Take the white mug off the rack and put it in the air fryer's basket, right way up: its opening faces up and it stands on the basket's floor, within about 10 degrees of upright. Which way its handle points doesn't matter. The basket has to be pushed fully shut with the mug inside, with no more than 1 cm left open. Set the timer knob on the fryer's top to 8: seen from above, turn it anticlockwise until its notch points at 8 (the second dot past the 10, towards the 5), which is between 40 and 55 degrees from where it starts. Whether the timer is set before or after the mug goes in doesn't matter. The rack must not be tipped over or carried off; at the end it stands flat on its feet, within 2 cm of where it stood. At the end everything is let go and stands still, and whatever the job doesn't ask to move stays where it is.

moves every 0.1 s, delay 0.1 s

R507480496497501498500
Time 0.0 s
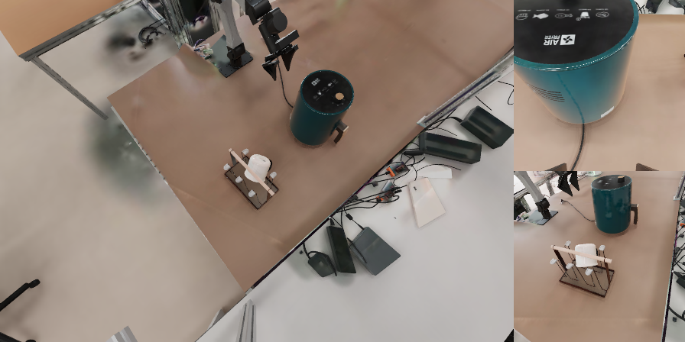C572 R526699426548568445425499433073

R514460492495502496500
R519445491493504495500
R518448491495506496500
R517464490498508499500
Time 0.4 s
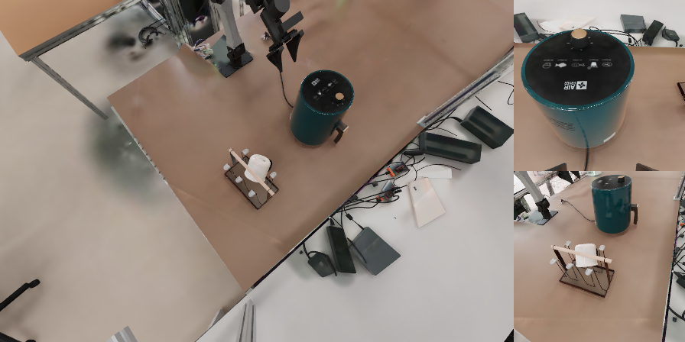C572 R533676422556553436426499433073

R518475486501510501500
R522490481502511503495
R525501477503512503495
R523509477503511504500
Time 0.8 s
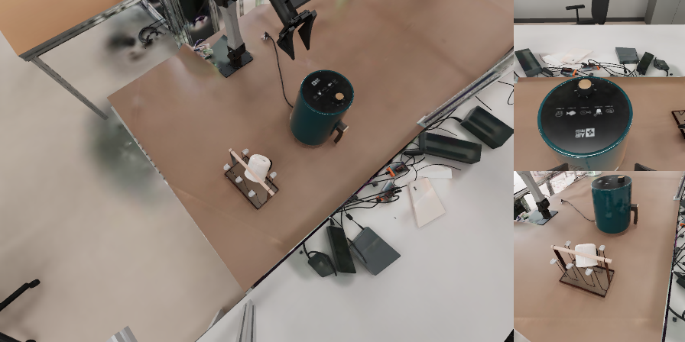C572 R543662417556544430422499438065

R525516475503511504500
R527519474503512504500
R529519474502511503500
R532521474501511502491
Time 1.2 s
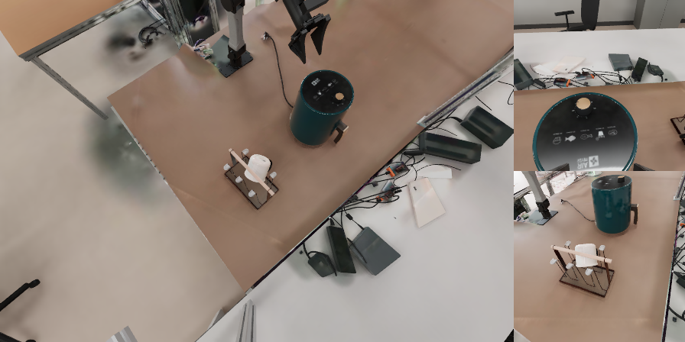C572 R553662410550543425417499444068

R532522474500511502491
R532520474499511500500
R524516479500509500500
R520516483500508500494
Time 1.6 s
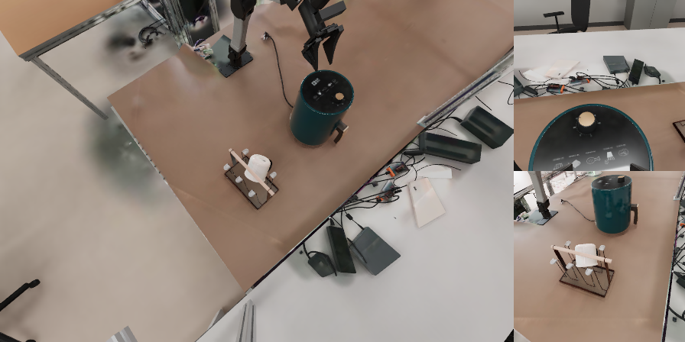C572 R562666404545543421414497450058

R518515485500507500500
R518516487500507500500
R519519487500506500500
R516520488500505501500
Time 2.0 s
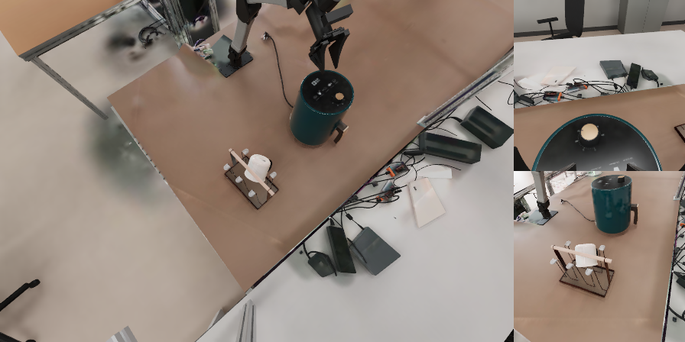C572 R567665401542540419412498453054

R514520489501505501500
R513517490501505501500
R514516490501504500500
R514517491501504501500
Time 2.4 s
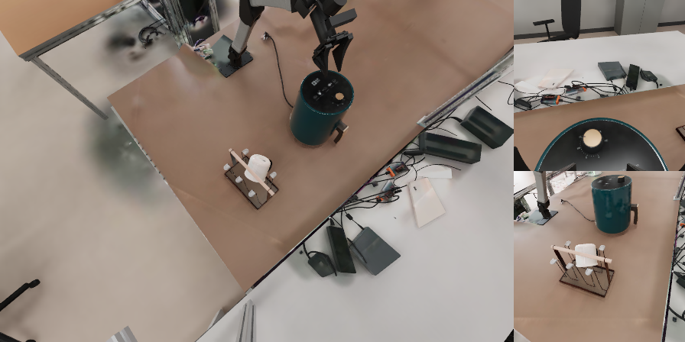C572 R570666399540539417410498456054

R512519492501504501500
R510519493501503502500
R508519495502503502500
R507520495502503502500
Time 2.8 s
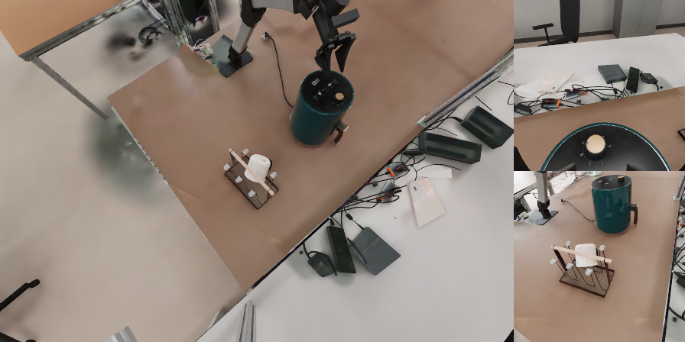C572 R571666398540537416410499457054

R506520495502503503500
R506520495503502503500
R506521495503502503500
R506519496503501503500
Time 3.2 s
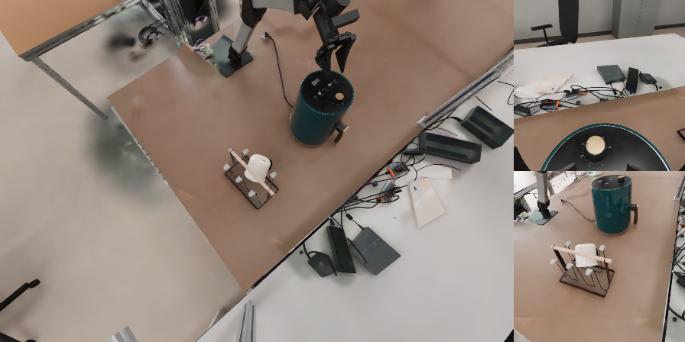C572 R572668397539538416409499458054

R503513498
R500505500
R498499501
R498499501
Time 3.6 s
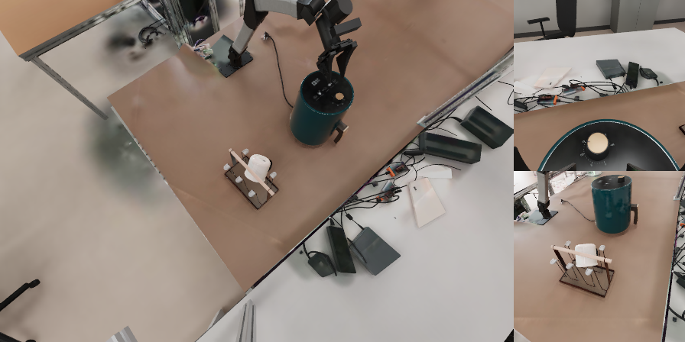C572 R573672397537540416409498458054

R498499501
R498499501
R498499501
R498499501
R498499501
R498499501
R498499501
R499498501
R499498501
R499498501
hold
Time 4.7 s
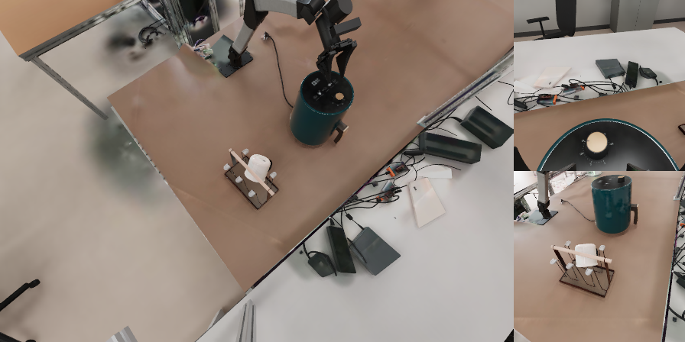C572 R573671397537540416409498458054

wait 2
R504508493499500500500
R509516487
R513523481
R516527479498500499500
R516528478
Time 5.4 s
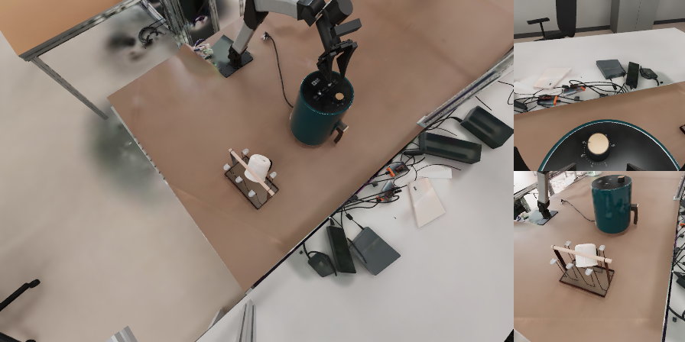C572 R575673396538539416409499458054

R514529478
R513524479
R512520480
R511518483
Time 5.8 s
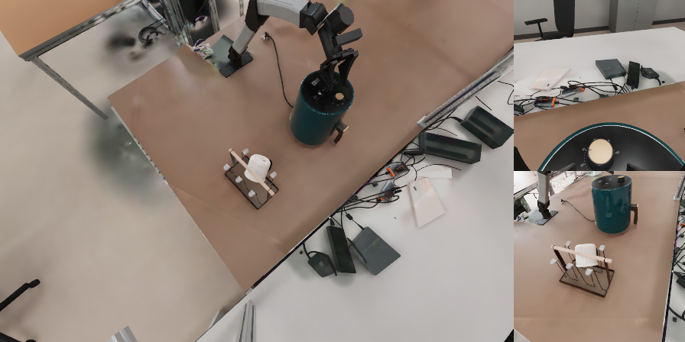C572 R576678392537539416408498460054

R511517484
R511514484
R511512484
R511510483498498499500
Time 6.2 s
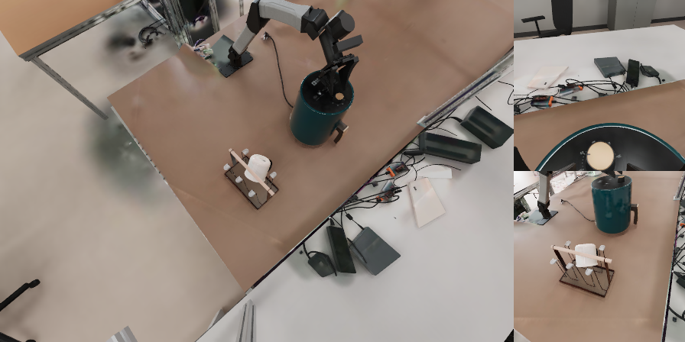C572 R577681390536540416408498460054

R510506485498497499500
R509503488498497499500
R509501490498497498500
R508502491498497499500
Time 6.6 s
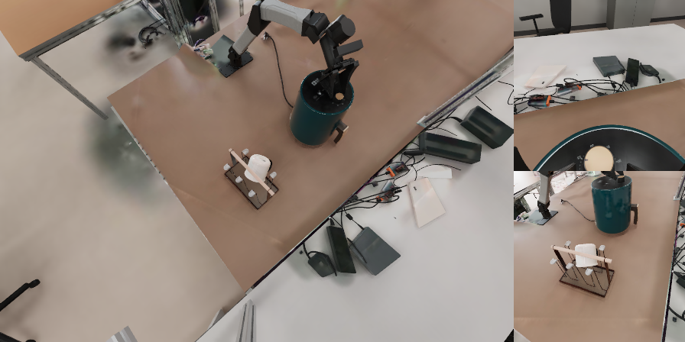C572 R578682388535540415408498461054

R508504491498497499500
R508504491498498499500
R507504493
R505504495
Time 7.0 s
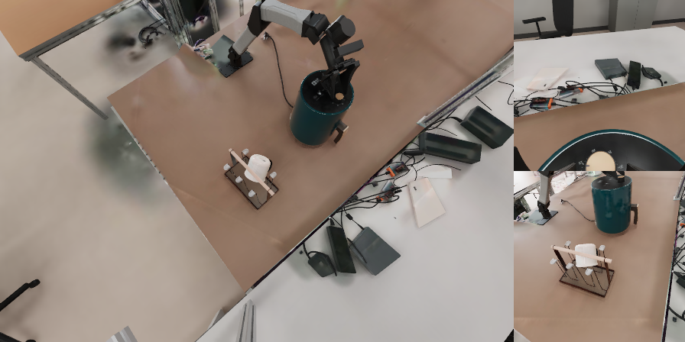C572 R579683386537539415409498459054

R503501498
R501497499
R499496500
R499497500
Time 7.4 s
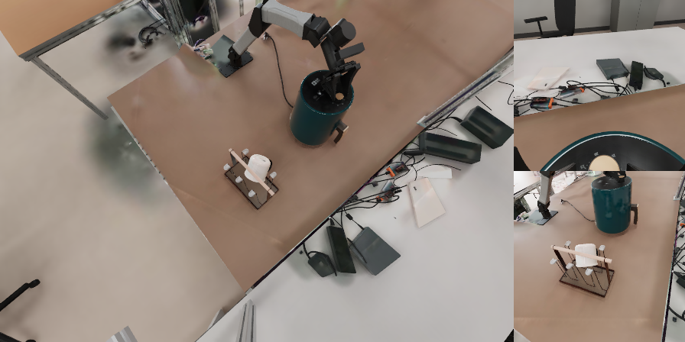C572 R580684386537538416409498459054

hold
hold
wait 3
R499500501500500500460
R499500501500500500460
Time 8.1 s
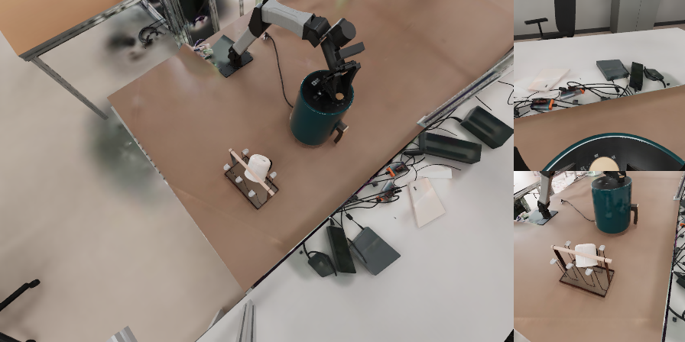C572 R580683386538538416409498459041

R499500501500500500460
R501500502501499499469
R500500502501500499469
R500500501501500500469
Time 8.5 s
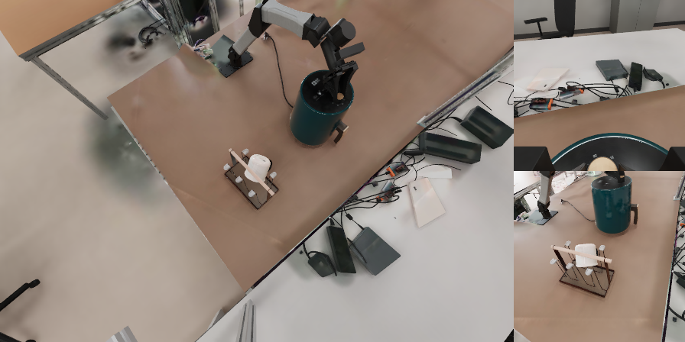C572 R580683385537538415409497459032

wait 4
R500500501500492500490
R501500500500484500490
R502500501500477500490
R502500502500474499490
R502500502500473499490
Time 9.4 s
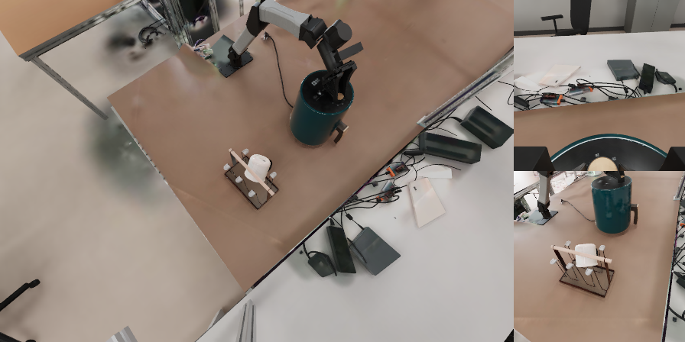C572 R580683386551539423417497444032

R502500502500473499490
R502500502500473498490
R502500502500473498490
R502500503500473497490
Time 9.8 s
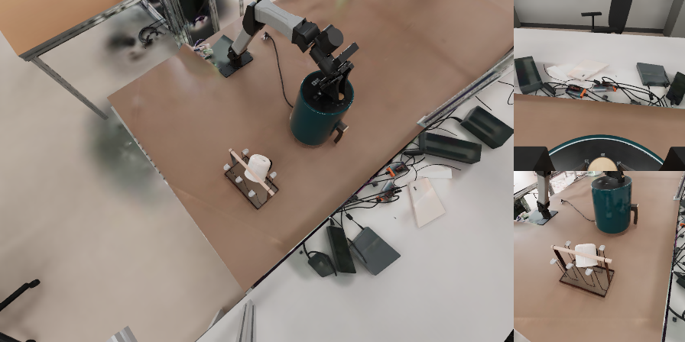C572 R581683386569540440435498424032

R502500503500473498490
R501500503501473498490
R501500503501472498490
R501500502501480498490
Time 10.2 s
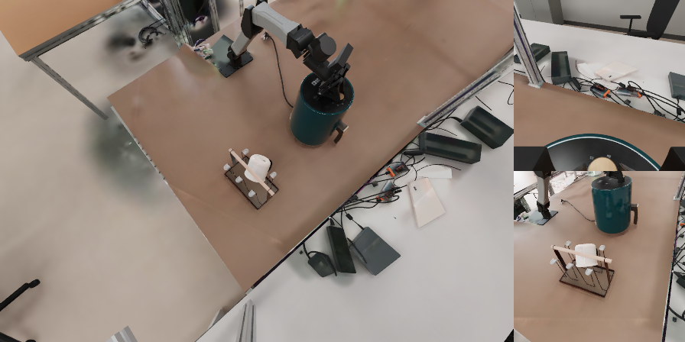C572 R581683387583540461458499409032

R501500502501488498490
R500500501501495499490
hold
hold
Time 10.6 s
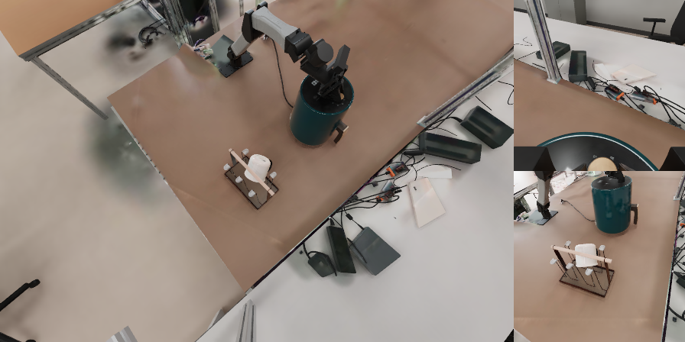C572 R581683387587539468466499406032

R500500500501499499519
R500500500501499499519
R500500500501499499518
hold
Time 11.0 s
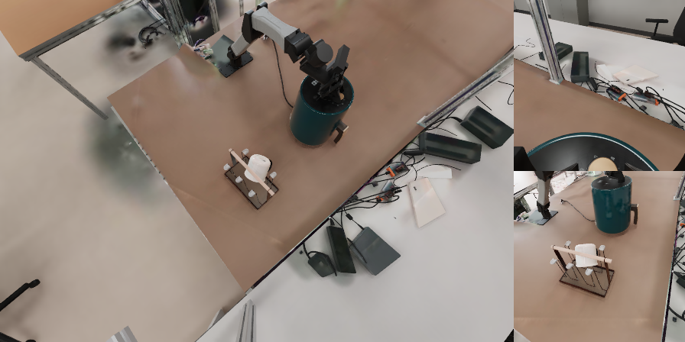C572 R581682387588538471468500405051

R501504499
R501505499
R500505498
R500505498
R492496501500501501507
R483487505500501501507
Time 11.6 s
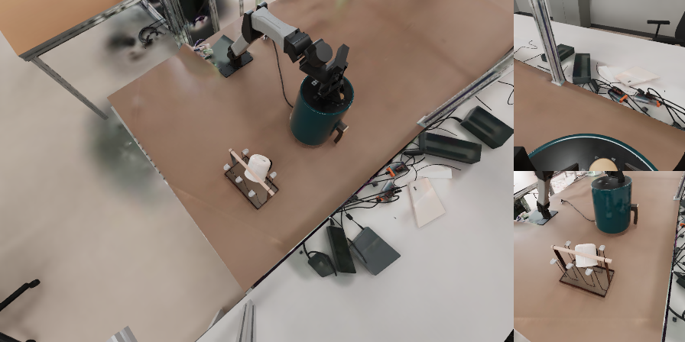C572 R581682387588538471468501405052

R470475509
R458462514
R464460516
R475461517496499499500
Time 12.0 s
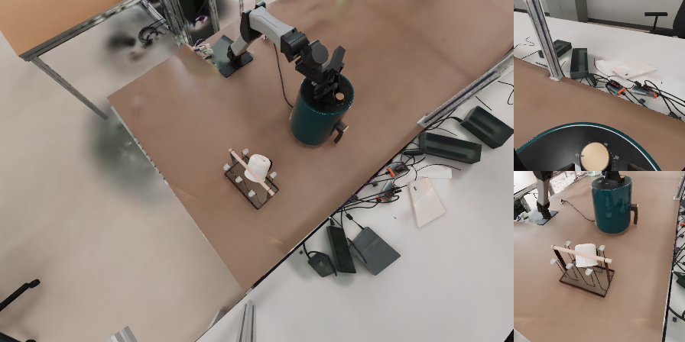C572 R573680386586541470465504406056

R489469516495497498500
R494479514496497499500
R496483512497497500500
R495483512496497500500
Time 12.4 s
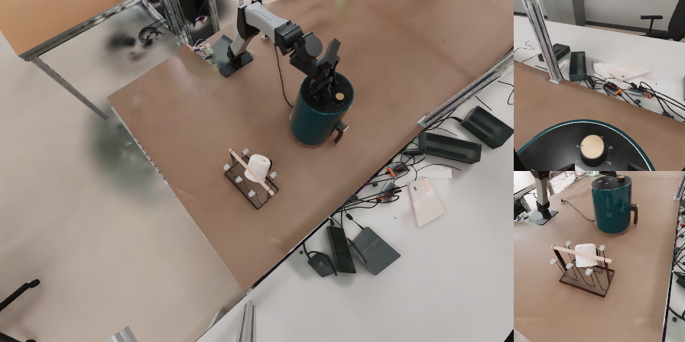C572 R570677387586540469465504406056

R496482510496498499500
R498483508496498499500
R499489505497499499500
R501497502
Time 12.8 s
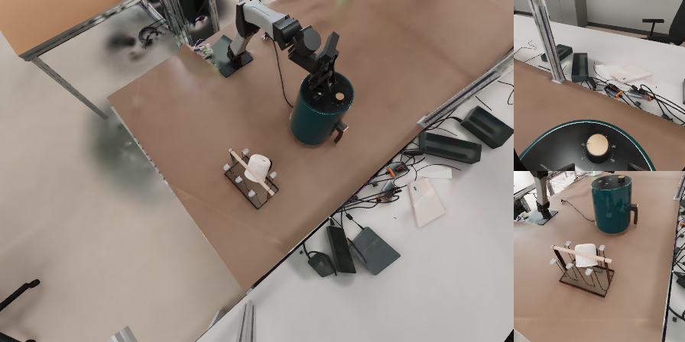C572 R569672390587538469467500406056

R501504500
R501506498
R501506498
R501506498
R501506498
R501506498
R501505498
R501505498
R501505498
R512510502501508502492
R522514505501516504492
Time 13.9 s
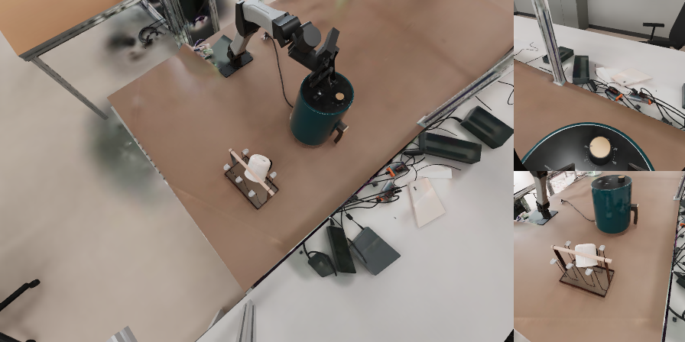C572 R570672391587538469467500406049

R529514510499524505491
R528501510496529502494
R520490506493533499487
R510481502491537496500
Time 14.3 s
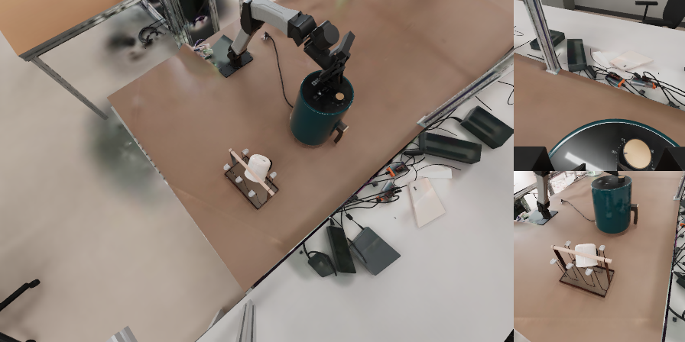C572 R583684401577549458454497411036

R504474503489538493488
R500470505488539490500
R499470509488538488487
R498470512487537487500
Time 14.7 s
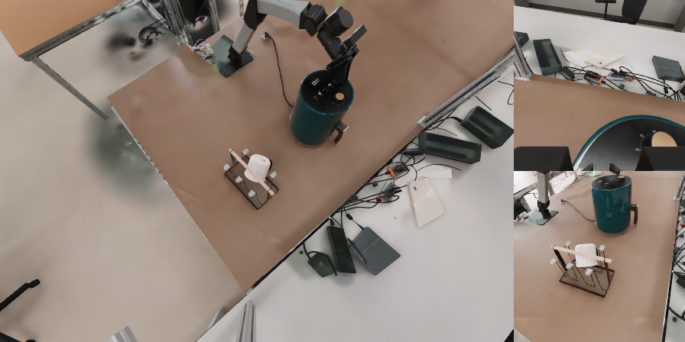C572 R588683407560545434431489429021

R496473513487536485489
R494475514486535484500
R494479514486535482493
R496481514485534481500
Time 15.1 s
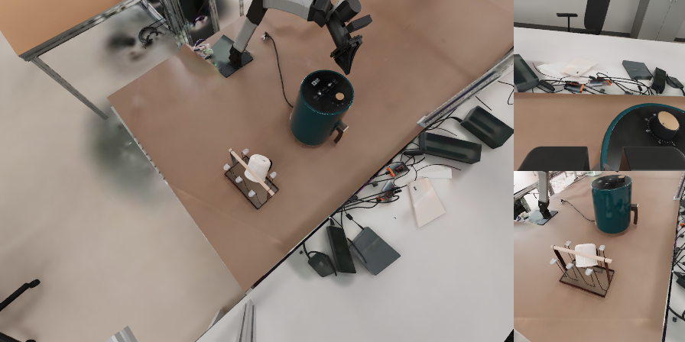C572 R591684416543533416414485450008

R501492509485532481492
R507507503485530483500
R509519497488525487500
R512536492491522491500
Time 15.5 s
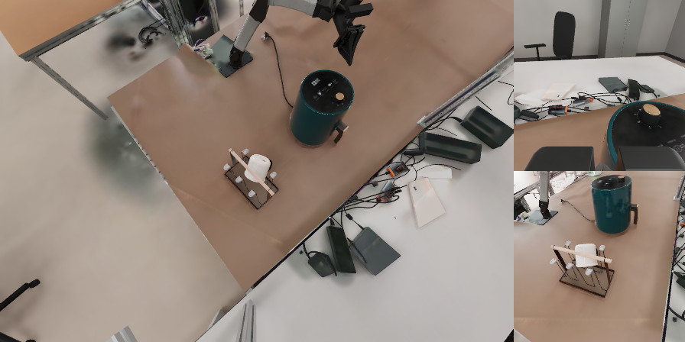C572 R594682422526515405404492473000

R511542490493519494500
R513542490493518494500
R509529493494514494500
R509528492495513494500
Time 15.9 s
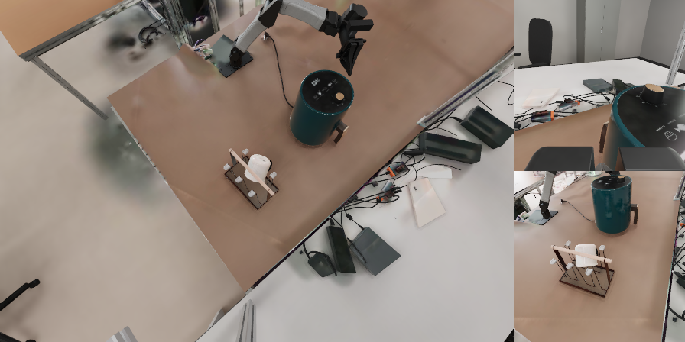C572 R598696419512510401401491487000

R509526490494513494500
R510526487494514493500
R509531482495514495500
R507532477496515495500
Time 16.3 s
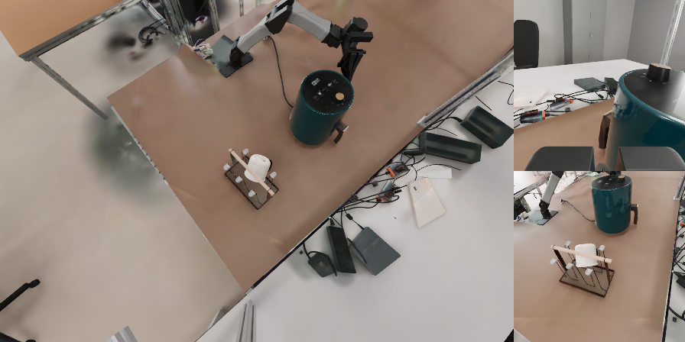C572 R602707417503506400400492496000

R504524479496513495500
R500523474496514495500
R496523472497514495500
R496522473497513495500
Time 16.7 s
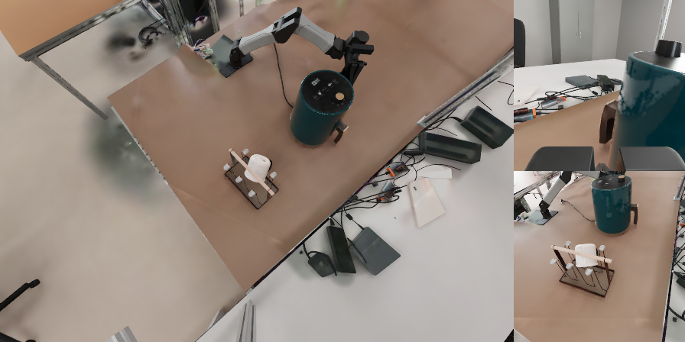C572 R604716412494503400400493506000

R494517480498510497500
R493516484498509497500
R494514487498508497500
R496514487498508496500
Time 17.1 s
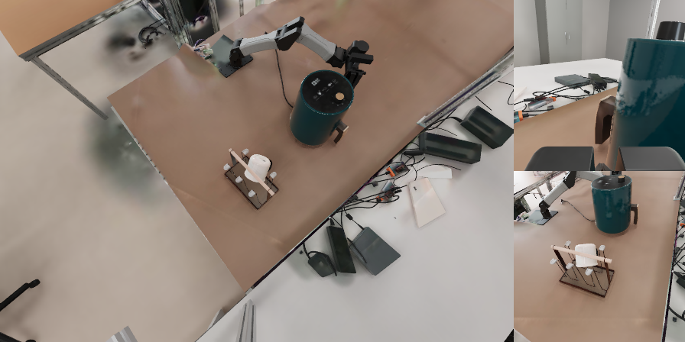C572 R604721408488502401401493512000

R495515487498508496500
R494514487499507497500
R493514487499507498500
R493512488499507497500
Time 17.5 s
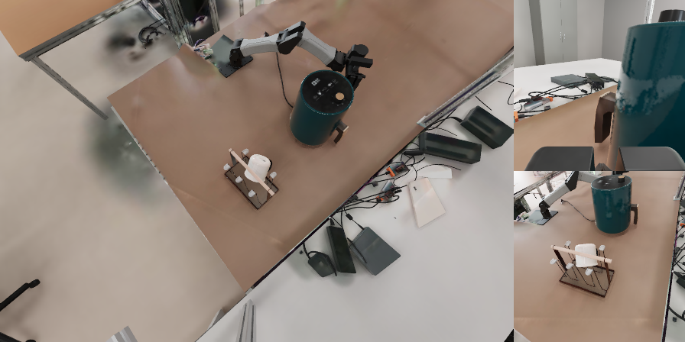C572 R604723406485501401401494515000

R494513488499507497500
R493514489499506498500
R494512491499506498500
R494510492499505498500
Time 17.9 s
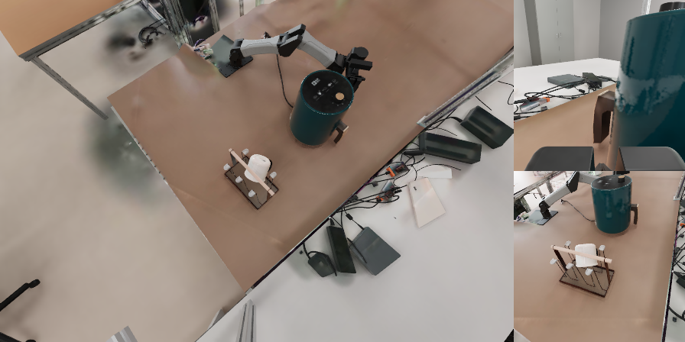C572 R603725404483501401402495517000

R494508493499505498500
R495507493499504497500
R494507493499504497500
R494507493499504498500
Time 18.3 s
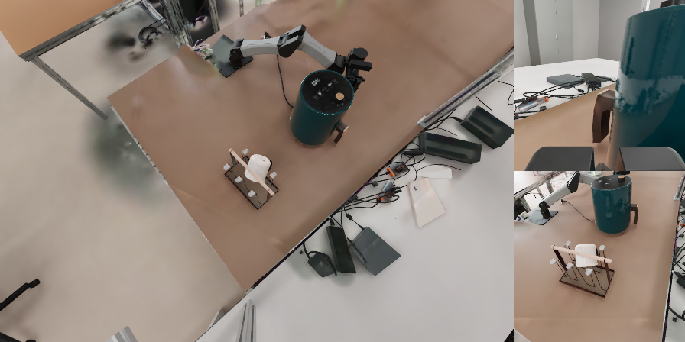C572 R603725404482501402402495518000

R495507494500504498500
R497506496500503499500
R499502499
hold
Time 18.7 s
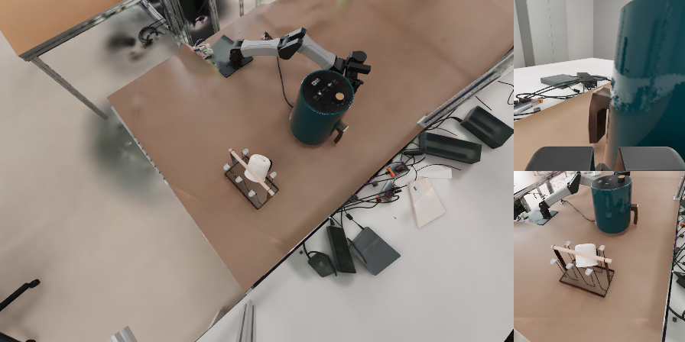C572 R602727402479500402402497521000

R501500502
R501500502
R501500502
R501499502
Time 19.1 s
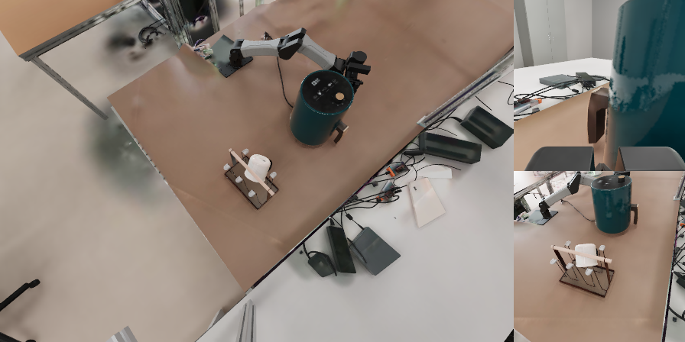C572 R602728402478501402402497522000

R501499501
R501498501
R501498500
R501498500
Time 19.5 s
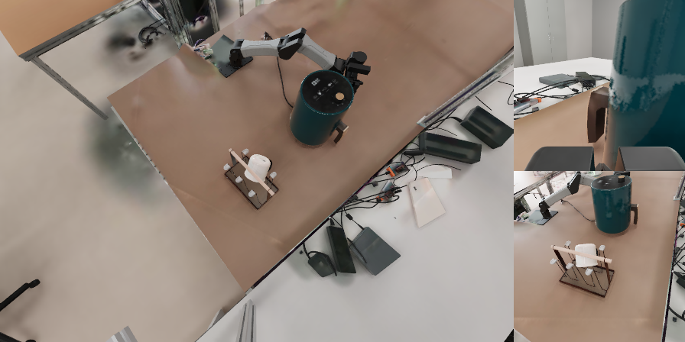C572 R601728402478501402402496522000

R496498498
R492498497500501500500
R490499496
R492493496
R491485495498502496500
R491478493498502493500
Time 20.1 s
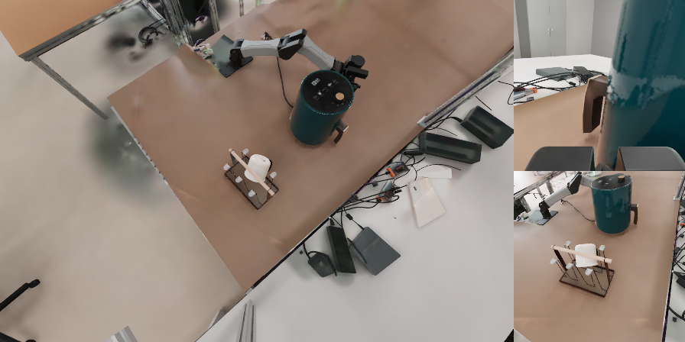C572 R600733403478501402403490522000

R489477493498503493500
R487476493498503494500
R489474494498502495500
R491474496498502495500
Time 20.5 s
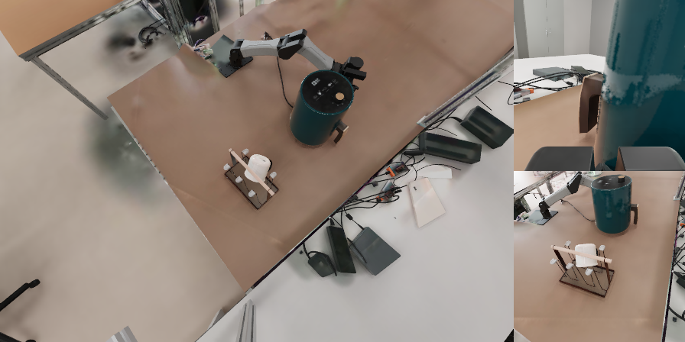C572 R598734402478501403403491522000

R492473496498502495500
R492473496498502496500
R492474496498502496500
R492474496499503497500
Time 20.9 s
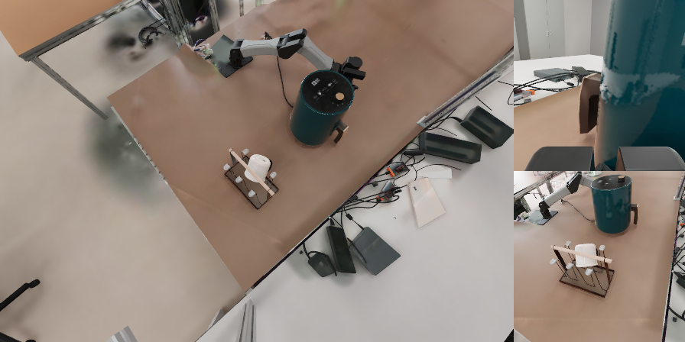C572 R598734402478501402403493522000

R493474496499503497500
R493475496499504496500
R493480496499503497500
R493490496500503499500
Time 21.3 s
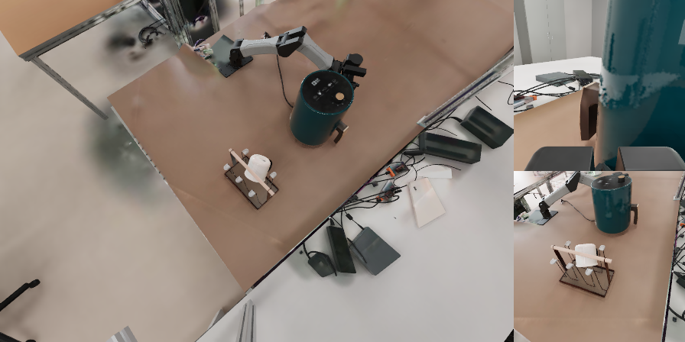C572 R598727402478501402402498522000

R494501496500503502500
R494507497501502503500
R494507497501502502500
R495507497501503501500
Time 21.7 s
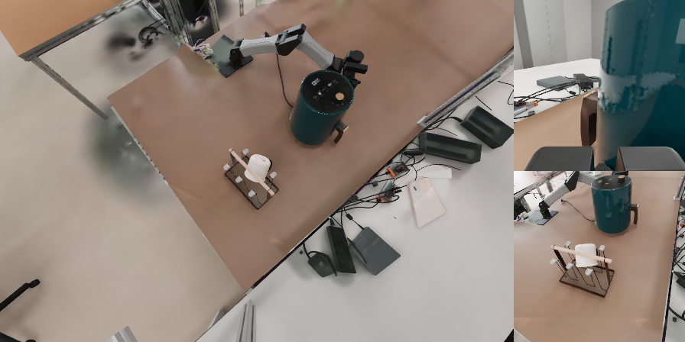C572 R598726402478501402402498522000

R495507497501503502500
R495507497500503502500
R495507497500502502500
R495506497
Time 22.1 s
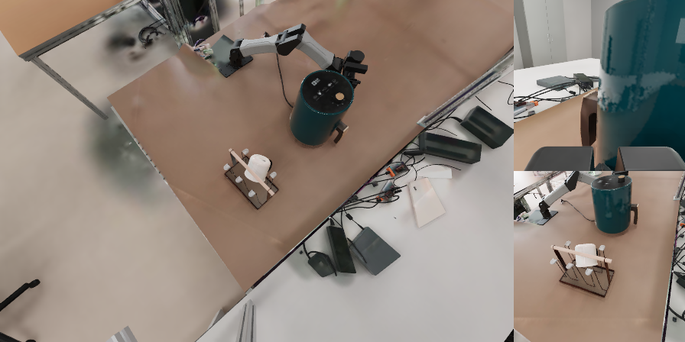C572 R598726402479501402402497521000

R495506498
R495506498
R495506498500503500500
R495506498500503500500
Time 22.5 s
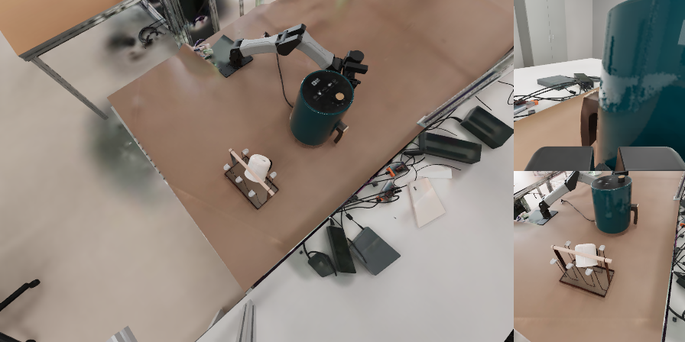C572 R598726402479501402402496521000

R496506494500504500500
R496506490500505500500
R498506487500504500500
R500507484500504499500
R501511482500502500500
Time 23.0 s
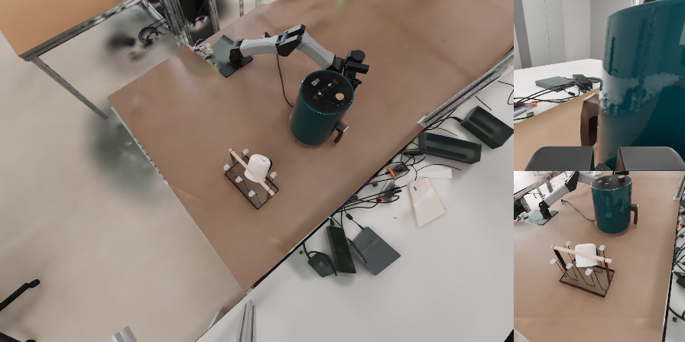C572 R598724400477501403403497523000

R503514481
R508518482501496502500
R512520486501494504500
R515519483501490503500
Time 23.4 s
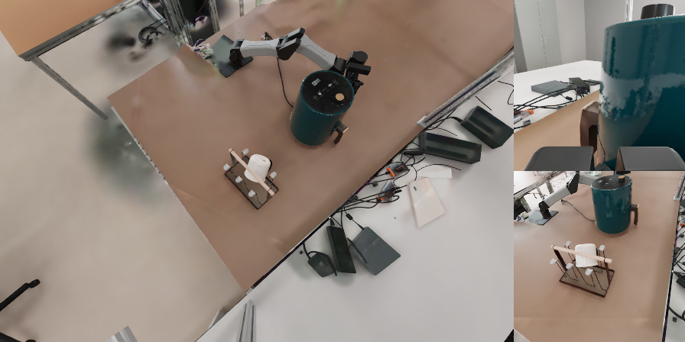C572 R598722397474500403403499526000

R519518481501487502500
R522518479501484502500
R525518477500483501500
R523518480500485500500
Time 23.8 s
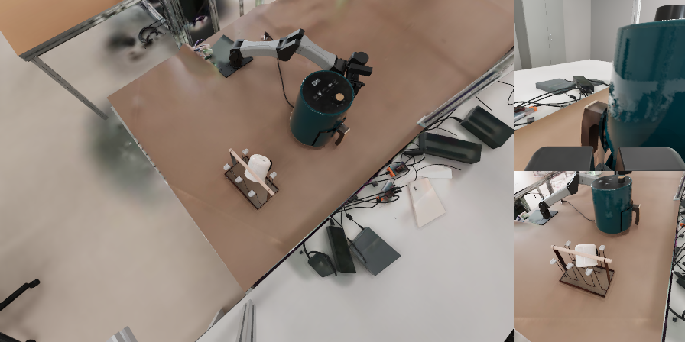C572 R600722395480501402402496520000

R523517481500485499500
R521517482500486500500
R522517483500486500500
R522517483500486499500
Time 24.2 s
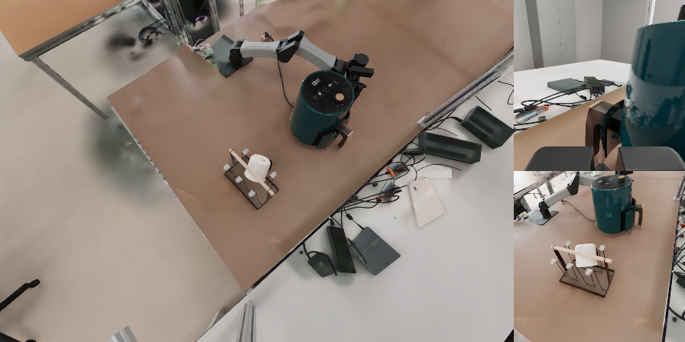C572 R603722392486501401401496514000

R521517484500485500500
R521517485500485500500
R520517486500486499500
R518517489500488499500
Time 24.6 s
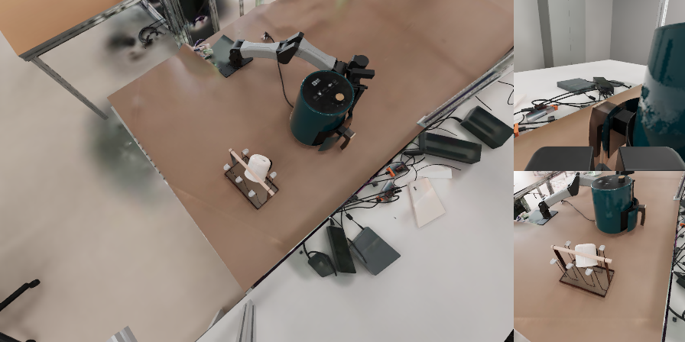C572 R606722390493501400400496507000

R516517491500490500500
R514517492500492500500
R513517493500492500500
R513517493500492499500
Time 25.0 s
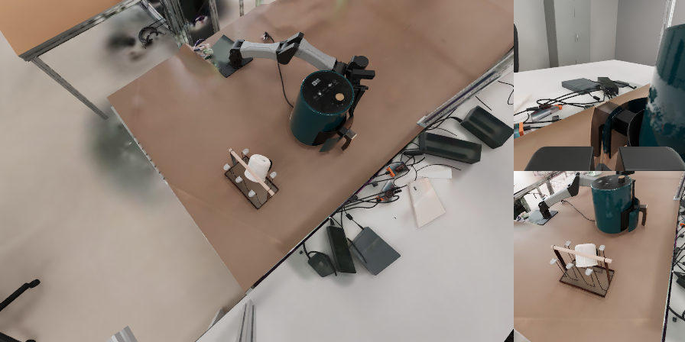C572 R606722389495501400400496505000

R513518493500492499500
R512517494500493499500
R510517496500494500500
R507516499501496501500
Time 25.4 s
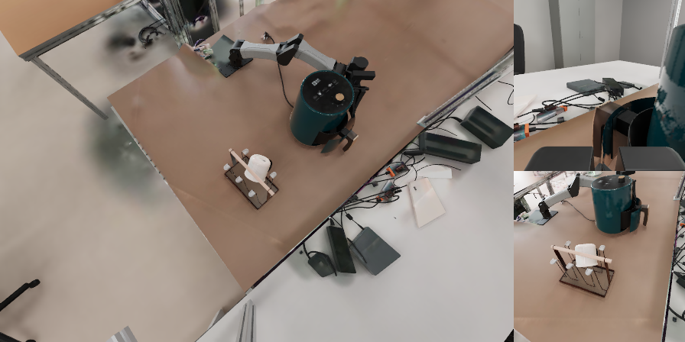C572 R609722387499500400400499501000

R504516501501498502500
R503516503502499503500
R502515504502499504500
R501514504502499504500
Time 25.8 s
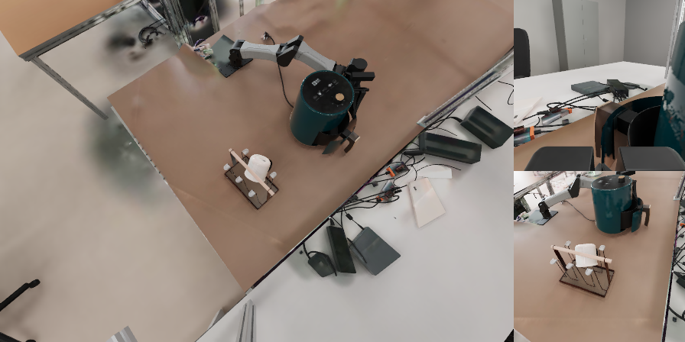C572 R609722386501500400400501499000

R501514504502499504500
R501514504502499504500
R501514504502499504500
R501508504501500503500
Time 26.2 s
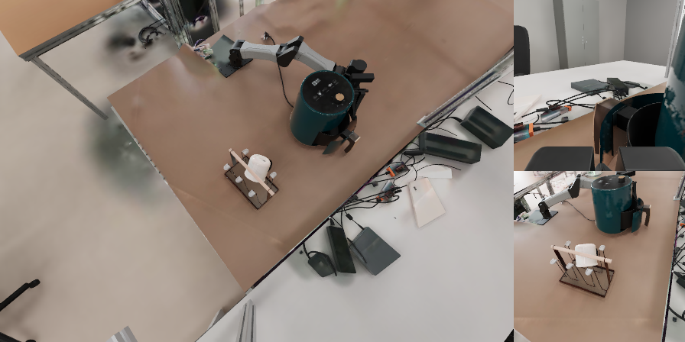C572 R608727386501501400400497499000

R504496506
R506485507499499497500
R509477510498498495500
R510475510497498494500
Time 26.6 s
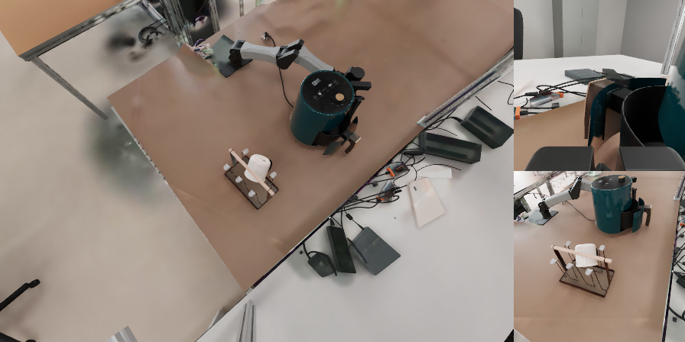C572 R606733384499504400400491501000

R508475508497499494500
R508476507497499494500
R506476505497499494500
R503479501498500495500
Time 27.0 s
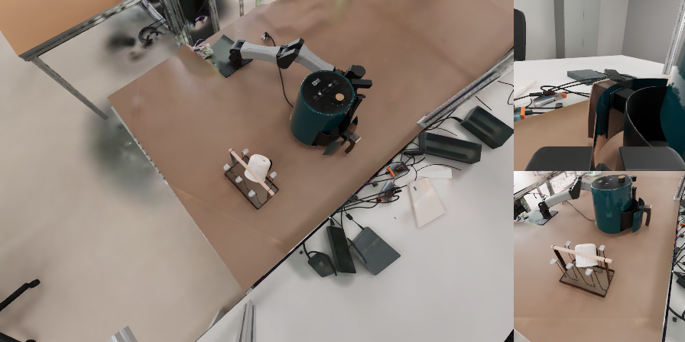C572 R609731387501503400400493499000

R500484498498500496500
R498485497499501497500
R499488498
R499490499
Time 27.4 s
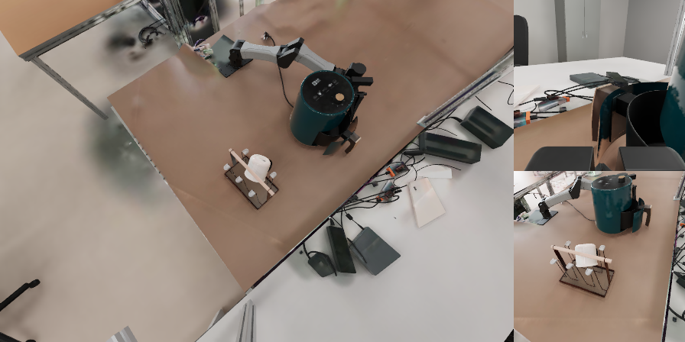C572 R609729387501502400400495499000

R499492499
R499497500
hold
R499505500
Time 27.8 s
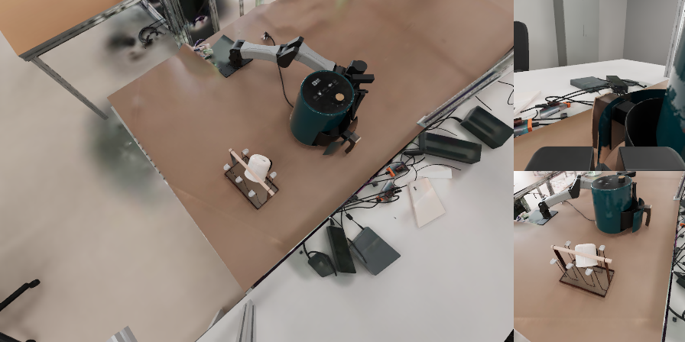C572 R609726387501501400400497499000

R499506500
R500506500
R500506500
R500505500
R500504500
R500503500
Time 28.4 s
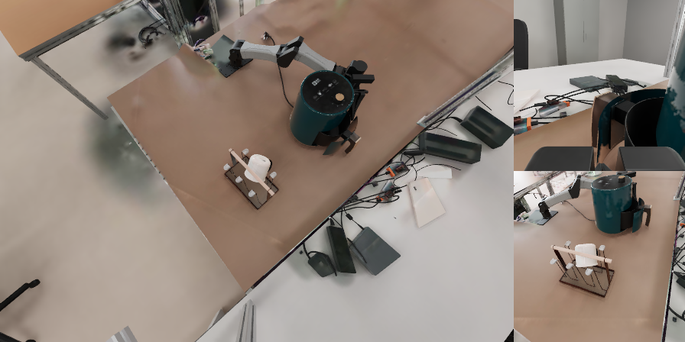C572 R609726387501502400400496499000

R500503500
R500503500
R501503496500498500500
R501503492500497500500
R505503488500493500500
R509503485500490500500
R512503484500488500500
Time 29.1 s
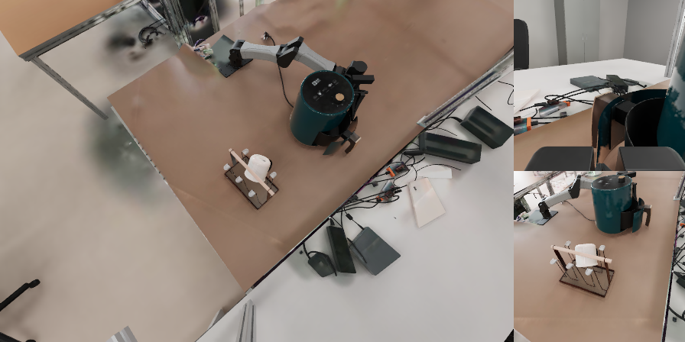C572 R609726385503502400400496497000

R514502486500487500500
R514502486500488500500
R511503489500490500500
R511503489499490499500
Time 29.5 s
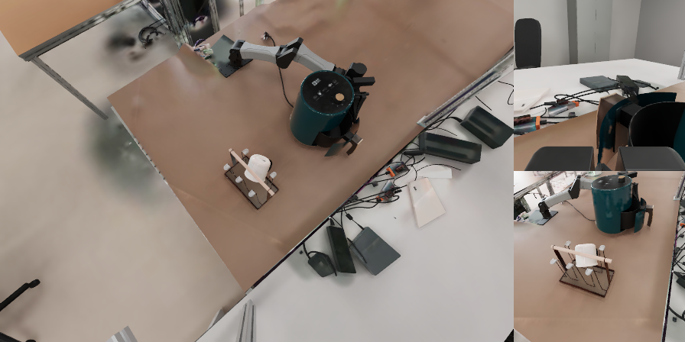C572 R612725383511502401401496489000

R510509489500490500500
R512510488500489500500
R511510489500489500500
R509510491500491500500
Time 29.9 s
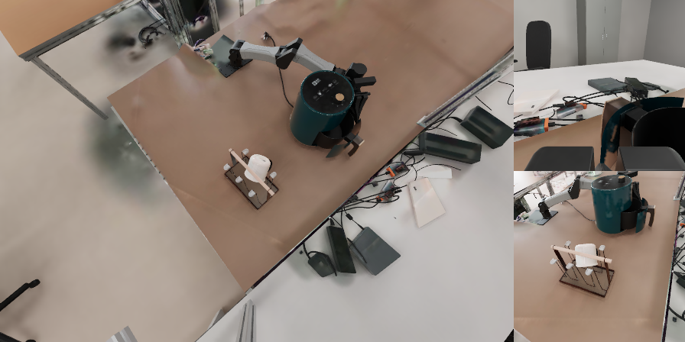C572 R614724382517503401401496483000

R507510492500493500500
R506510493500495500500
R505510494500495500500
R504510495499496500500
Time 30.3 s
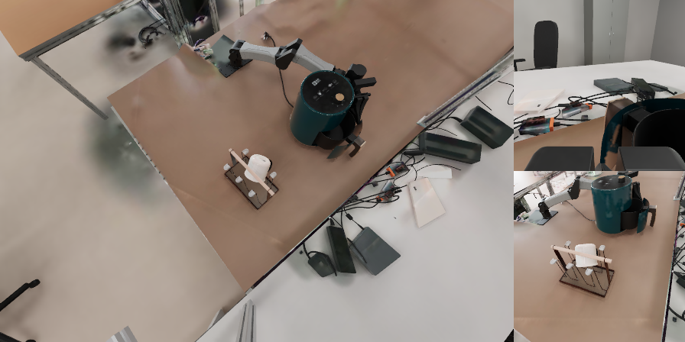C572 R615724381521503402402497479000

R502511496
R500511497
R499511498
R498511499
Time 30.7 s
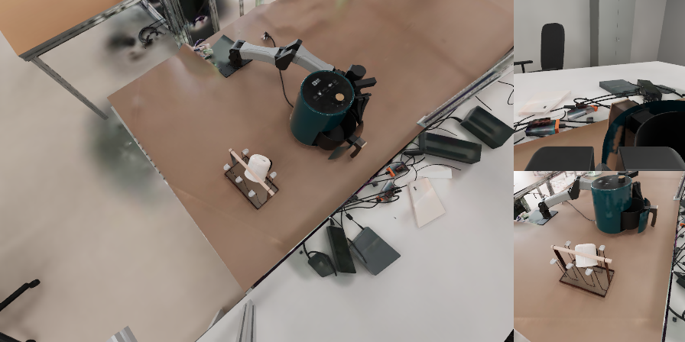C572 R616724380524501403403498476000

R498511500
R498511500501501503500
R497511500502501503500
R497511500502501504500
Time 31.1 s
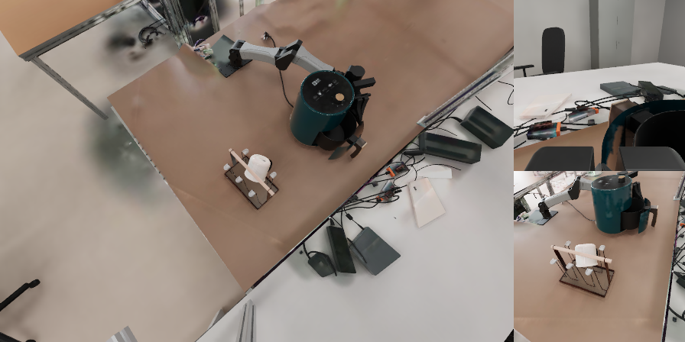C572 R616724380524500403403500476000

R497510500502501504500
R498508500502501503500
R498506501501501503500
R498505501501501503500
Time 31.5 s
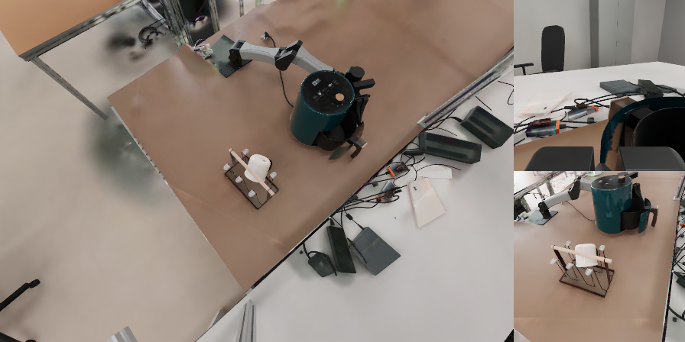C572 R616726380524501403403499476000

R499502501
hold
R500498501
R501495501
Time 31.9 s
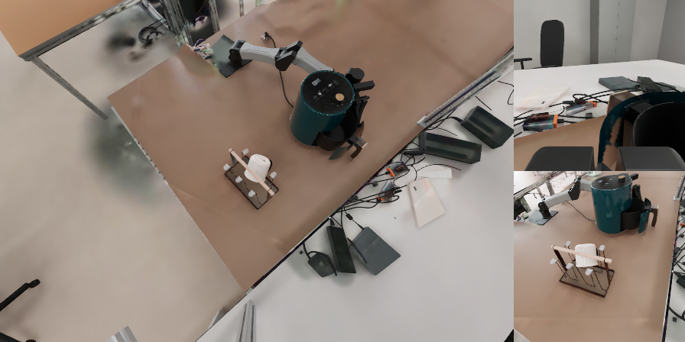C572 R616729379523503403403496476000

R501492501
R501491501
R501491501
R505489509499501497500
R508488516499501496500
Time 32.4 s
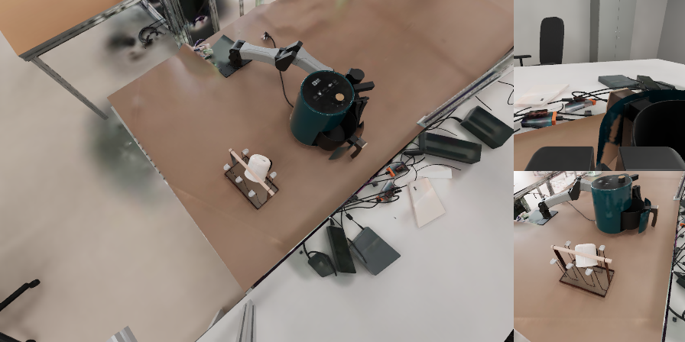C572 R615729379523503403403495477000

R510487523499502496500
R512490529499502496500
R505490534499507496500
R496491534499512496500
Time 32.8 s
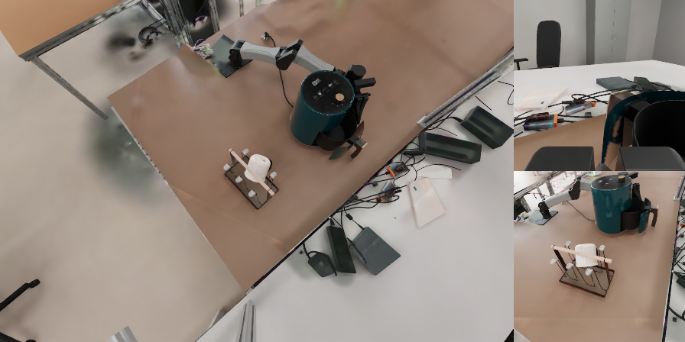C572 R617727385520502402402496480000

R484493530499517497500
R478492524499519497500
R476487518499518496500
R479477515498516493500
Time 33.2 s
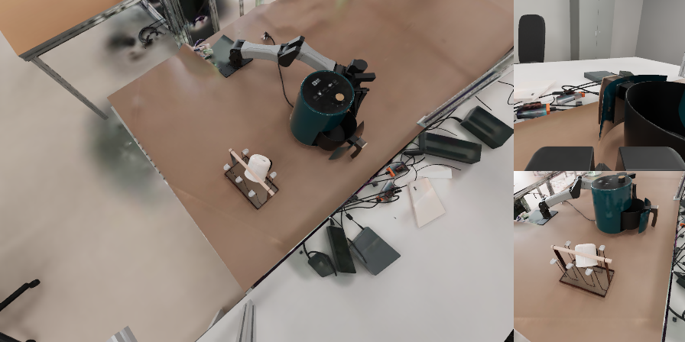C572 R613731394505503400400493495000

R483476513498513493500
R487473512497510492500
R491470513497508491500
R494470514497506492500
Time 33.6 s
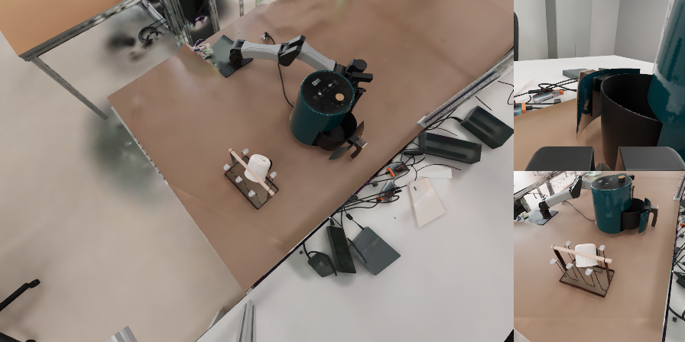C572 R608733395493502400401491506000

R495466514497505491500
R495464514497505491500
R496464511497504491500
R499462508497503490500
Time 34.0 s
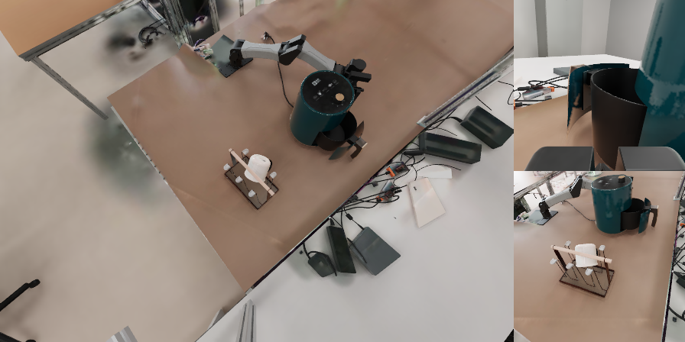C572 R605735398487502401401490513000

R501461506497501490500
R502461506497500490500
R503461505497500490500
R503462505497500491500
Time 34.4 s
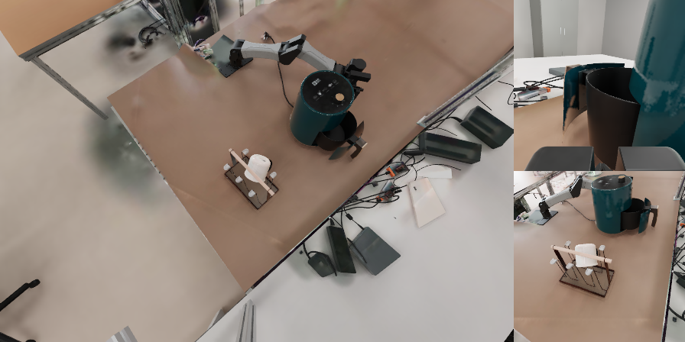C572 R605734398485502401402490514000

R503465505497499491500
R503472504498499492500
R502482502498500495500
R501496500
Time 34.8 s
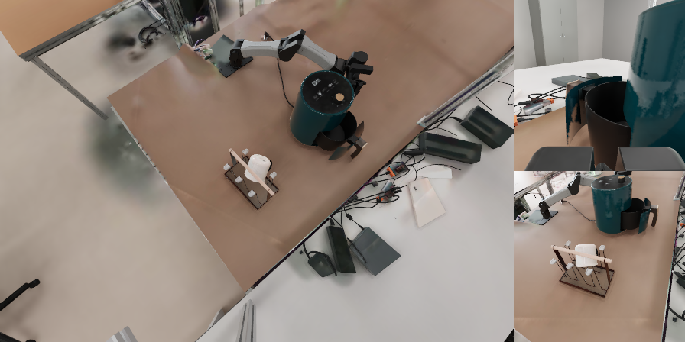C572 R606723400486500401401499514000

R500506498
R500508498
R500509499
R500509499
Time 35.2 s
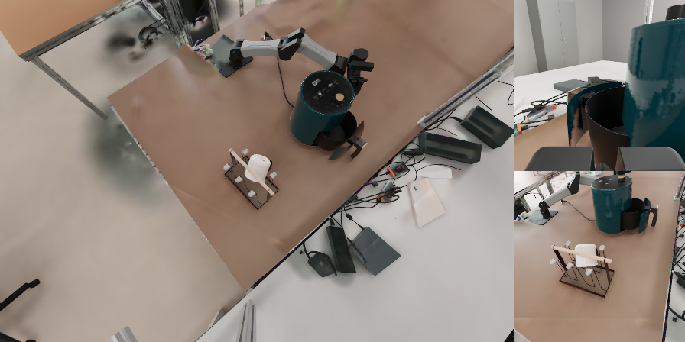C572 R606722400486500401401501514000

R500511499501500503500
R500513499501500503500
R500513499
R500512500
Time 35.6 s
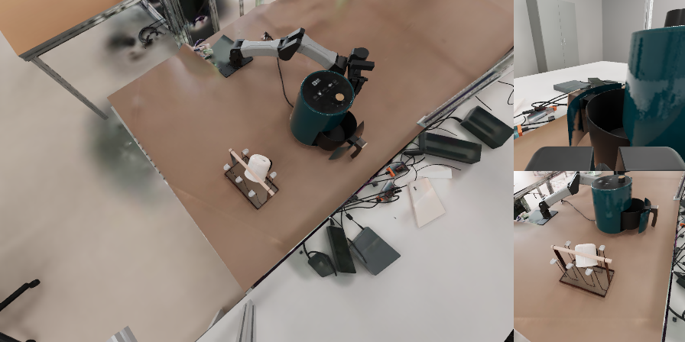C572 R606722400486500401401501514000

R500510500
R499505500
R499502500
hold
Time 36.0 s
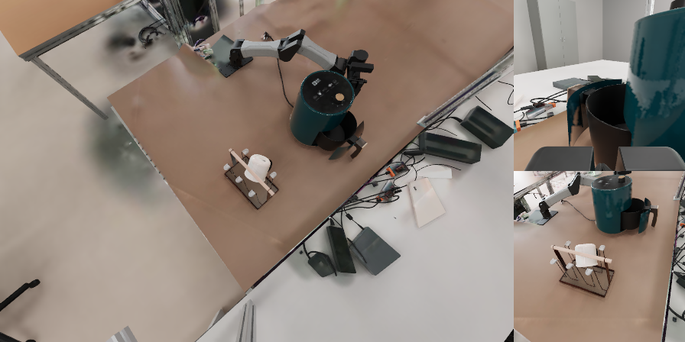C572 R606724400486500401401500514000

R496501496501501501500
R492501492501503501500
R493501493
R490499490500503499500
R489498488500504498500
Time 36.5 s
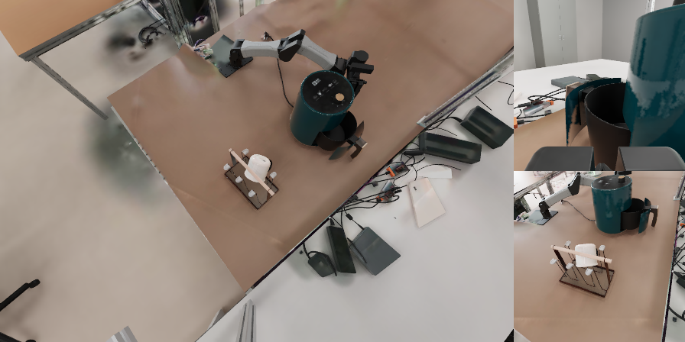C572 R605725400485500401401497515000

R489498488500504498500
R491497490499504498500
R491497492499503498500
R492496492499503498500
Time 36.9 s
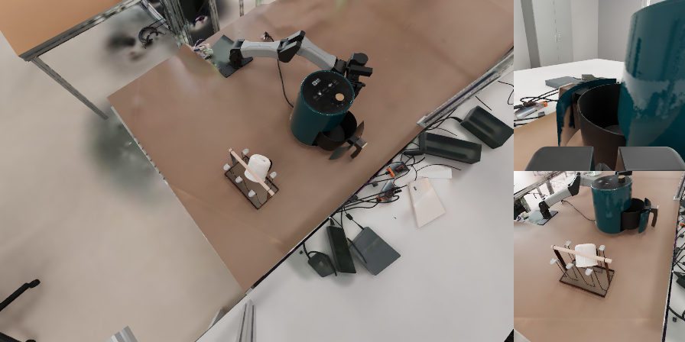C572 R603725397482501402402497518000

R491497491500503498500
R490496490500504498500
R491496492500503498500
R493495494499503498500
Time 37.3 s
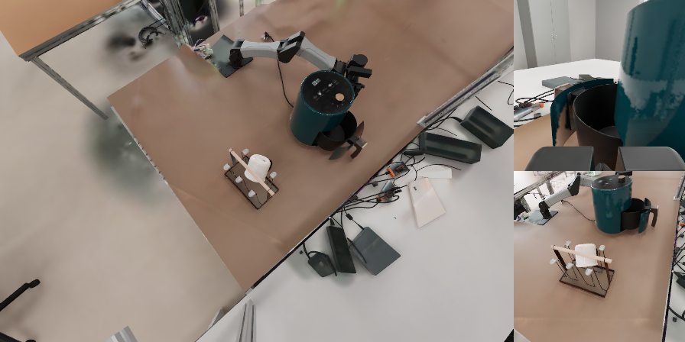C572 R601726395480501402402497520000

R496495496
R497494497
R498495497
R498495497
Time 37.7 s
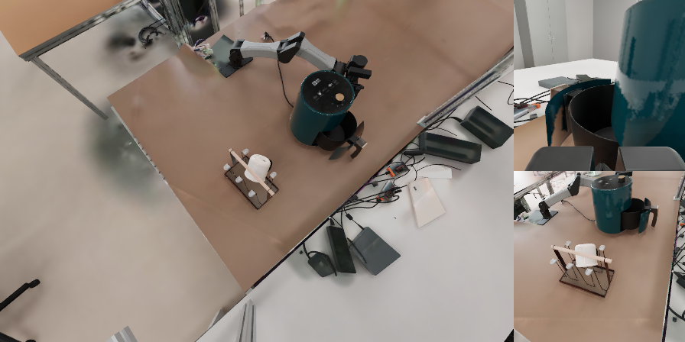C572 R601726395479501402402497521000

R498495497
R498496498
R498497498
R499498499
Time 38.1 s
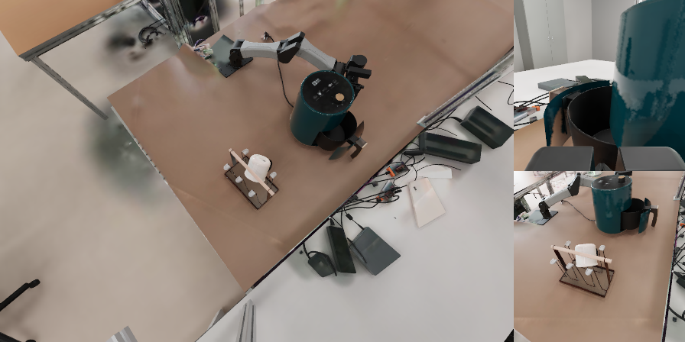C572 R600725394478500402402499522000

hold
hold
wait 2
R501499497500499500500
R502499494500497500500
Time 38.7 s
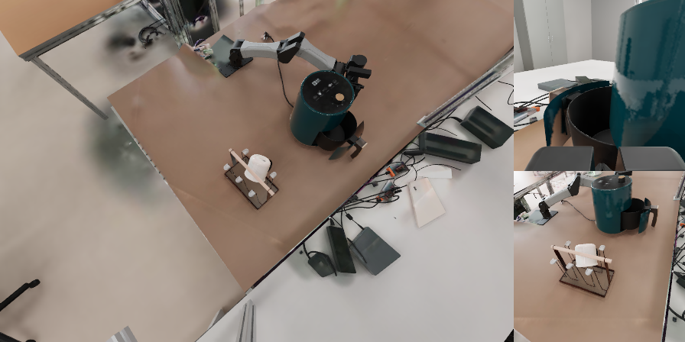C572 R600725394478500402402499522000

R505499491500496500500
R506499488500494500500
R509499486500492500500
R512499484500491500500
R512499483500490500500
R512499483500490500500
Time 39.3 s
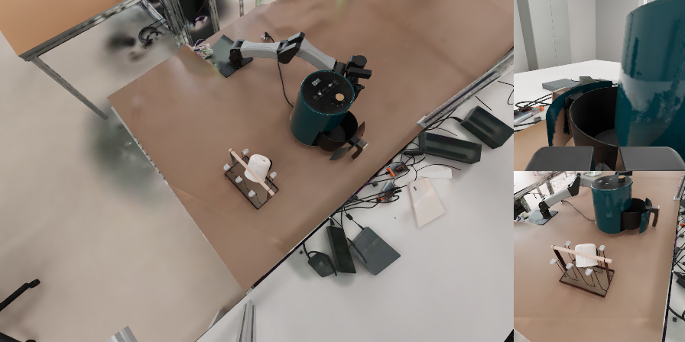C572 R602724393483500402402499517000

R511500484501491501500
R511500485501491501500
R511500485500491500500
R510500486500491500500
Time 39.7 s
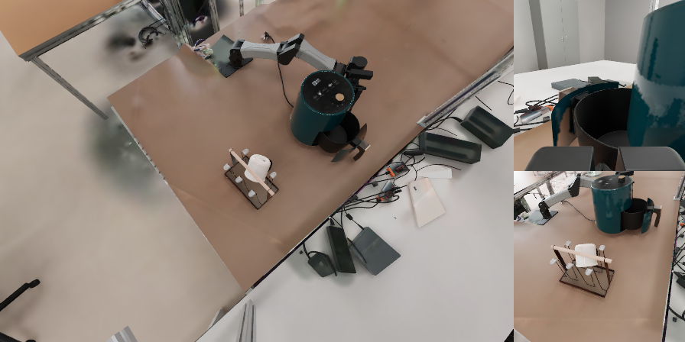C572 R605724391488500401401498512000

R508501487500493499500
R506501489500494499500
R505501491501496499500
R504501491501496499500
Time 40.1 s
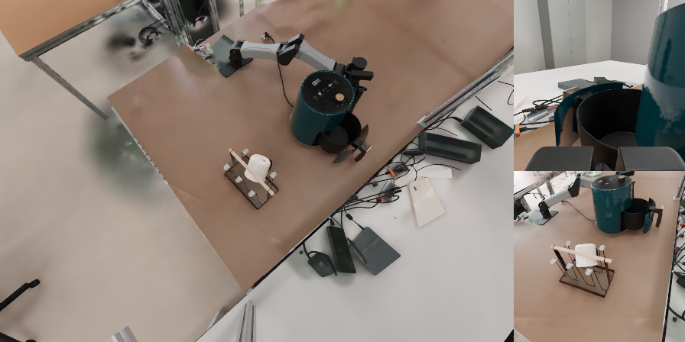C572 R606724390492500400400498508000

R503501492501497499500
R503502492500497499500
R502502493
R501501494
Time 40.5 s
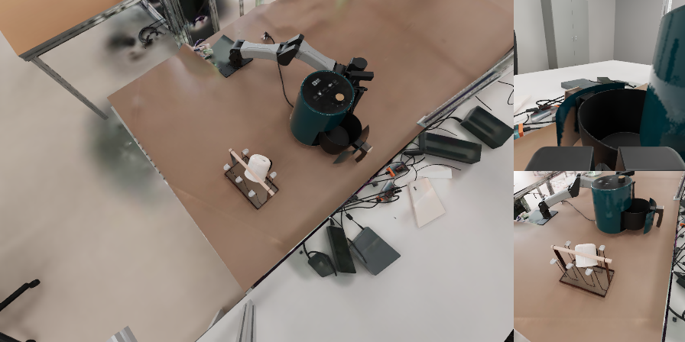C572 R607724389495500400400499505000

R499501496
R498502497
R497502498
R497502499
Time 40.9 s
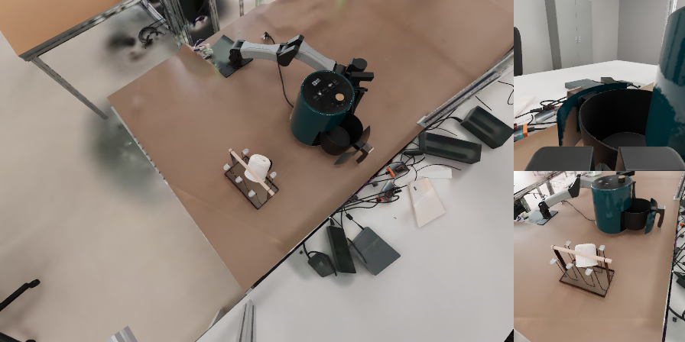C572 R608724388496500400400500504000

R497502499
R497502499
R497502499
R498501499
R498502499
R498501499
R498501499
R498502499
R498501499
R498501499
R498501499
R498501499
R504503507501499502500
R510504515501497502500
R515505524502495503500
R520505532502494504500
R518492546503494504500
R515477561504494504500
R506459572504494503500
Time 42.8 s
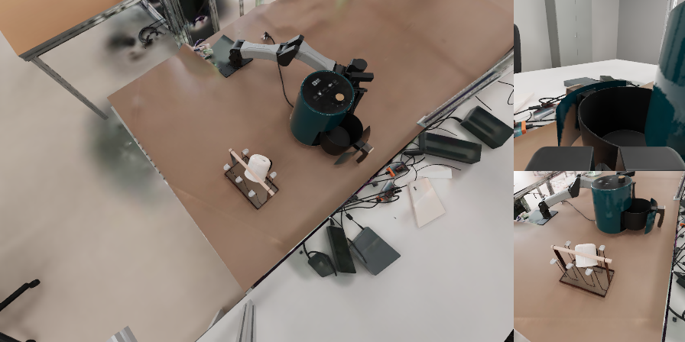C572 R607729391496503400400493504000

R509446563501494497500
R511440547499495491500
R504432545498497489500
R489432547501496494500
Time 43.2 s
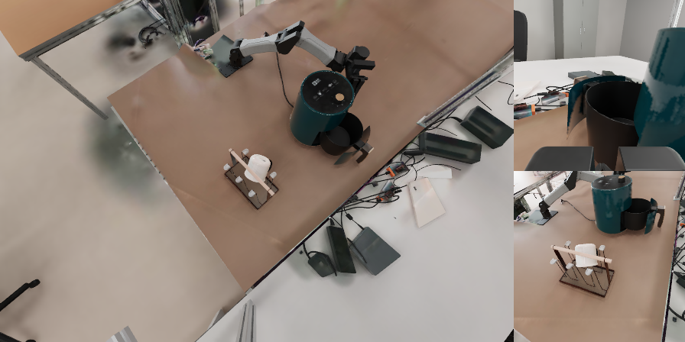C572 R607720403498504400400493501000

R490445544501496497500
R489435549501494496500
R488426547502490495500
R491443541503490498500
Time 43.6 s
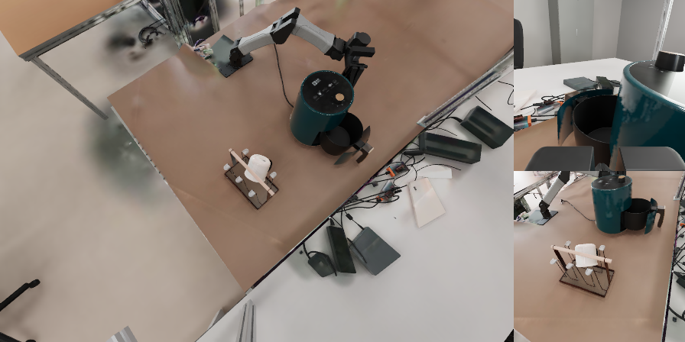C572 R600707409498506400400492502000

R488436536504488497500
R485433530506483498500
R479430528509478500500
R471431518512473500500
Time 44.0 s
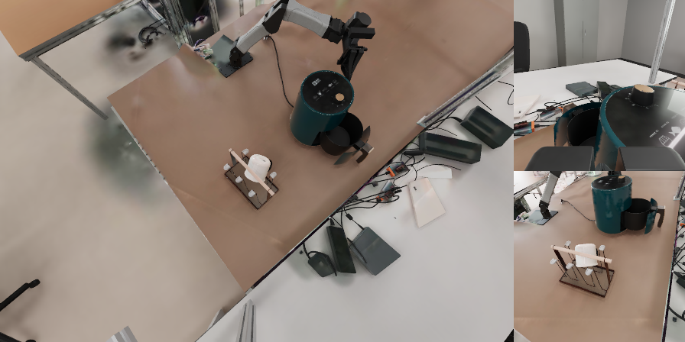C572 R593689413505510401400493494000

R465437508514471500500
R465457502514469501500
R471476503513468503500
R486494512511469505500
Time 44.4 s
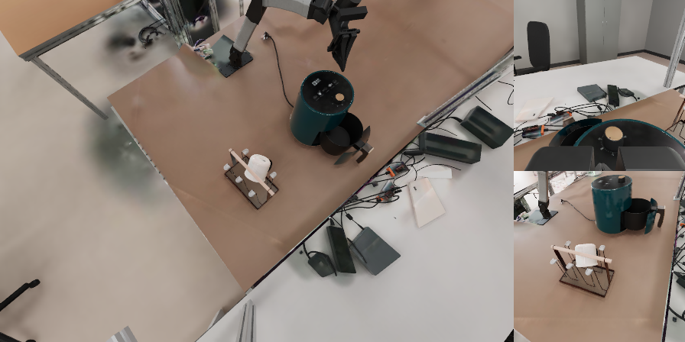C572 R576669404521519404402499478000

R492499517509467506500
R490497518507465505500
R492492523505468503500
R484484519502471500514
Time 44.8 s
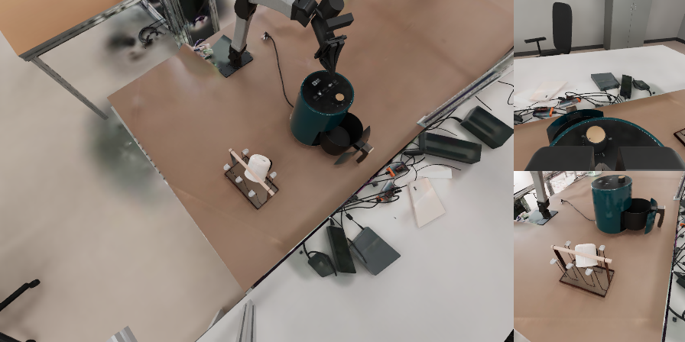C572 R568673399539530413409497459000

R482481518499472498507
R480484517499471498507
R492482518497476497495
R496482514496479495513
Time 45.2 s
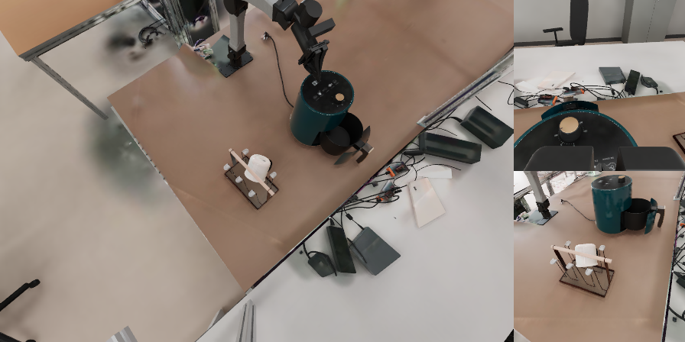C572 R554673394549533419415498447006

R497485511495481495508
R491489507494482495505
R492485507494486495500
R493484506493488495509
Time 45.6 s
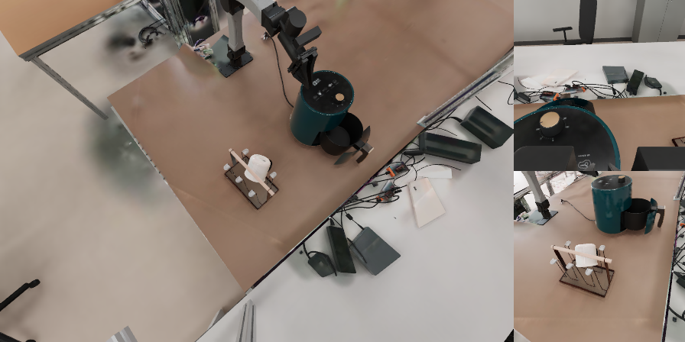C572 R545676388554533423418500443012

R496482505492489494511
R493485501492490494505
R495485503492492495500
R496488501492493496507
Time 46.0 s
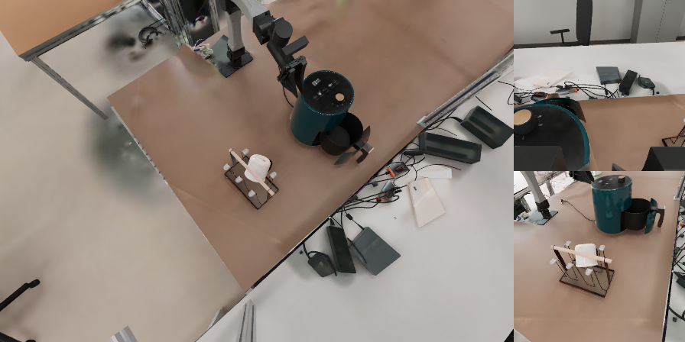C572 R537678381554531422417501444021

R499491500491493496509
R496495496491494496505
R500493499492494497500
R502497497491494498500
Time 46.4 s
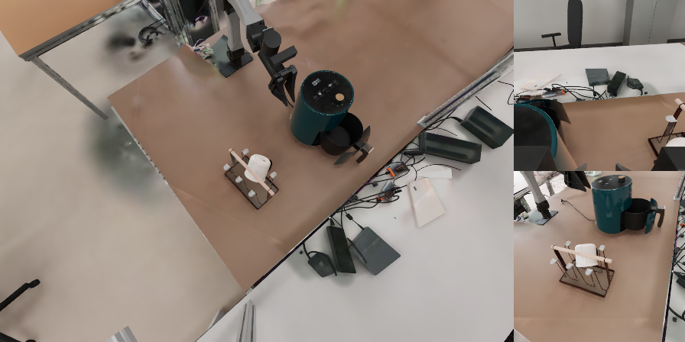C572 R528682375551528419415500447030

R506503495490494498500
R504514492491495499500
R506513494493495499500
R508517493493496500500
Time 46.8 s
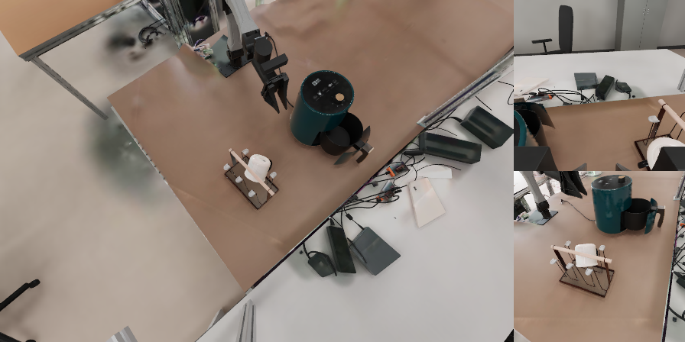C572 R522687370548524415413498451030

R511519493491496500500
R509525491491497500500
R511520494492497500500
R509520495491499500500
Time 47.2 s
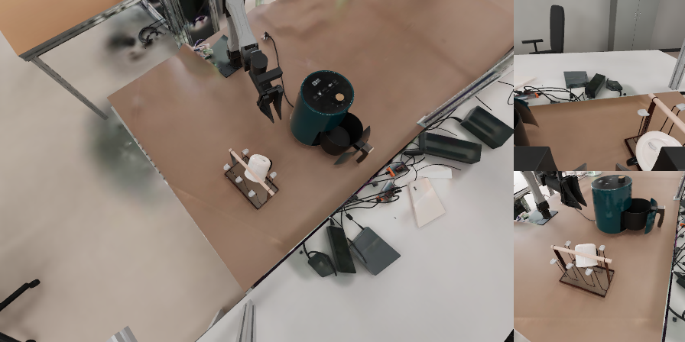C572 R519697365545521413411496454030

R510519497490500500500
R507524496489501501500
R508519497490501501500
R505521500490502501500
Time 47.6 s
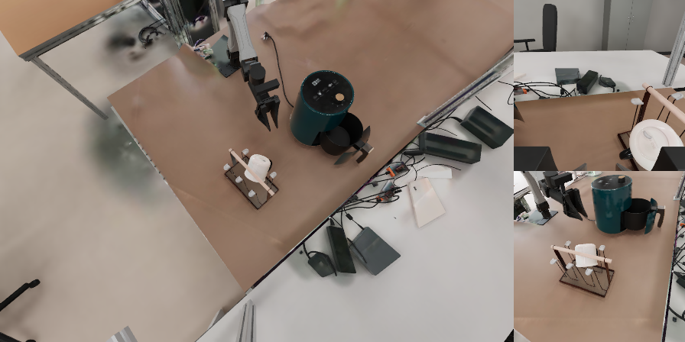C572 R516709362541518410410493458030

R503519503489503501500
R501522504488504501500
R503516505490503501500
R502514507490503501500
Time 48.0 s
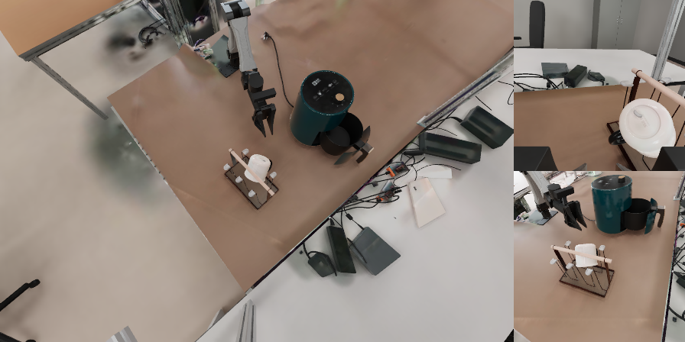C572 R511720362534515407407490464030

R502508509489503500500
R502507510488503500500
R503509511490502501500
R505505510491501501500
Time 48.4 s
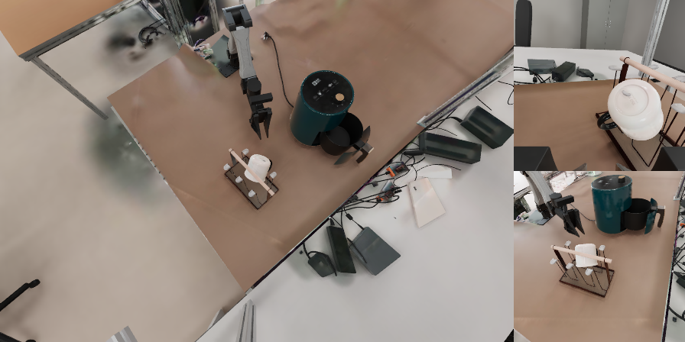C572 R507728363527511404405487471030

R509496508492499500500
R513494505493499500500
R515496504494499500500
R515501504496499501500
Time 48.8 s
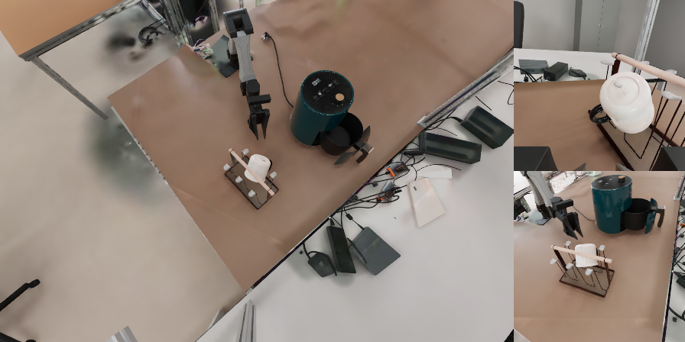C572 R504729363524506403404486476030

R516505505497499501500
R518504505497498501500
R519502505497498500500
R519501505497498500500
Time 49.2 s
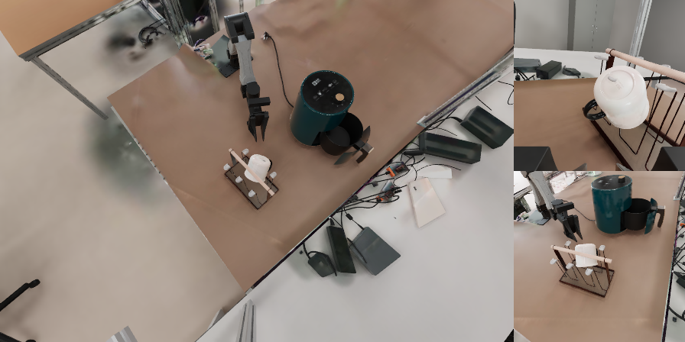C572 R503733362520506402403486479030

R520497506497497500500
R521494506497496500500
R522493507497495500500
R523493507497495500500
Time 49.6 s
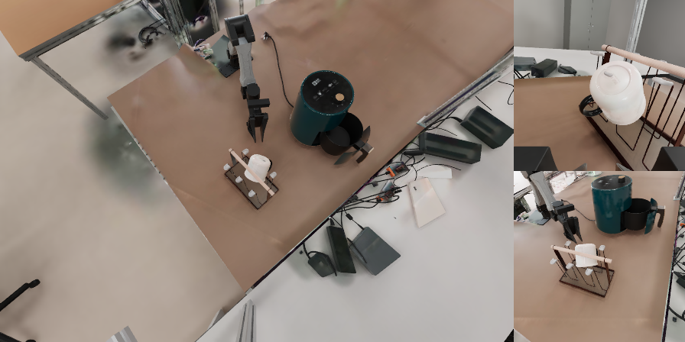C572 R502734362518506402403486481030

R523494507497495500500
R523494507497495501500
R520496506498495501500
R511498505499497501500
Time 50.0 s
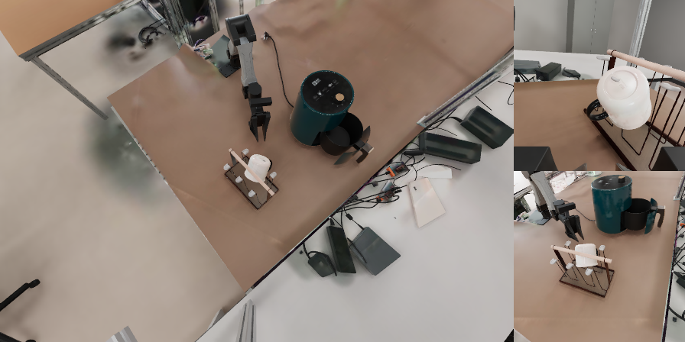C572 R507732363521504402404485478030

R503500502
R500500502
hold
hold
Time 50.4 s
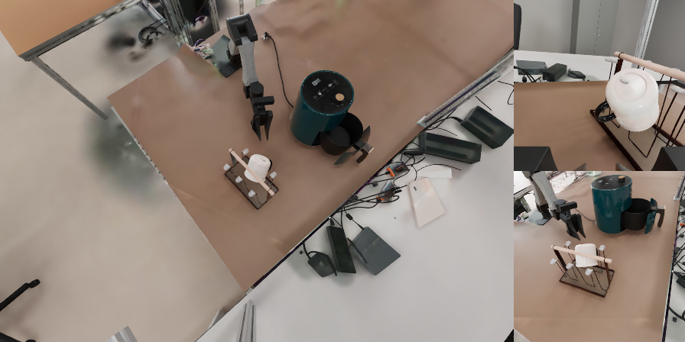C572 R508732364522504403404484477030

hold
R500498499
R500498500
R506497486494503502500
R512496472489505504500
R516497463485508505500
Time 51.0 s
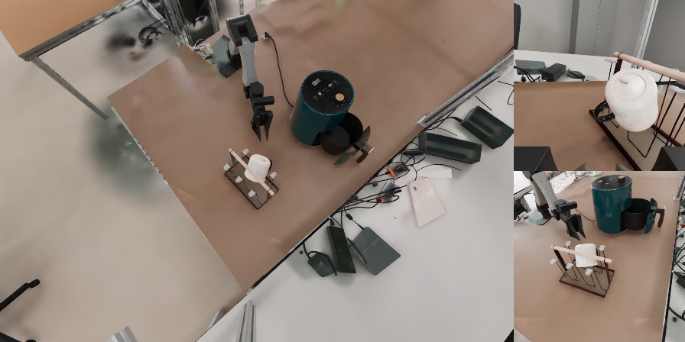C572 R508733361521501402404482480030

R517497464485509505500
R513493471485510504500
R507492476487509502500
R503493479489508501500
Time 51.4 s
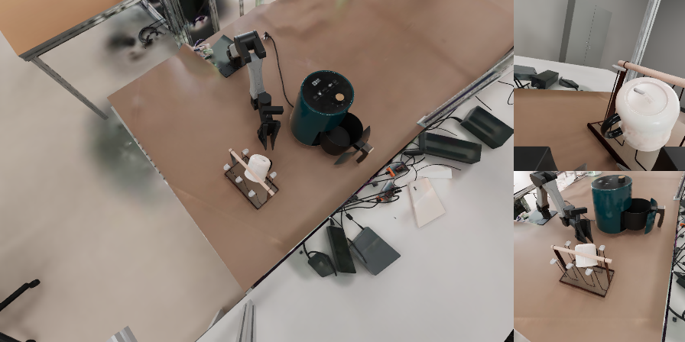C572 R515735351515490402404475488030

R501496482492507500500
R502499485494505500500
R503499490496503500500
R503500492497502500500
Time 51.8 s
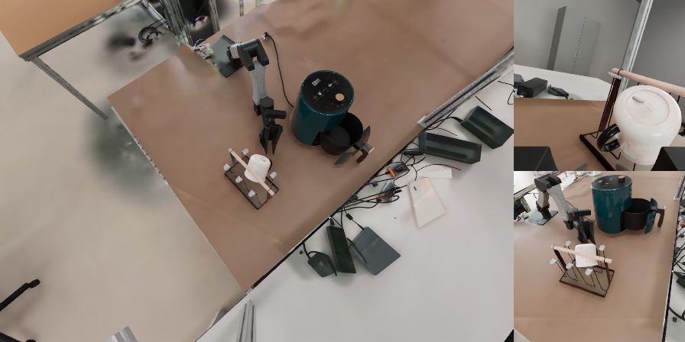C572 R515734347510484402404473495030

R503501491
R503502489
R503505488
R502505490
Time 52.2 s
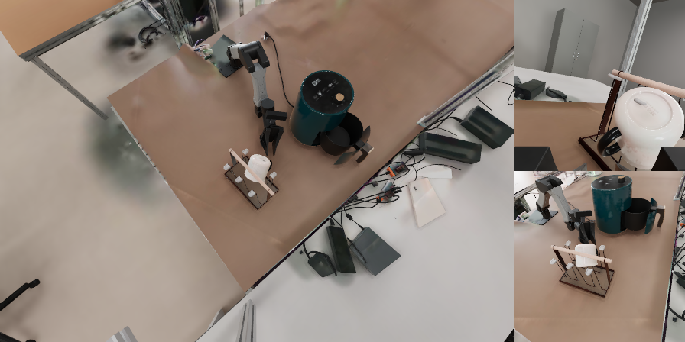C572 R515734345510482402404473495030

R502505492
R501504494
R501503495
R501503495
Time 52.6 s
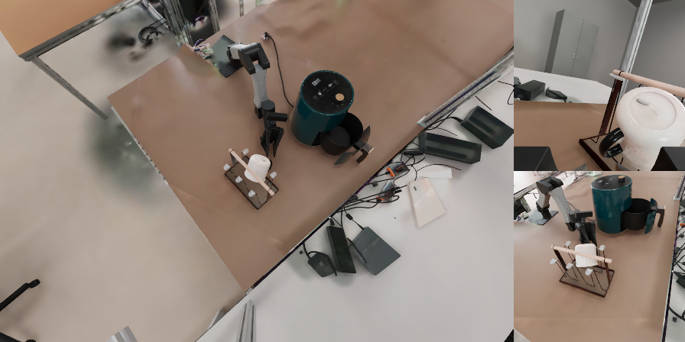C572 R515735345509482402404473496030

R501503495
R501504496
R500504498
R500503499
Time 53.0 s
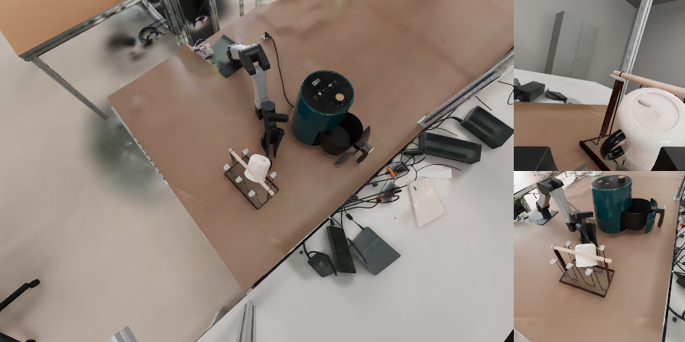C572 R516735343509481402404474496030

hold
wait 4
R501502494503501500500
R501502487505502499500
R502502481506502499500
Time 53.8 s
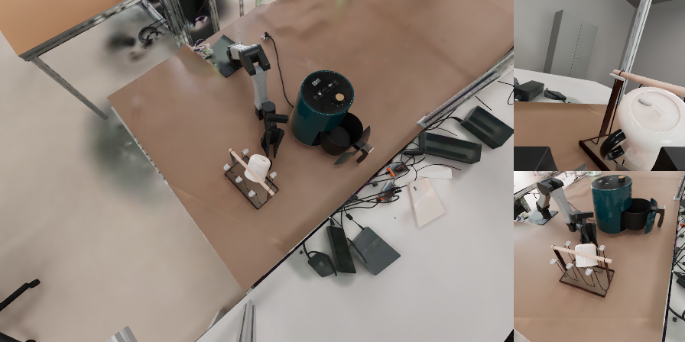C572 R516734342508482402404474497030

R502505481508502499500
R501510487508501499500
R499513490508501499500
R497510490506502498500
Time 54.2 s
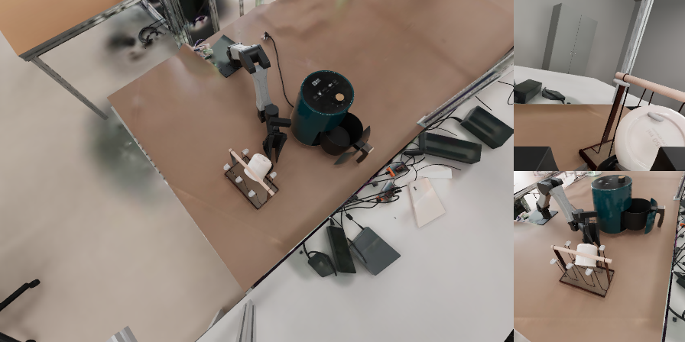C572 R518735337508487401404472496029

R497504488504502497500
R496502491503501497500
R494503492502502497500
R493502491501502498500
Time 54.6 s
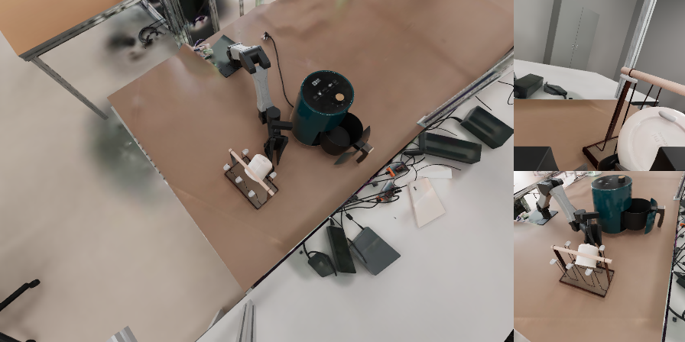C572 R519735335507489401404473496029

R493502489501502498500
R491502489501502498500
R490502492502502498500
R489502494502502498500
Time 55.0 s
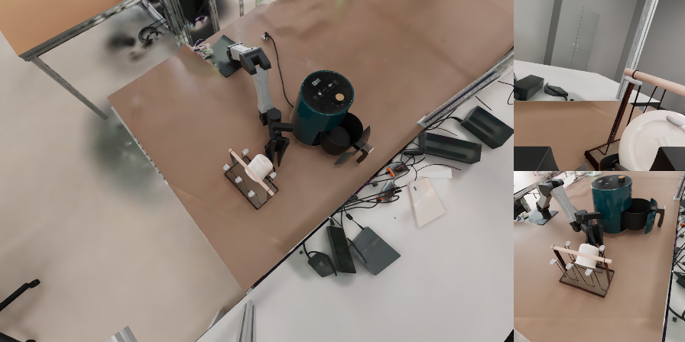C572 R520735333508489401404473495029

R488502495501502498500
R488502495501502498500
R488502496501502498500
R488502496501502498500
R488502496501502498500
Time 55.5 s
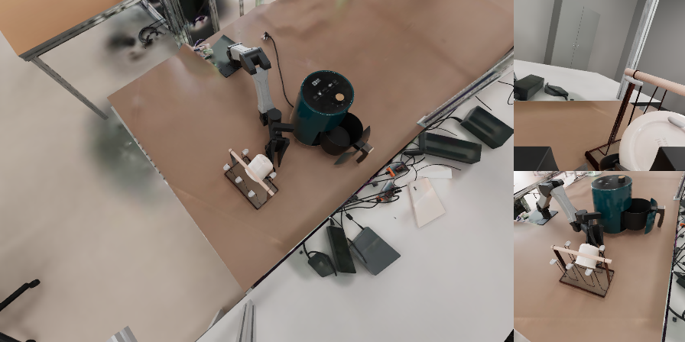C572 R520735332508489401404473495029

R489502496501502498500
R489502497
R490503497
R490503498
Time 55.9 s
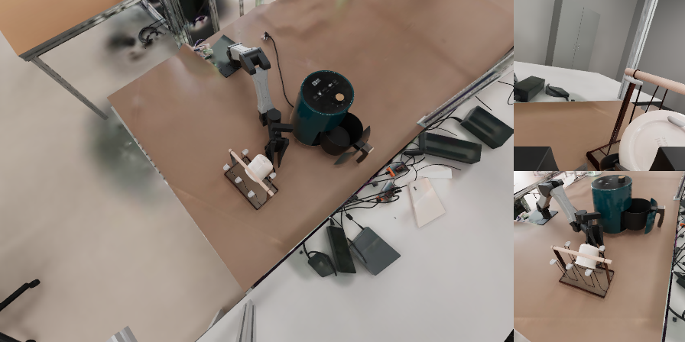C572 R520735332508489401403475495029

R490502498
R490502498
R491502498
R492502499501503501500
R492502499501503501500
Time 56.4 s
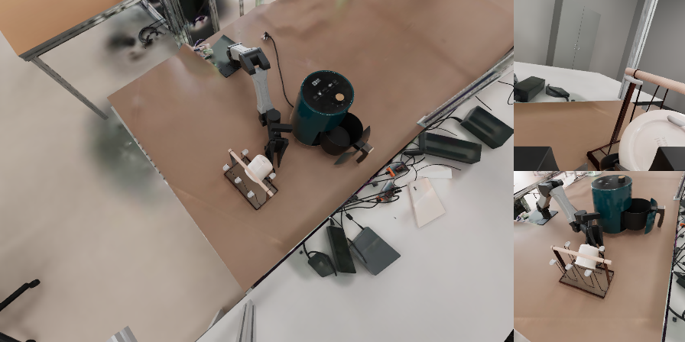C572 R520735332509490401403476494029

R494502500501503501500
R495502500
R495502500
R495501500
R495502500
R495502500
R495502500
R495502500
R497501500
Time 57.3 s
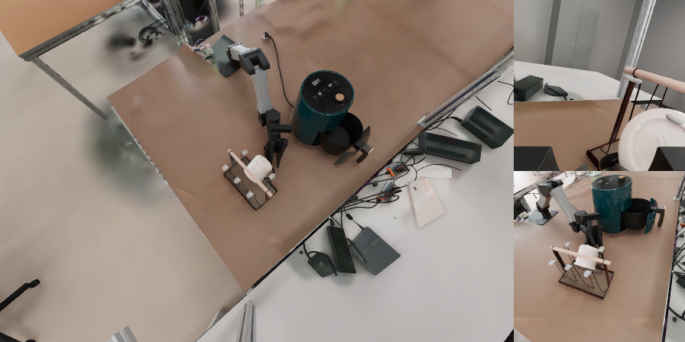C572 R519735331507490401403476496029

hold
R502498501
R505497501
R507496501498497500500
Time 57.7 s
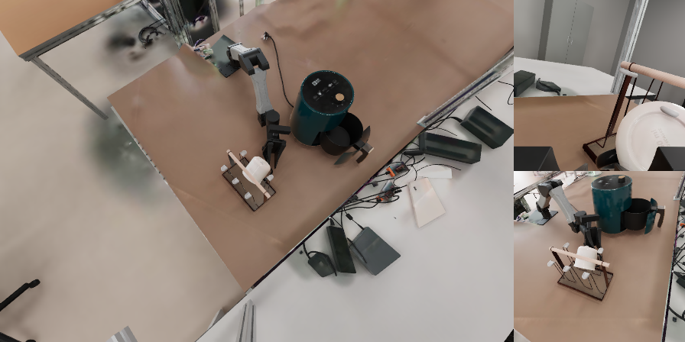C572 R516736331503492400403475499028

R508496501498497500500
R508495501498497500500
R507496506498497500500
R507497511498497500500
R507498516498497500500
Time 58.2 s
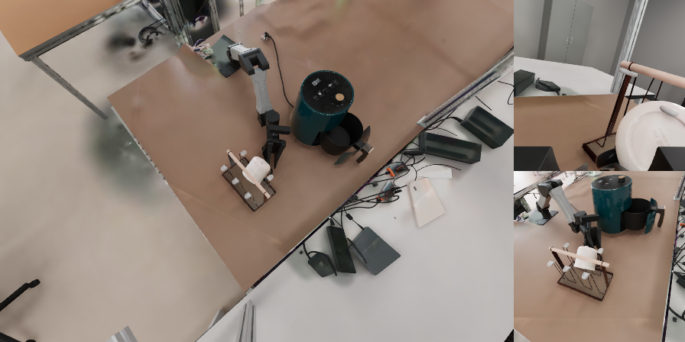C572 R515737332503492400403474499028

R508497520498496499500
R516488523497493498500
R526479525495490496500
R530468527496485495500
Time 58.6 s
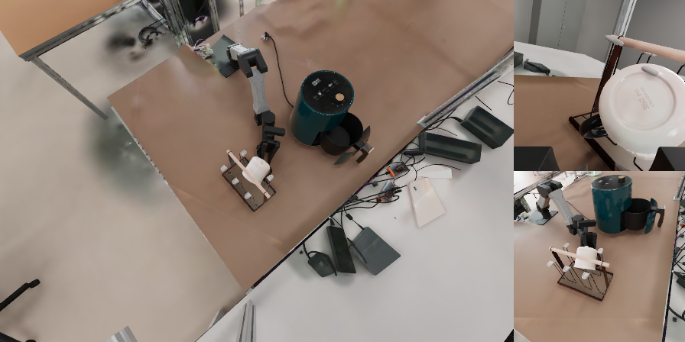C572 R508747337498500400404471502028

R531457526496483493500
R532454524496481491500
R535458515495482491500
R536467514496482491500
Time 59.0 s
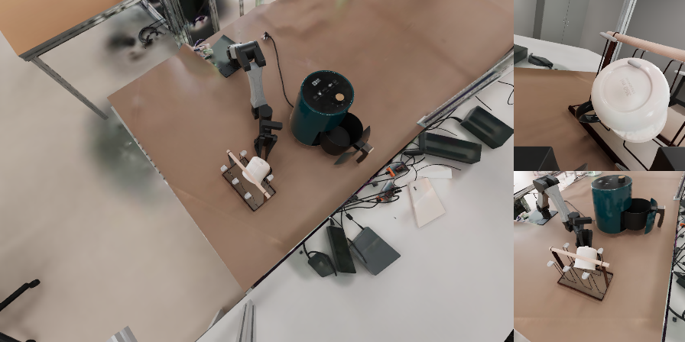C572 R505742343501501400404472499028

R537475515498482492500
R537479518500482492500
R536476517499482492500
R536474516499482492500
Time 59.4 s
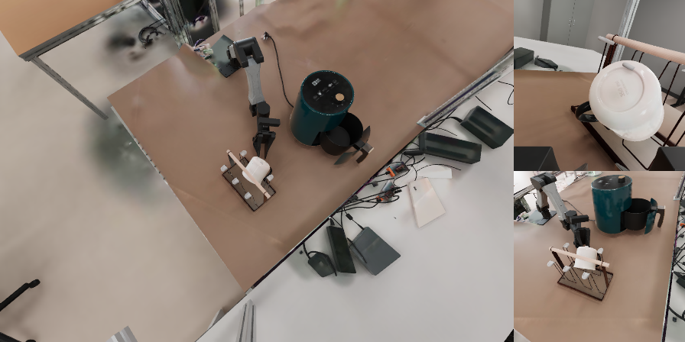C572 R505742346505504400404474495028

R535475517499482492500
R536478516500483493500
R536480514500484494500
R537481512499485494500
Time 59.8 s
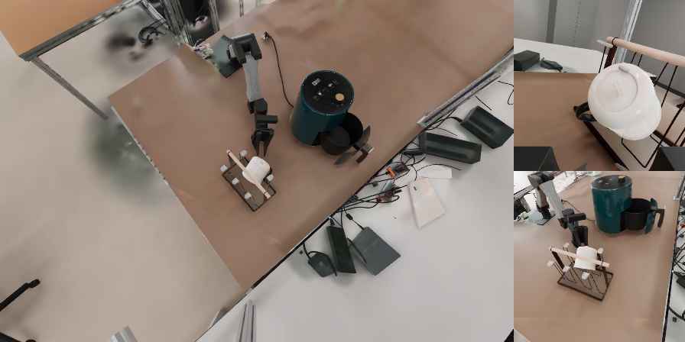C572 R505741348508505400403476491028

R537481511499486494500
R536481511499486494500
R536480510498486494500
R535480510498487494500
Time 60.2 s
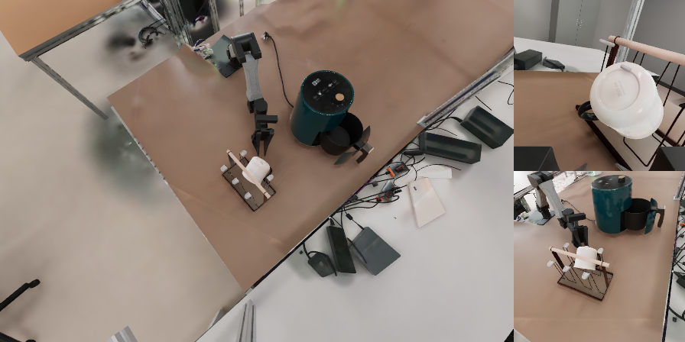C572 R505741348510506401403477489028

R531480508497488495500
R527486506498490497500
R518495505500493498500
R508502503501496500500
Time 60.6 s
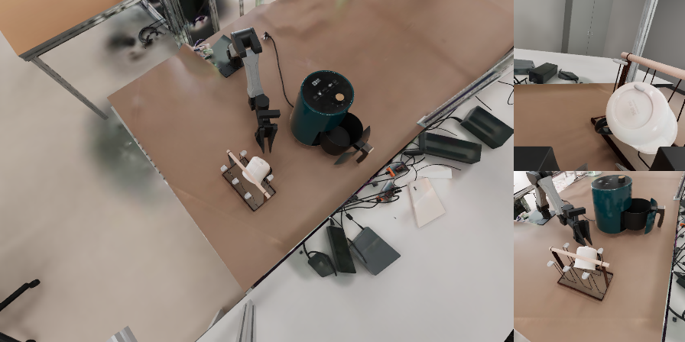C572 R513735350519502402404481481028

R501505501
R498503500
R497502499
R497502499
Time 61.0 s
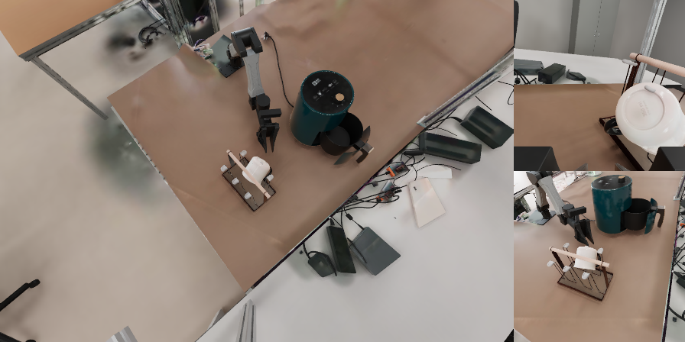C572 R514736350521503402404481478028

R498501499
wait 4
R502500490499508495500
R505499480499515490500
R507499473498520486507
R509506474499521484507
R502517484502518488500
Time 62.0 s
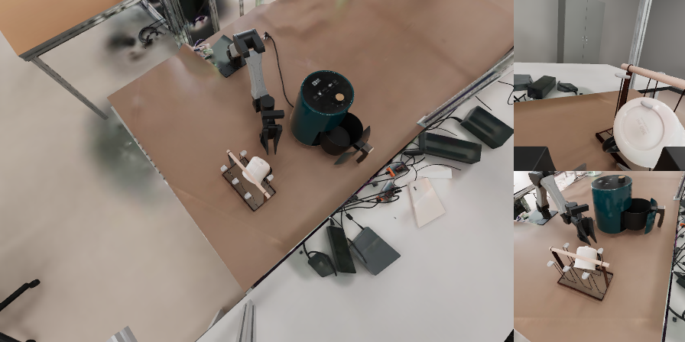C572 R518729343510495401401491491036

R497524488504518488500
R495523489503518489500
R497519488502517489500
R500517492501514491500
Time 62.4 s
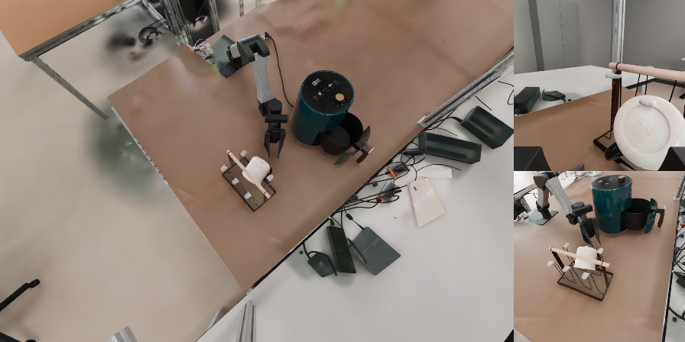C572 R519731340495496400400501505036

R501517494501514491506
R502518494500514490506
R502519493500515490505
R502520495500514490500
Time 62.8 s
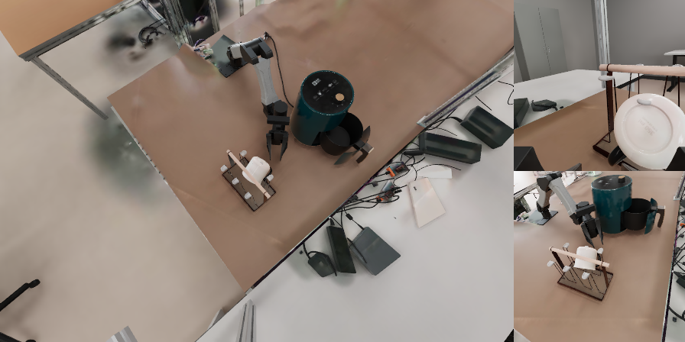C572 R520730338484495401402510516042

R500520497501511493500
R497519499502508496500
R496518499502505498500
R497518499502504499500
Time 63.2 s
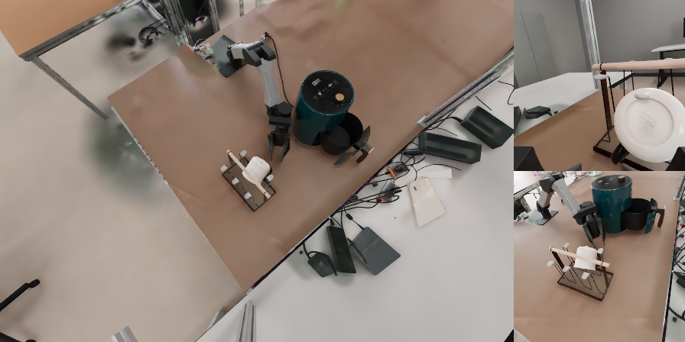C572 R521731338477495403404515522042

R498517498502503499500
R498517498502503499500
R499515499
R499510500
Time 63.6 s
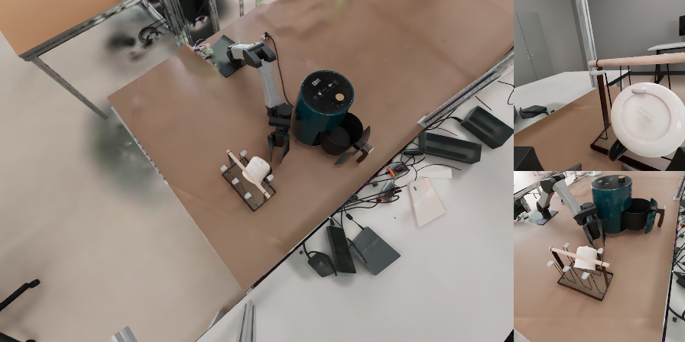C572 R520734337475497403404515524042

R500503500
R501498499
R502496499
R502498500
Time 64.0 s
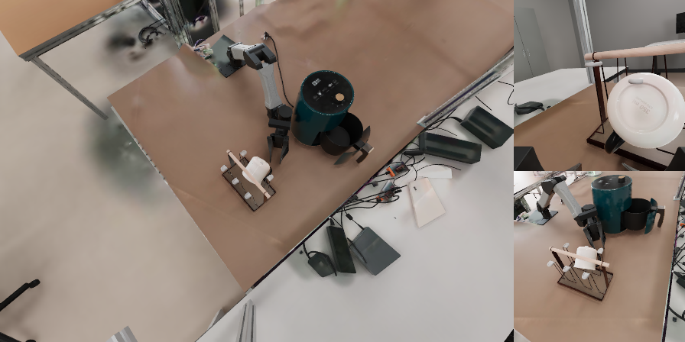C572 R520735337474497404404515526042

R501499500
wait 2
R500500496498503499500
R499500492497506498500
R498501489496510497500
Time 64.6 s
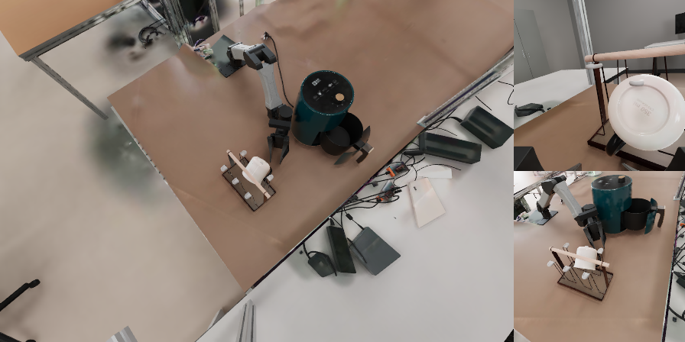C572 R520735336472496404405516527042

R496501490496512496500
R494502490496514496500
R493503491496515496500
R492505492497515496500
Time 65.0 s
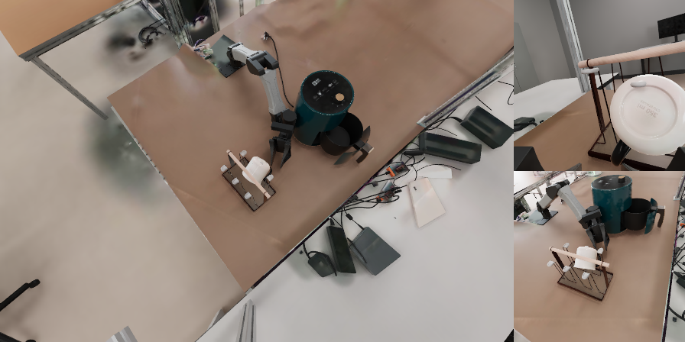C572 R521735331461492408410523537042

R490507494498515497500
R489507494498513498500
R489507495499512498500
R500500500500500500500
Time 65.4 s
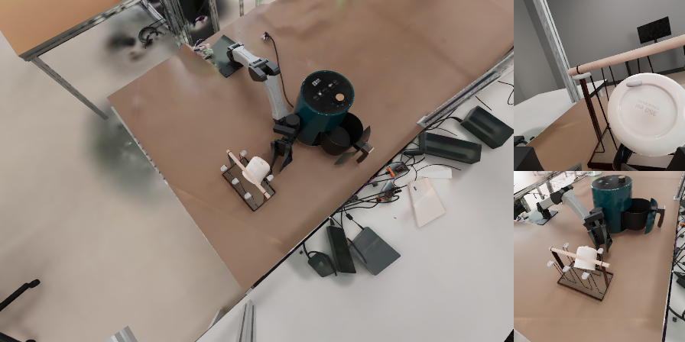C572 R520735329452490413415529544042

R500500500
R500495499
R500495499
R498497500499501498500
R496499501498502497500
R496499502499502497500
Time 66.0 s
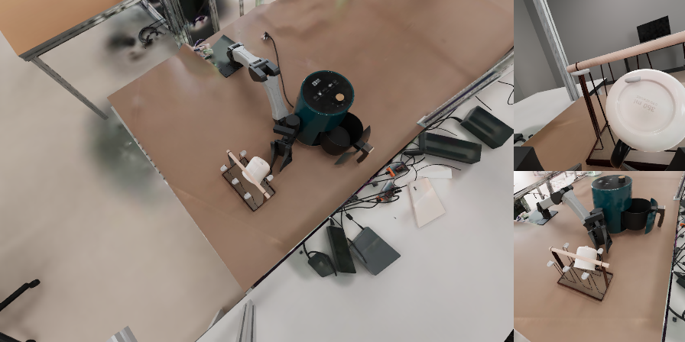C572 R520736329452491413415529544042

R494501503499503497500
R492503504499504497500
R492503504499504497500
R494502504499503498500
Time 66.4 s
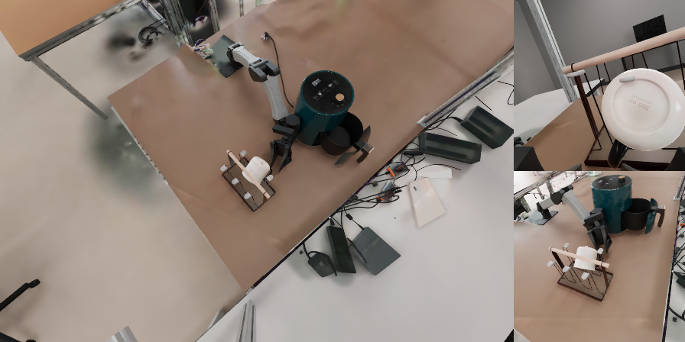C572 R519736329450491414417531546042

R495502503
R496502502
R496502502
R496502502
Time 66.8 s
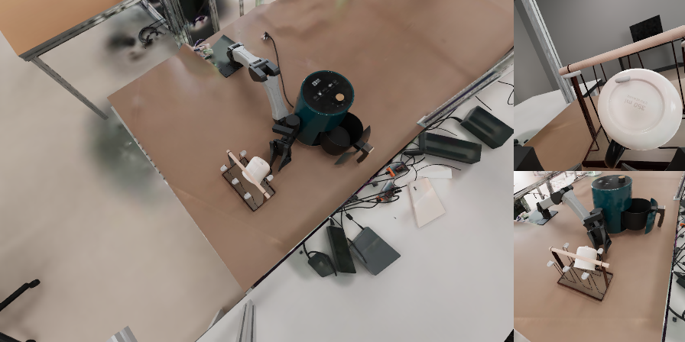C572 R519736330448492415418532547042

R497502502
R497502502
R497502501
R498500501
hold
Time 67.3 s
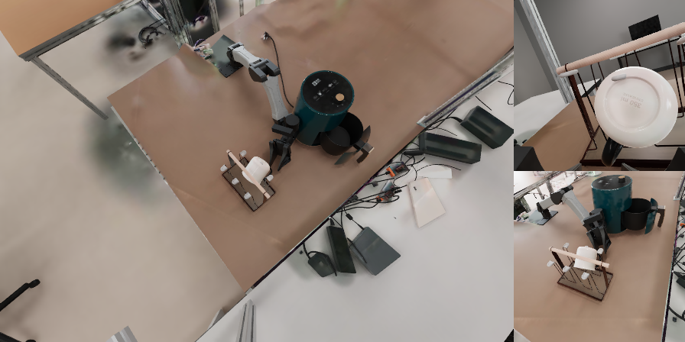C572 R518737330448491415418532547042

hold
hold
R500498499
R500498499
R500498499
R501498500
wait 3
R499499497
R498499495500502500500
R497499493
R497499491499503500500
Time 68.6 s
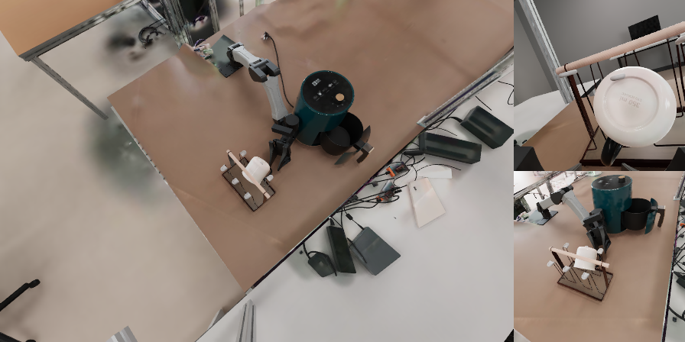C572 R518735330447491415419534547042

R495505491501504501500
R494510491502504502500
R493513493503504503500
R493515493504504504500
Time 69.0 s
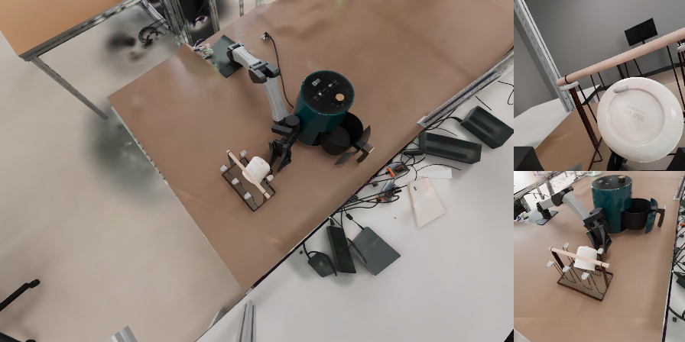C572 R518733327445489417421538548042

R492514493505504504500
R491513493505505505500
R490513493505505505500
R489513493505505505500
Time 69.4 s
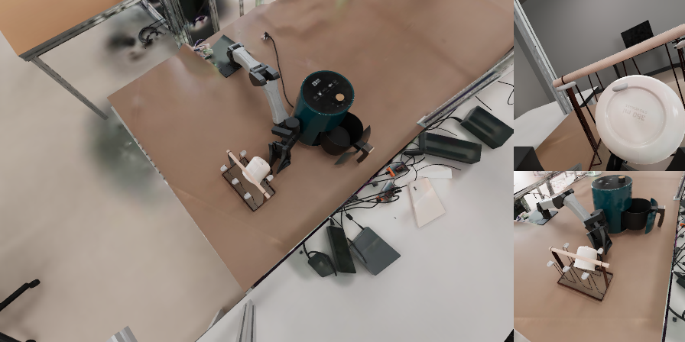C572 R517734326442488419423539550042

R490514495506504505500
R491513496506503505500
R494512498506502505500
R495512498506502505500
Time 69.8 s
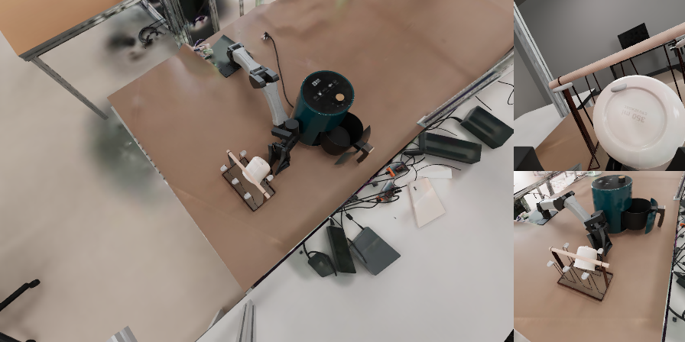C572 R516734325441488420423539551042

R495512498506502504500
R494512498506502504500
R495511498505502504500
R496508499504501503500
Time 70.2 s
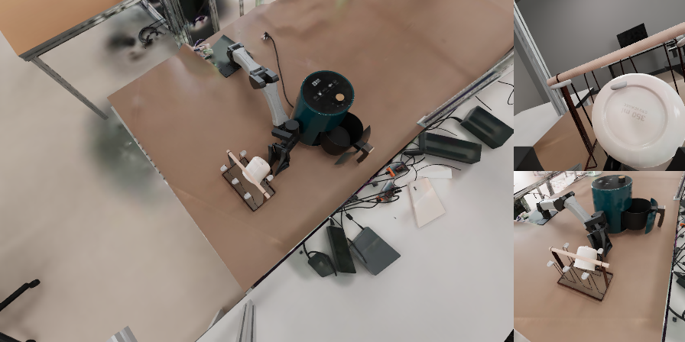C572 R515736324440489421423536553042

R499505499
R500501500
R501499500
R501498500
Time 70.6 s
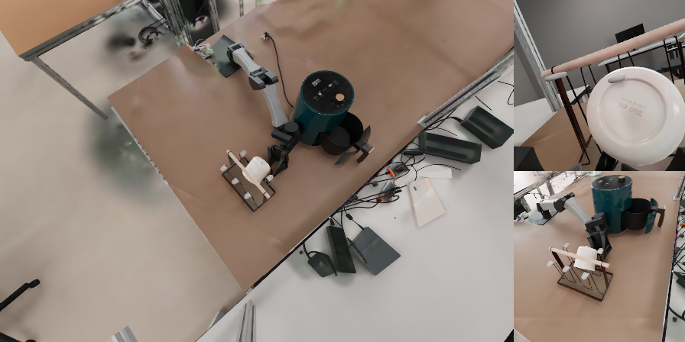C572 R514738324440490421423532555042

R501498500
R501498500
R501498500
R501498501
R501498501
R501498501
hold
R501498500499500499460
R501498501499500499460
R501498500499500499473
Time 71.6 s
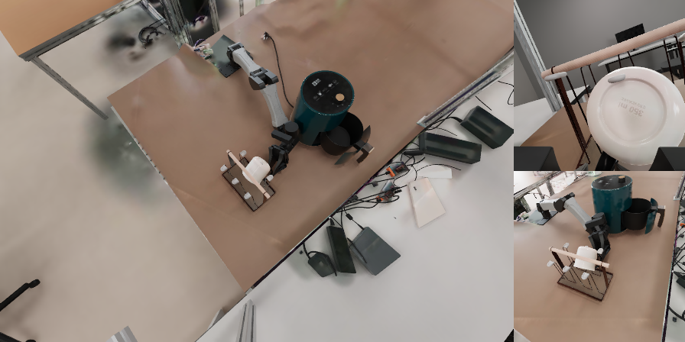C572 R514738324439490421423533555013

R501498500499500500488
R501497499499499500489
R501497499499499500489
R501497499499499500489
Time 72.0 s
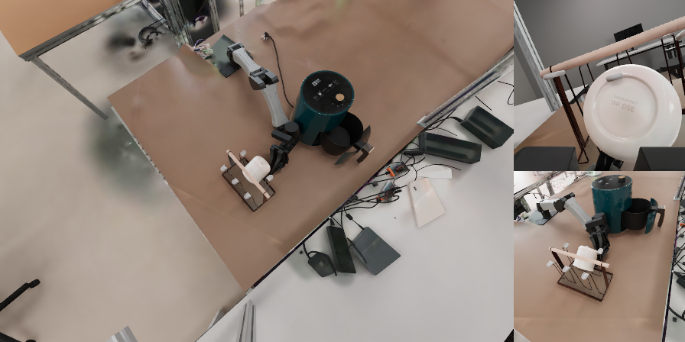C572 R514738325439490421423532555012

R501497499
R501497499
R501497499
R501497499
R501497499
R501497499
R501497499
R501497499
R501497499
R501497499
R501498499
R501498500
R500497499
R503494501500498499490
R505490503500497499490
R506487505501496498490
R507483506501496498490
R507479507501497496490
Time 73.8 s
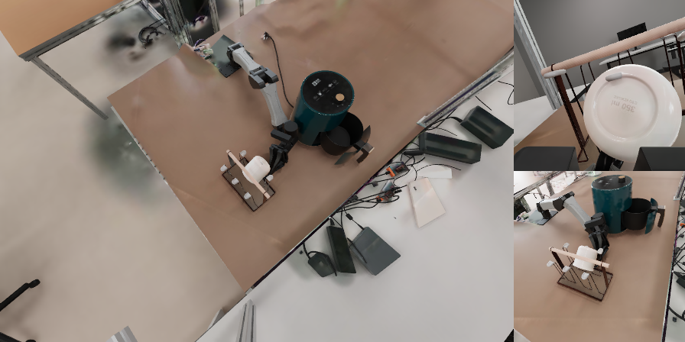C572 R514739325442491419421531553012

R509476508501497495490
R510472509500496495490
R512469510499495495490
R513464511498493494490
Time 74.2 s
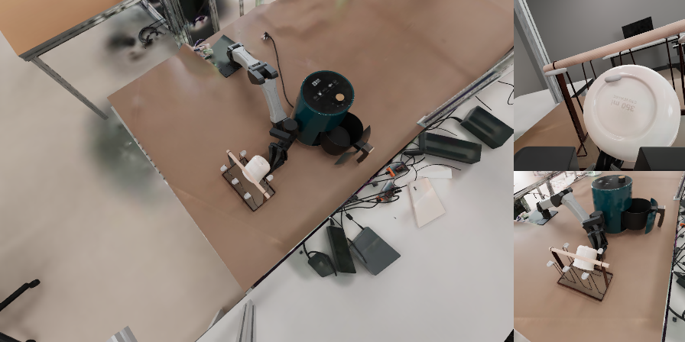C572 R514738328445494417419528551012

R515459511497492494490
R516455511496490494490
R517452511495488493490
R517449512495487493490
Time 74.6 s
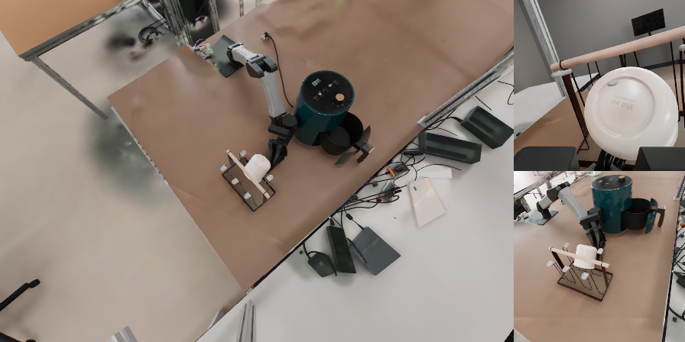C572 R515736331453497412415527545012

R516448512494486493490
R515448513494486492490
R514449514494486492490
R512451516494487492490
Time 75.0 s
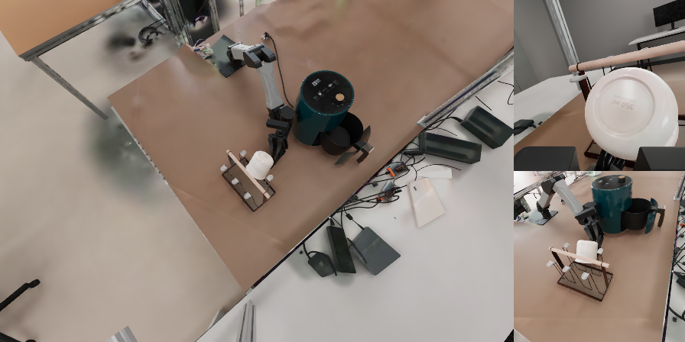C572 R519731336466500406409528532012

R511453517494488492490
R510454520494488492490
R510454521494488491490
R511452524494488491490
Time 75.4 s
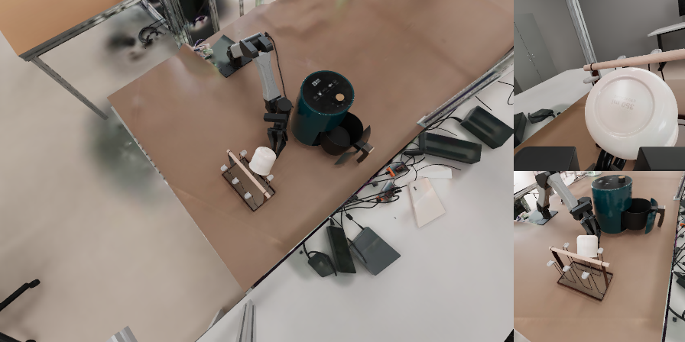C572 R520727342479503402406528521012

R513451526493489491490
R515453526493489491490
R516455524493491492490
R517457522493492492490
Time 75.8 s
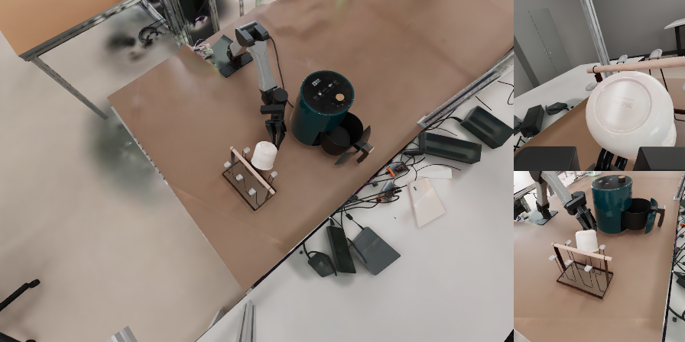C572 R521723349489504401405530511011

R516460516493494492490
R515461514492495492490
R513461513492496492490
R511462514493496492490
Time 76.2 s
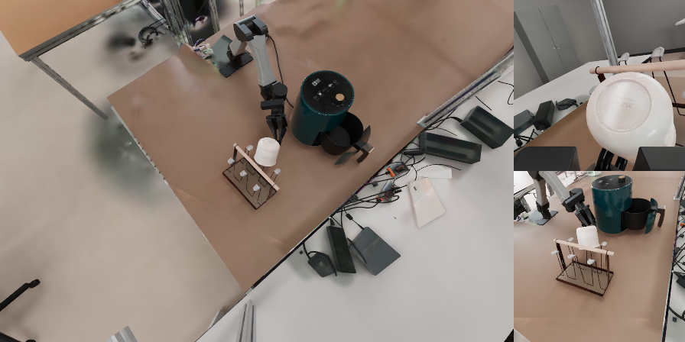C572 R524721353494505400405530507011

R511461514492496492490
R509461513492497491490
R508461512492497492490
R508463511492498492490
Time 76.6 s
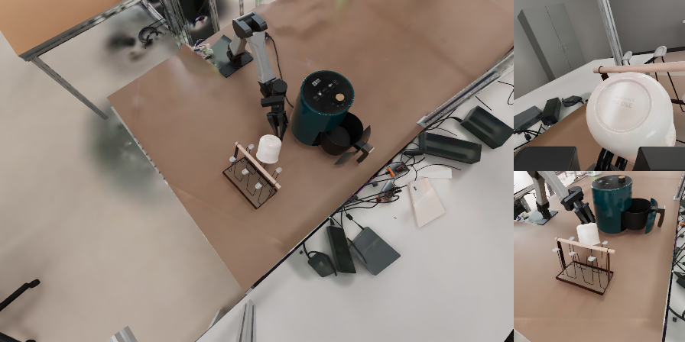C572 R525719356498505400405531503011

R508464508493498492490
R507466506493499492490
R506467505493500492490
R502467504493501492490
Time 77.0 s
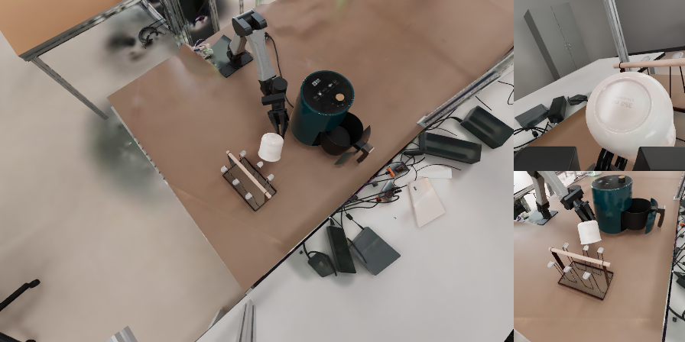C572 R527719358501504400405531500011

R500467503493502492490
R500466502493502492490
R500468502493502493490
R499476501494502495490
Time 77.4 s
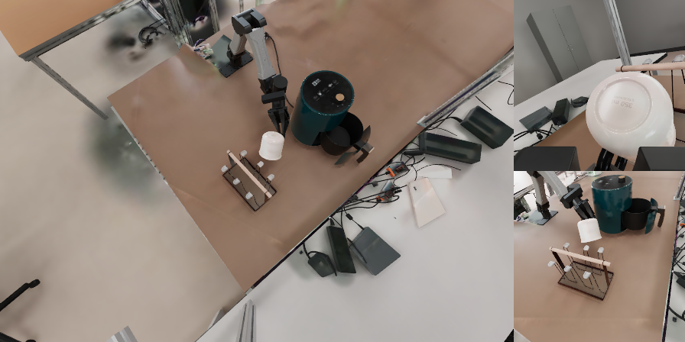C572 R528714359502501400406535499011

R499487499496502497490
R498497498498502498490
R497501498
R498501498
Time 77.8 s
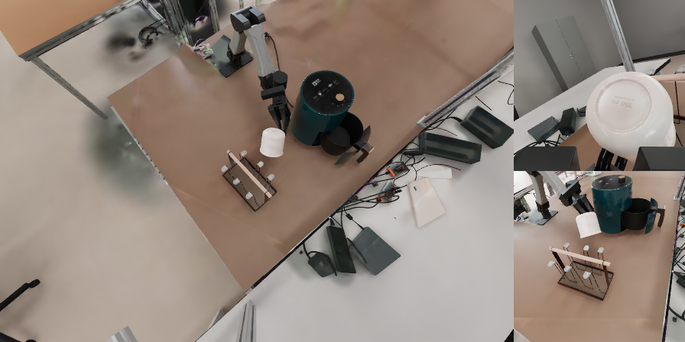C572 R528710359501498400407537498011

R498502498
R499502498
R500503499
R500503499
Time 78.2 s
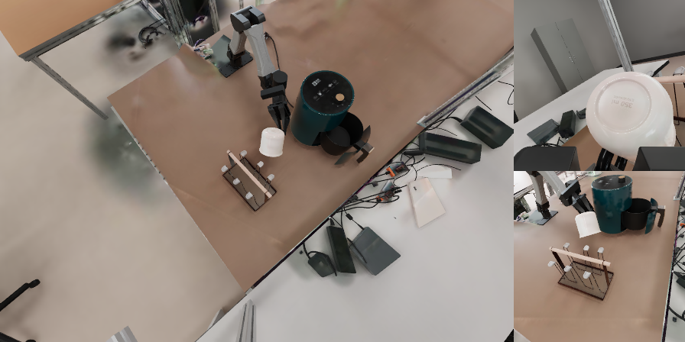C572 R528709359500497400408538498011

R500504499
R500504499
R500504499
R498497512506497498490
R495490525511494495490
R494487532514493494490
R491483539516491491490
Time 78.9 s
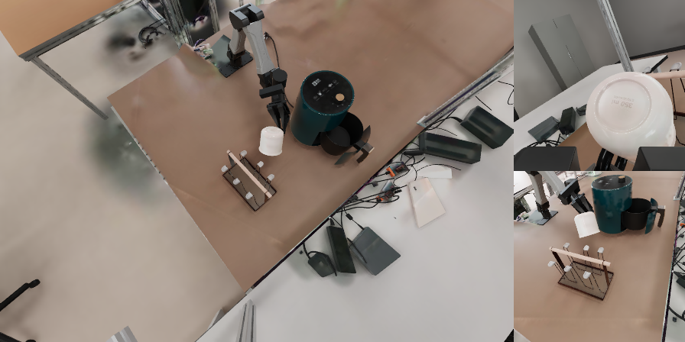C572 R526708363502503400409541500011

R489487542518490489490
R489503536519491492490
R486517535523492492490
R486527535527491491490
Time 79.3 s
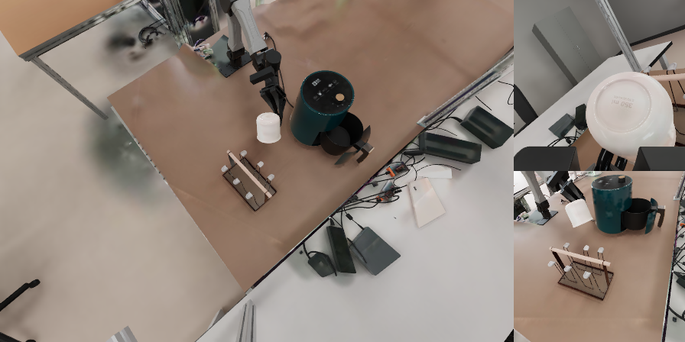C572 R522696372508509401416554498011

R484530539530491488490
R482526541530492486490
R484521541529493483490
R486519542529494482490
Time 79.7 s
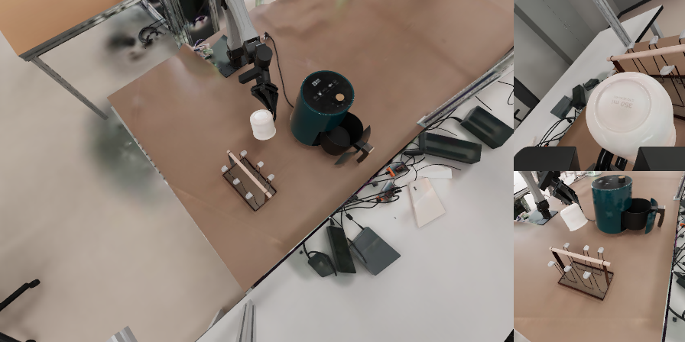C572 R515698380515529405424564507011

R488520542529495481490
R490520541529495481490
R491518539528496480490
R491516538528497479490
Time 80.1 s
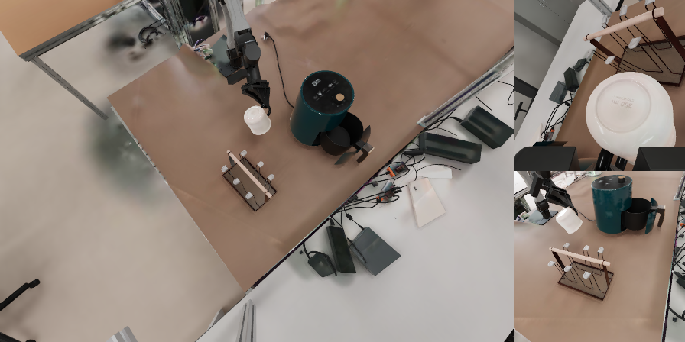C572 R510702388522546414436573523011

R491514536527498478490
R492512534526499478490
R493510532525500477490
R495509531524500477490
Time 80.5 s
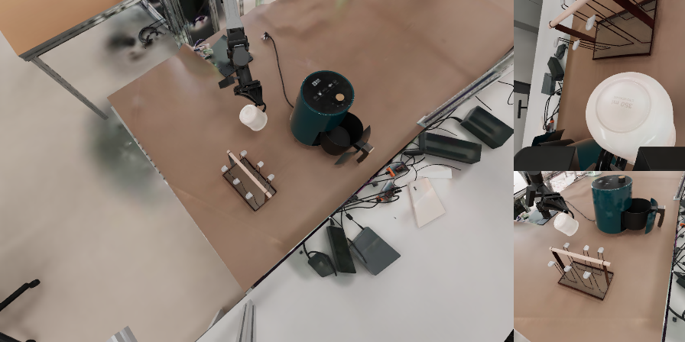C572 R504706394529559425451577541011

R495507529524501476490
R495507528524501475490
R495508526524502474490
R496510525524502474490
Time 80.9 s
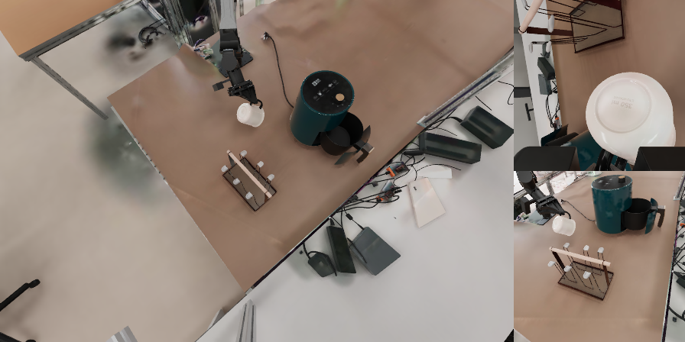C572 R498707397537564432470577556011

R496511524524502473490
R497514524525502472490
R497515524526502470490
R497515525527502469490
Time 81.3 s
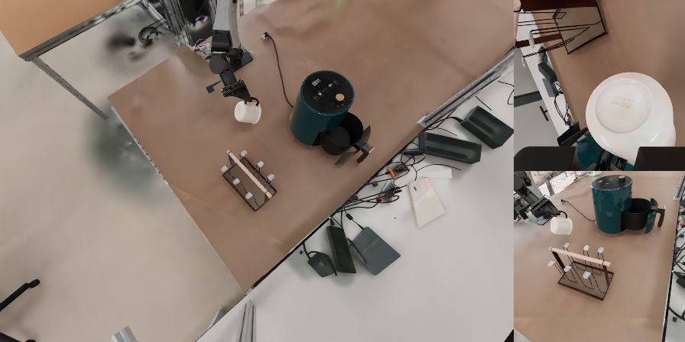C572 R492707398545563436490574566011

R497514526527502468490
R498512526526503467490
R498510526526503466490
R498508525525503465490
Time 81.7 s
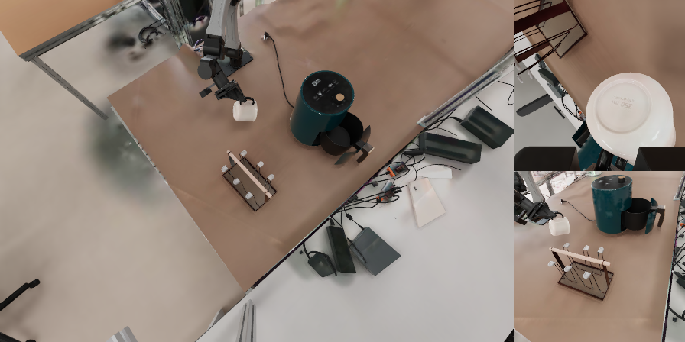C572 R486708399553560441510565575011

R499514523523503466490
R500521522522503467490
R506527520518500473490
R509525516513499479490
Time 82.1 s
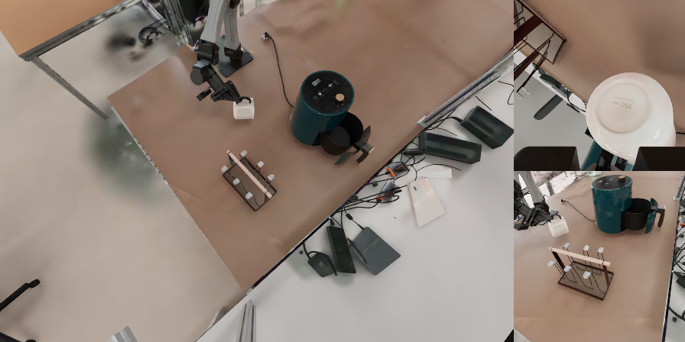C572 R482713402562557445528549582011

R510518513508498484490
R510512511506497487490
R509510510506497487490
R509511511506497488490
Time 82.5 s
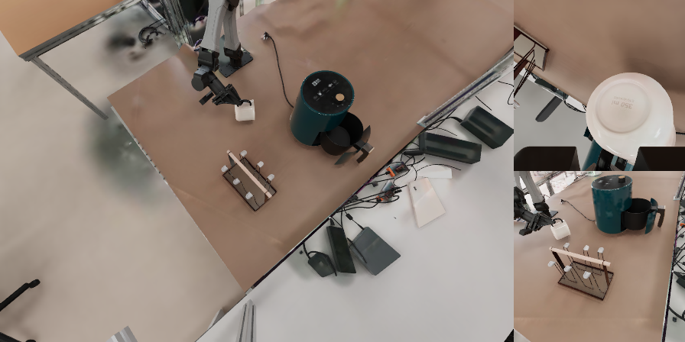C572 R482718402563556446529548583011

R510510513507497487490
R510511514508498487490
R510510514508498487490
R510511514508498488490
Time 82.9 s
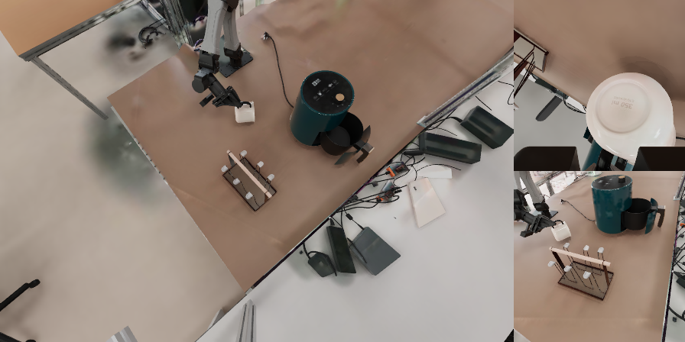C572 R482721402563555445529548582011

R510510513508497488490
R510507513508497488490
R510505514508497488490
R510503515508497488490
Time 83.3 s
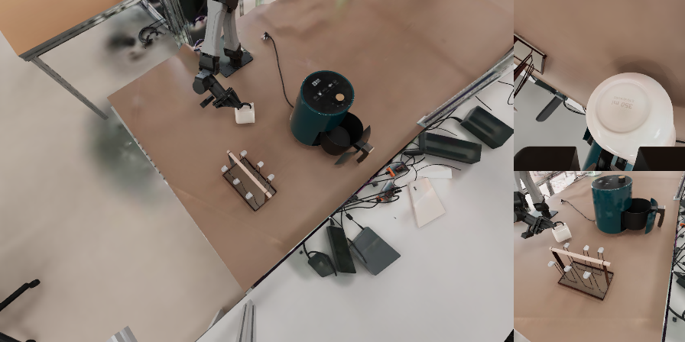C572 R482722402563555445529548582011

R510503515508497488490
R510503515508497488490
R509503514508498488490
R508501512507498490490
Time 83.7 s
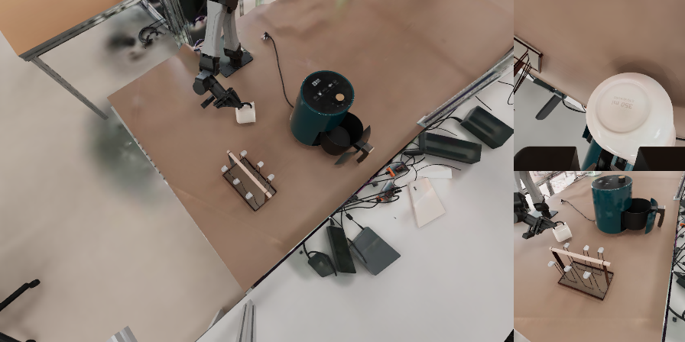C572 R483723403566553447530545584011

R506499509506499493490
R504499505504499495490
R502499503502500497490
hold
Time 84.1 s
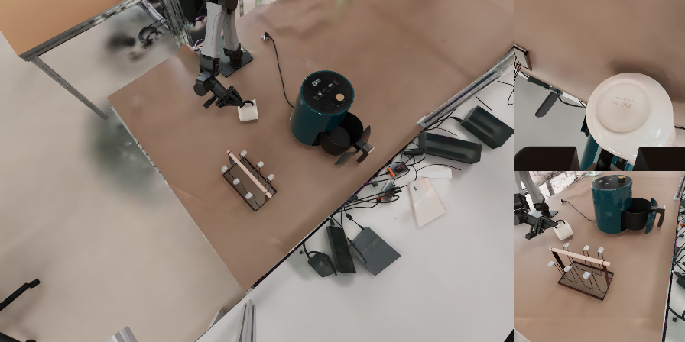C572 R485723405570551450532540586011

hold
hold
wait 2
R499500499500500501522
R499500499500500501523
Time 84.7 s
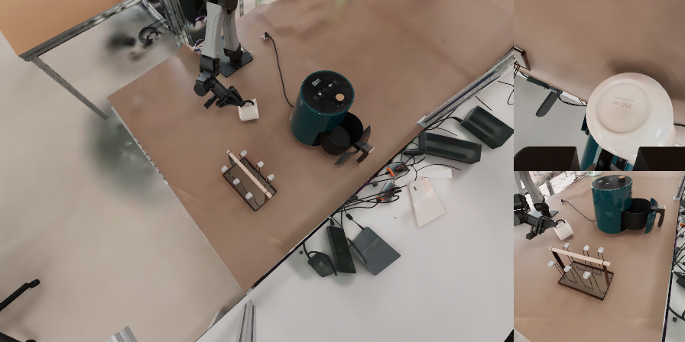C572 R485723405570551451533539586012

R499500499500500501521
R498503498500501503500
R497505498501501504500
R497505498501501504500
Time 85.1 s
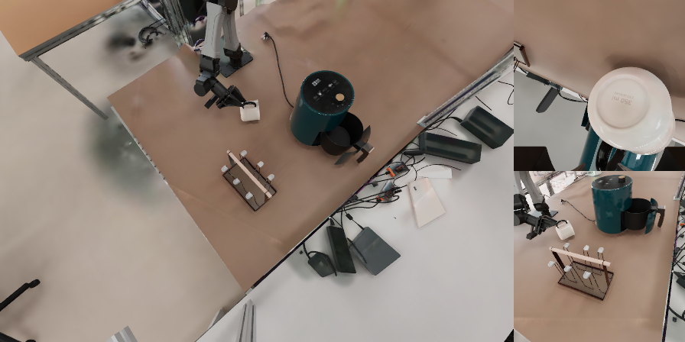C572 R485722406572549451533539586033

R497504498501501504500
R497504498501501504500
R498504498500501503500
R498502498
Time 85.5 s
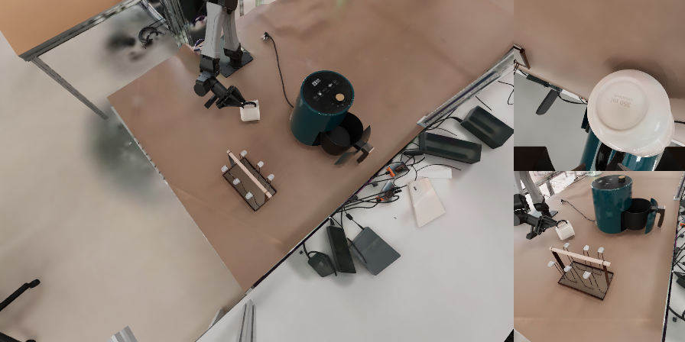C572 R485723406571551451533538586033

hold
hold
hold
hold
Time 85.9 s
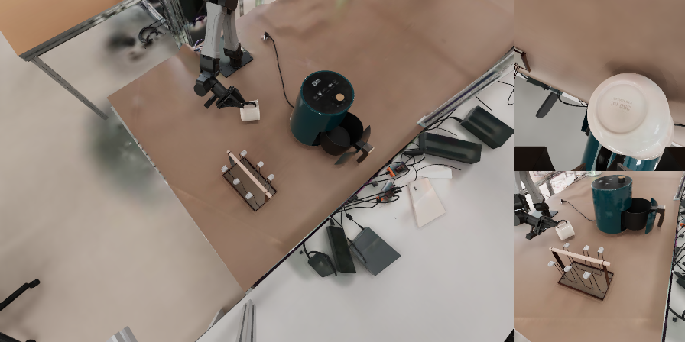C572 R485723405570551451533538586033

R494494503
R489489507
R485485511
R487482515
R492477518498494502500
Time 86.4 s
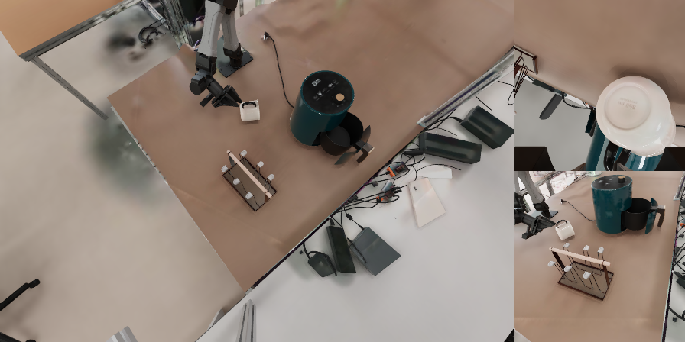C572 R479721406568553449534539585033

R496472520496491504500
R505472517490482511500
R513475514486476517500
R517480514484470522500
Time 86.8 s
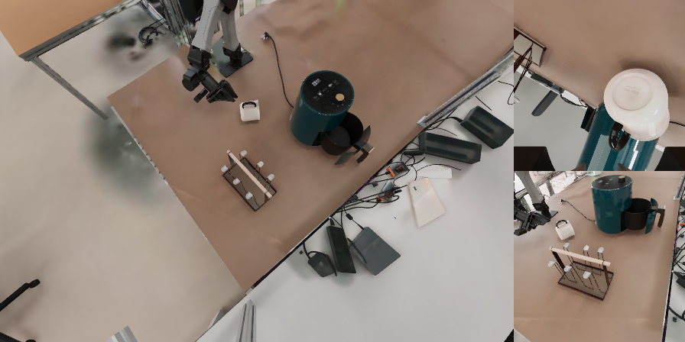C572 R476713407568555451520550584033

R519486515484467524500
R517491517484466524500
R514496518486466524500
R512501520487465523500
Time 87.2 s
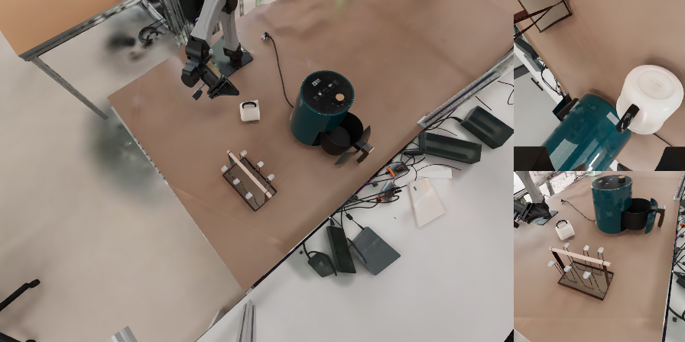C572 R481705409566563459479567571033

R511503520487464523500
R509506521487463522500
R507508520487462522500
R504510519487461521500
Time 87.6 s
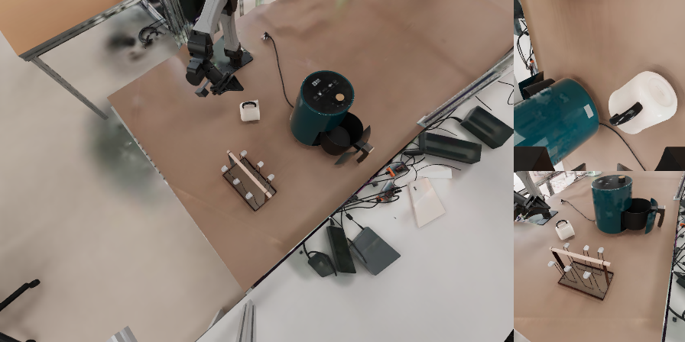C572 R484703412562572470442569544033

R503511518487461520500
R501512516488460519500
R500513514488459519500
R499514511488459518500
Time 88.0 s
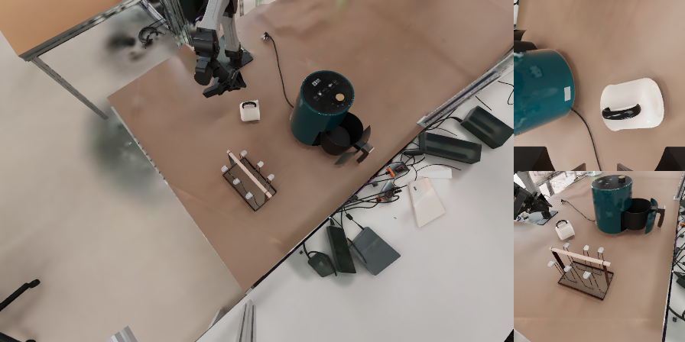C572 R485704415556580480419558506033

R498515509487458518500
R497515507488458517500
R497515504488457516500
R497514501488457515500
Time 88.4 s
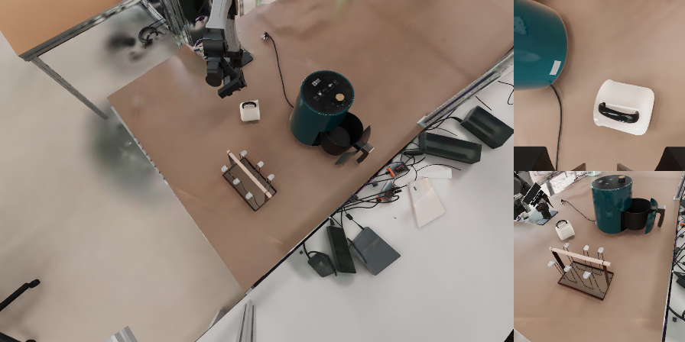C572 R484707417548587488417542464033

R498514499489456515500
R499513497489456515500
R500512495489455514500
R501510494490455514500
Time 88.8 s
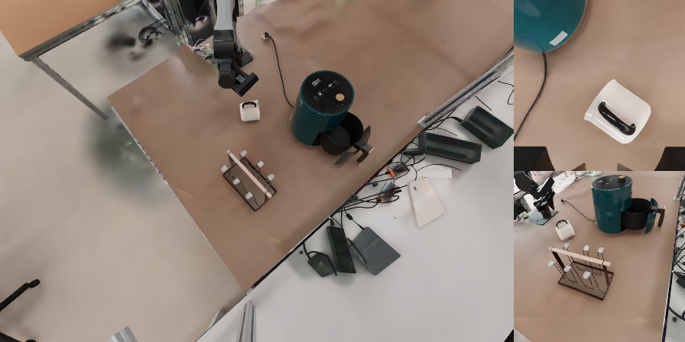C572 R485710415539592494436523427033

R501509492491455514500
R503508491492455513500
R504507491492454513500
R507506490493454513500
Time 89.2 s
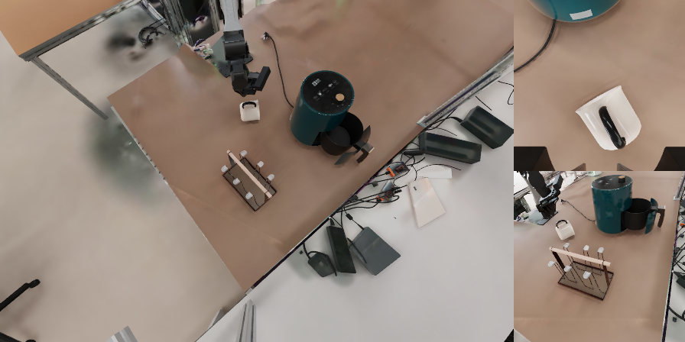C572 R486711411529596498471507404033

R509505490493454513500
R506505493496467509500
R502505497500479506500
R498505500502489504500
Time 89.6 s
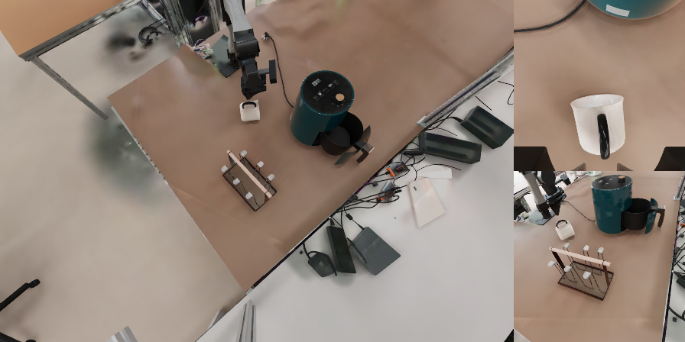C572 R489711408521598499506498400033

R499506501503494502500
R500506503503496502500
R500506503503497501500
R500505503503498501500
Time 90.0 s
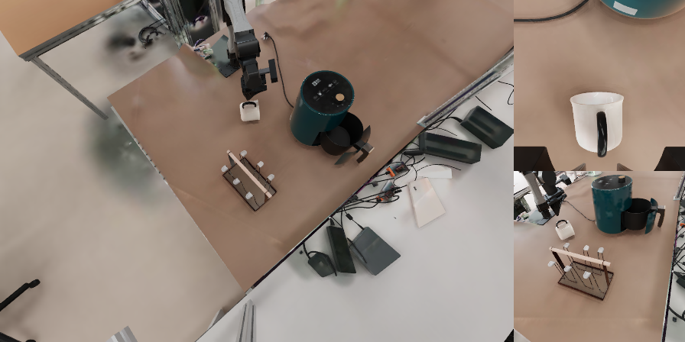C572 R488711408519598500511498401033

R500504503
R501503502
hold
hold
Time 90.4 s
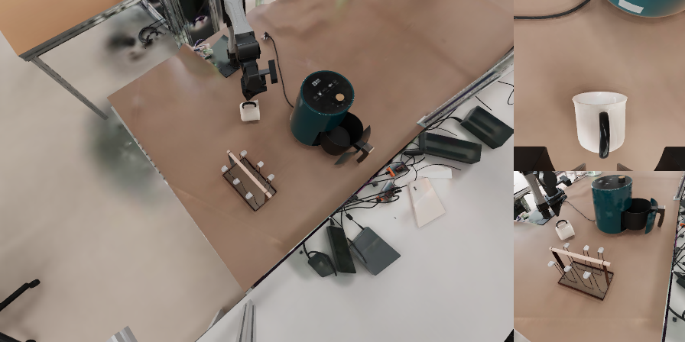C572 R488712408519598502512500401033

hold
R508509499502500501500
R515516498504499503500
R514516498503499502500
R514516497502501502500
R511513496500502502500
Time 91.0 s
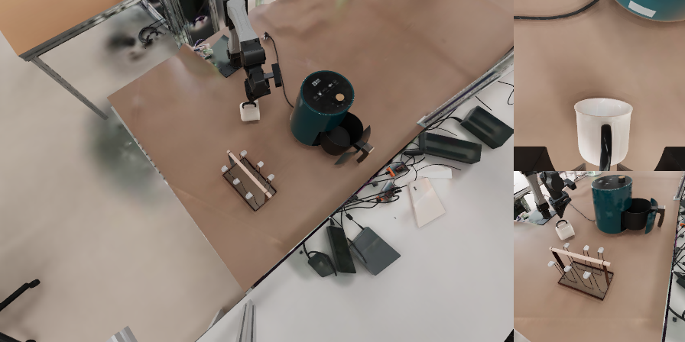C572 R492716409516598508516506402033

R510513495499503502500
R509516494499503501500
R507516495499503500500
R505514495498503500500
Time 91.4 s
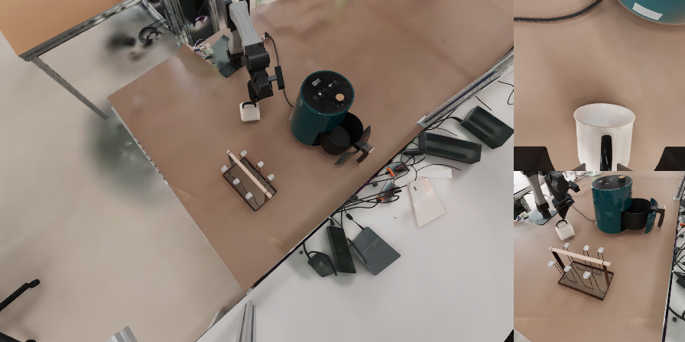C572 R494720409514599510516508402033

R505511494498503500500
R505511494497503499500
R505511494497503499500
R505513495497503499500
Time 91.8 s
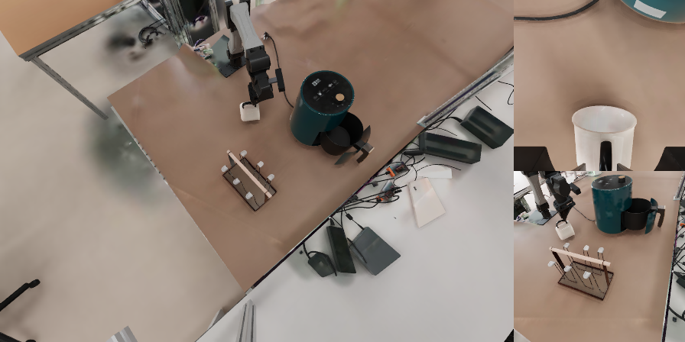C572 R494722409513599511516508402033

R505510495497503499500
R505507495497503499500
R504504494497503499500
R504503495497503499500
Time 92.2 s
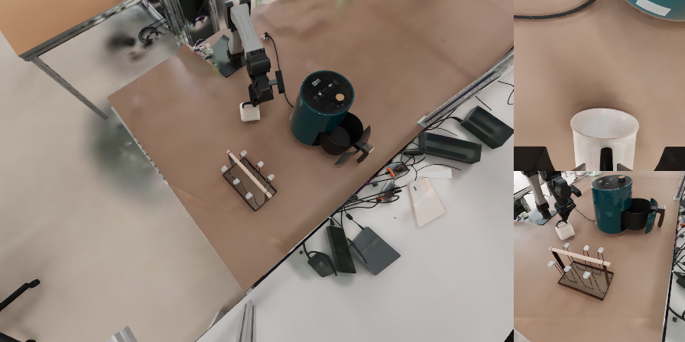C572 R494724409513599510516508402033

R504503495497503499500
R503503496497503499500
R503502496498502499500
R502501497
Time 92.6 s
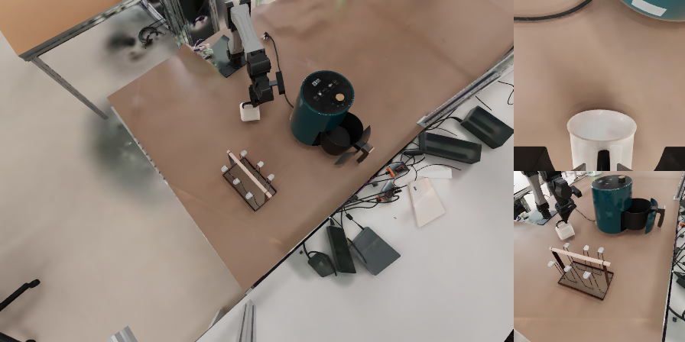C572 R495725408514599509514507401033

R501499498
hold
hold
R500499501500500500468
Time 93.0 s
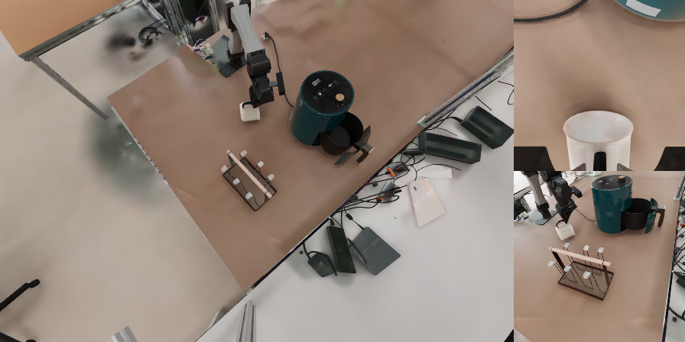C572 R495725407514599508514506401033

R500499501500500500468
R500499501500500500481
R500499501500500500489
R500499501500500500489
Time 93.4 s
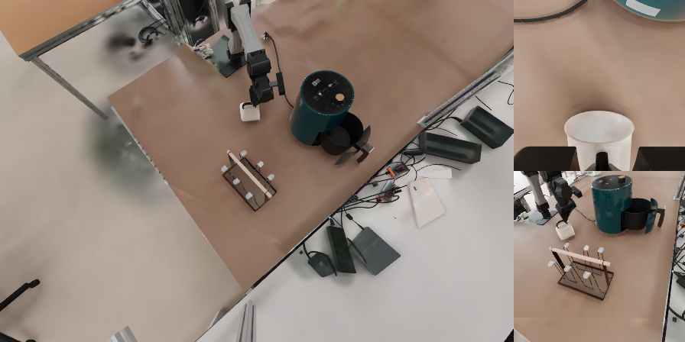C572 R495725408514599508513506401012

R500499501500500500489
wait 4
R501483498499500496490
R502466496499500493490
R505460488494504489490
R507459481489508486490
R506472479486511485490
R507475477483514484490
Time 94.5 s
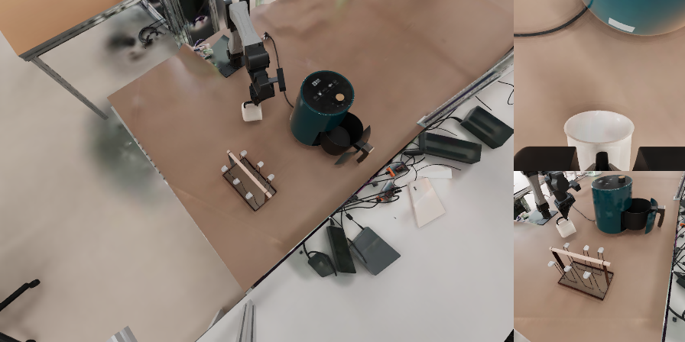C572 R497719404523597502509500400012

R510473471479515483490
R512472468477515482490
R512471464476515481490
R512469463475515480490
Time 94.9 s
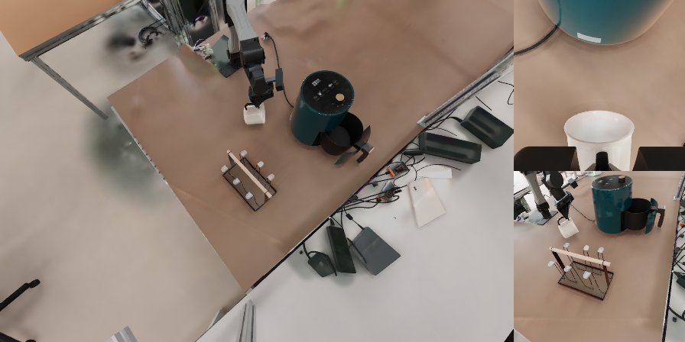C572 R499717399533593484493486401012

R512465462474515480490
R512460461473514479490
R513454460472513477490
R514450460472511476490
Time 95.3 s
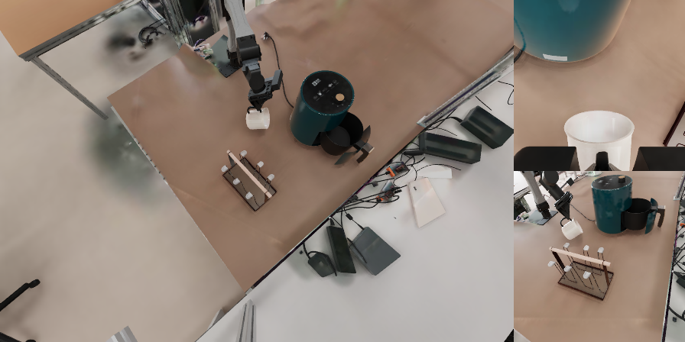C572 R502715393542584465476473407012

R516446459472510475490
R518442458472509474490
R522438457473507473490
R524434457473505472490
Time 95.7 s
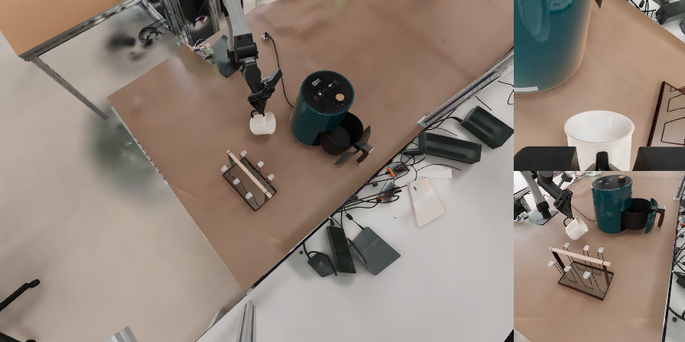C572 R506711385551569449459467415012

R528431457474503470490
R521438466477501477490
R523437466478499476490
R527439465480497475490
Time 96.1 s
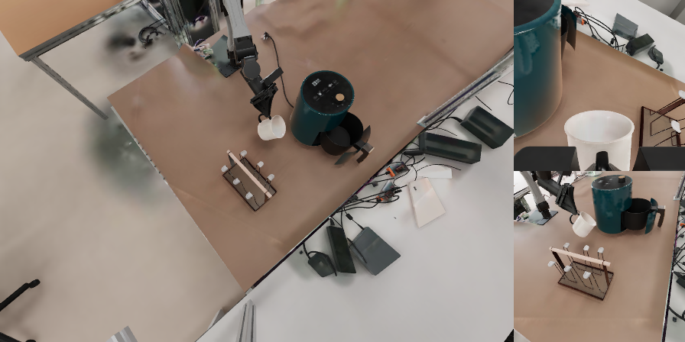C572 R512703377559552438447467422012

R533440463481496473490
R528449467483495478490
R531450466485493478490
R535445465484491477490
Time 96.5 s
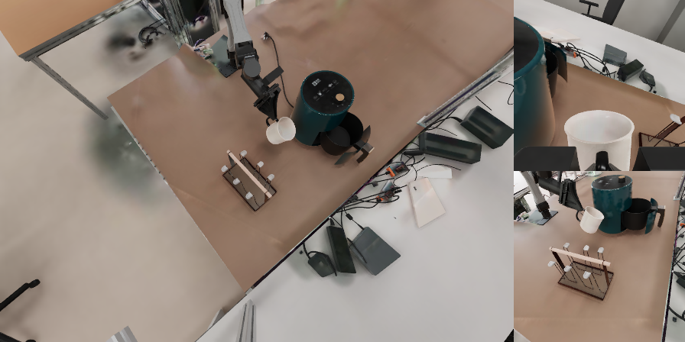C572 R519699371567538436441475423012

R533441467483491478490
R537439468482489478490
R543439470483487477490
R536442476483489481490
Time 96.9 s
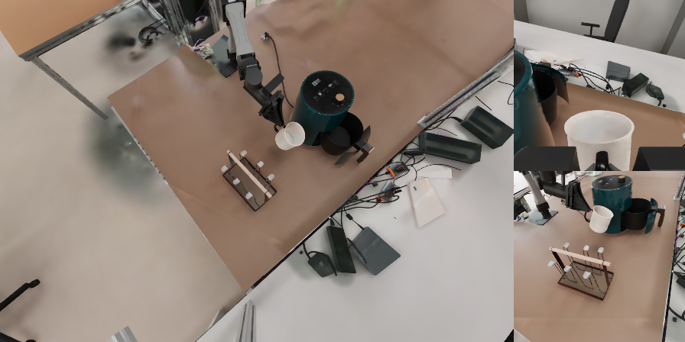C572 R528697362575525439440486421012

R528446483484490484490
R530450485486488483490
R538451479487485480490
R533453481486487483490
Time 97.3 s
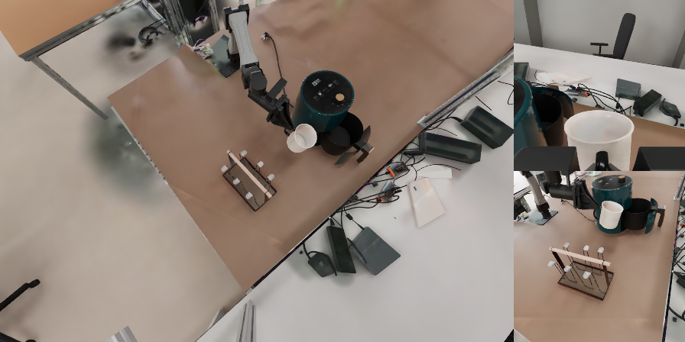C572 R537695357582514444445494417012

R534458488487485483490
R532459494488484484490
R532457492487484483490
R523457495486488486490
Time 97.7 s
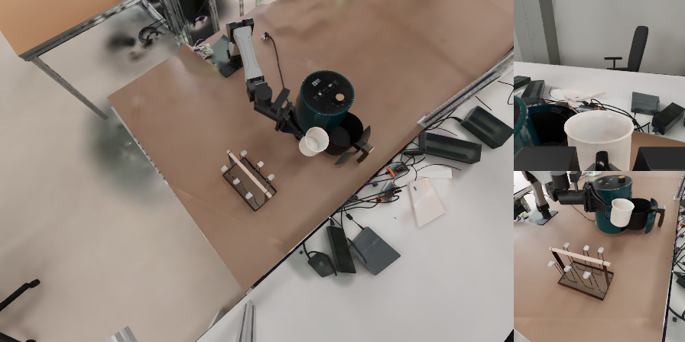C572 R546696353588505453453503412012

R519460499486489488490
R516461500486489490490
R515462499486490490490
R513464499486491491490
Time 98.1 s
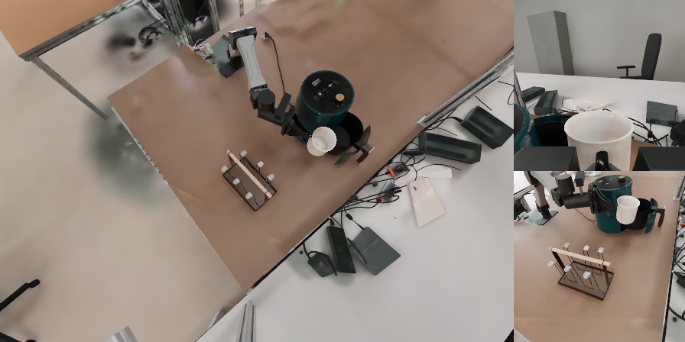C572 R551696353592499460460507409012

R512467500487492492490
R511468500487492492490
R511468500487492492490
R510468500487492492490
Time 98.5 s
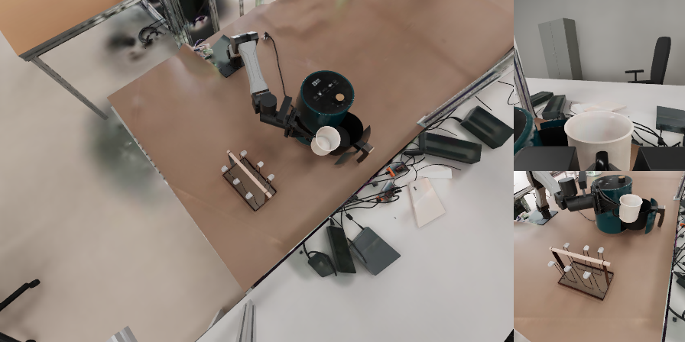C572 R554697353593495465465510407012

R507468500487494493490
R504467500487496494490
R502466500487497495490
R502466499486497495490
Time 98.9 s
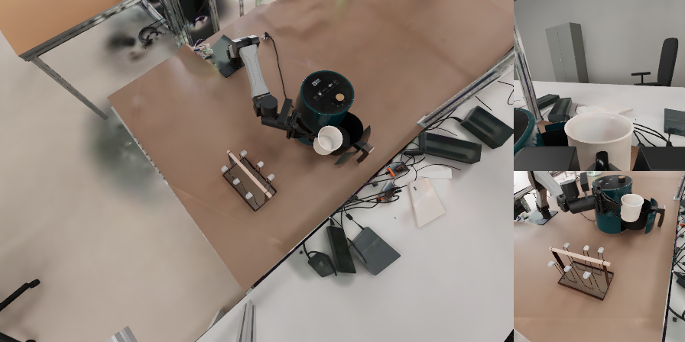C572 R556697353594493467468511406011

R502467499486498496490
R502467499486498496490
R501470499488498496490
R500477499490499497490
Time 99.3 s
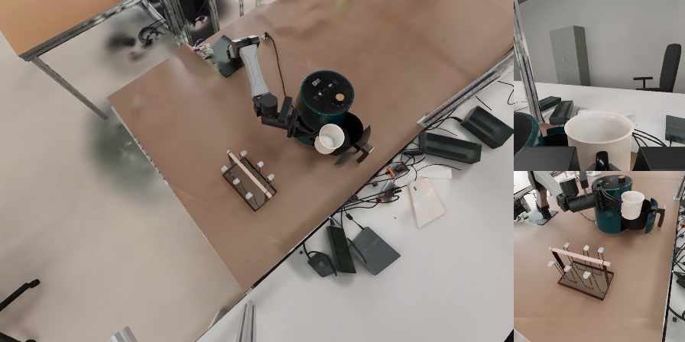C572 R557692353595489470471506405011

R500487500494500498490
R499498499
R499504499
R499505499
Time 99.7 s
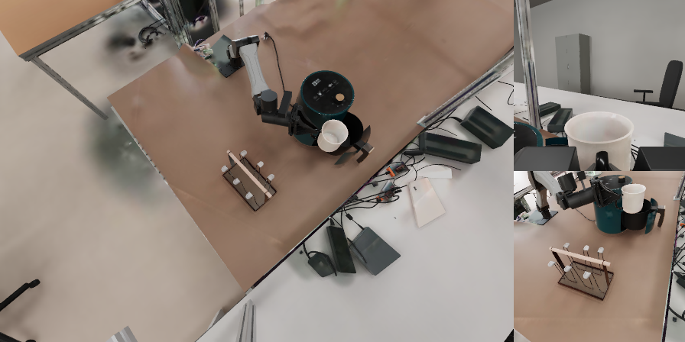C572 R557688353595485472471500404011

R499505499
R499505499
R499505499
R499505499
R499504499
R499504499
R499505499
R510504498503496499490
R521503498504492497490
R530501500504487495490
R536496507504484494490
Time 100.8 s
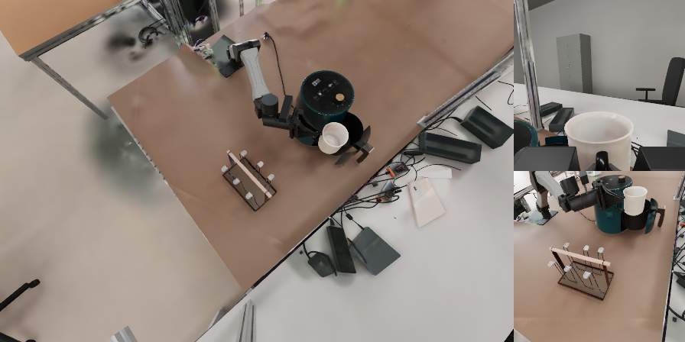C572 R560692351595485474475505403011

R535491515503483495490
R530486518502484495490
R522483517501486496490
R513483512499491497490
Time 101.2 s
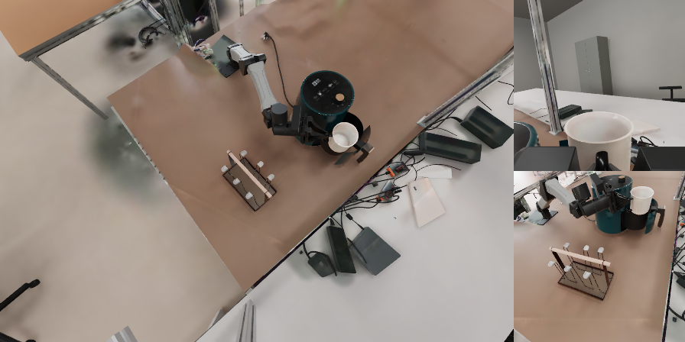C572 R571694354598482488490511401011

R508487510500493497490
R507491509500494498490
R507492508500494498490
R509494509500494498490
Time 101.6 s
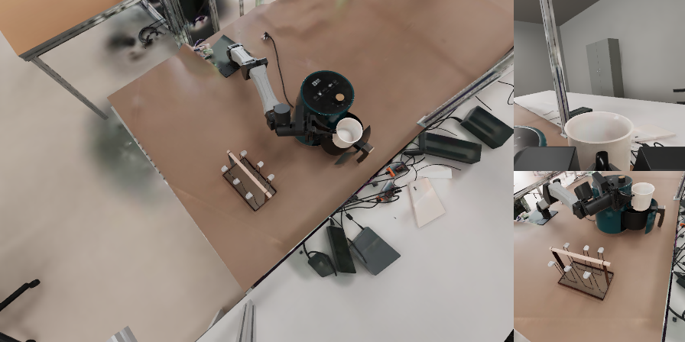C572 R573694355598480493496512401011

R510493510500494498490
R510492511500494498490
R509491510500494499490
R506489507499496499490
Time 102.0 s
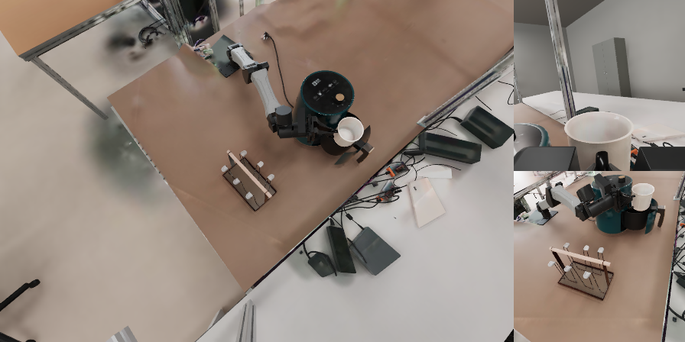C572 R575695357598480498501514401011

R504489505
R502490503
R501491503
R502491502
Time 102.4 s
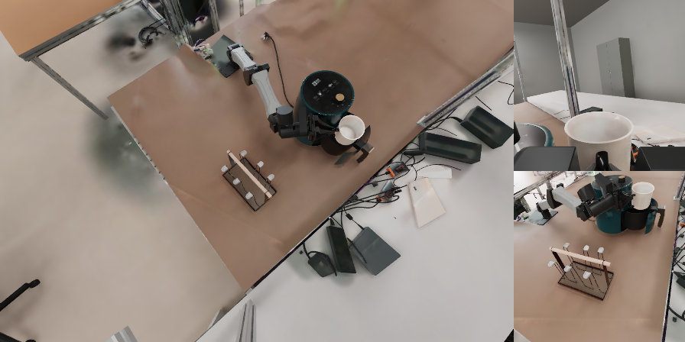C572 R576695358598479500503513401011

R501491502
R501491502
R502495502
R502498501
R501498501
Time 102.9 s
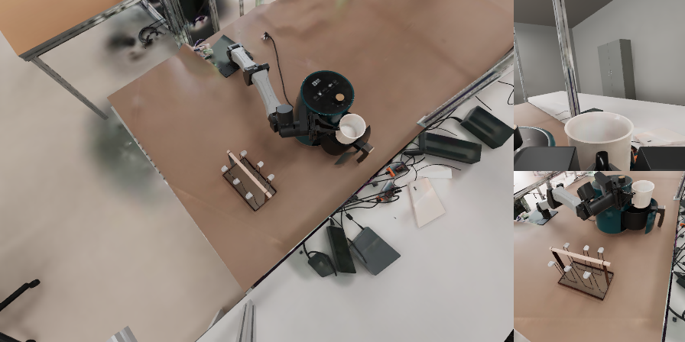C572 R576693358598479500503512401011

hold
hold
hold
hold
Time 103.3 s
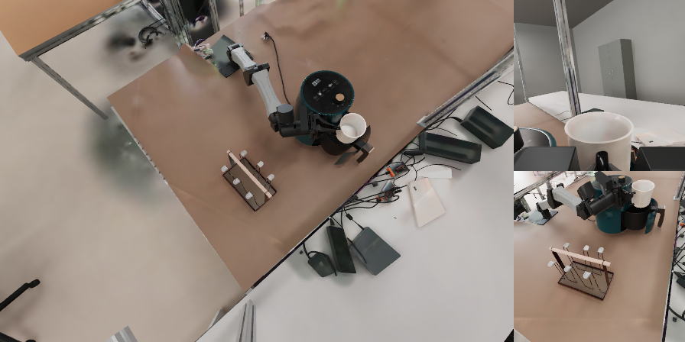C572 R576693359598479501503512401011

hold
hold
hold
R502505502500498502490
R505511504501496504490
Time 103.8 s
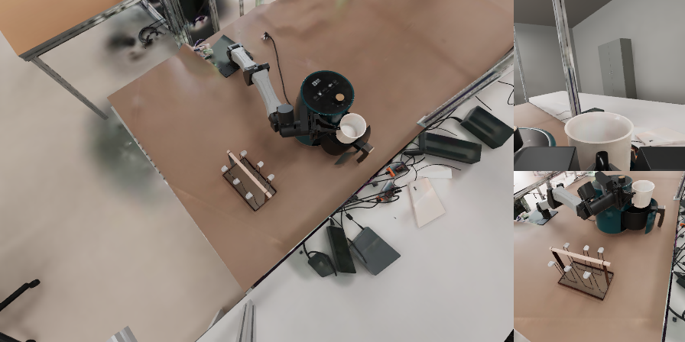C572 R576693359598479500503513401011

R507516507498494505490
R510522508495493506490
R512531509489493507490
R513538509485492508490
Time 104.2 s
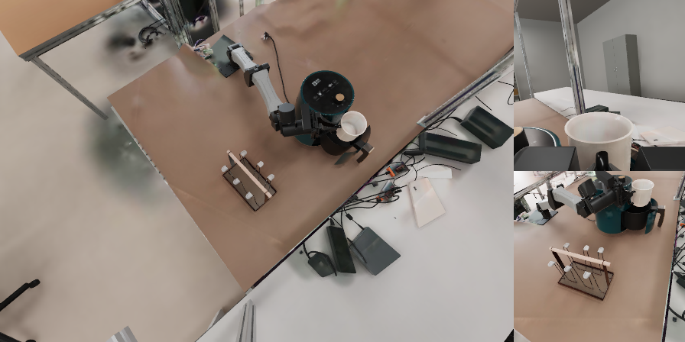C572 R578693361598483506508510401011

R512539508485493507490
R511539505485494506490
R509537502490496505490
R508536500493497505490
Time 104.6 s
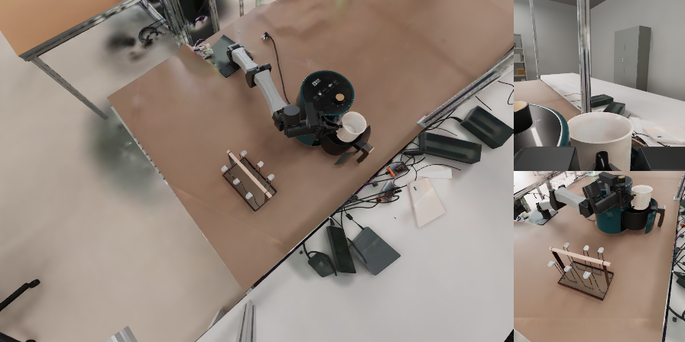C572 R581699363599489513513498401011

R508536500497498505490
R509534500499499505490
R507527501499499504490
R507525501500499504490
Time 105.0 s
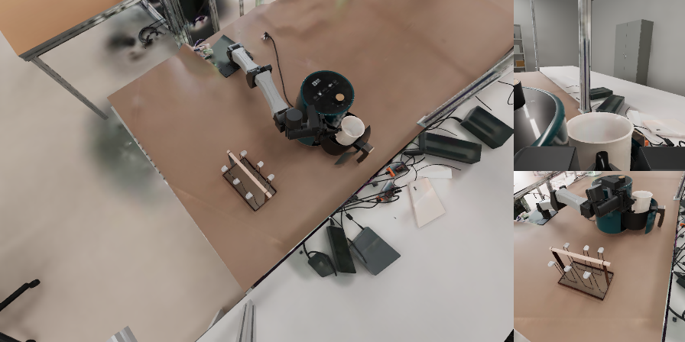C572 R582705363599493513513497401011

R507526501501500505490
R507524501502500505490
R507524501502501505490
R507524502503501505490
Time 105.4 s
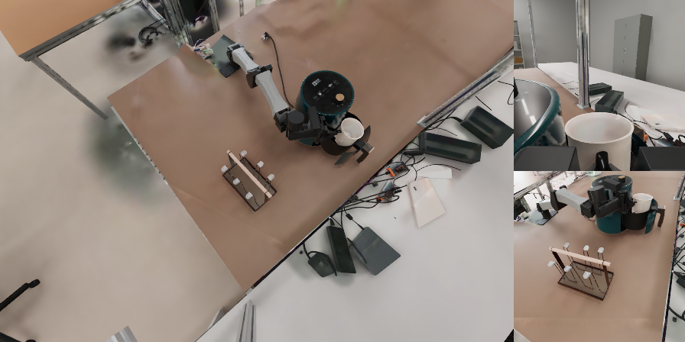C572 R583708362599495512512499401011

R507523503503500505490
R506520503502500504490
R505518503502500504490
R506519503502500504490
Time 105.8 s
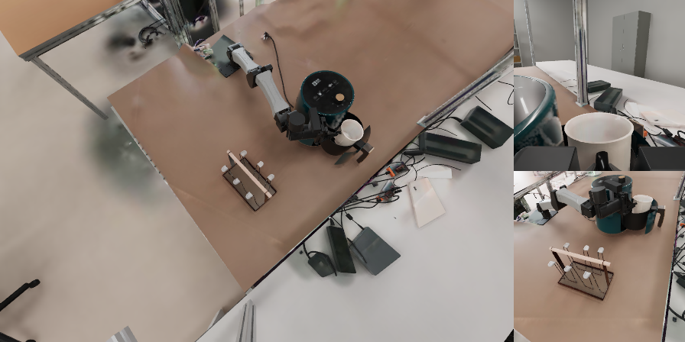C572 R583709362599496511511499401011

R505519503503500504490
R505519503503500504490
R505518503503500504490
R505518503503500503490
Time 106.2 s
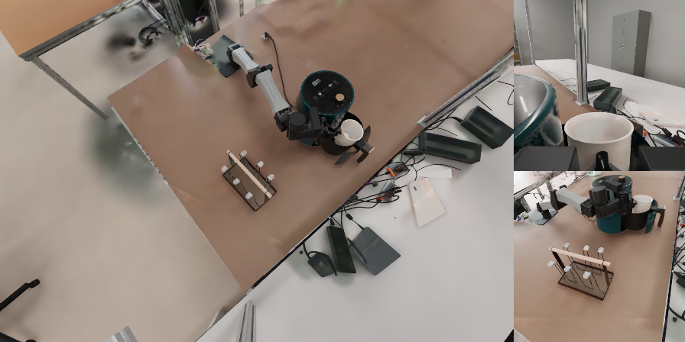C572 R583709362599497511511498401011

R505517503504500503490
R505517503504499502490
R505516503505499502490
R505516503505499502490
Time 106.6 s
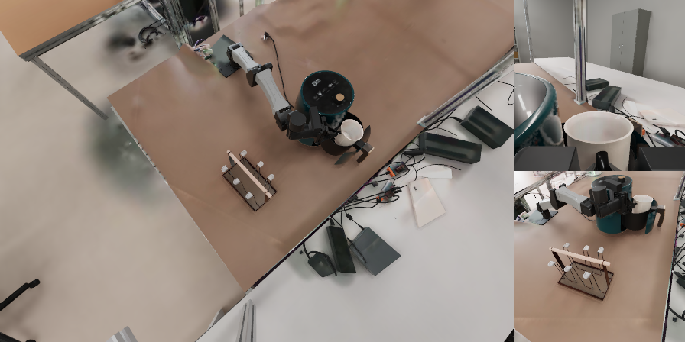C572 R583709362599498510510497401011

R505516503505499502490
R504516503505499502490
R504516503505499502490
R505516503505499502490
R505516503505499502490
R504516503505499502490
R504516503505499502490
R505517503505499502490
R505519503505499501490
R505520502505498501490
R506521502505498501490
R506521502505498501490
R505518503504498500490
R504513503502498500490
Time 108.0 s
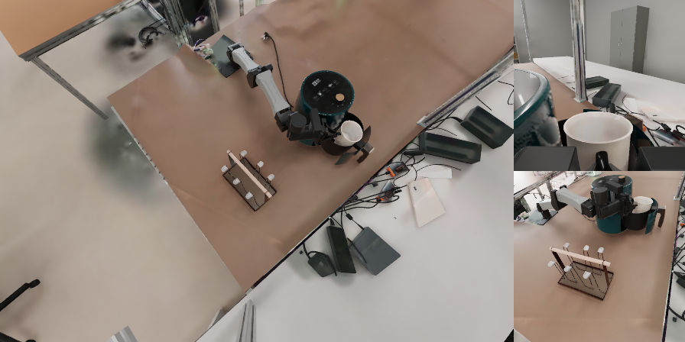C572 R583711362600499510510499400011

R504513503502498500490
R504513504502498500490
R504513503502498500490
R504513503
R503511503
R503511503
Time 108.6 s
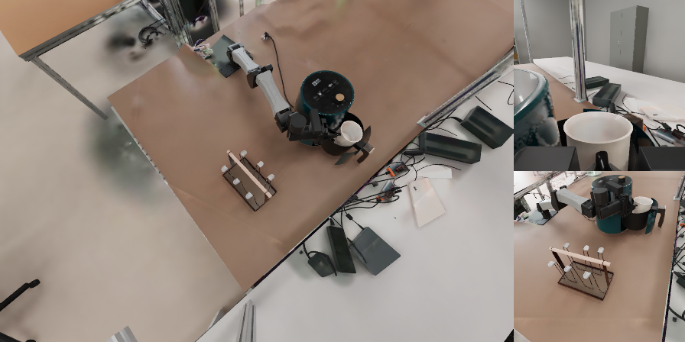C572 R583711362600498510510500400011

R503510503
R503509503
R503507503
R502506503
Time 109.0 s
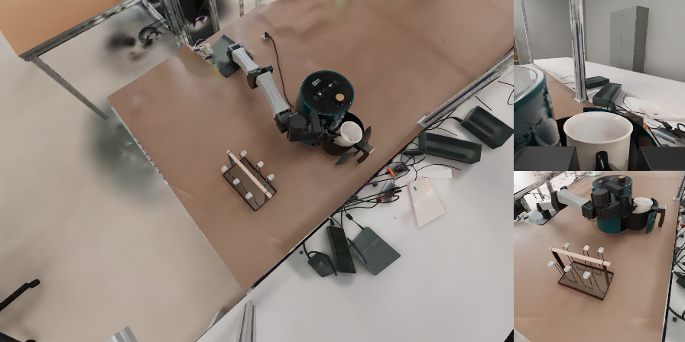C572 R584713361599498510510501400012

R502504503
R502503504
R502503504
R502504504
R502503503
R502503504
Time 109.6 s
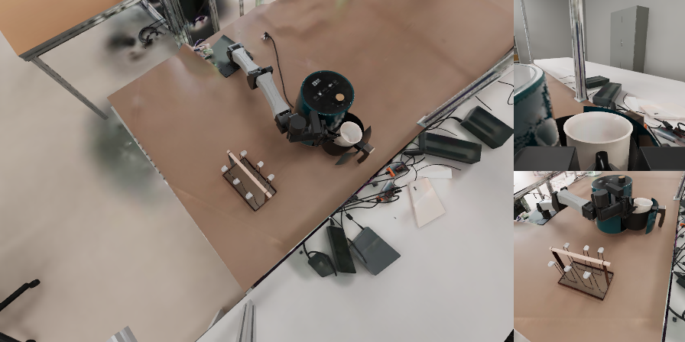C572 R584713361599498510510501400012

R502503504
R502503504
R502503503
R502503504
R502505503
R502508503
R502507503501498501514
R502507503501498501511
R502506503501499501511
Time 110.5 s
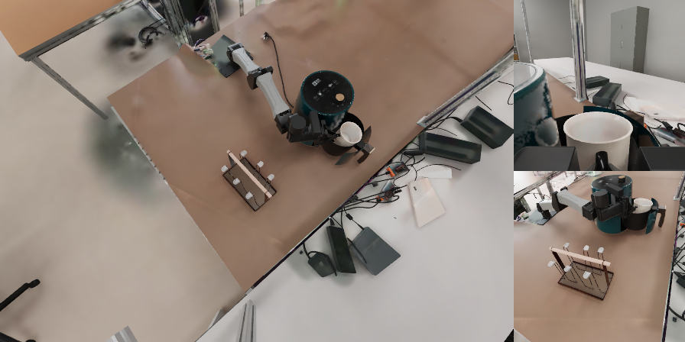C572 R584713360600497508508498400021

R502507508503497502500
R501505508504496502500
R501504509505496502500
R501504509505496502500
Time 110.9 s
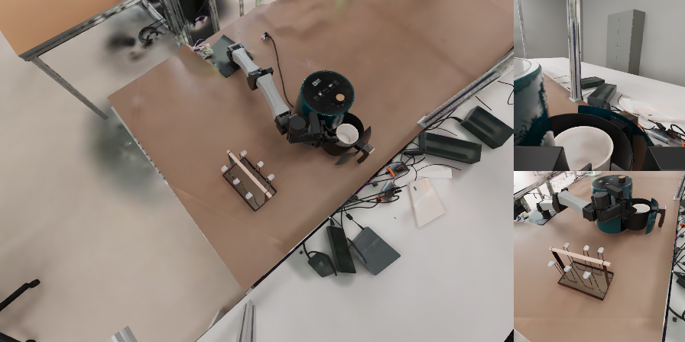C572 R584714360600497508508497400020

R501504509505496502500
R500504508504496502500
R500504508504496502500
R500504508504496502500
R500504508504496502500
R500504508505496502500
R500504508505496502500
R500504508504496502500
R500503508504497502500
R500504508504497502500
R500504508505497502500
R500504508505496502500
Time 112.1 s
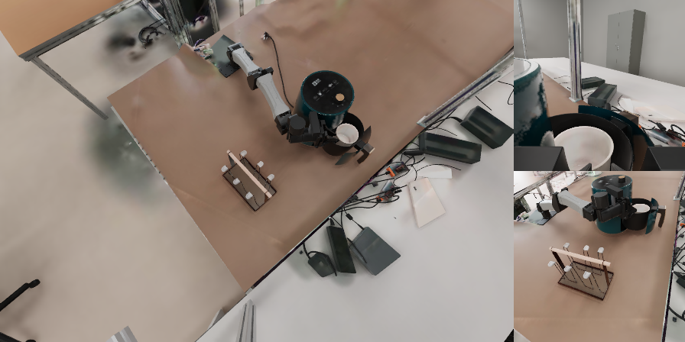C572 R584714360600497508507497400020

R500504508505496502500
R496495507505497502496
R492487506505497502500
R487478503506499502492
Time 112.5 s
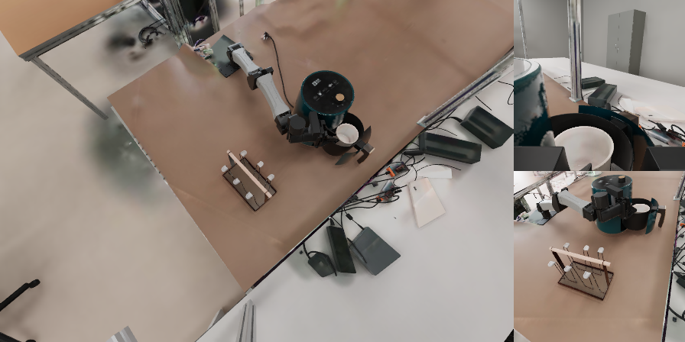C572 R584714361600497509509497400012

R482470497508502502500
R479469486515510502495
R477468475522518501500
R475470467530525501500
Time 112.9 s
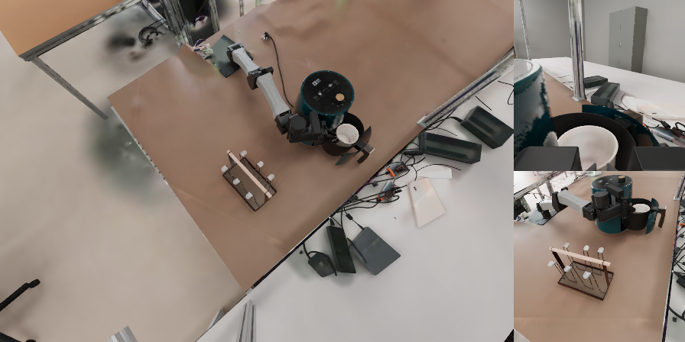C572 R584714360600499506506505400001

R473472461533529499505
R473476459537530497500
R473478459537530495500
R474481460537528492500
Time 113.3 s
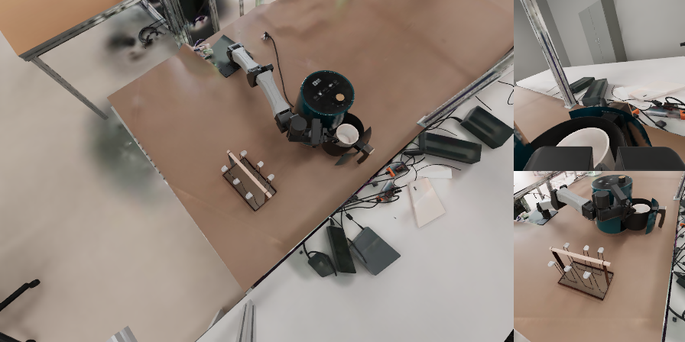C572 R584715358600501490491537407000

R474485459538528491500
R476489460538526489500
R477492460538525488500
R477495459538524486500
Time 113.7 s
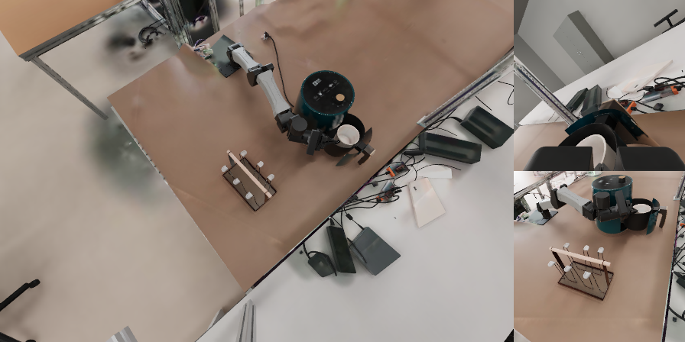C572 R585714355597503477481568430000

R478498459538523484500
R478502459537522483500
R478505458537522482500
R481514461534520484500
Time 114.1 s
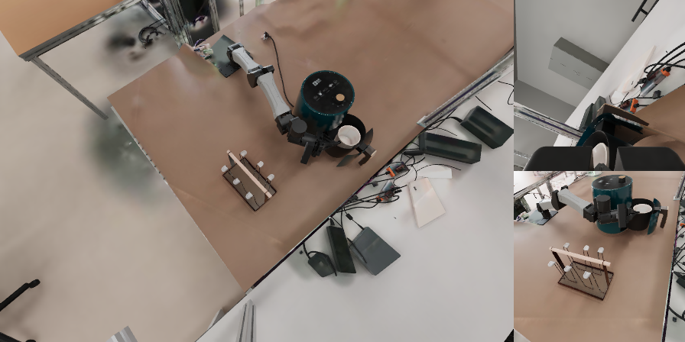C572 R586714352594502467485591461000

R483523464531518485500
R484533470524514489500
R486542476520510493500
R485542478516509497500
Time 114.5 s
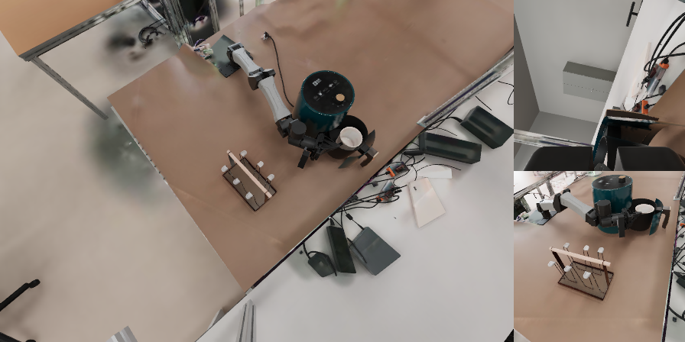C572 R587714350592495461497598481000

R484541478513508501500
R483541479512507504500
R483540480511507505500
R483540481511507505500
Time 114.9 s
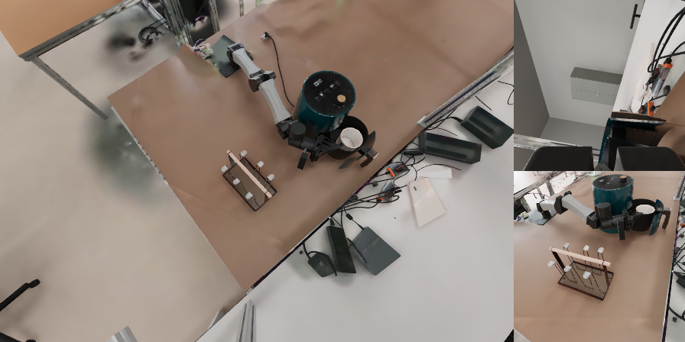C572 R588714349591493460500599483000

R483541481511507506500
R483540482510506506500
R483539482510506506500
R483539482510506506500
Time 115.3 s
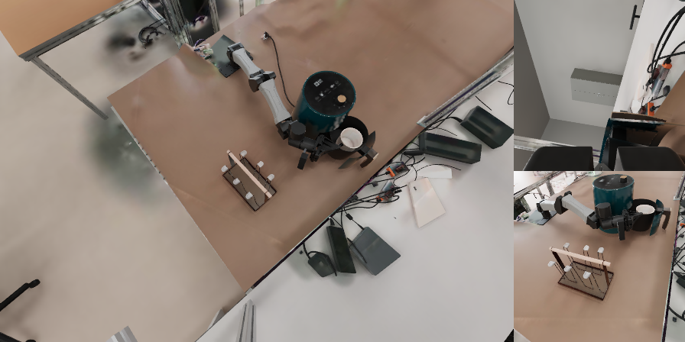C572 R588714349591493459501599484000

R483539482510506506500
R483539482510506506500
R483539482510506506500
R483539482510506506500
R483539482510506506500
R483539482510506506500
R483539482510506506500
R500500500500500500500
hold
R499502499
R498502498
R498503497
R498504497
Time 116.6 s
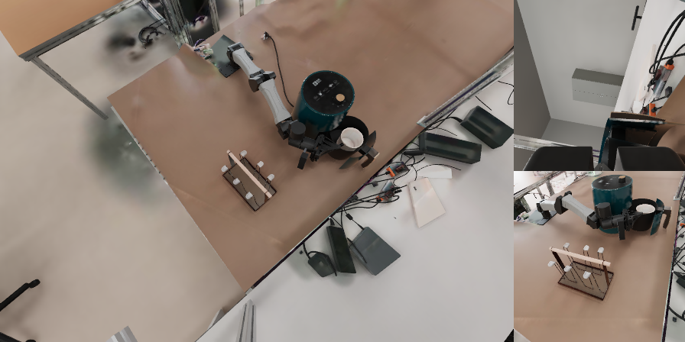C572 R588714349591492459501599483000

R498504497
R498504497
R497499496
R496493494
R494489492502501501500
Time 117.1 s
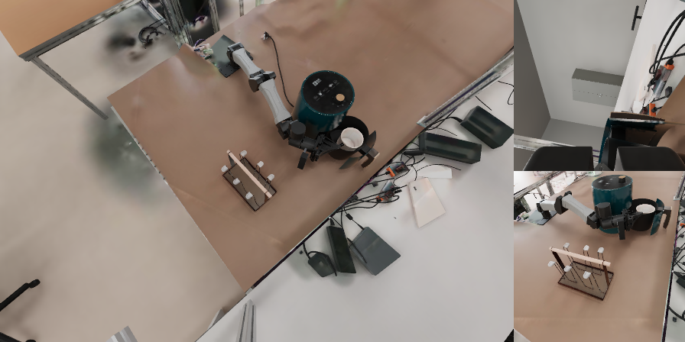C572 R588714349591492459501599484000

R492484491502502501500
R488485486503506502500
R485485483504508502500
R484486481504510502500
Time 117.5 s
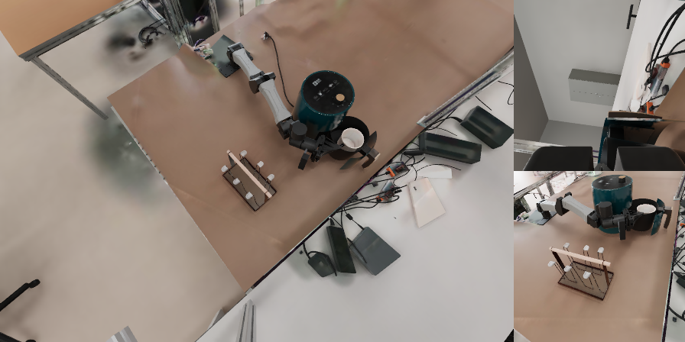C572 R588714349591495459499599487000

R484486481504510502500
R482486479504511502500
R480487477504512502500
R478487475504513503500
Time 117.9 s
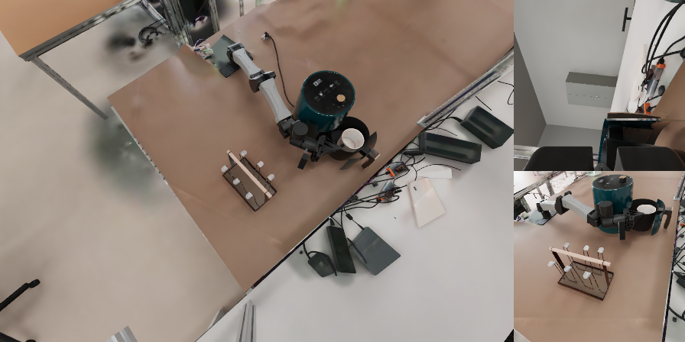C572 R589715348590498456497599490000

R476487474505514503500
R476487474504514503500
R476486476503512503500
R476486476502511502500
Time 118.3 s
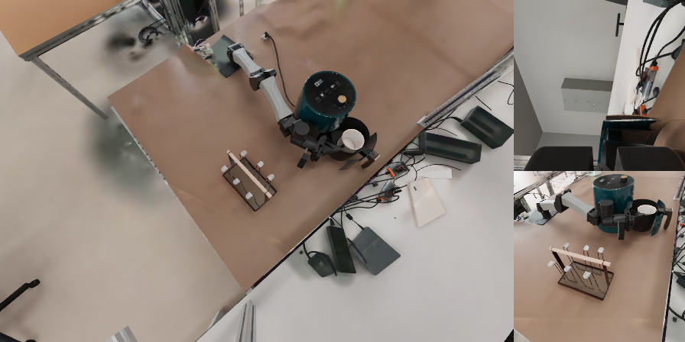C572 R589715347588502453495600494000

R476485477501511502500
R476485477501510502500
R475485477501510502500
R475485477500510501500
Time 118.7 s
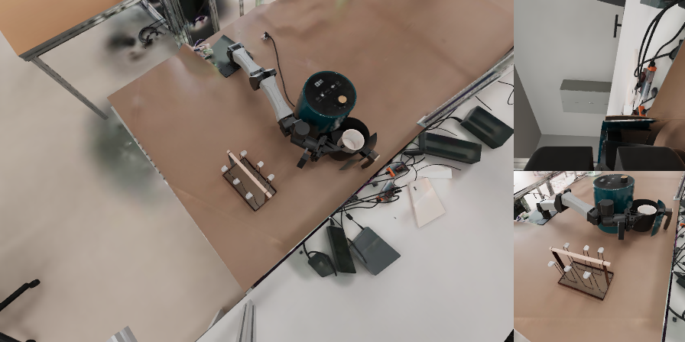C572 R589715347588503452494600496000

R476485478499510501500
R478485479498509500500
R479486480497508499500
R483486484496506499500
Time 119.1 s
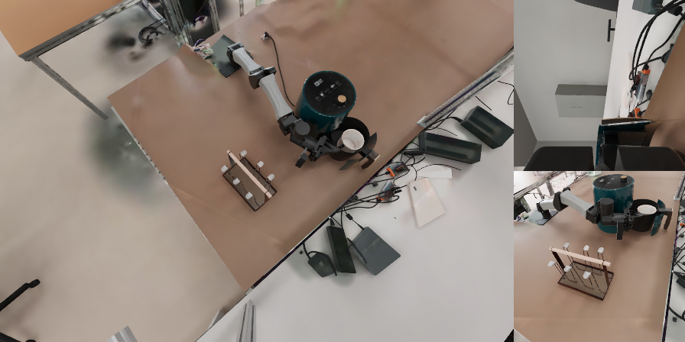C572 R584718341583510445489599502000

R498477499493499496500
R519469516491493494500
R532469526491490494500
R529469524491491494500
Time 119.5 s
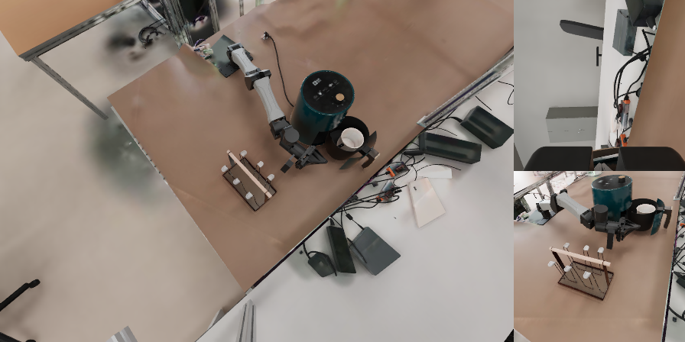C572 R578720336579513440487599504000

R517470515492493494500
R500474503493497495500
R489478494495500496500
R486484490497502497500
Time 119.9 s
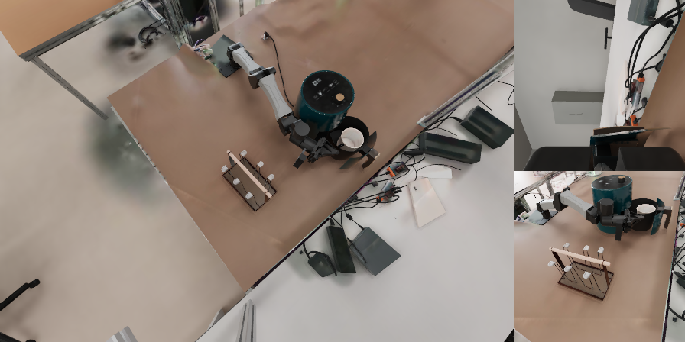C572 R586716343584506446490600497000

R490489493
R498491499
R505494504
R506496505
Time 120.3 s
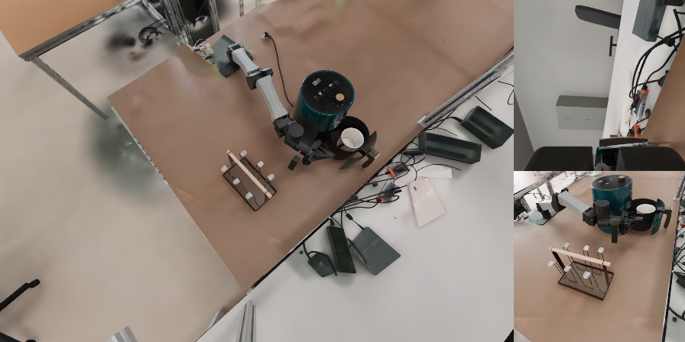C572 R581714339582505443492600496000

R506496505
R505497505
R504498503
R501502501
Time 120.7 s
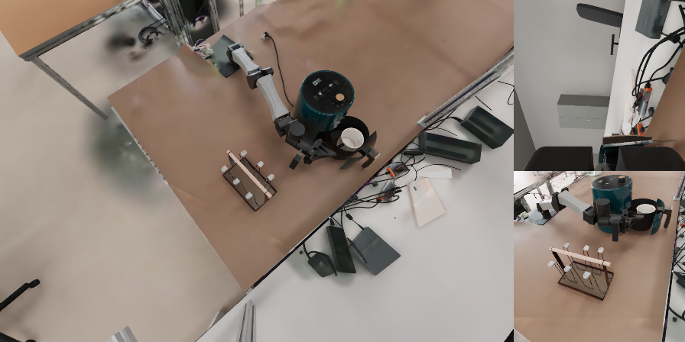C572 R582711340583503444493600495000

R499506499
R498507498
R498507499
R498507499
R499507499
R499507499
R499507499
R499507499
R500506500
R501517501501499501500
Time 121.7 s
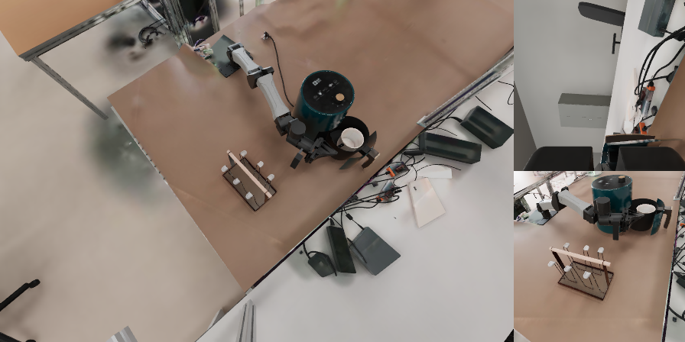C572 R583711341583503444493600495000

R503527502501498501500
R503533502500497500500
R503539503499496500500
R504548504500496500500
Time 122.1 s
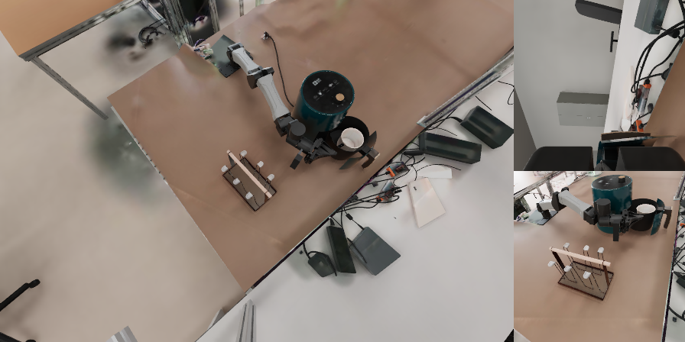C572 R583712341584503446493600495000

R505561505501495501500
R509562508503495502500
R512556511504494502500
R515543514503494502500
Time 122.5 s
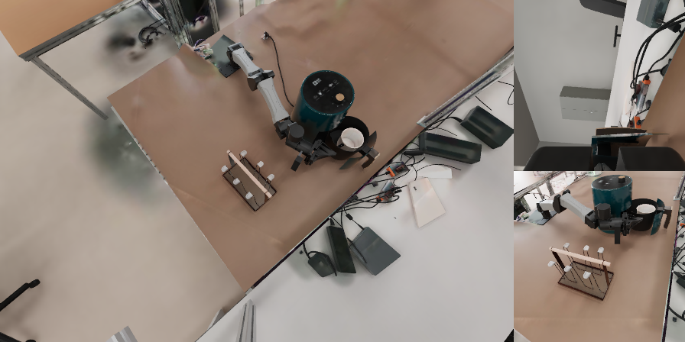C572 R584720343586503449494600494000

R518531517502493501500
R519527519501493501500
R518526519501492501500
R508526519501489501500
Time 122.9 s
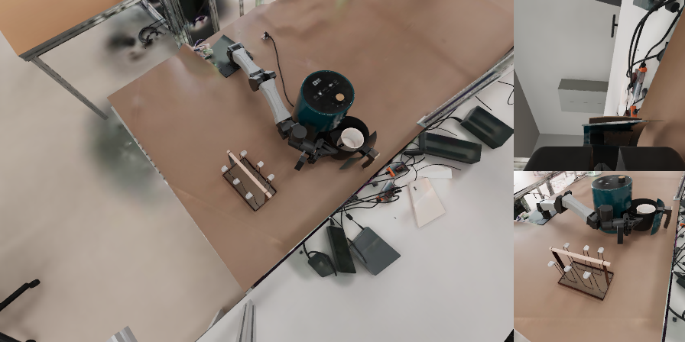C572 R588721347588503453494600494000

R501525523501484501500
R497525528501480501500
R494524531501477501500
R492524533501476501500
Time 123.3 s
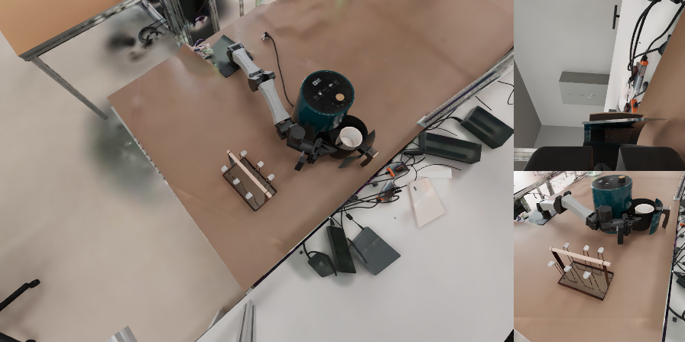C572 R585721349592502461495600493001

R491523534502475501500
R490523536502475501500
R489522537502475501500
R494522532502479501500
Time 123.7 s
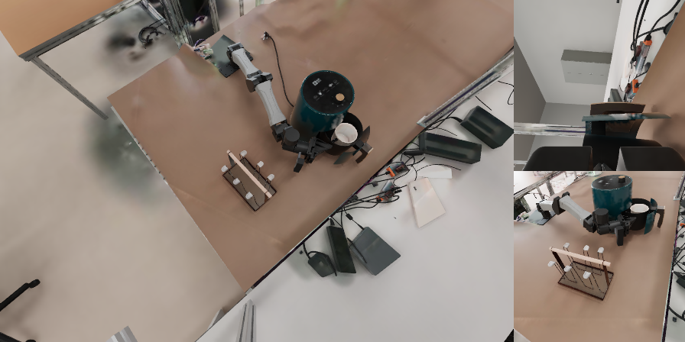C572 R580721354597501477497600492001

R495521531502480502500
R496518530502481501500
R496518530502482501500
R499518527502484501500
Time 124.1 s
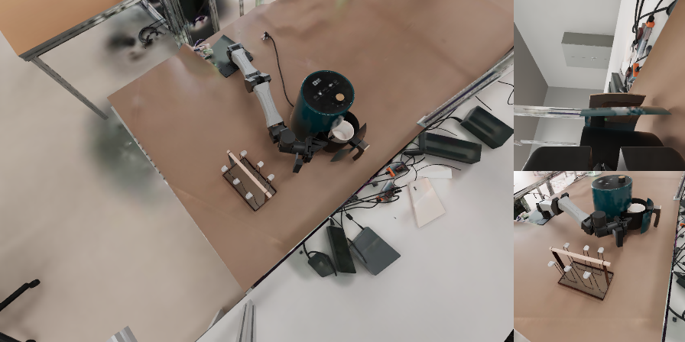C572 R577722358599501487498600493001

R500518526502485501500
R500517525502485502500
R500517526502485502500
R499517526502485501500
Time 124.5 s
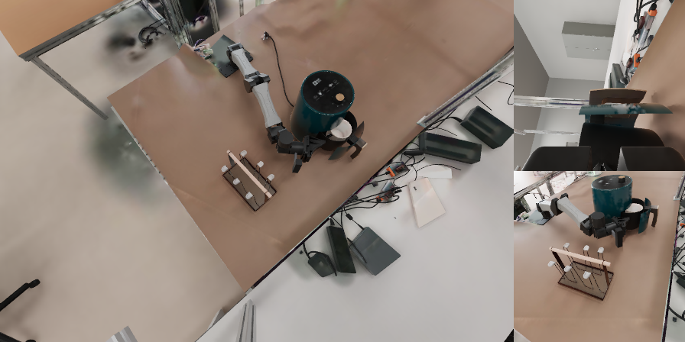C572 R574722360600501493498600493001

R499517526502485501496
R501517525502486501500
R503517522502488502500
R505517521502489502500
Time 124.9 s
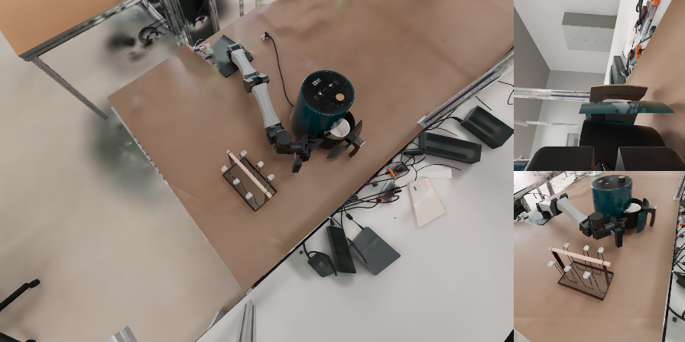C572 R573722361600501497499600493000

R506517520502490502500
R506517519502491502500
R506517519502491502500
R506516518502491502500
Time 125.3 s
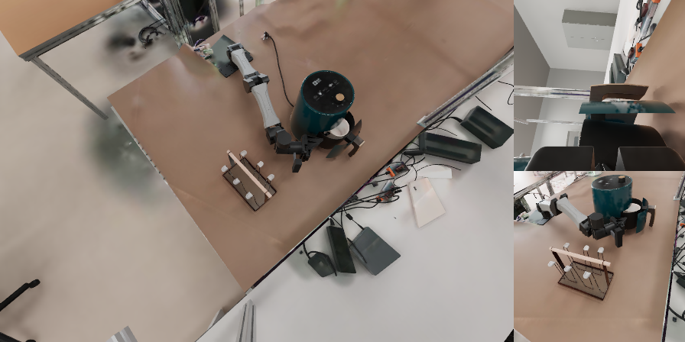C572 R572722362600501498499600493000

R507516517502492501500
R507516516502492501500
R508515515502493501500
R508515515502494501500
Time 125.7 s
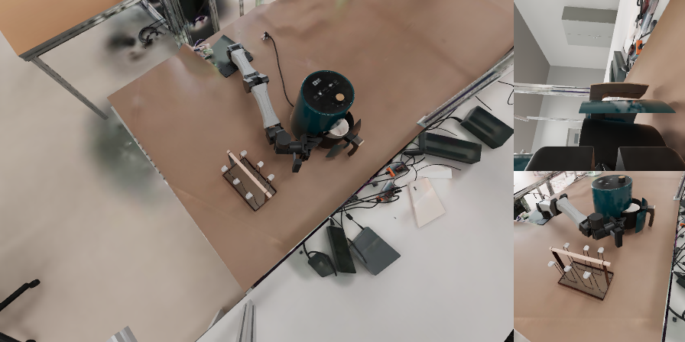C572 R572722363600501500499600493000

R508515514502494501500
R508515513502495501500
R509515513502495502500
R509515513502495502500
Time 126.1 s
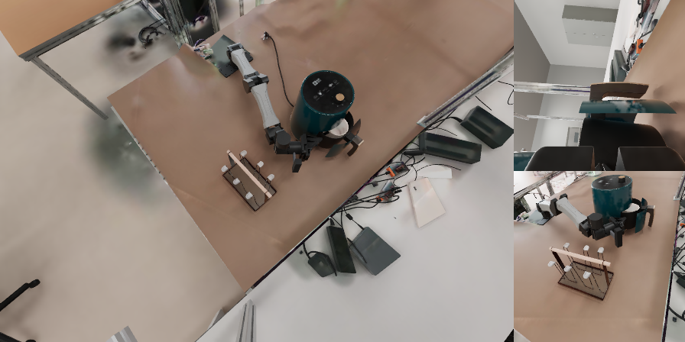C572 R572722363600501501499600492000

R509515513502495502500
R509515513502495502500
R509515513502495502500
R509515513502495502500
R500500500500500500500
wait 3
R495502494500502500500
R489503487501505501500
R490503478501511501500
R491504469501516501500
R502503460502524501500
R511498451500531500500
R509497453499529500500
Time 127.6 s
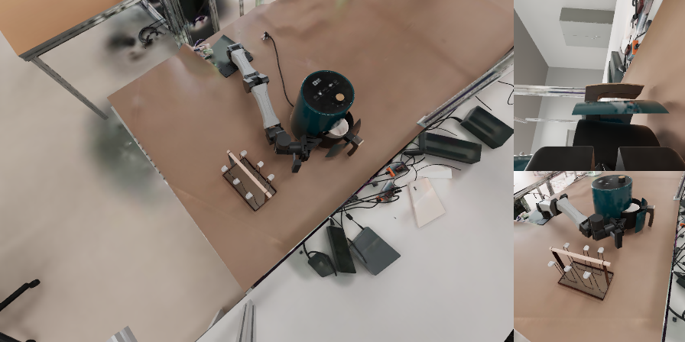C572 R574724361600502495497600494000

R510496453499530499500
R508495453499530499500
R508495453498530499500
R500495455498527499500
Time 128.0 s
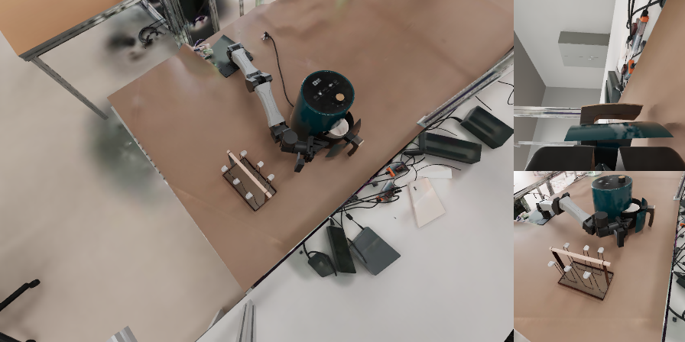C572 R582725358598504482495600495000

R495494454498526499500
R493494456498525499500
R493493457498524499500
R493494458498524498500
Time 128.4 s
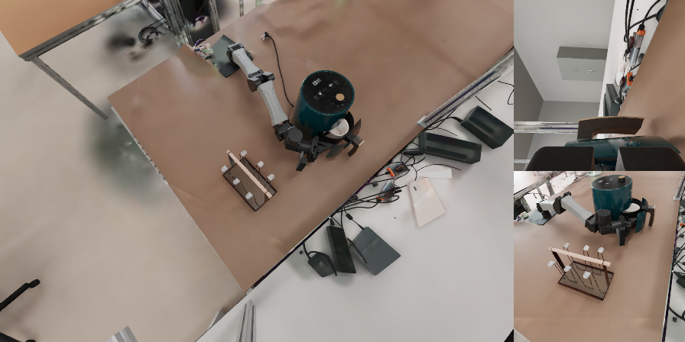C572 R585725355596505473494600495000

R493494459498524498500
R494494460497523498500
R494494461497523498500
R492494463498521498500
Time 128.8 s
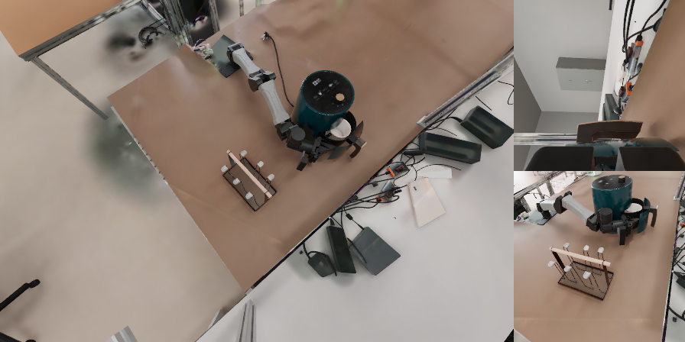C572 R588725353594505466493600496000

R489494465497518498500
R488494468497517498500
R487494469497516498500
R487495469497516498500
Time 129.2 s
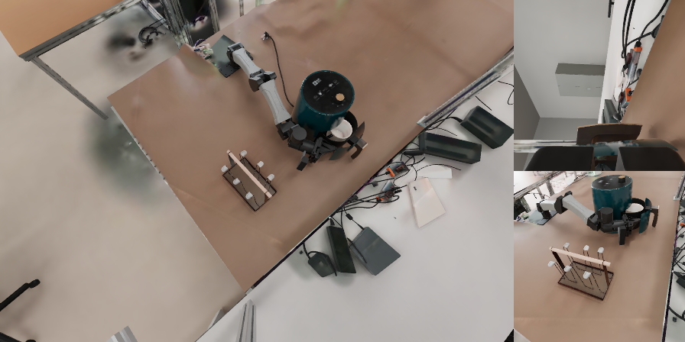C572 R588725352593505463493600496000

R487494469497515498500
R487494470497515498500
R487495473498513498500
R489496478499511498500
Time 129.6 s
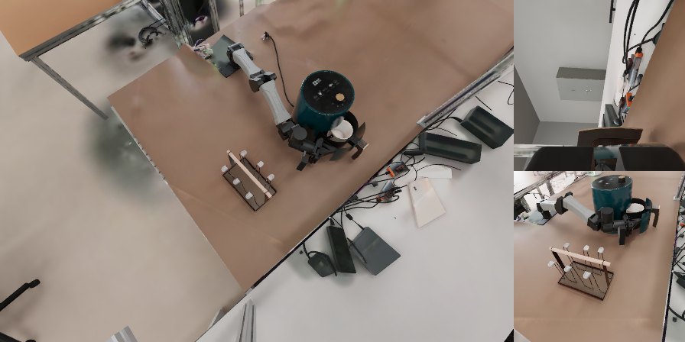C572 R588725350591504459493600495000

R490496482499509499500
R491497485499508499500
R493498490500505499500
R496499496
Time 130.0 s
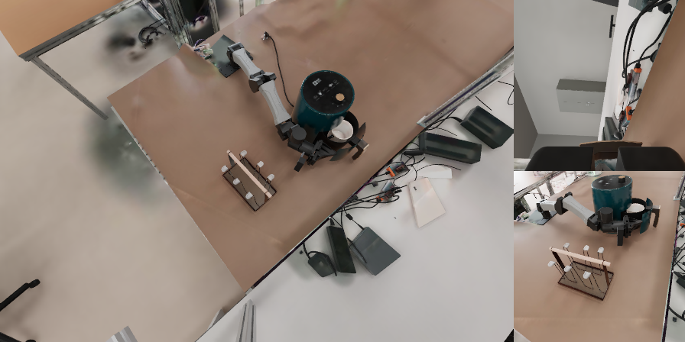C572 R586724344587503451493600494000

R500500502
R503501505
R503501506
R503501505
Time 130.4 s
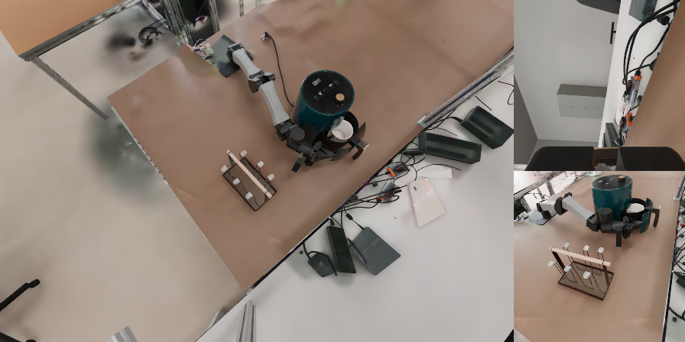C572 R585723344586503450493600494000

R503502505
R502502504
R502502503
R501502503
R501502503
R501502502
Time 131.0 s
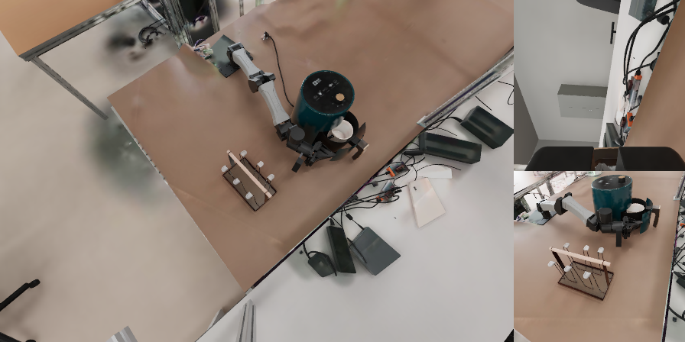C572 R585725344586503450493600495000

R501497502
R501495501
R500495501
R500495500
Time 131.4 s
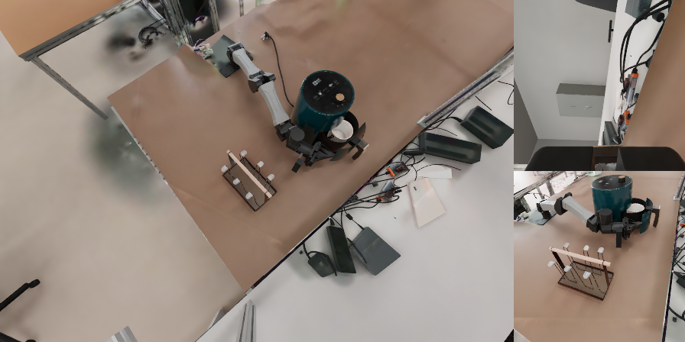C572 R585725344587504450493600496000

R500496500
R497496495499502500500
R494496491499504500500
R493496487499506500500
R494496484499509500500
R498496483499510500500
R501499483500511500500
R503503485500511500500
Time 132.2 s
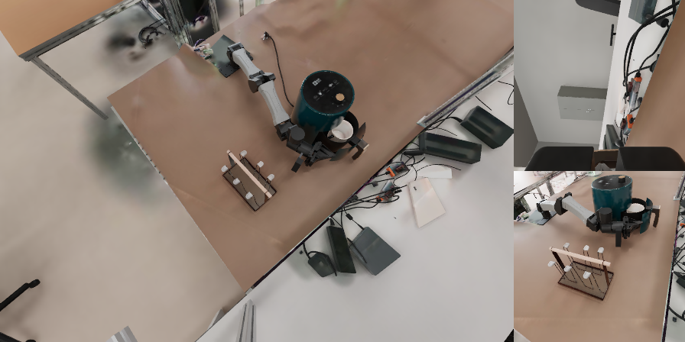C572 R585722342585502448494600493000

R505514487503511502500
R508525490505510503500
R510527492505510503500
R508525493505508503500
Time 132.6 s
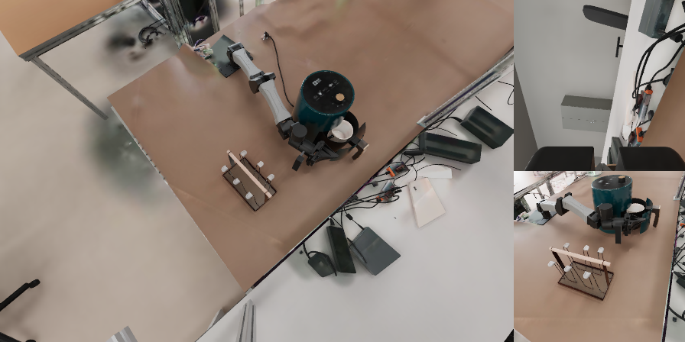C572 R587718340581499441495599491000

R503523492504507503500
R499522492504506502500
R498522492504505502500
R498522493504504502500
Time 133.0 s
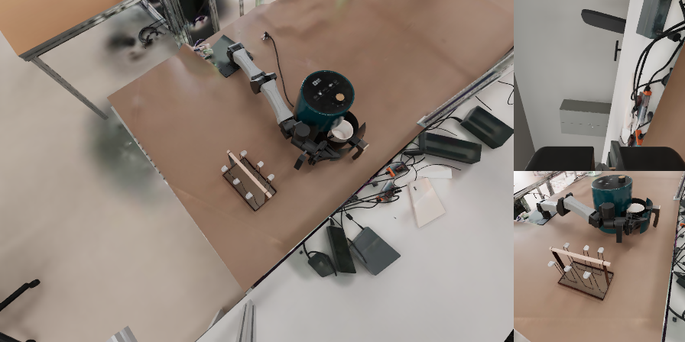C572 R588718340580499440495600492000

R498522494504504502500
R498521495504504503500
R499515497503502502500
R500511498
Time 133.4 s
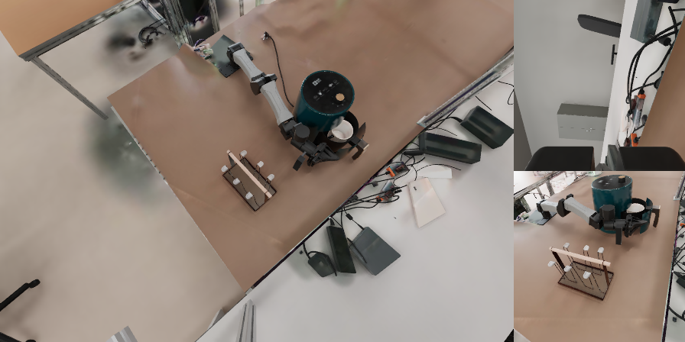C572 R588722338577502437493600494000

R501506500
hold
R500494501
R500491501
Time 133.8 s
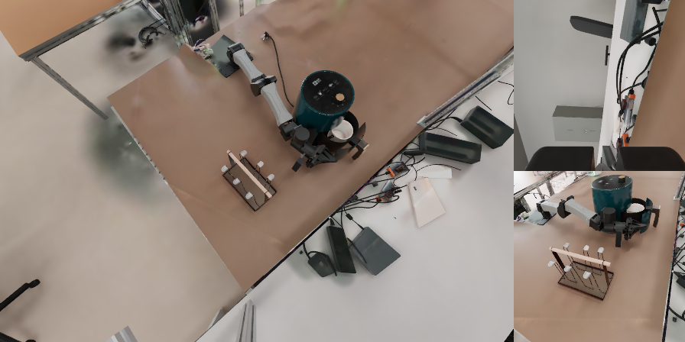C572 R588726338577505437491600497000

R501492501
R500492501
R500492501
R500493501
R500490501
R501487501
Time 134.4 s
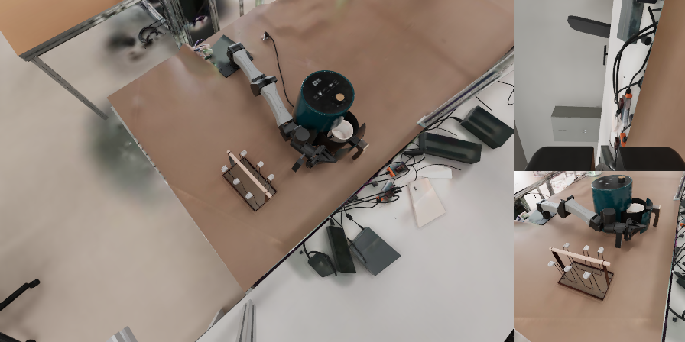C572 R588728338577506437491600498000

R501486501497500499500
R501485500497500499500
R500486500497500499500
R501485500
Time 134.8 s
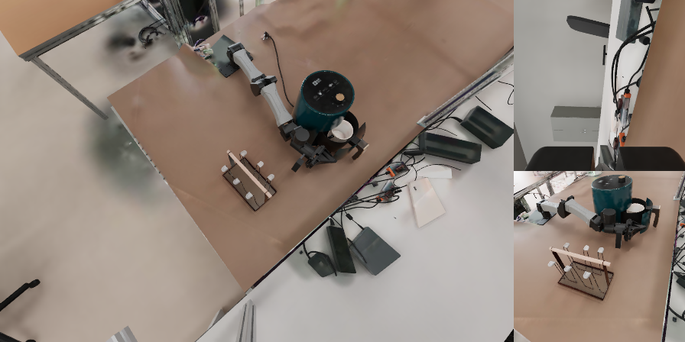C572 R588728338577506437491600498000

R500486500
R501486500
R501487500
R500489500
R500494501
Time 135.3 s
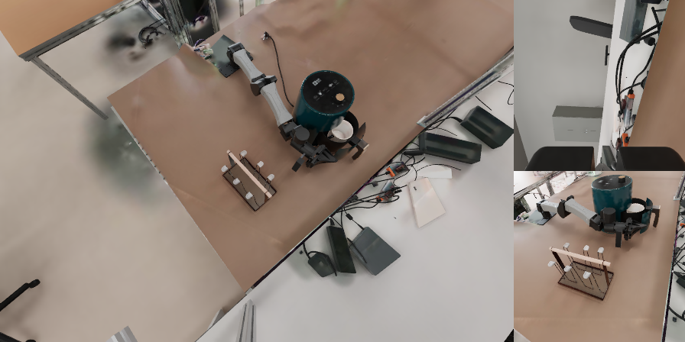C572 R588725338577504437492600496000

R500498500
R500503500
R500509500
R500510500
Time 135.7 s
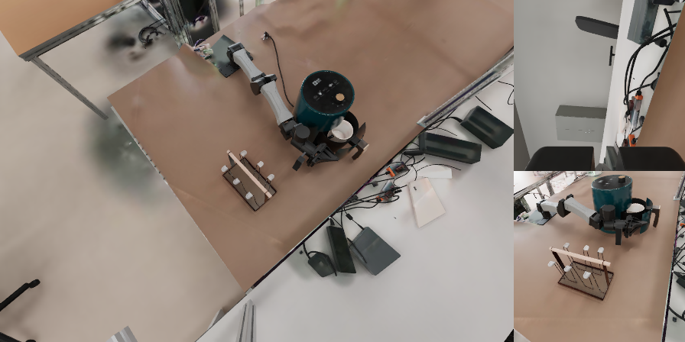C572 R588722338577502437493600494000

R500510500
R505513506502497501500
R510516512502494501500
R513518516502492501500
R517519521502490501500
R518520524502488501500
R519521526502487501500
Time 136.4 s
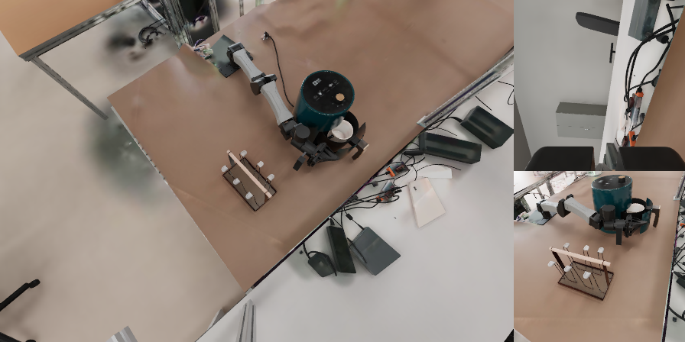C572 R588722340580502439493600494000

R518521528502486501500
R517522528502485501500
R514523528503484501500
R511522528503484502500
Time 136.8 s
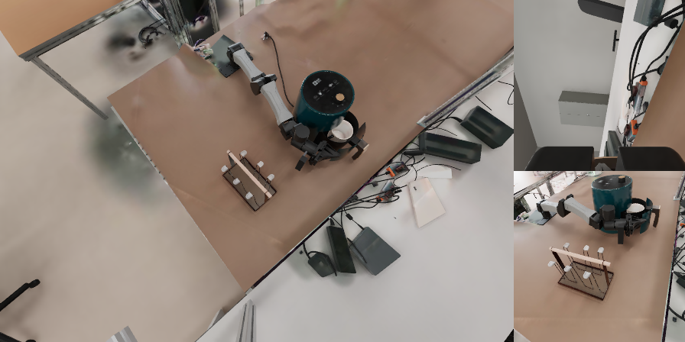C572 R590722344585501447494600492000

R508522526503484502500
R504523524503485502500
R501521523503484502500
R500521526504482502500
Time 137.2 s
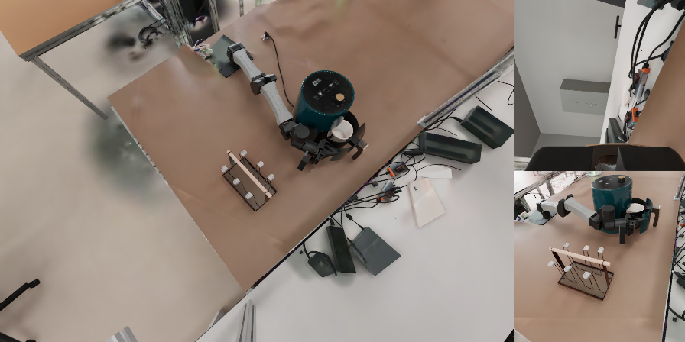C572 R590722347589500454495599491000

R499521528504481502500
R499520528504481502500
R498521529504480502500
R498520530505480503500
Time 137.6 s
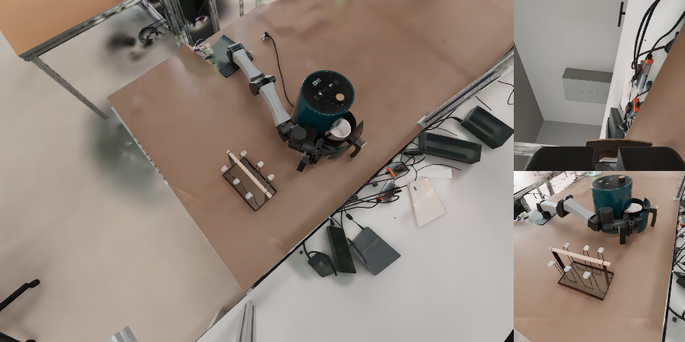C572 R588722349592499462497599490000

R497520531505480503500
R497520531505480503500
R496520532505480503500
R496520532506479503500
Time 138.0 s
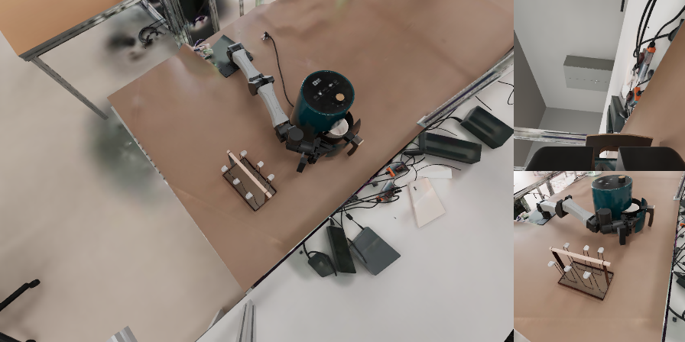C572 R585722352596499470498599489000

R495520533506479503500
R495519534506479503500
R494519534506479503500
R494519534506478503500
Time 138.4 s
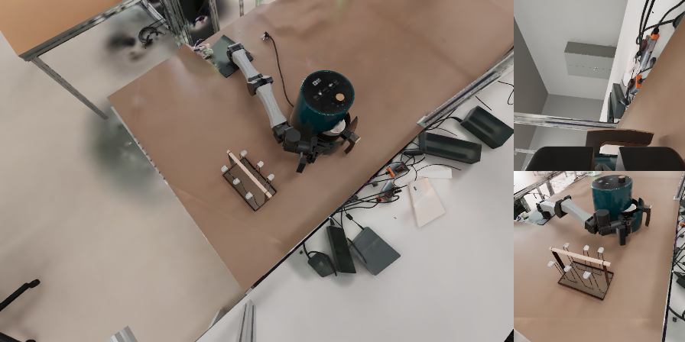C572 R582722356598499480499599488000

R493519535506478503500
R493518535506478503500
R496519531506481503500
R496518531506481503500
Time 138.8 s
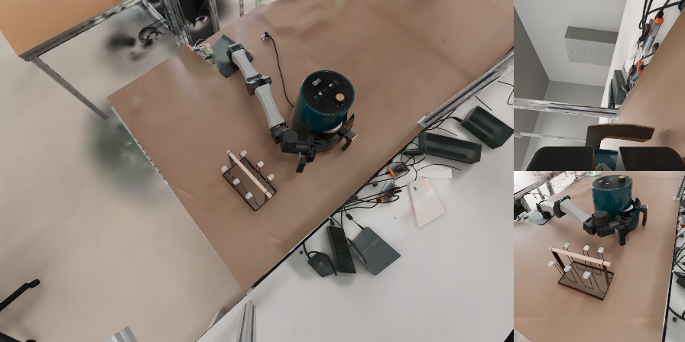C572 R579722359599499489500599488000

R496518530506482503500
R496518529506482503500
R495518529506482503500
R495517529506482503500
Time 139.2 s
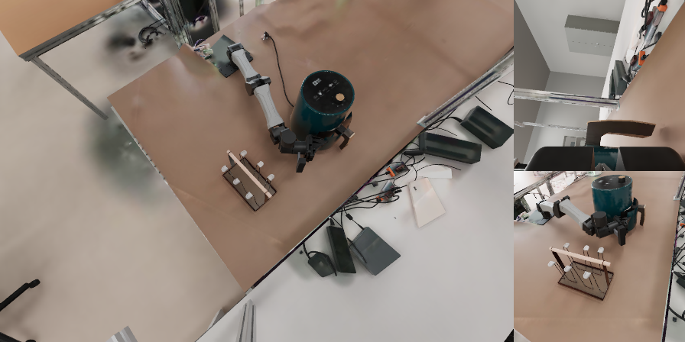C572 R577722361600499496500599488000

R495517529506483503500
R497517527506484503500
R498517524506486503500
R500517523506487503500
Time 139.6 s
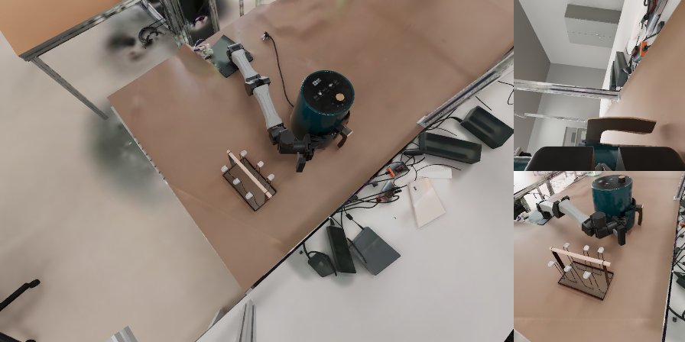C572 R575722363600500501501599488000

R501517521506488503500
R502517521506489503500
R502517520506489503500
R502517519506490503500
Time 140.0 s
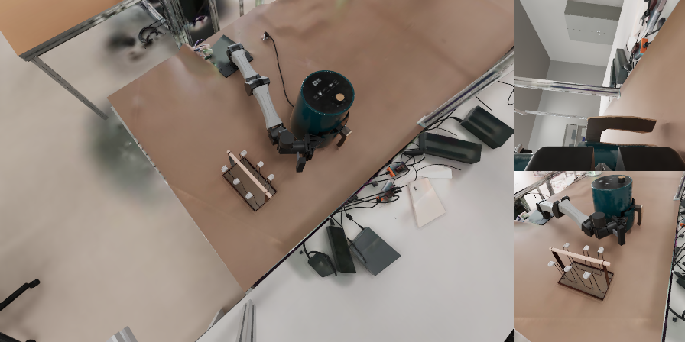C572 R575722364600500503501599488000

R503516518506490503500
R503515517505492502500
R504514515504492502500
R505514514503493501500
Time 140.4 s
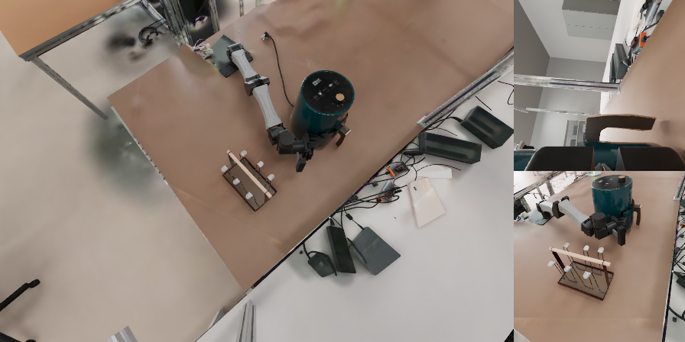C572 R574723365600501506500600491000

R505512512503494501500
R506512511502495501500
R506512511502496501500
R507512510502496500500
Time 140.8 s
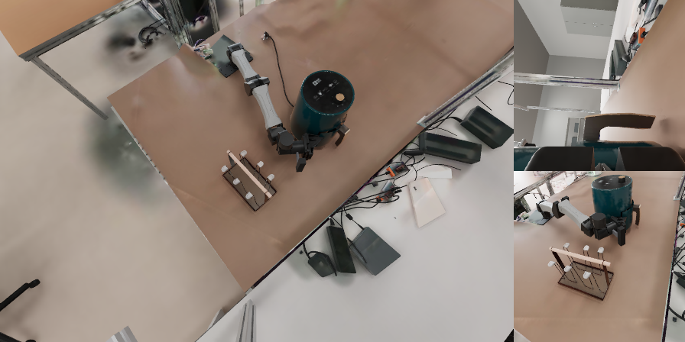C572 R574723366600501507499600492000

R507512510502496500500
R507511509501497500500
R507511509501497500500
R507512509501497500500
R507512509501497500500
R507512509501497500500
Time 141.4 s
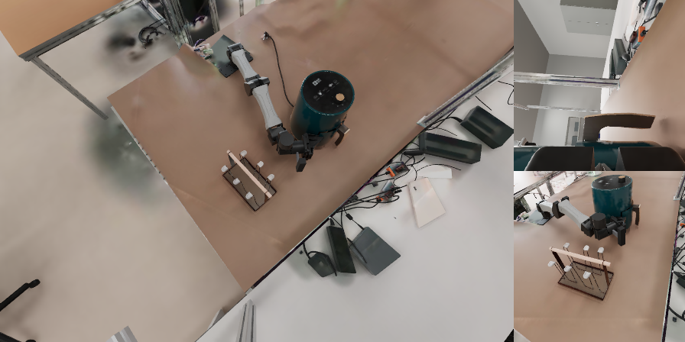C572 R573723366600501508500600492000

R507511508502497500500
R507510508
R507510507
R507510507
R507510507
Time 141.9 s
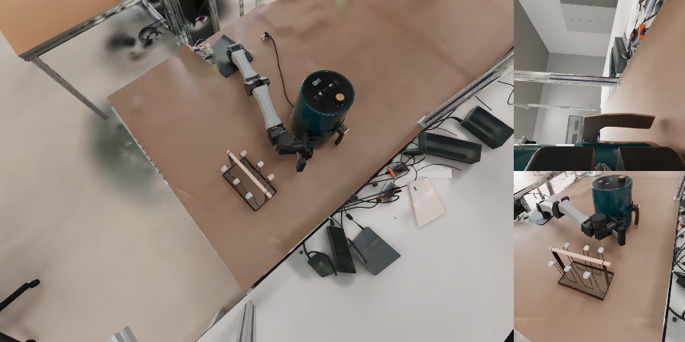C572 R573723366600501509500600492000

R507510507
R507510507
R506510507
R507510507
R507510507
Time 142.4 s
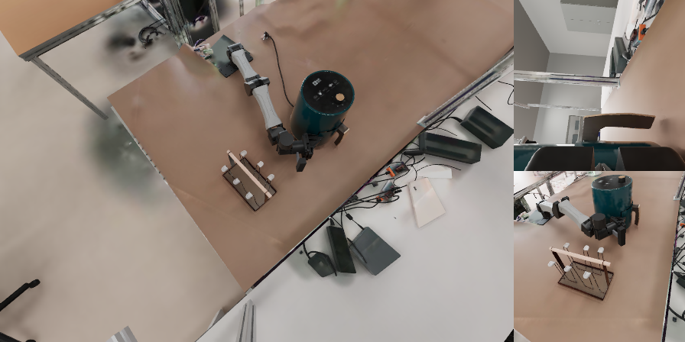C572 R573723367600501509500600492000

R507510506
R506509505
R506508505
R505507503
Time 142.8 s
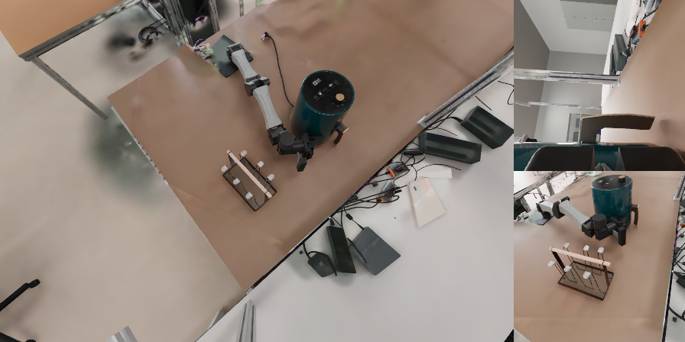C572 R574724368599501510500600493000

R504505502
R504505502
R503505502
R503505502
R504505502
R504506502
R500500494500504501500
R496495486500508501500
R492484479496512501514
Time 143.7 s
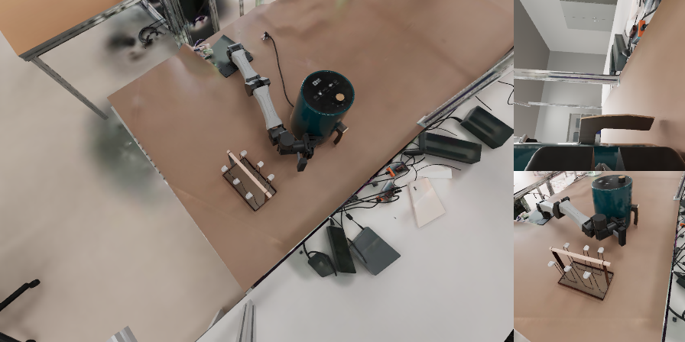C572 R575726368600501510499600494000

R486469472491515500510
R483451469482517499527
R480430466475519499512
R480430467476517498529
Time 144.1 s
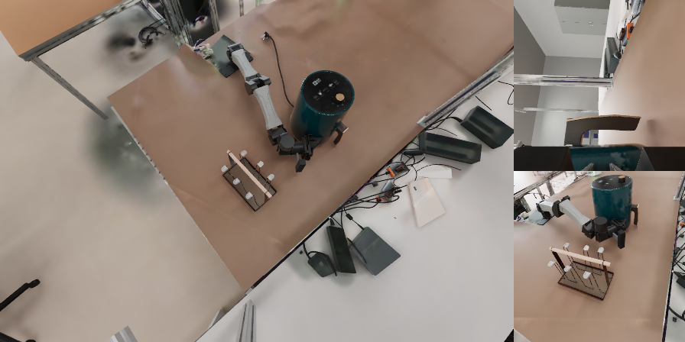C572 R574730367600505506495600493030

R481427468479516496516
R481431469482514496510
R477427468478516497500
R476434468480516497500
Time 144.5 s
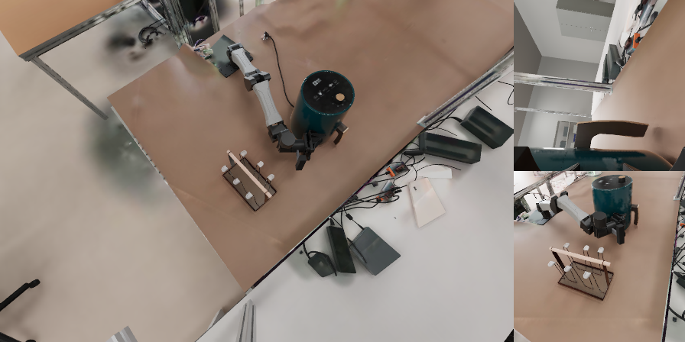C572 R575725366600505503496598483045

R477436469483515497500
R477437470485514496500
R473428468480516497500
R473432468481516497519
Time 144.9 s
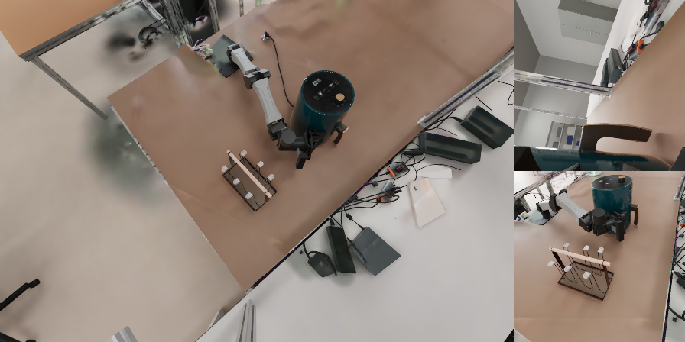C572 R575722366600505501495597477044

R473435468483516497519
R474441470486515497510
R469434470481516498500
R469439469483516498500
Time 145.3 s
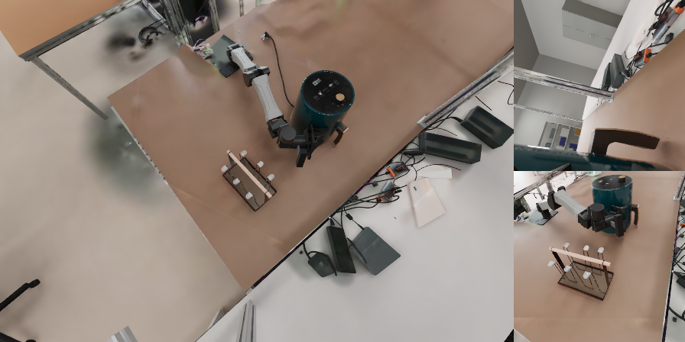C572 R574717365600505498495595470062

R470442470485516498500
R466429469479517498500
R466433469481517498500
R467435470483516498500
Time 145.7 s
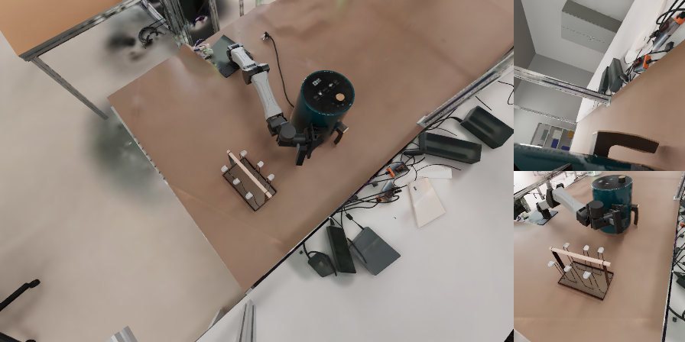C572 R573714364600506496493593463062

R469439470486515497500
R469448471489515498500
R470454471491514498500
R470456471491514498500
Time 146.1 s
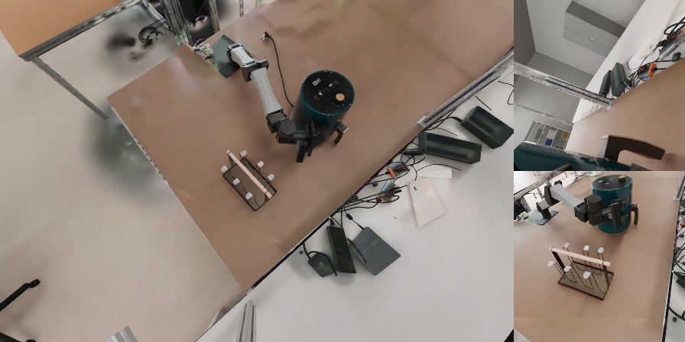C572 R573710364600505495493591459062

R473457473491513498500
R477462476492512498500
R486474482494510498500
R498488491497506499500
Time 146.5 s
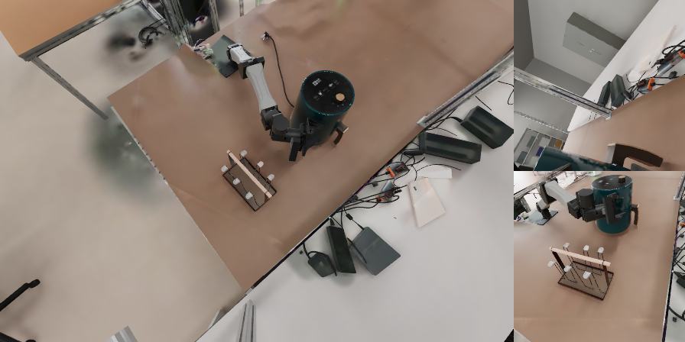C572 R565699357599502485491588453062

R505500497
R508507501
R507507502
R505507501
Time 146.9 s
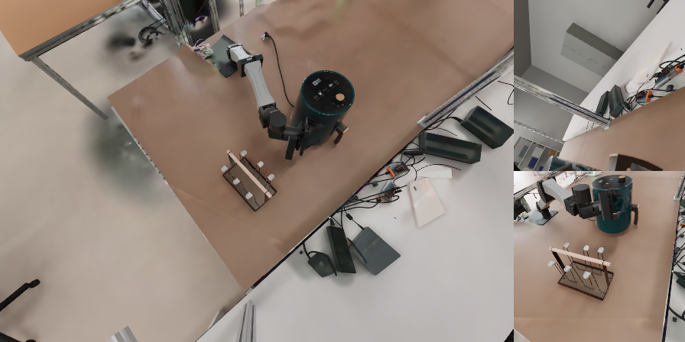C572 R566697357598502482490587452062

R501507499
R499506498
R499508498
R499509498
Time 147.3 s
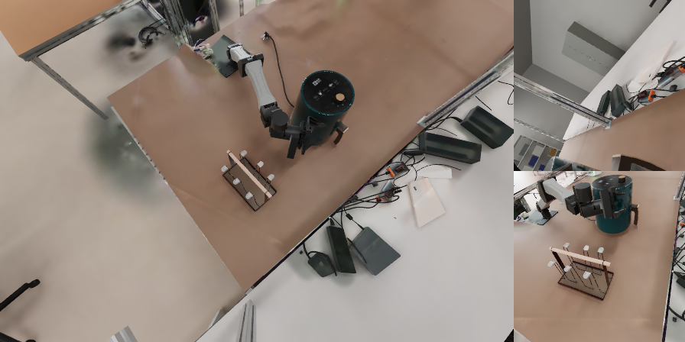C572 R566696357598501483490587451062

R499509498
R499509498
R500509499
R500509499
R501507500
R500505500
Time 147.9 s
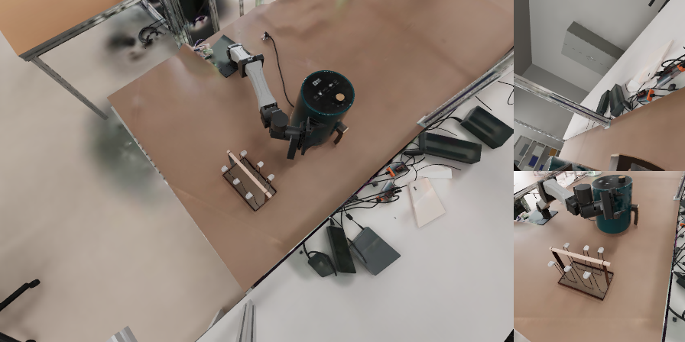C572 R566698357598502483490587452062

hold
hold
hold
hold
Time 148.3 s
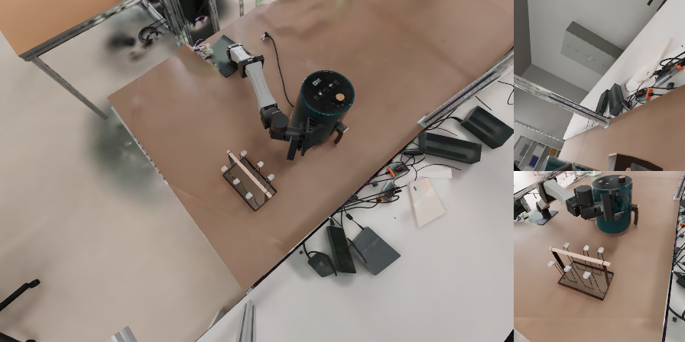C572 R566699357598502483490587453062

hold
hold
hold
hold
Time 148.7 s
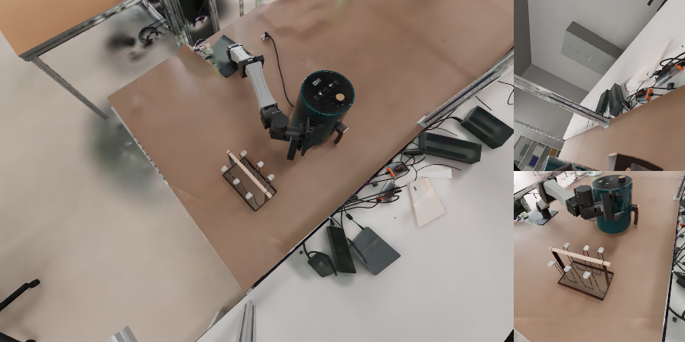C572 R566698357598502483490587452062

hold
hold
hold
hold
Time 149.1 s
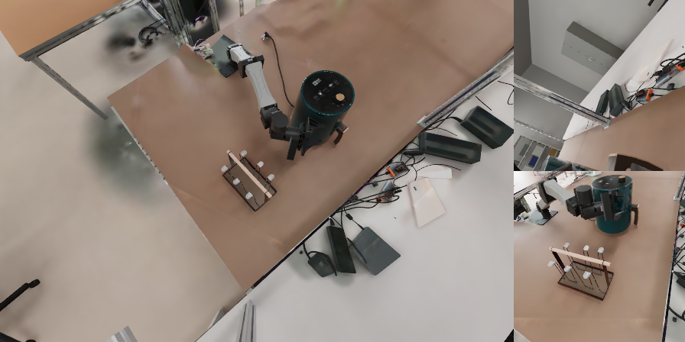C572 R566698357598502483490587452062

hold
hold
hold
hold
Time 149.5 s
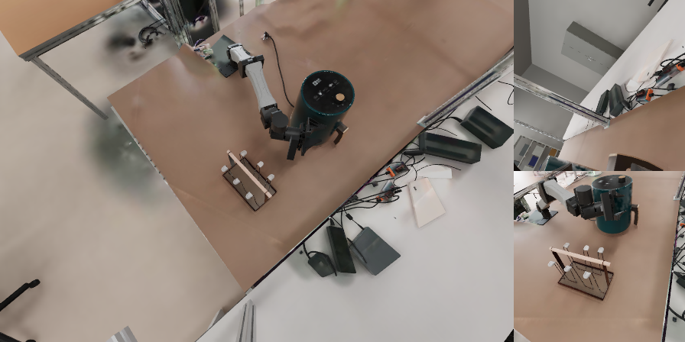C572 R566698357598502483490587452062

done
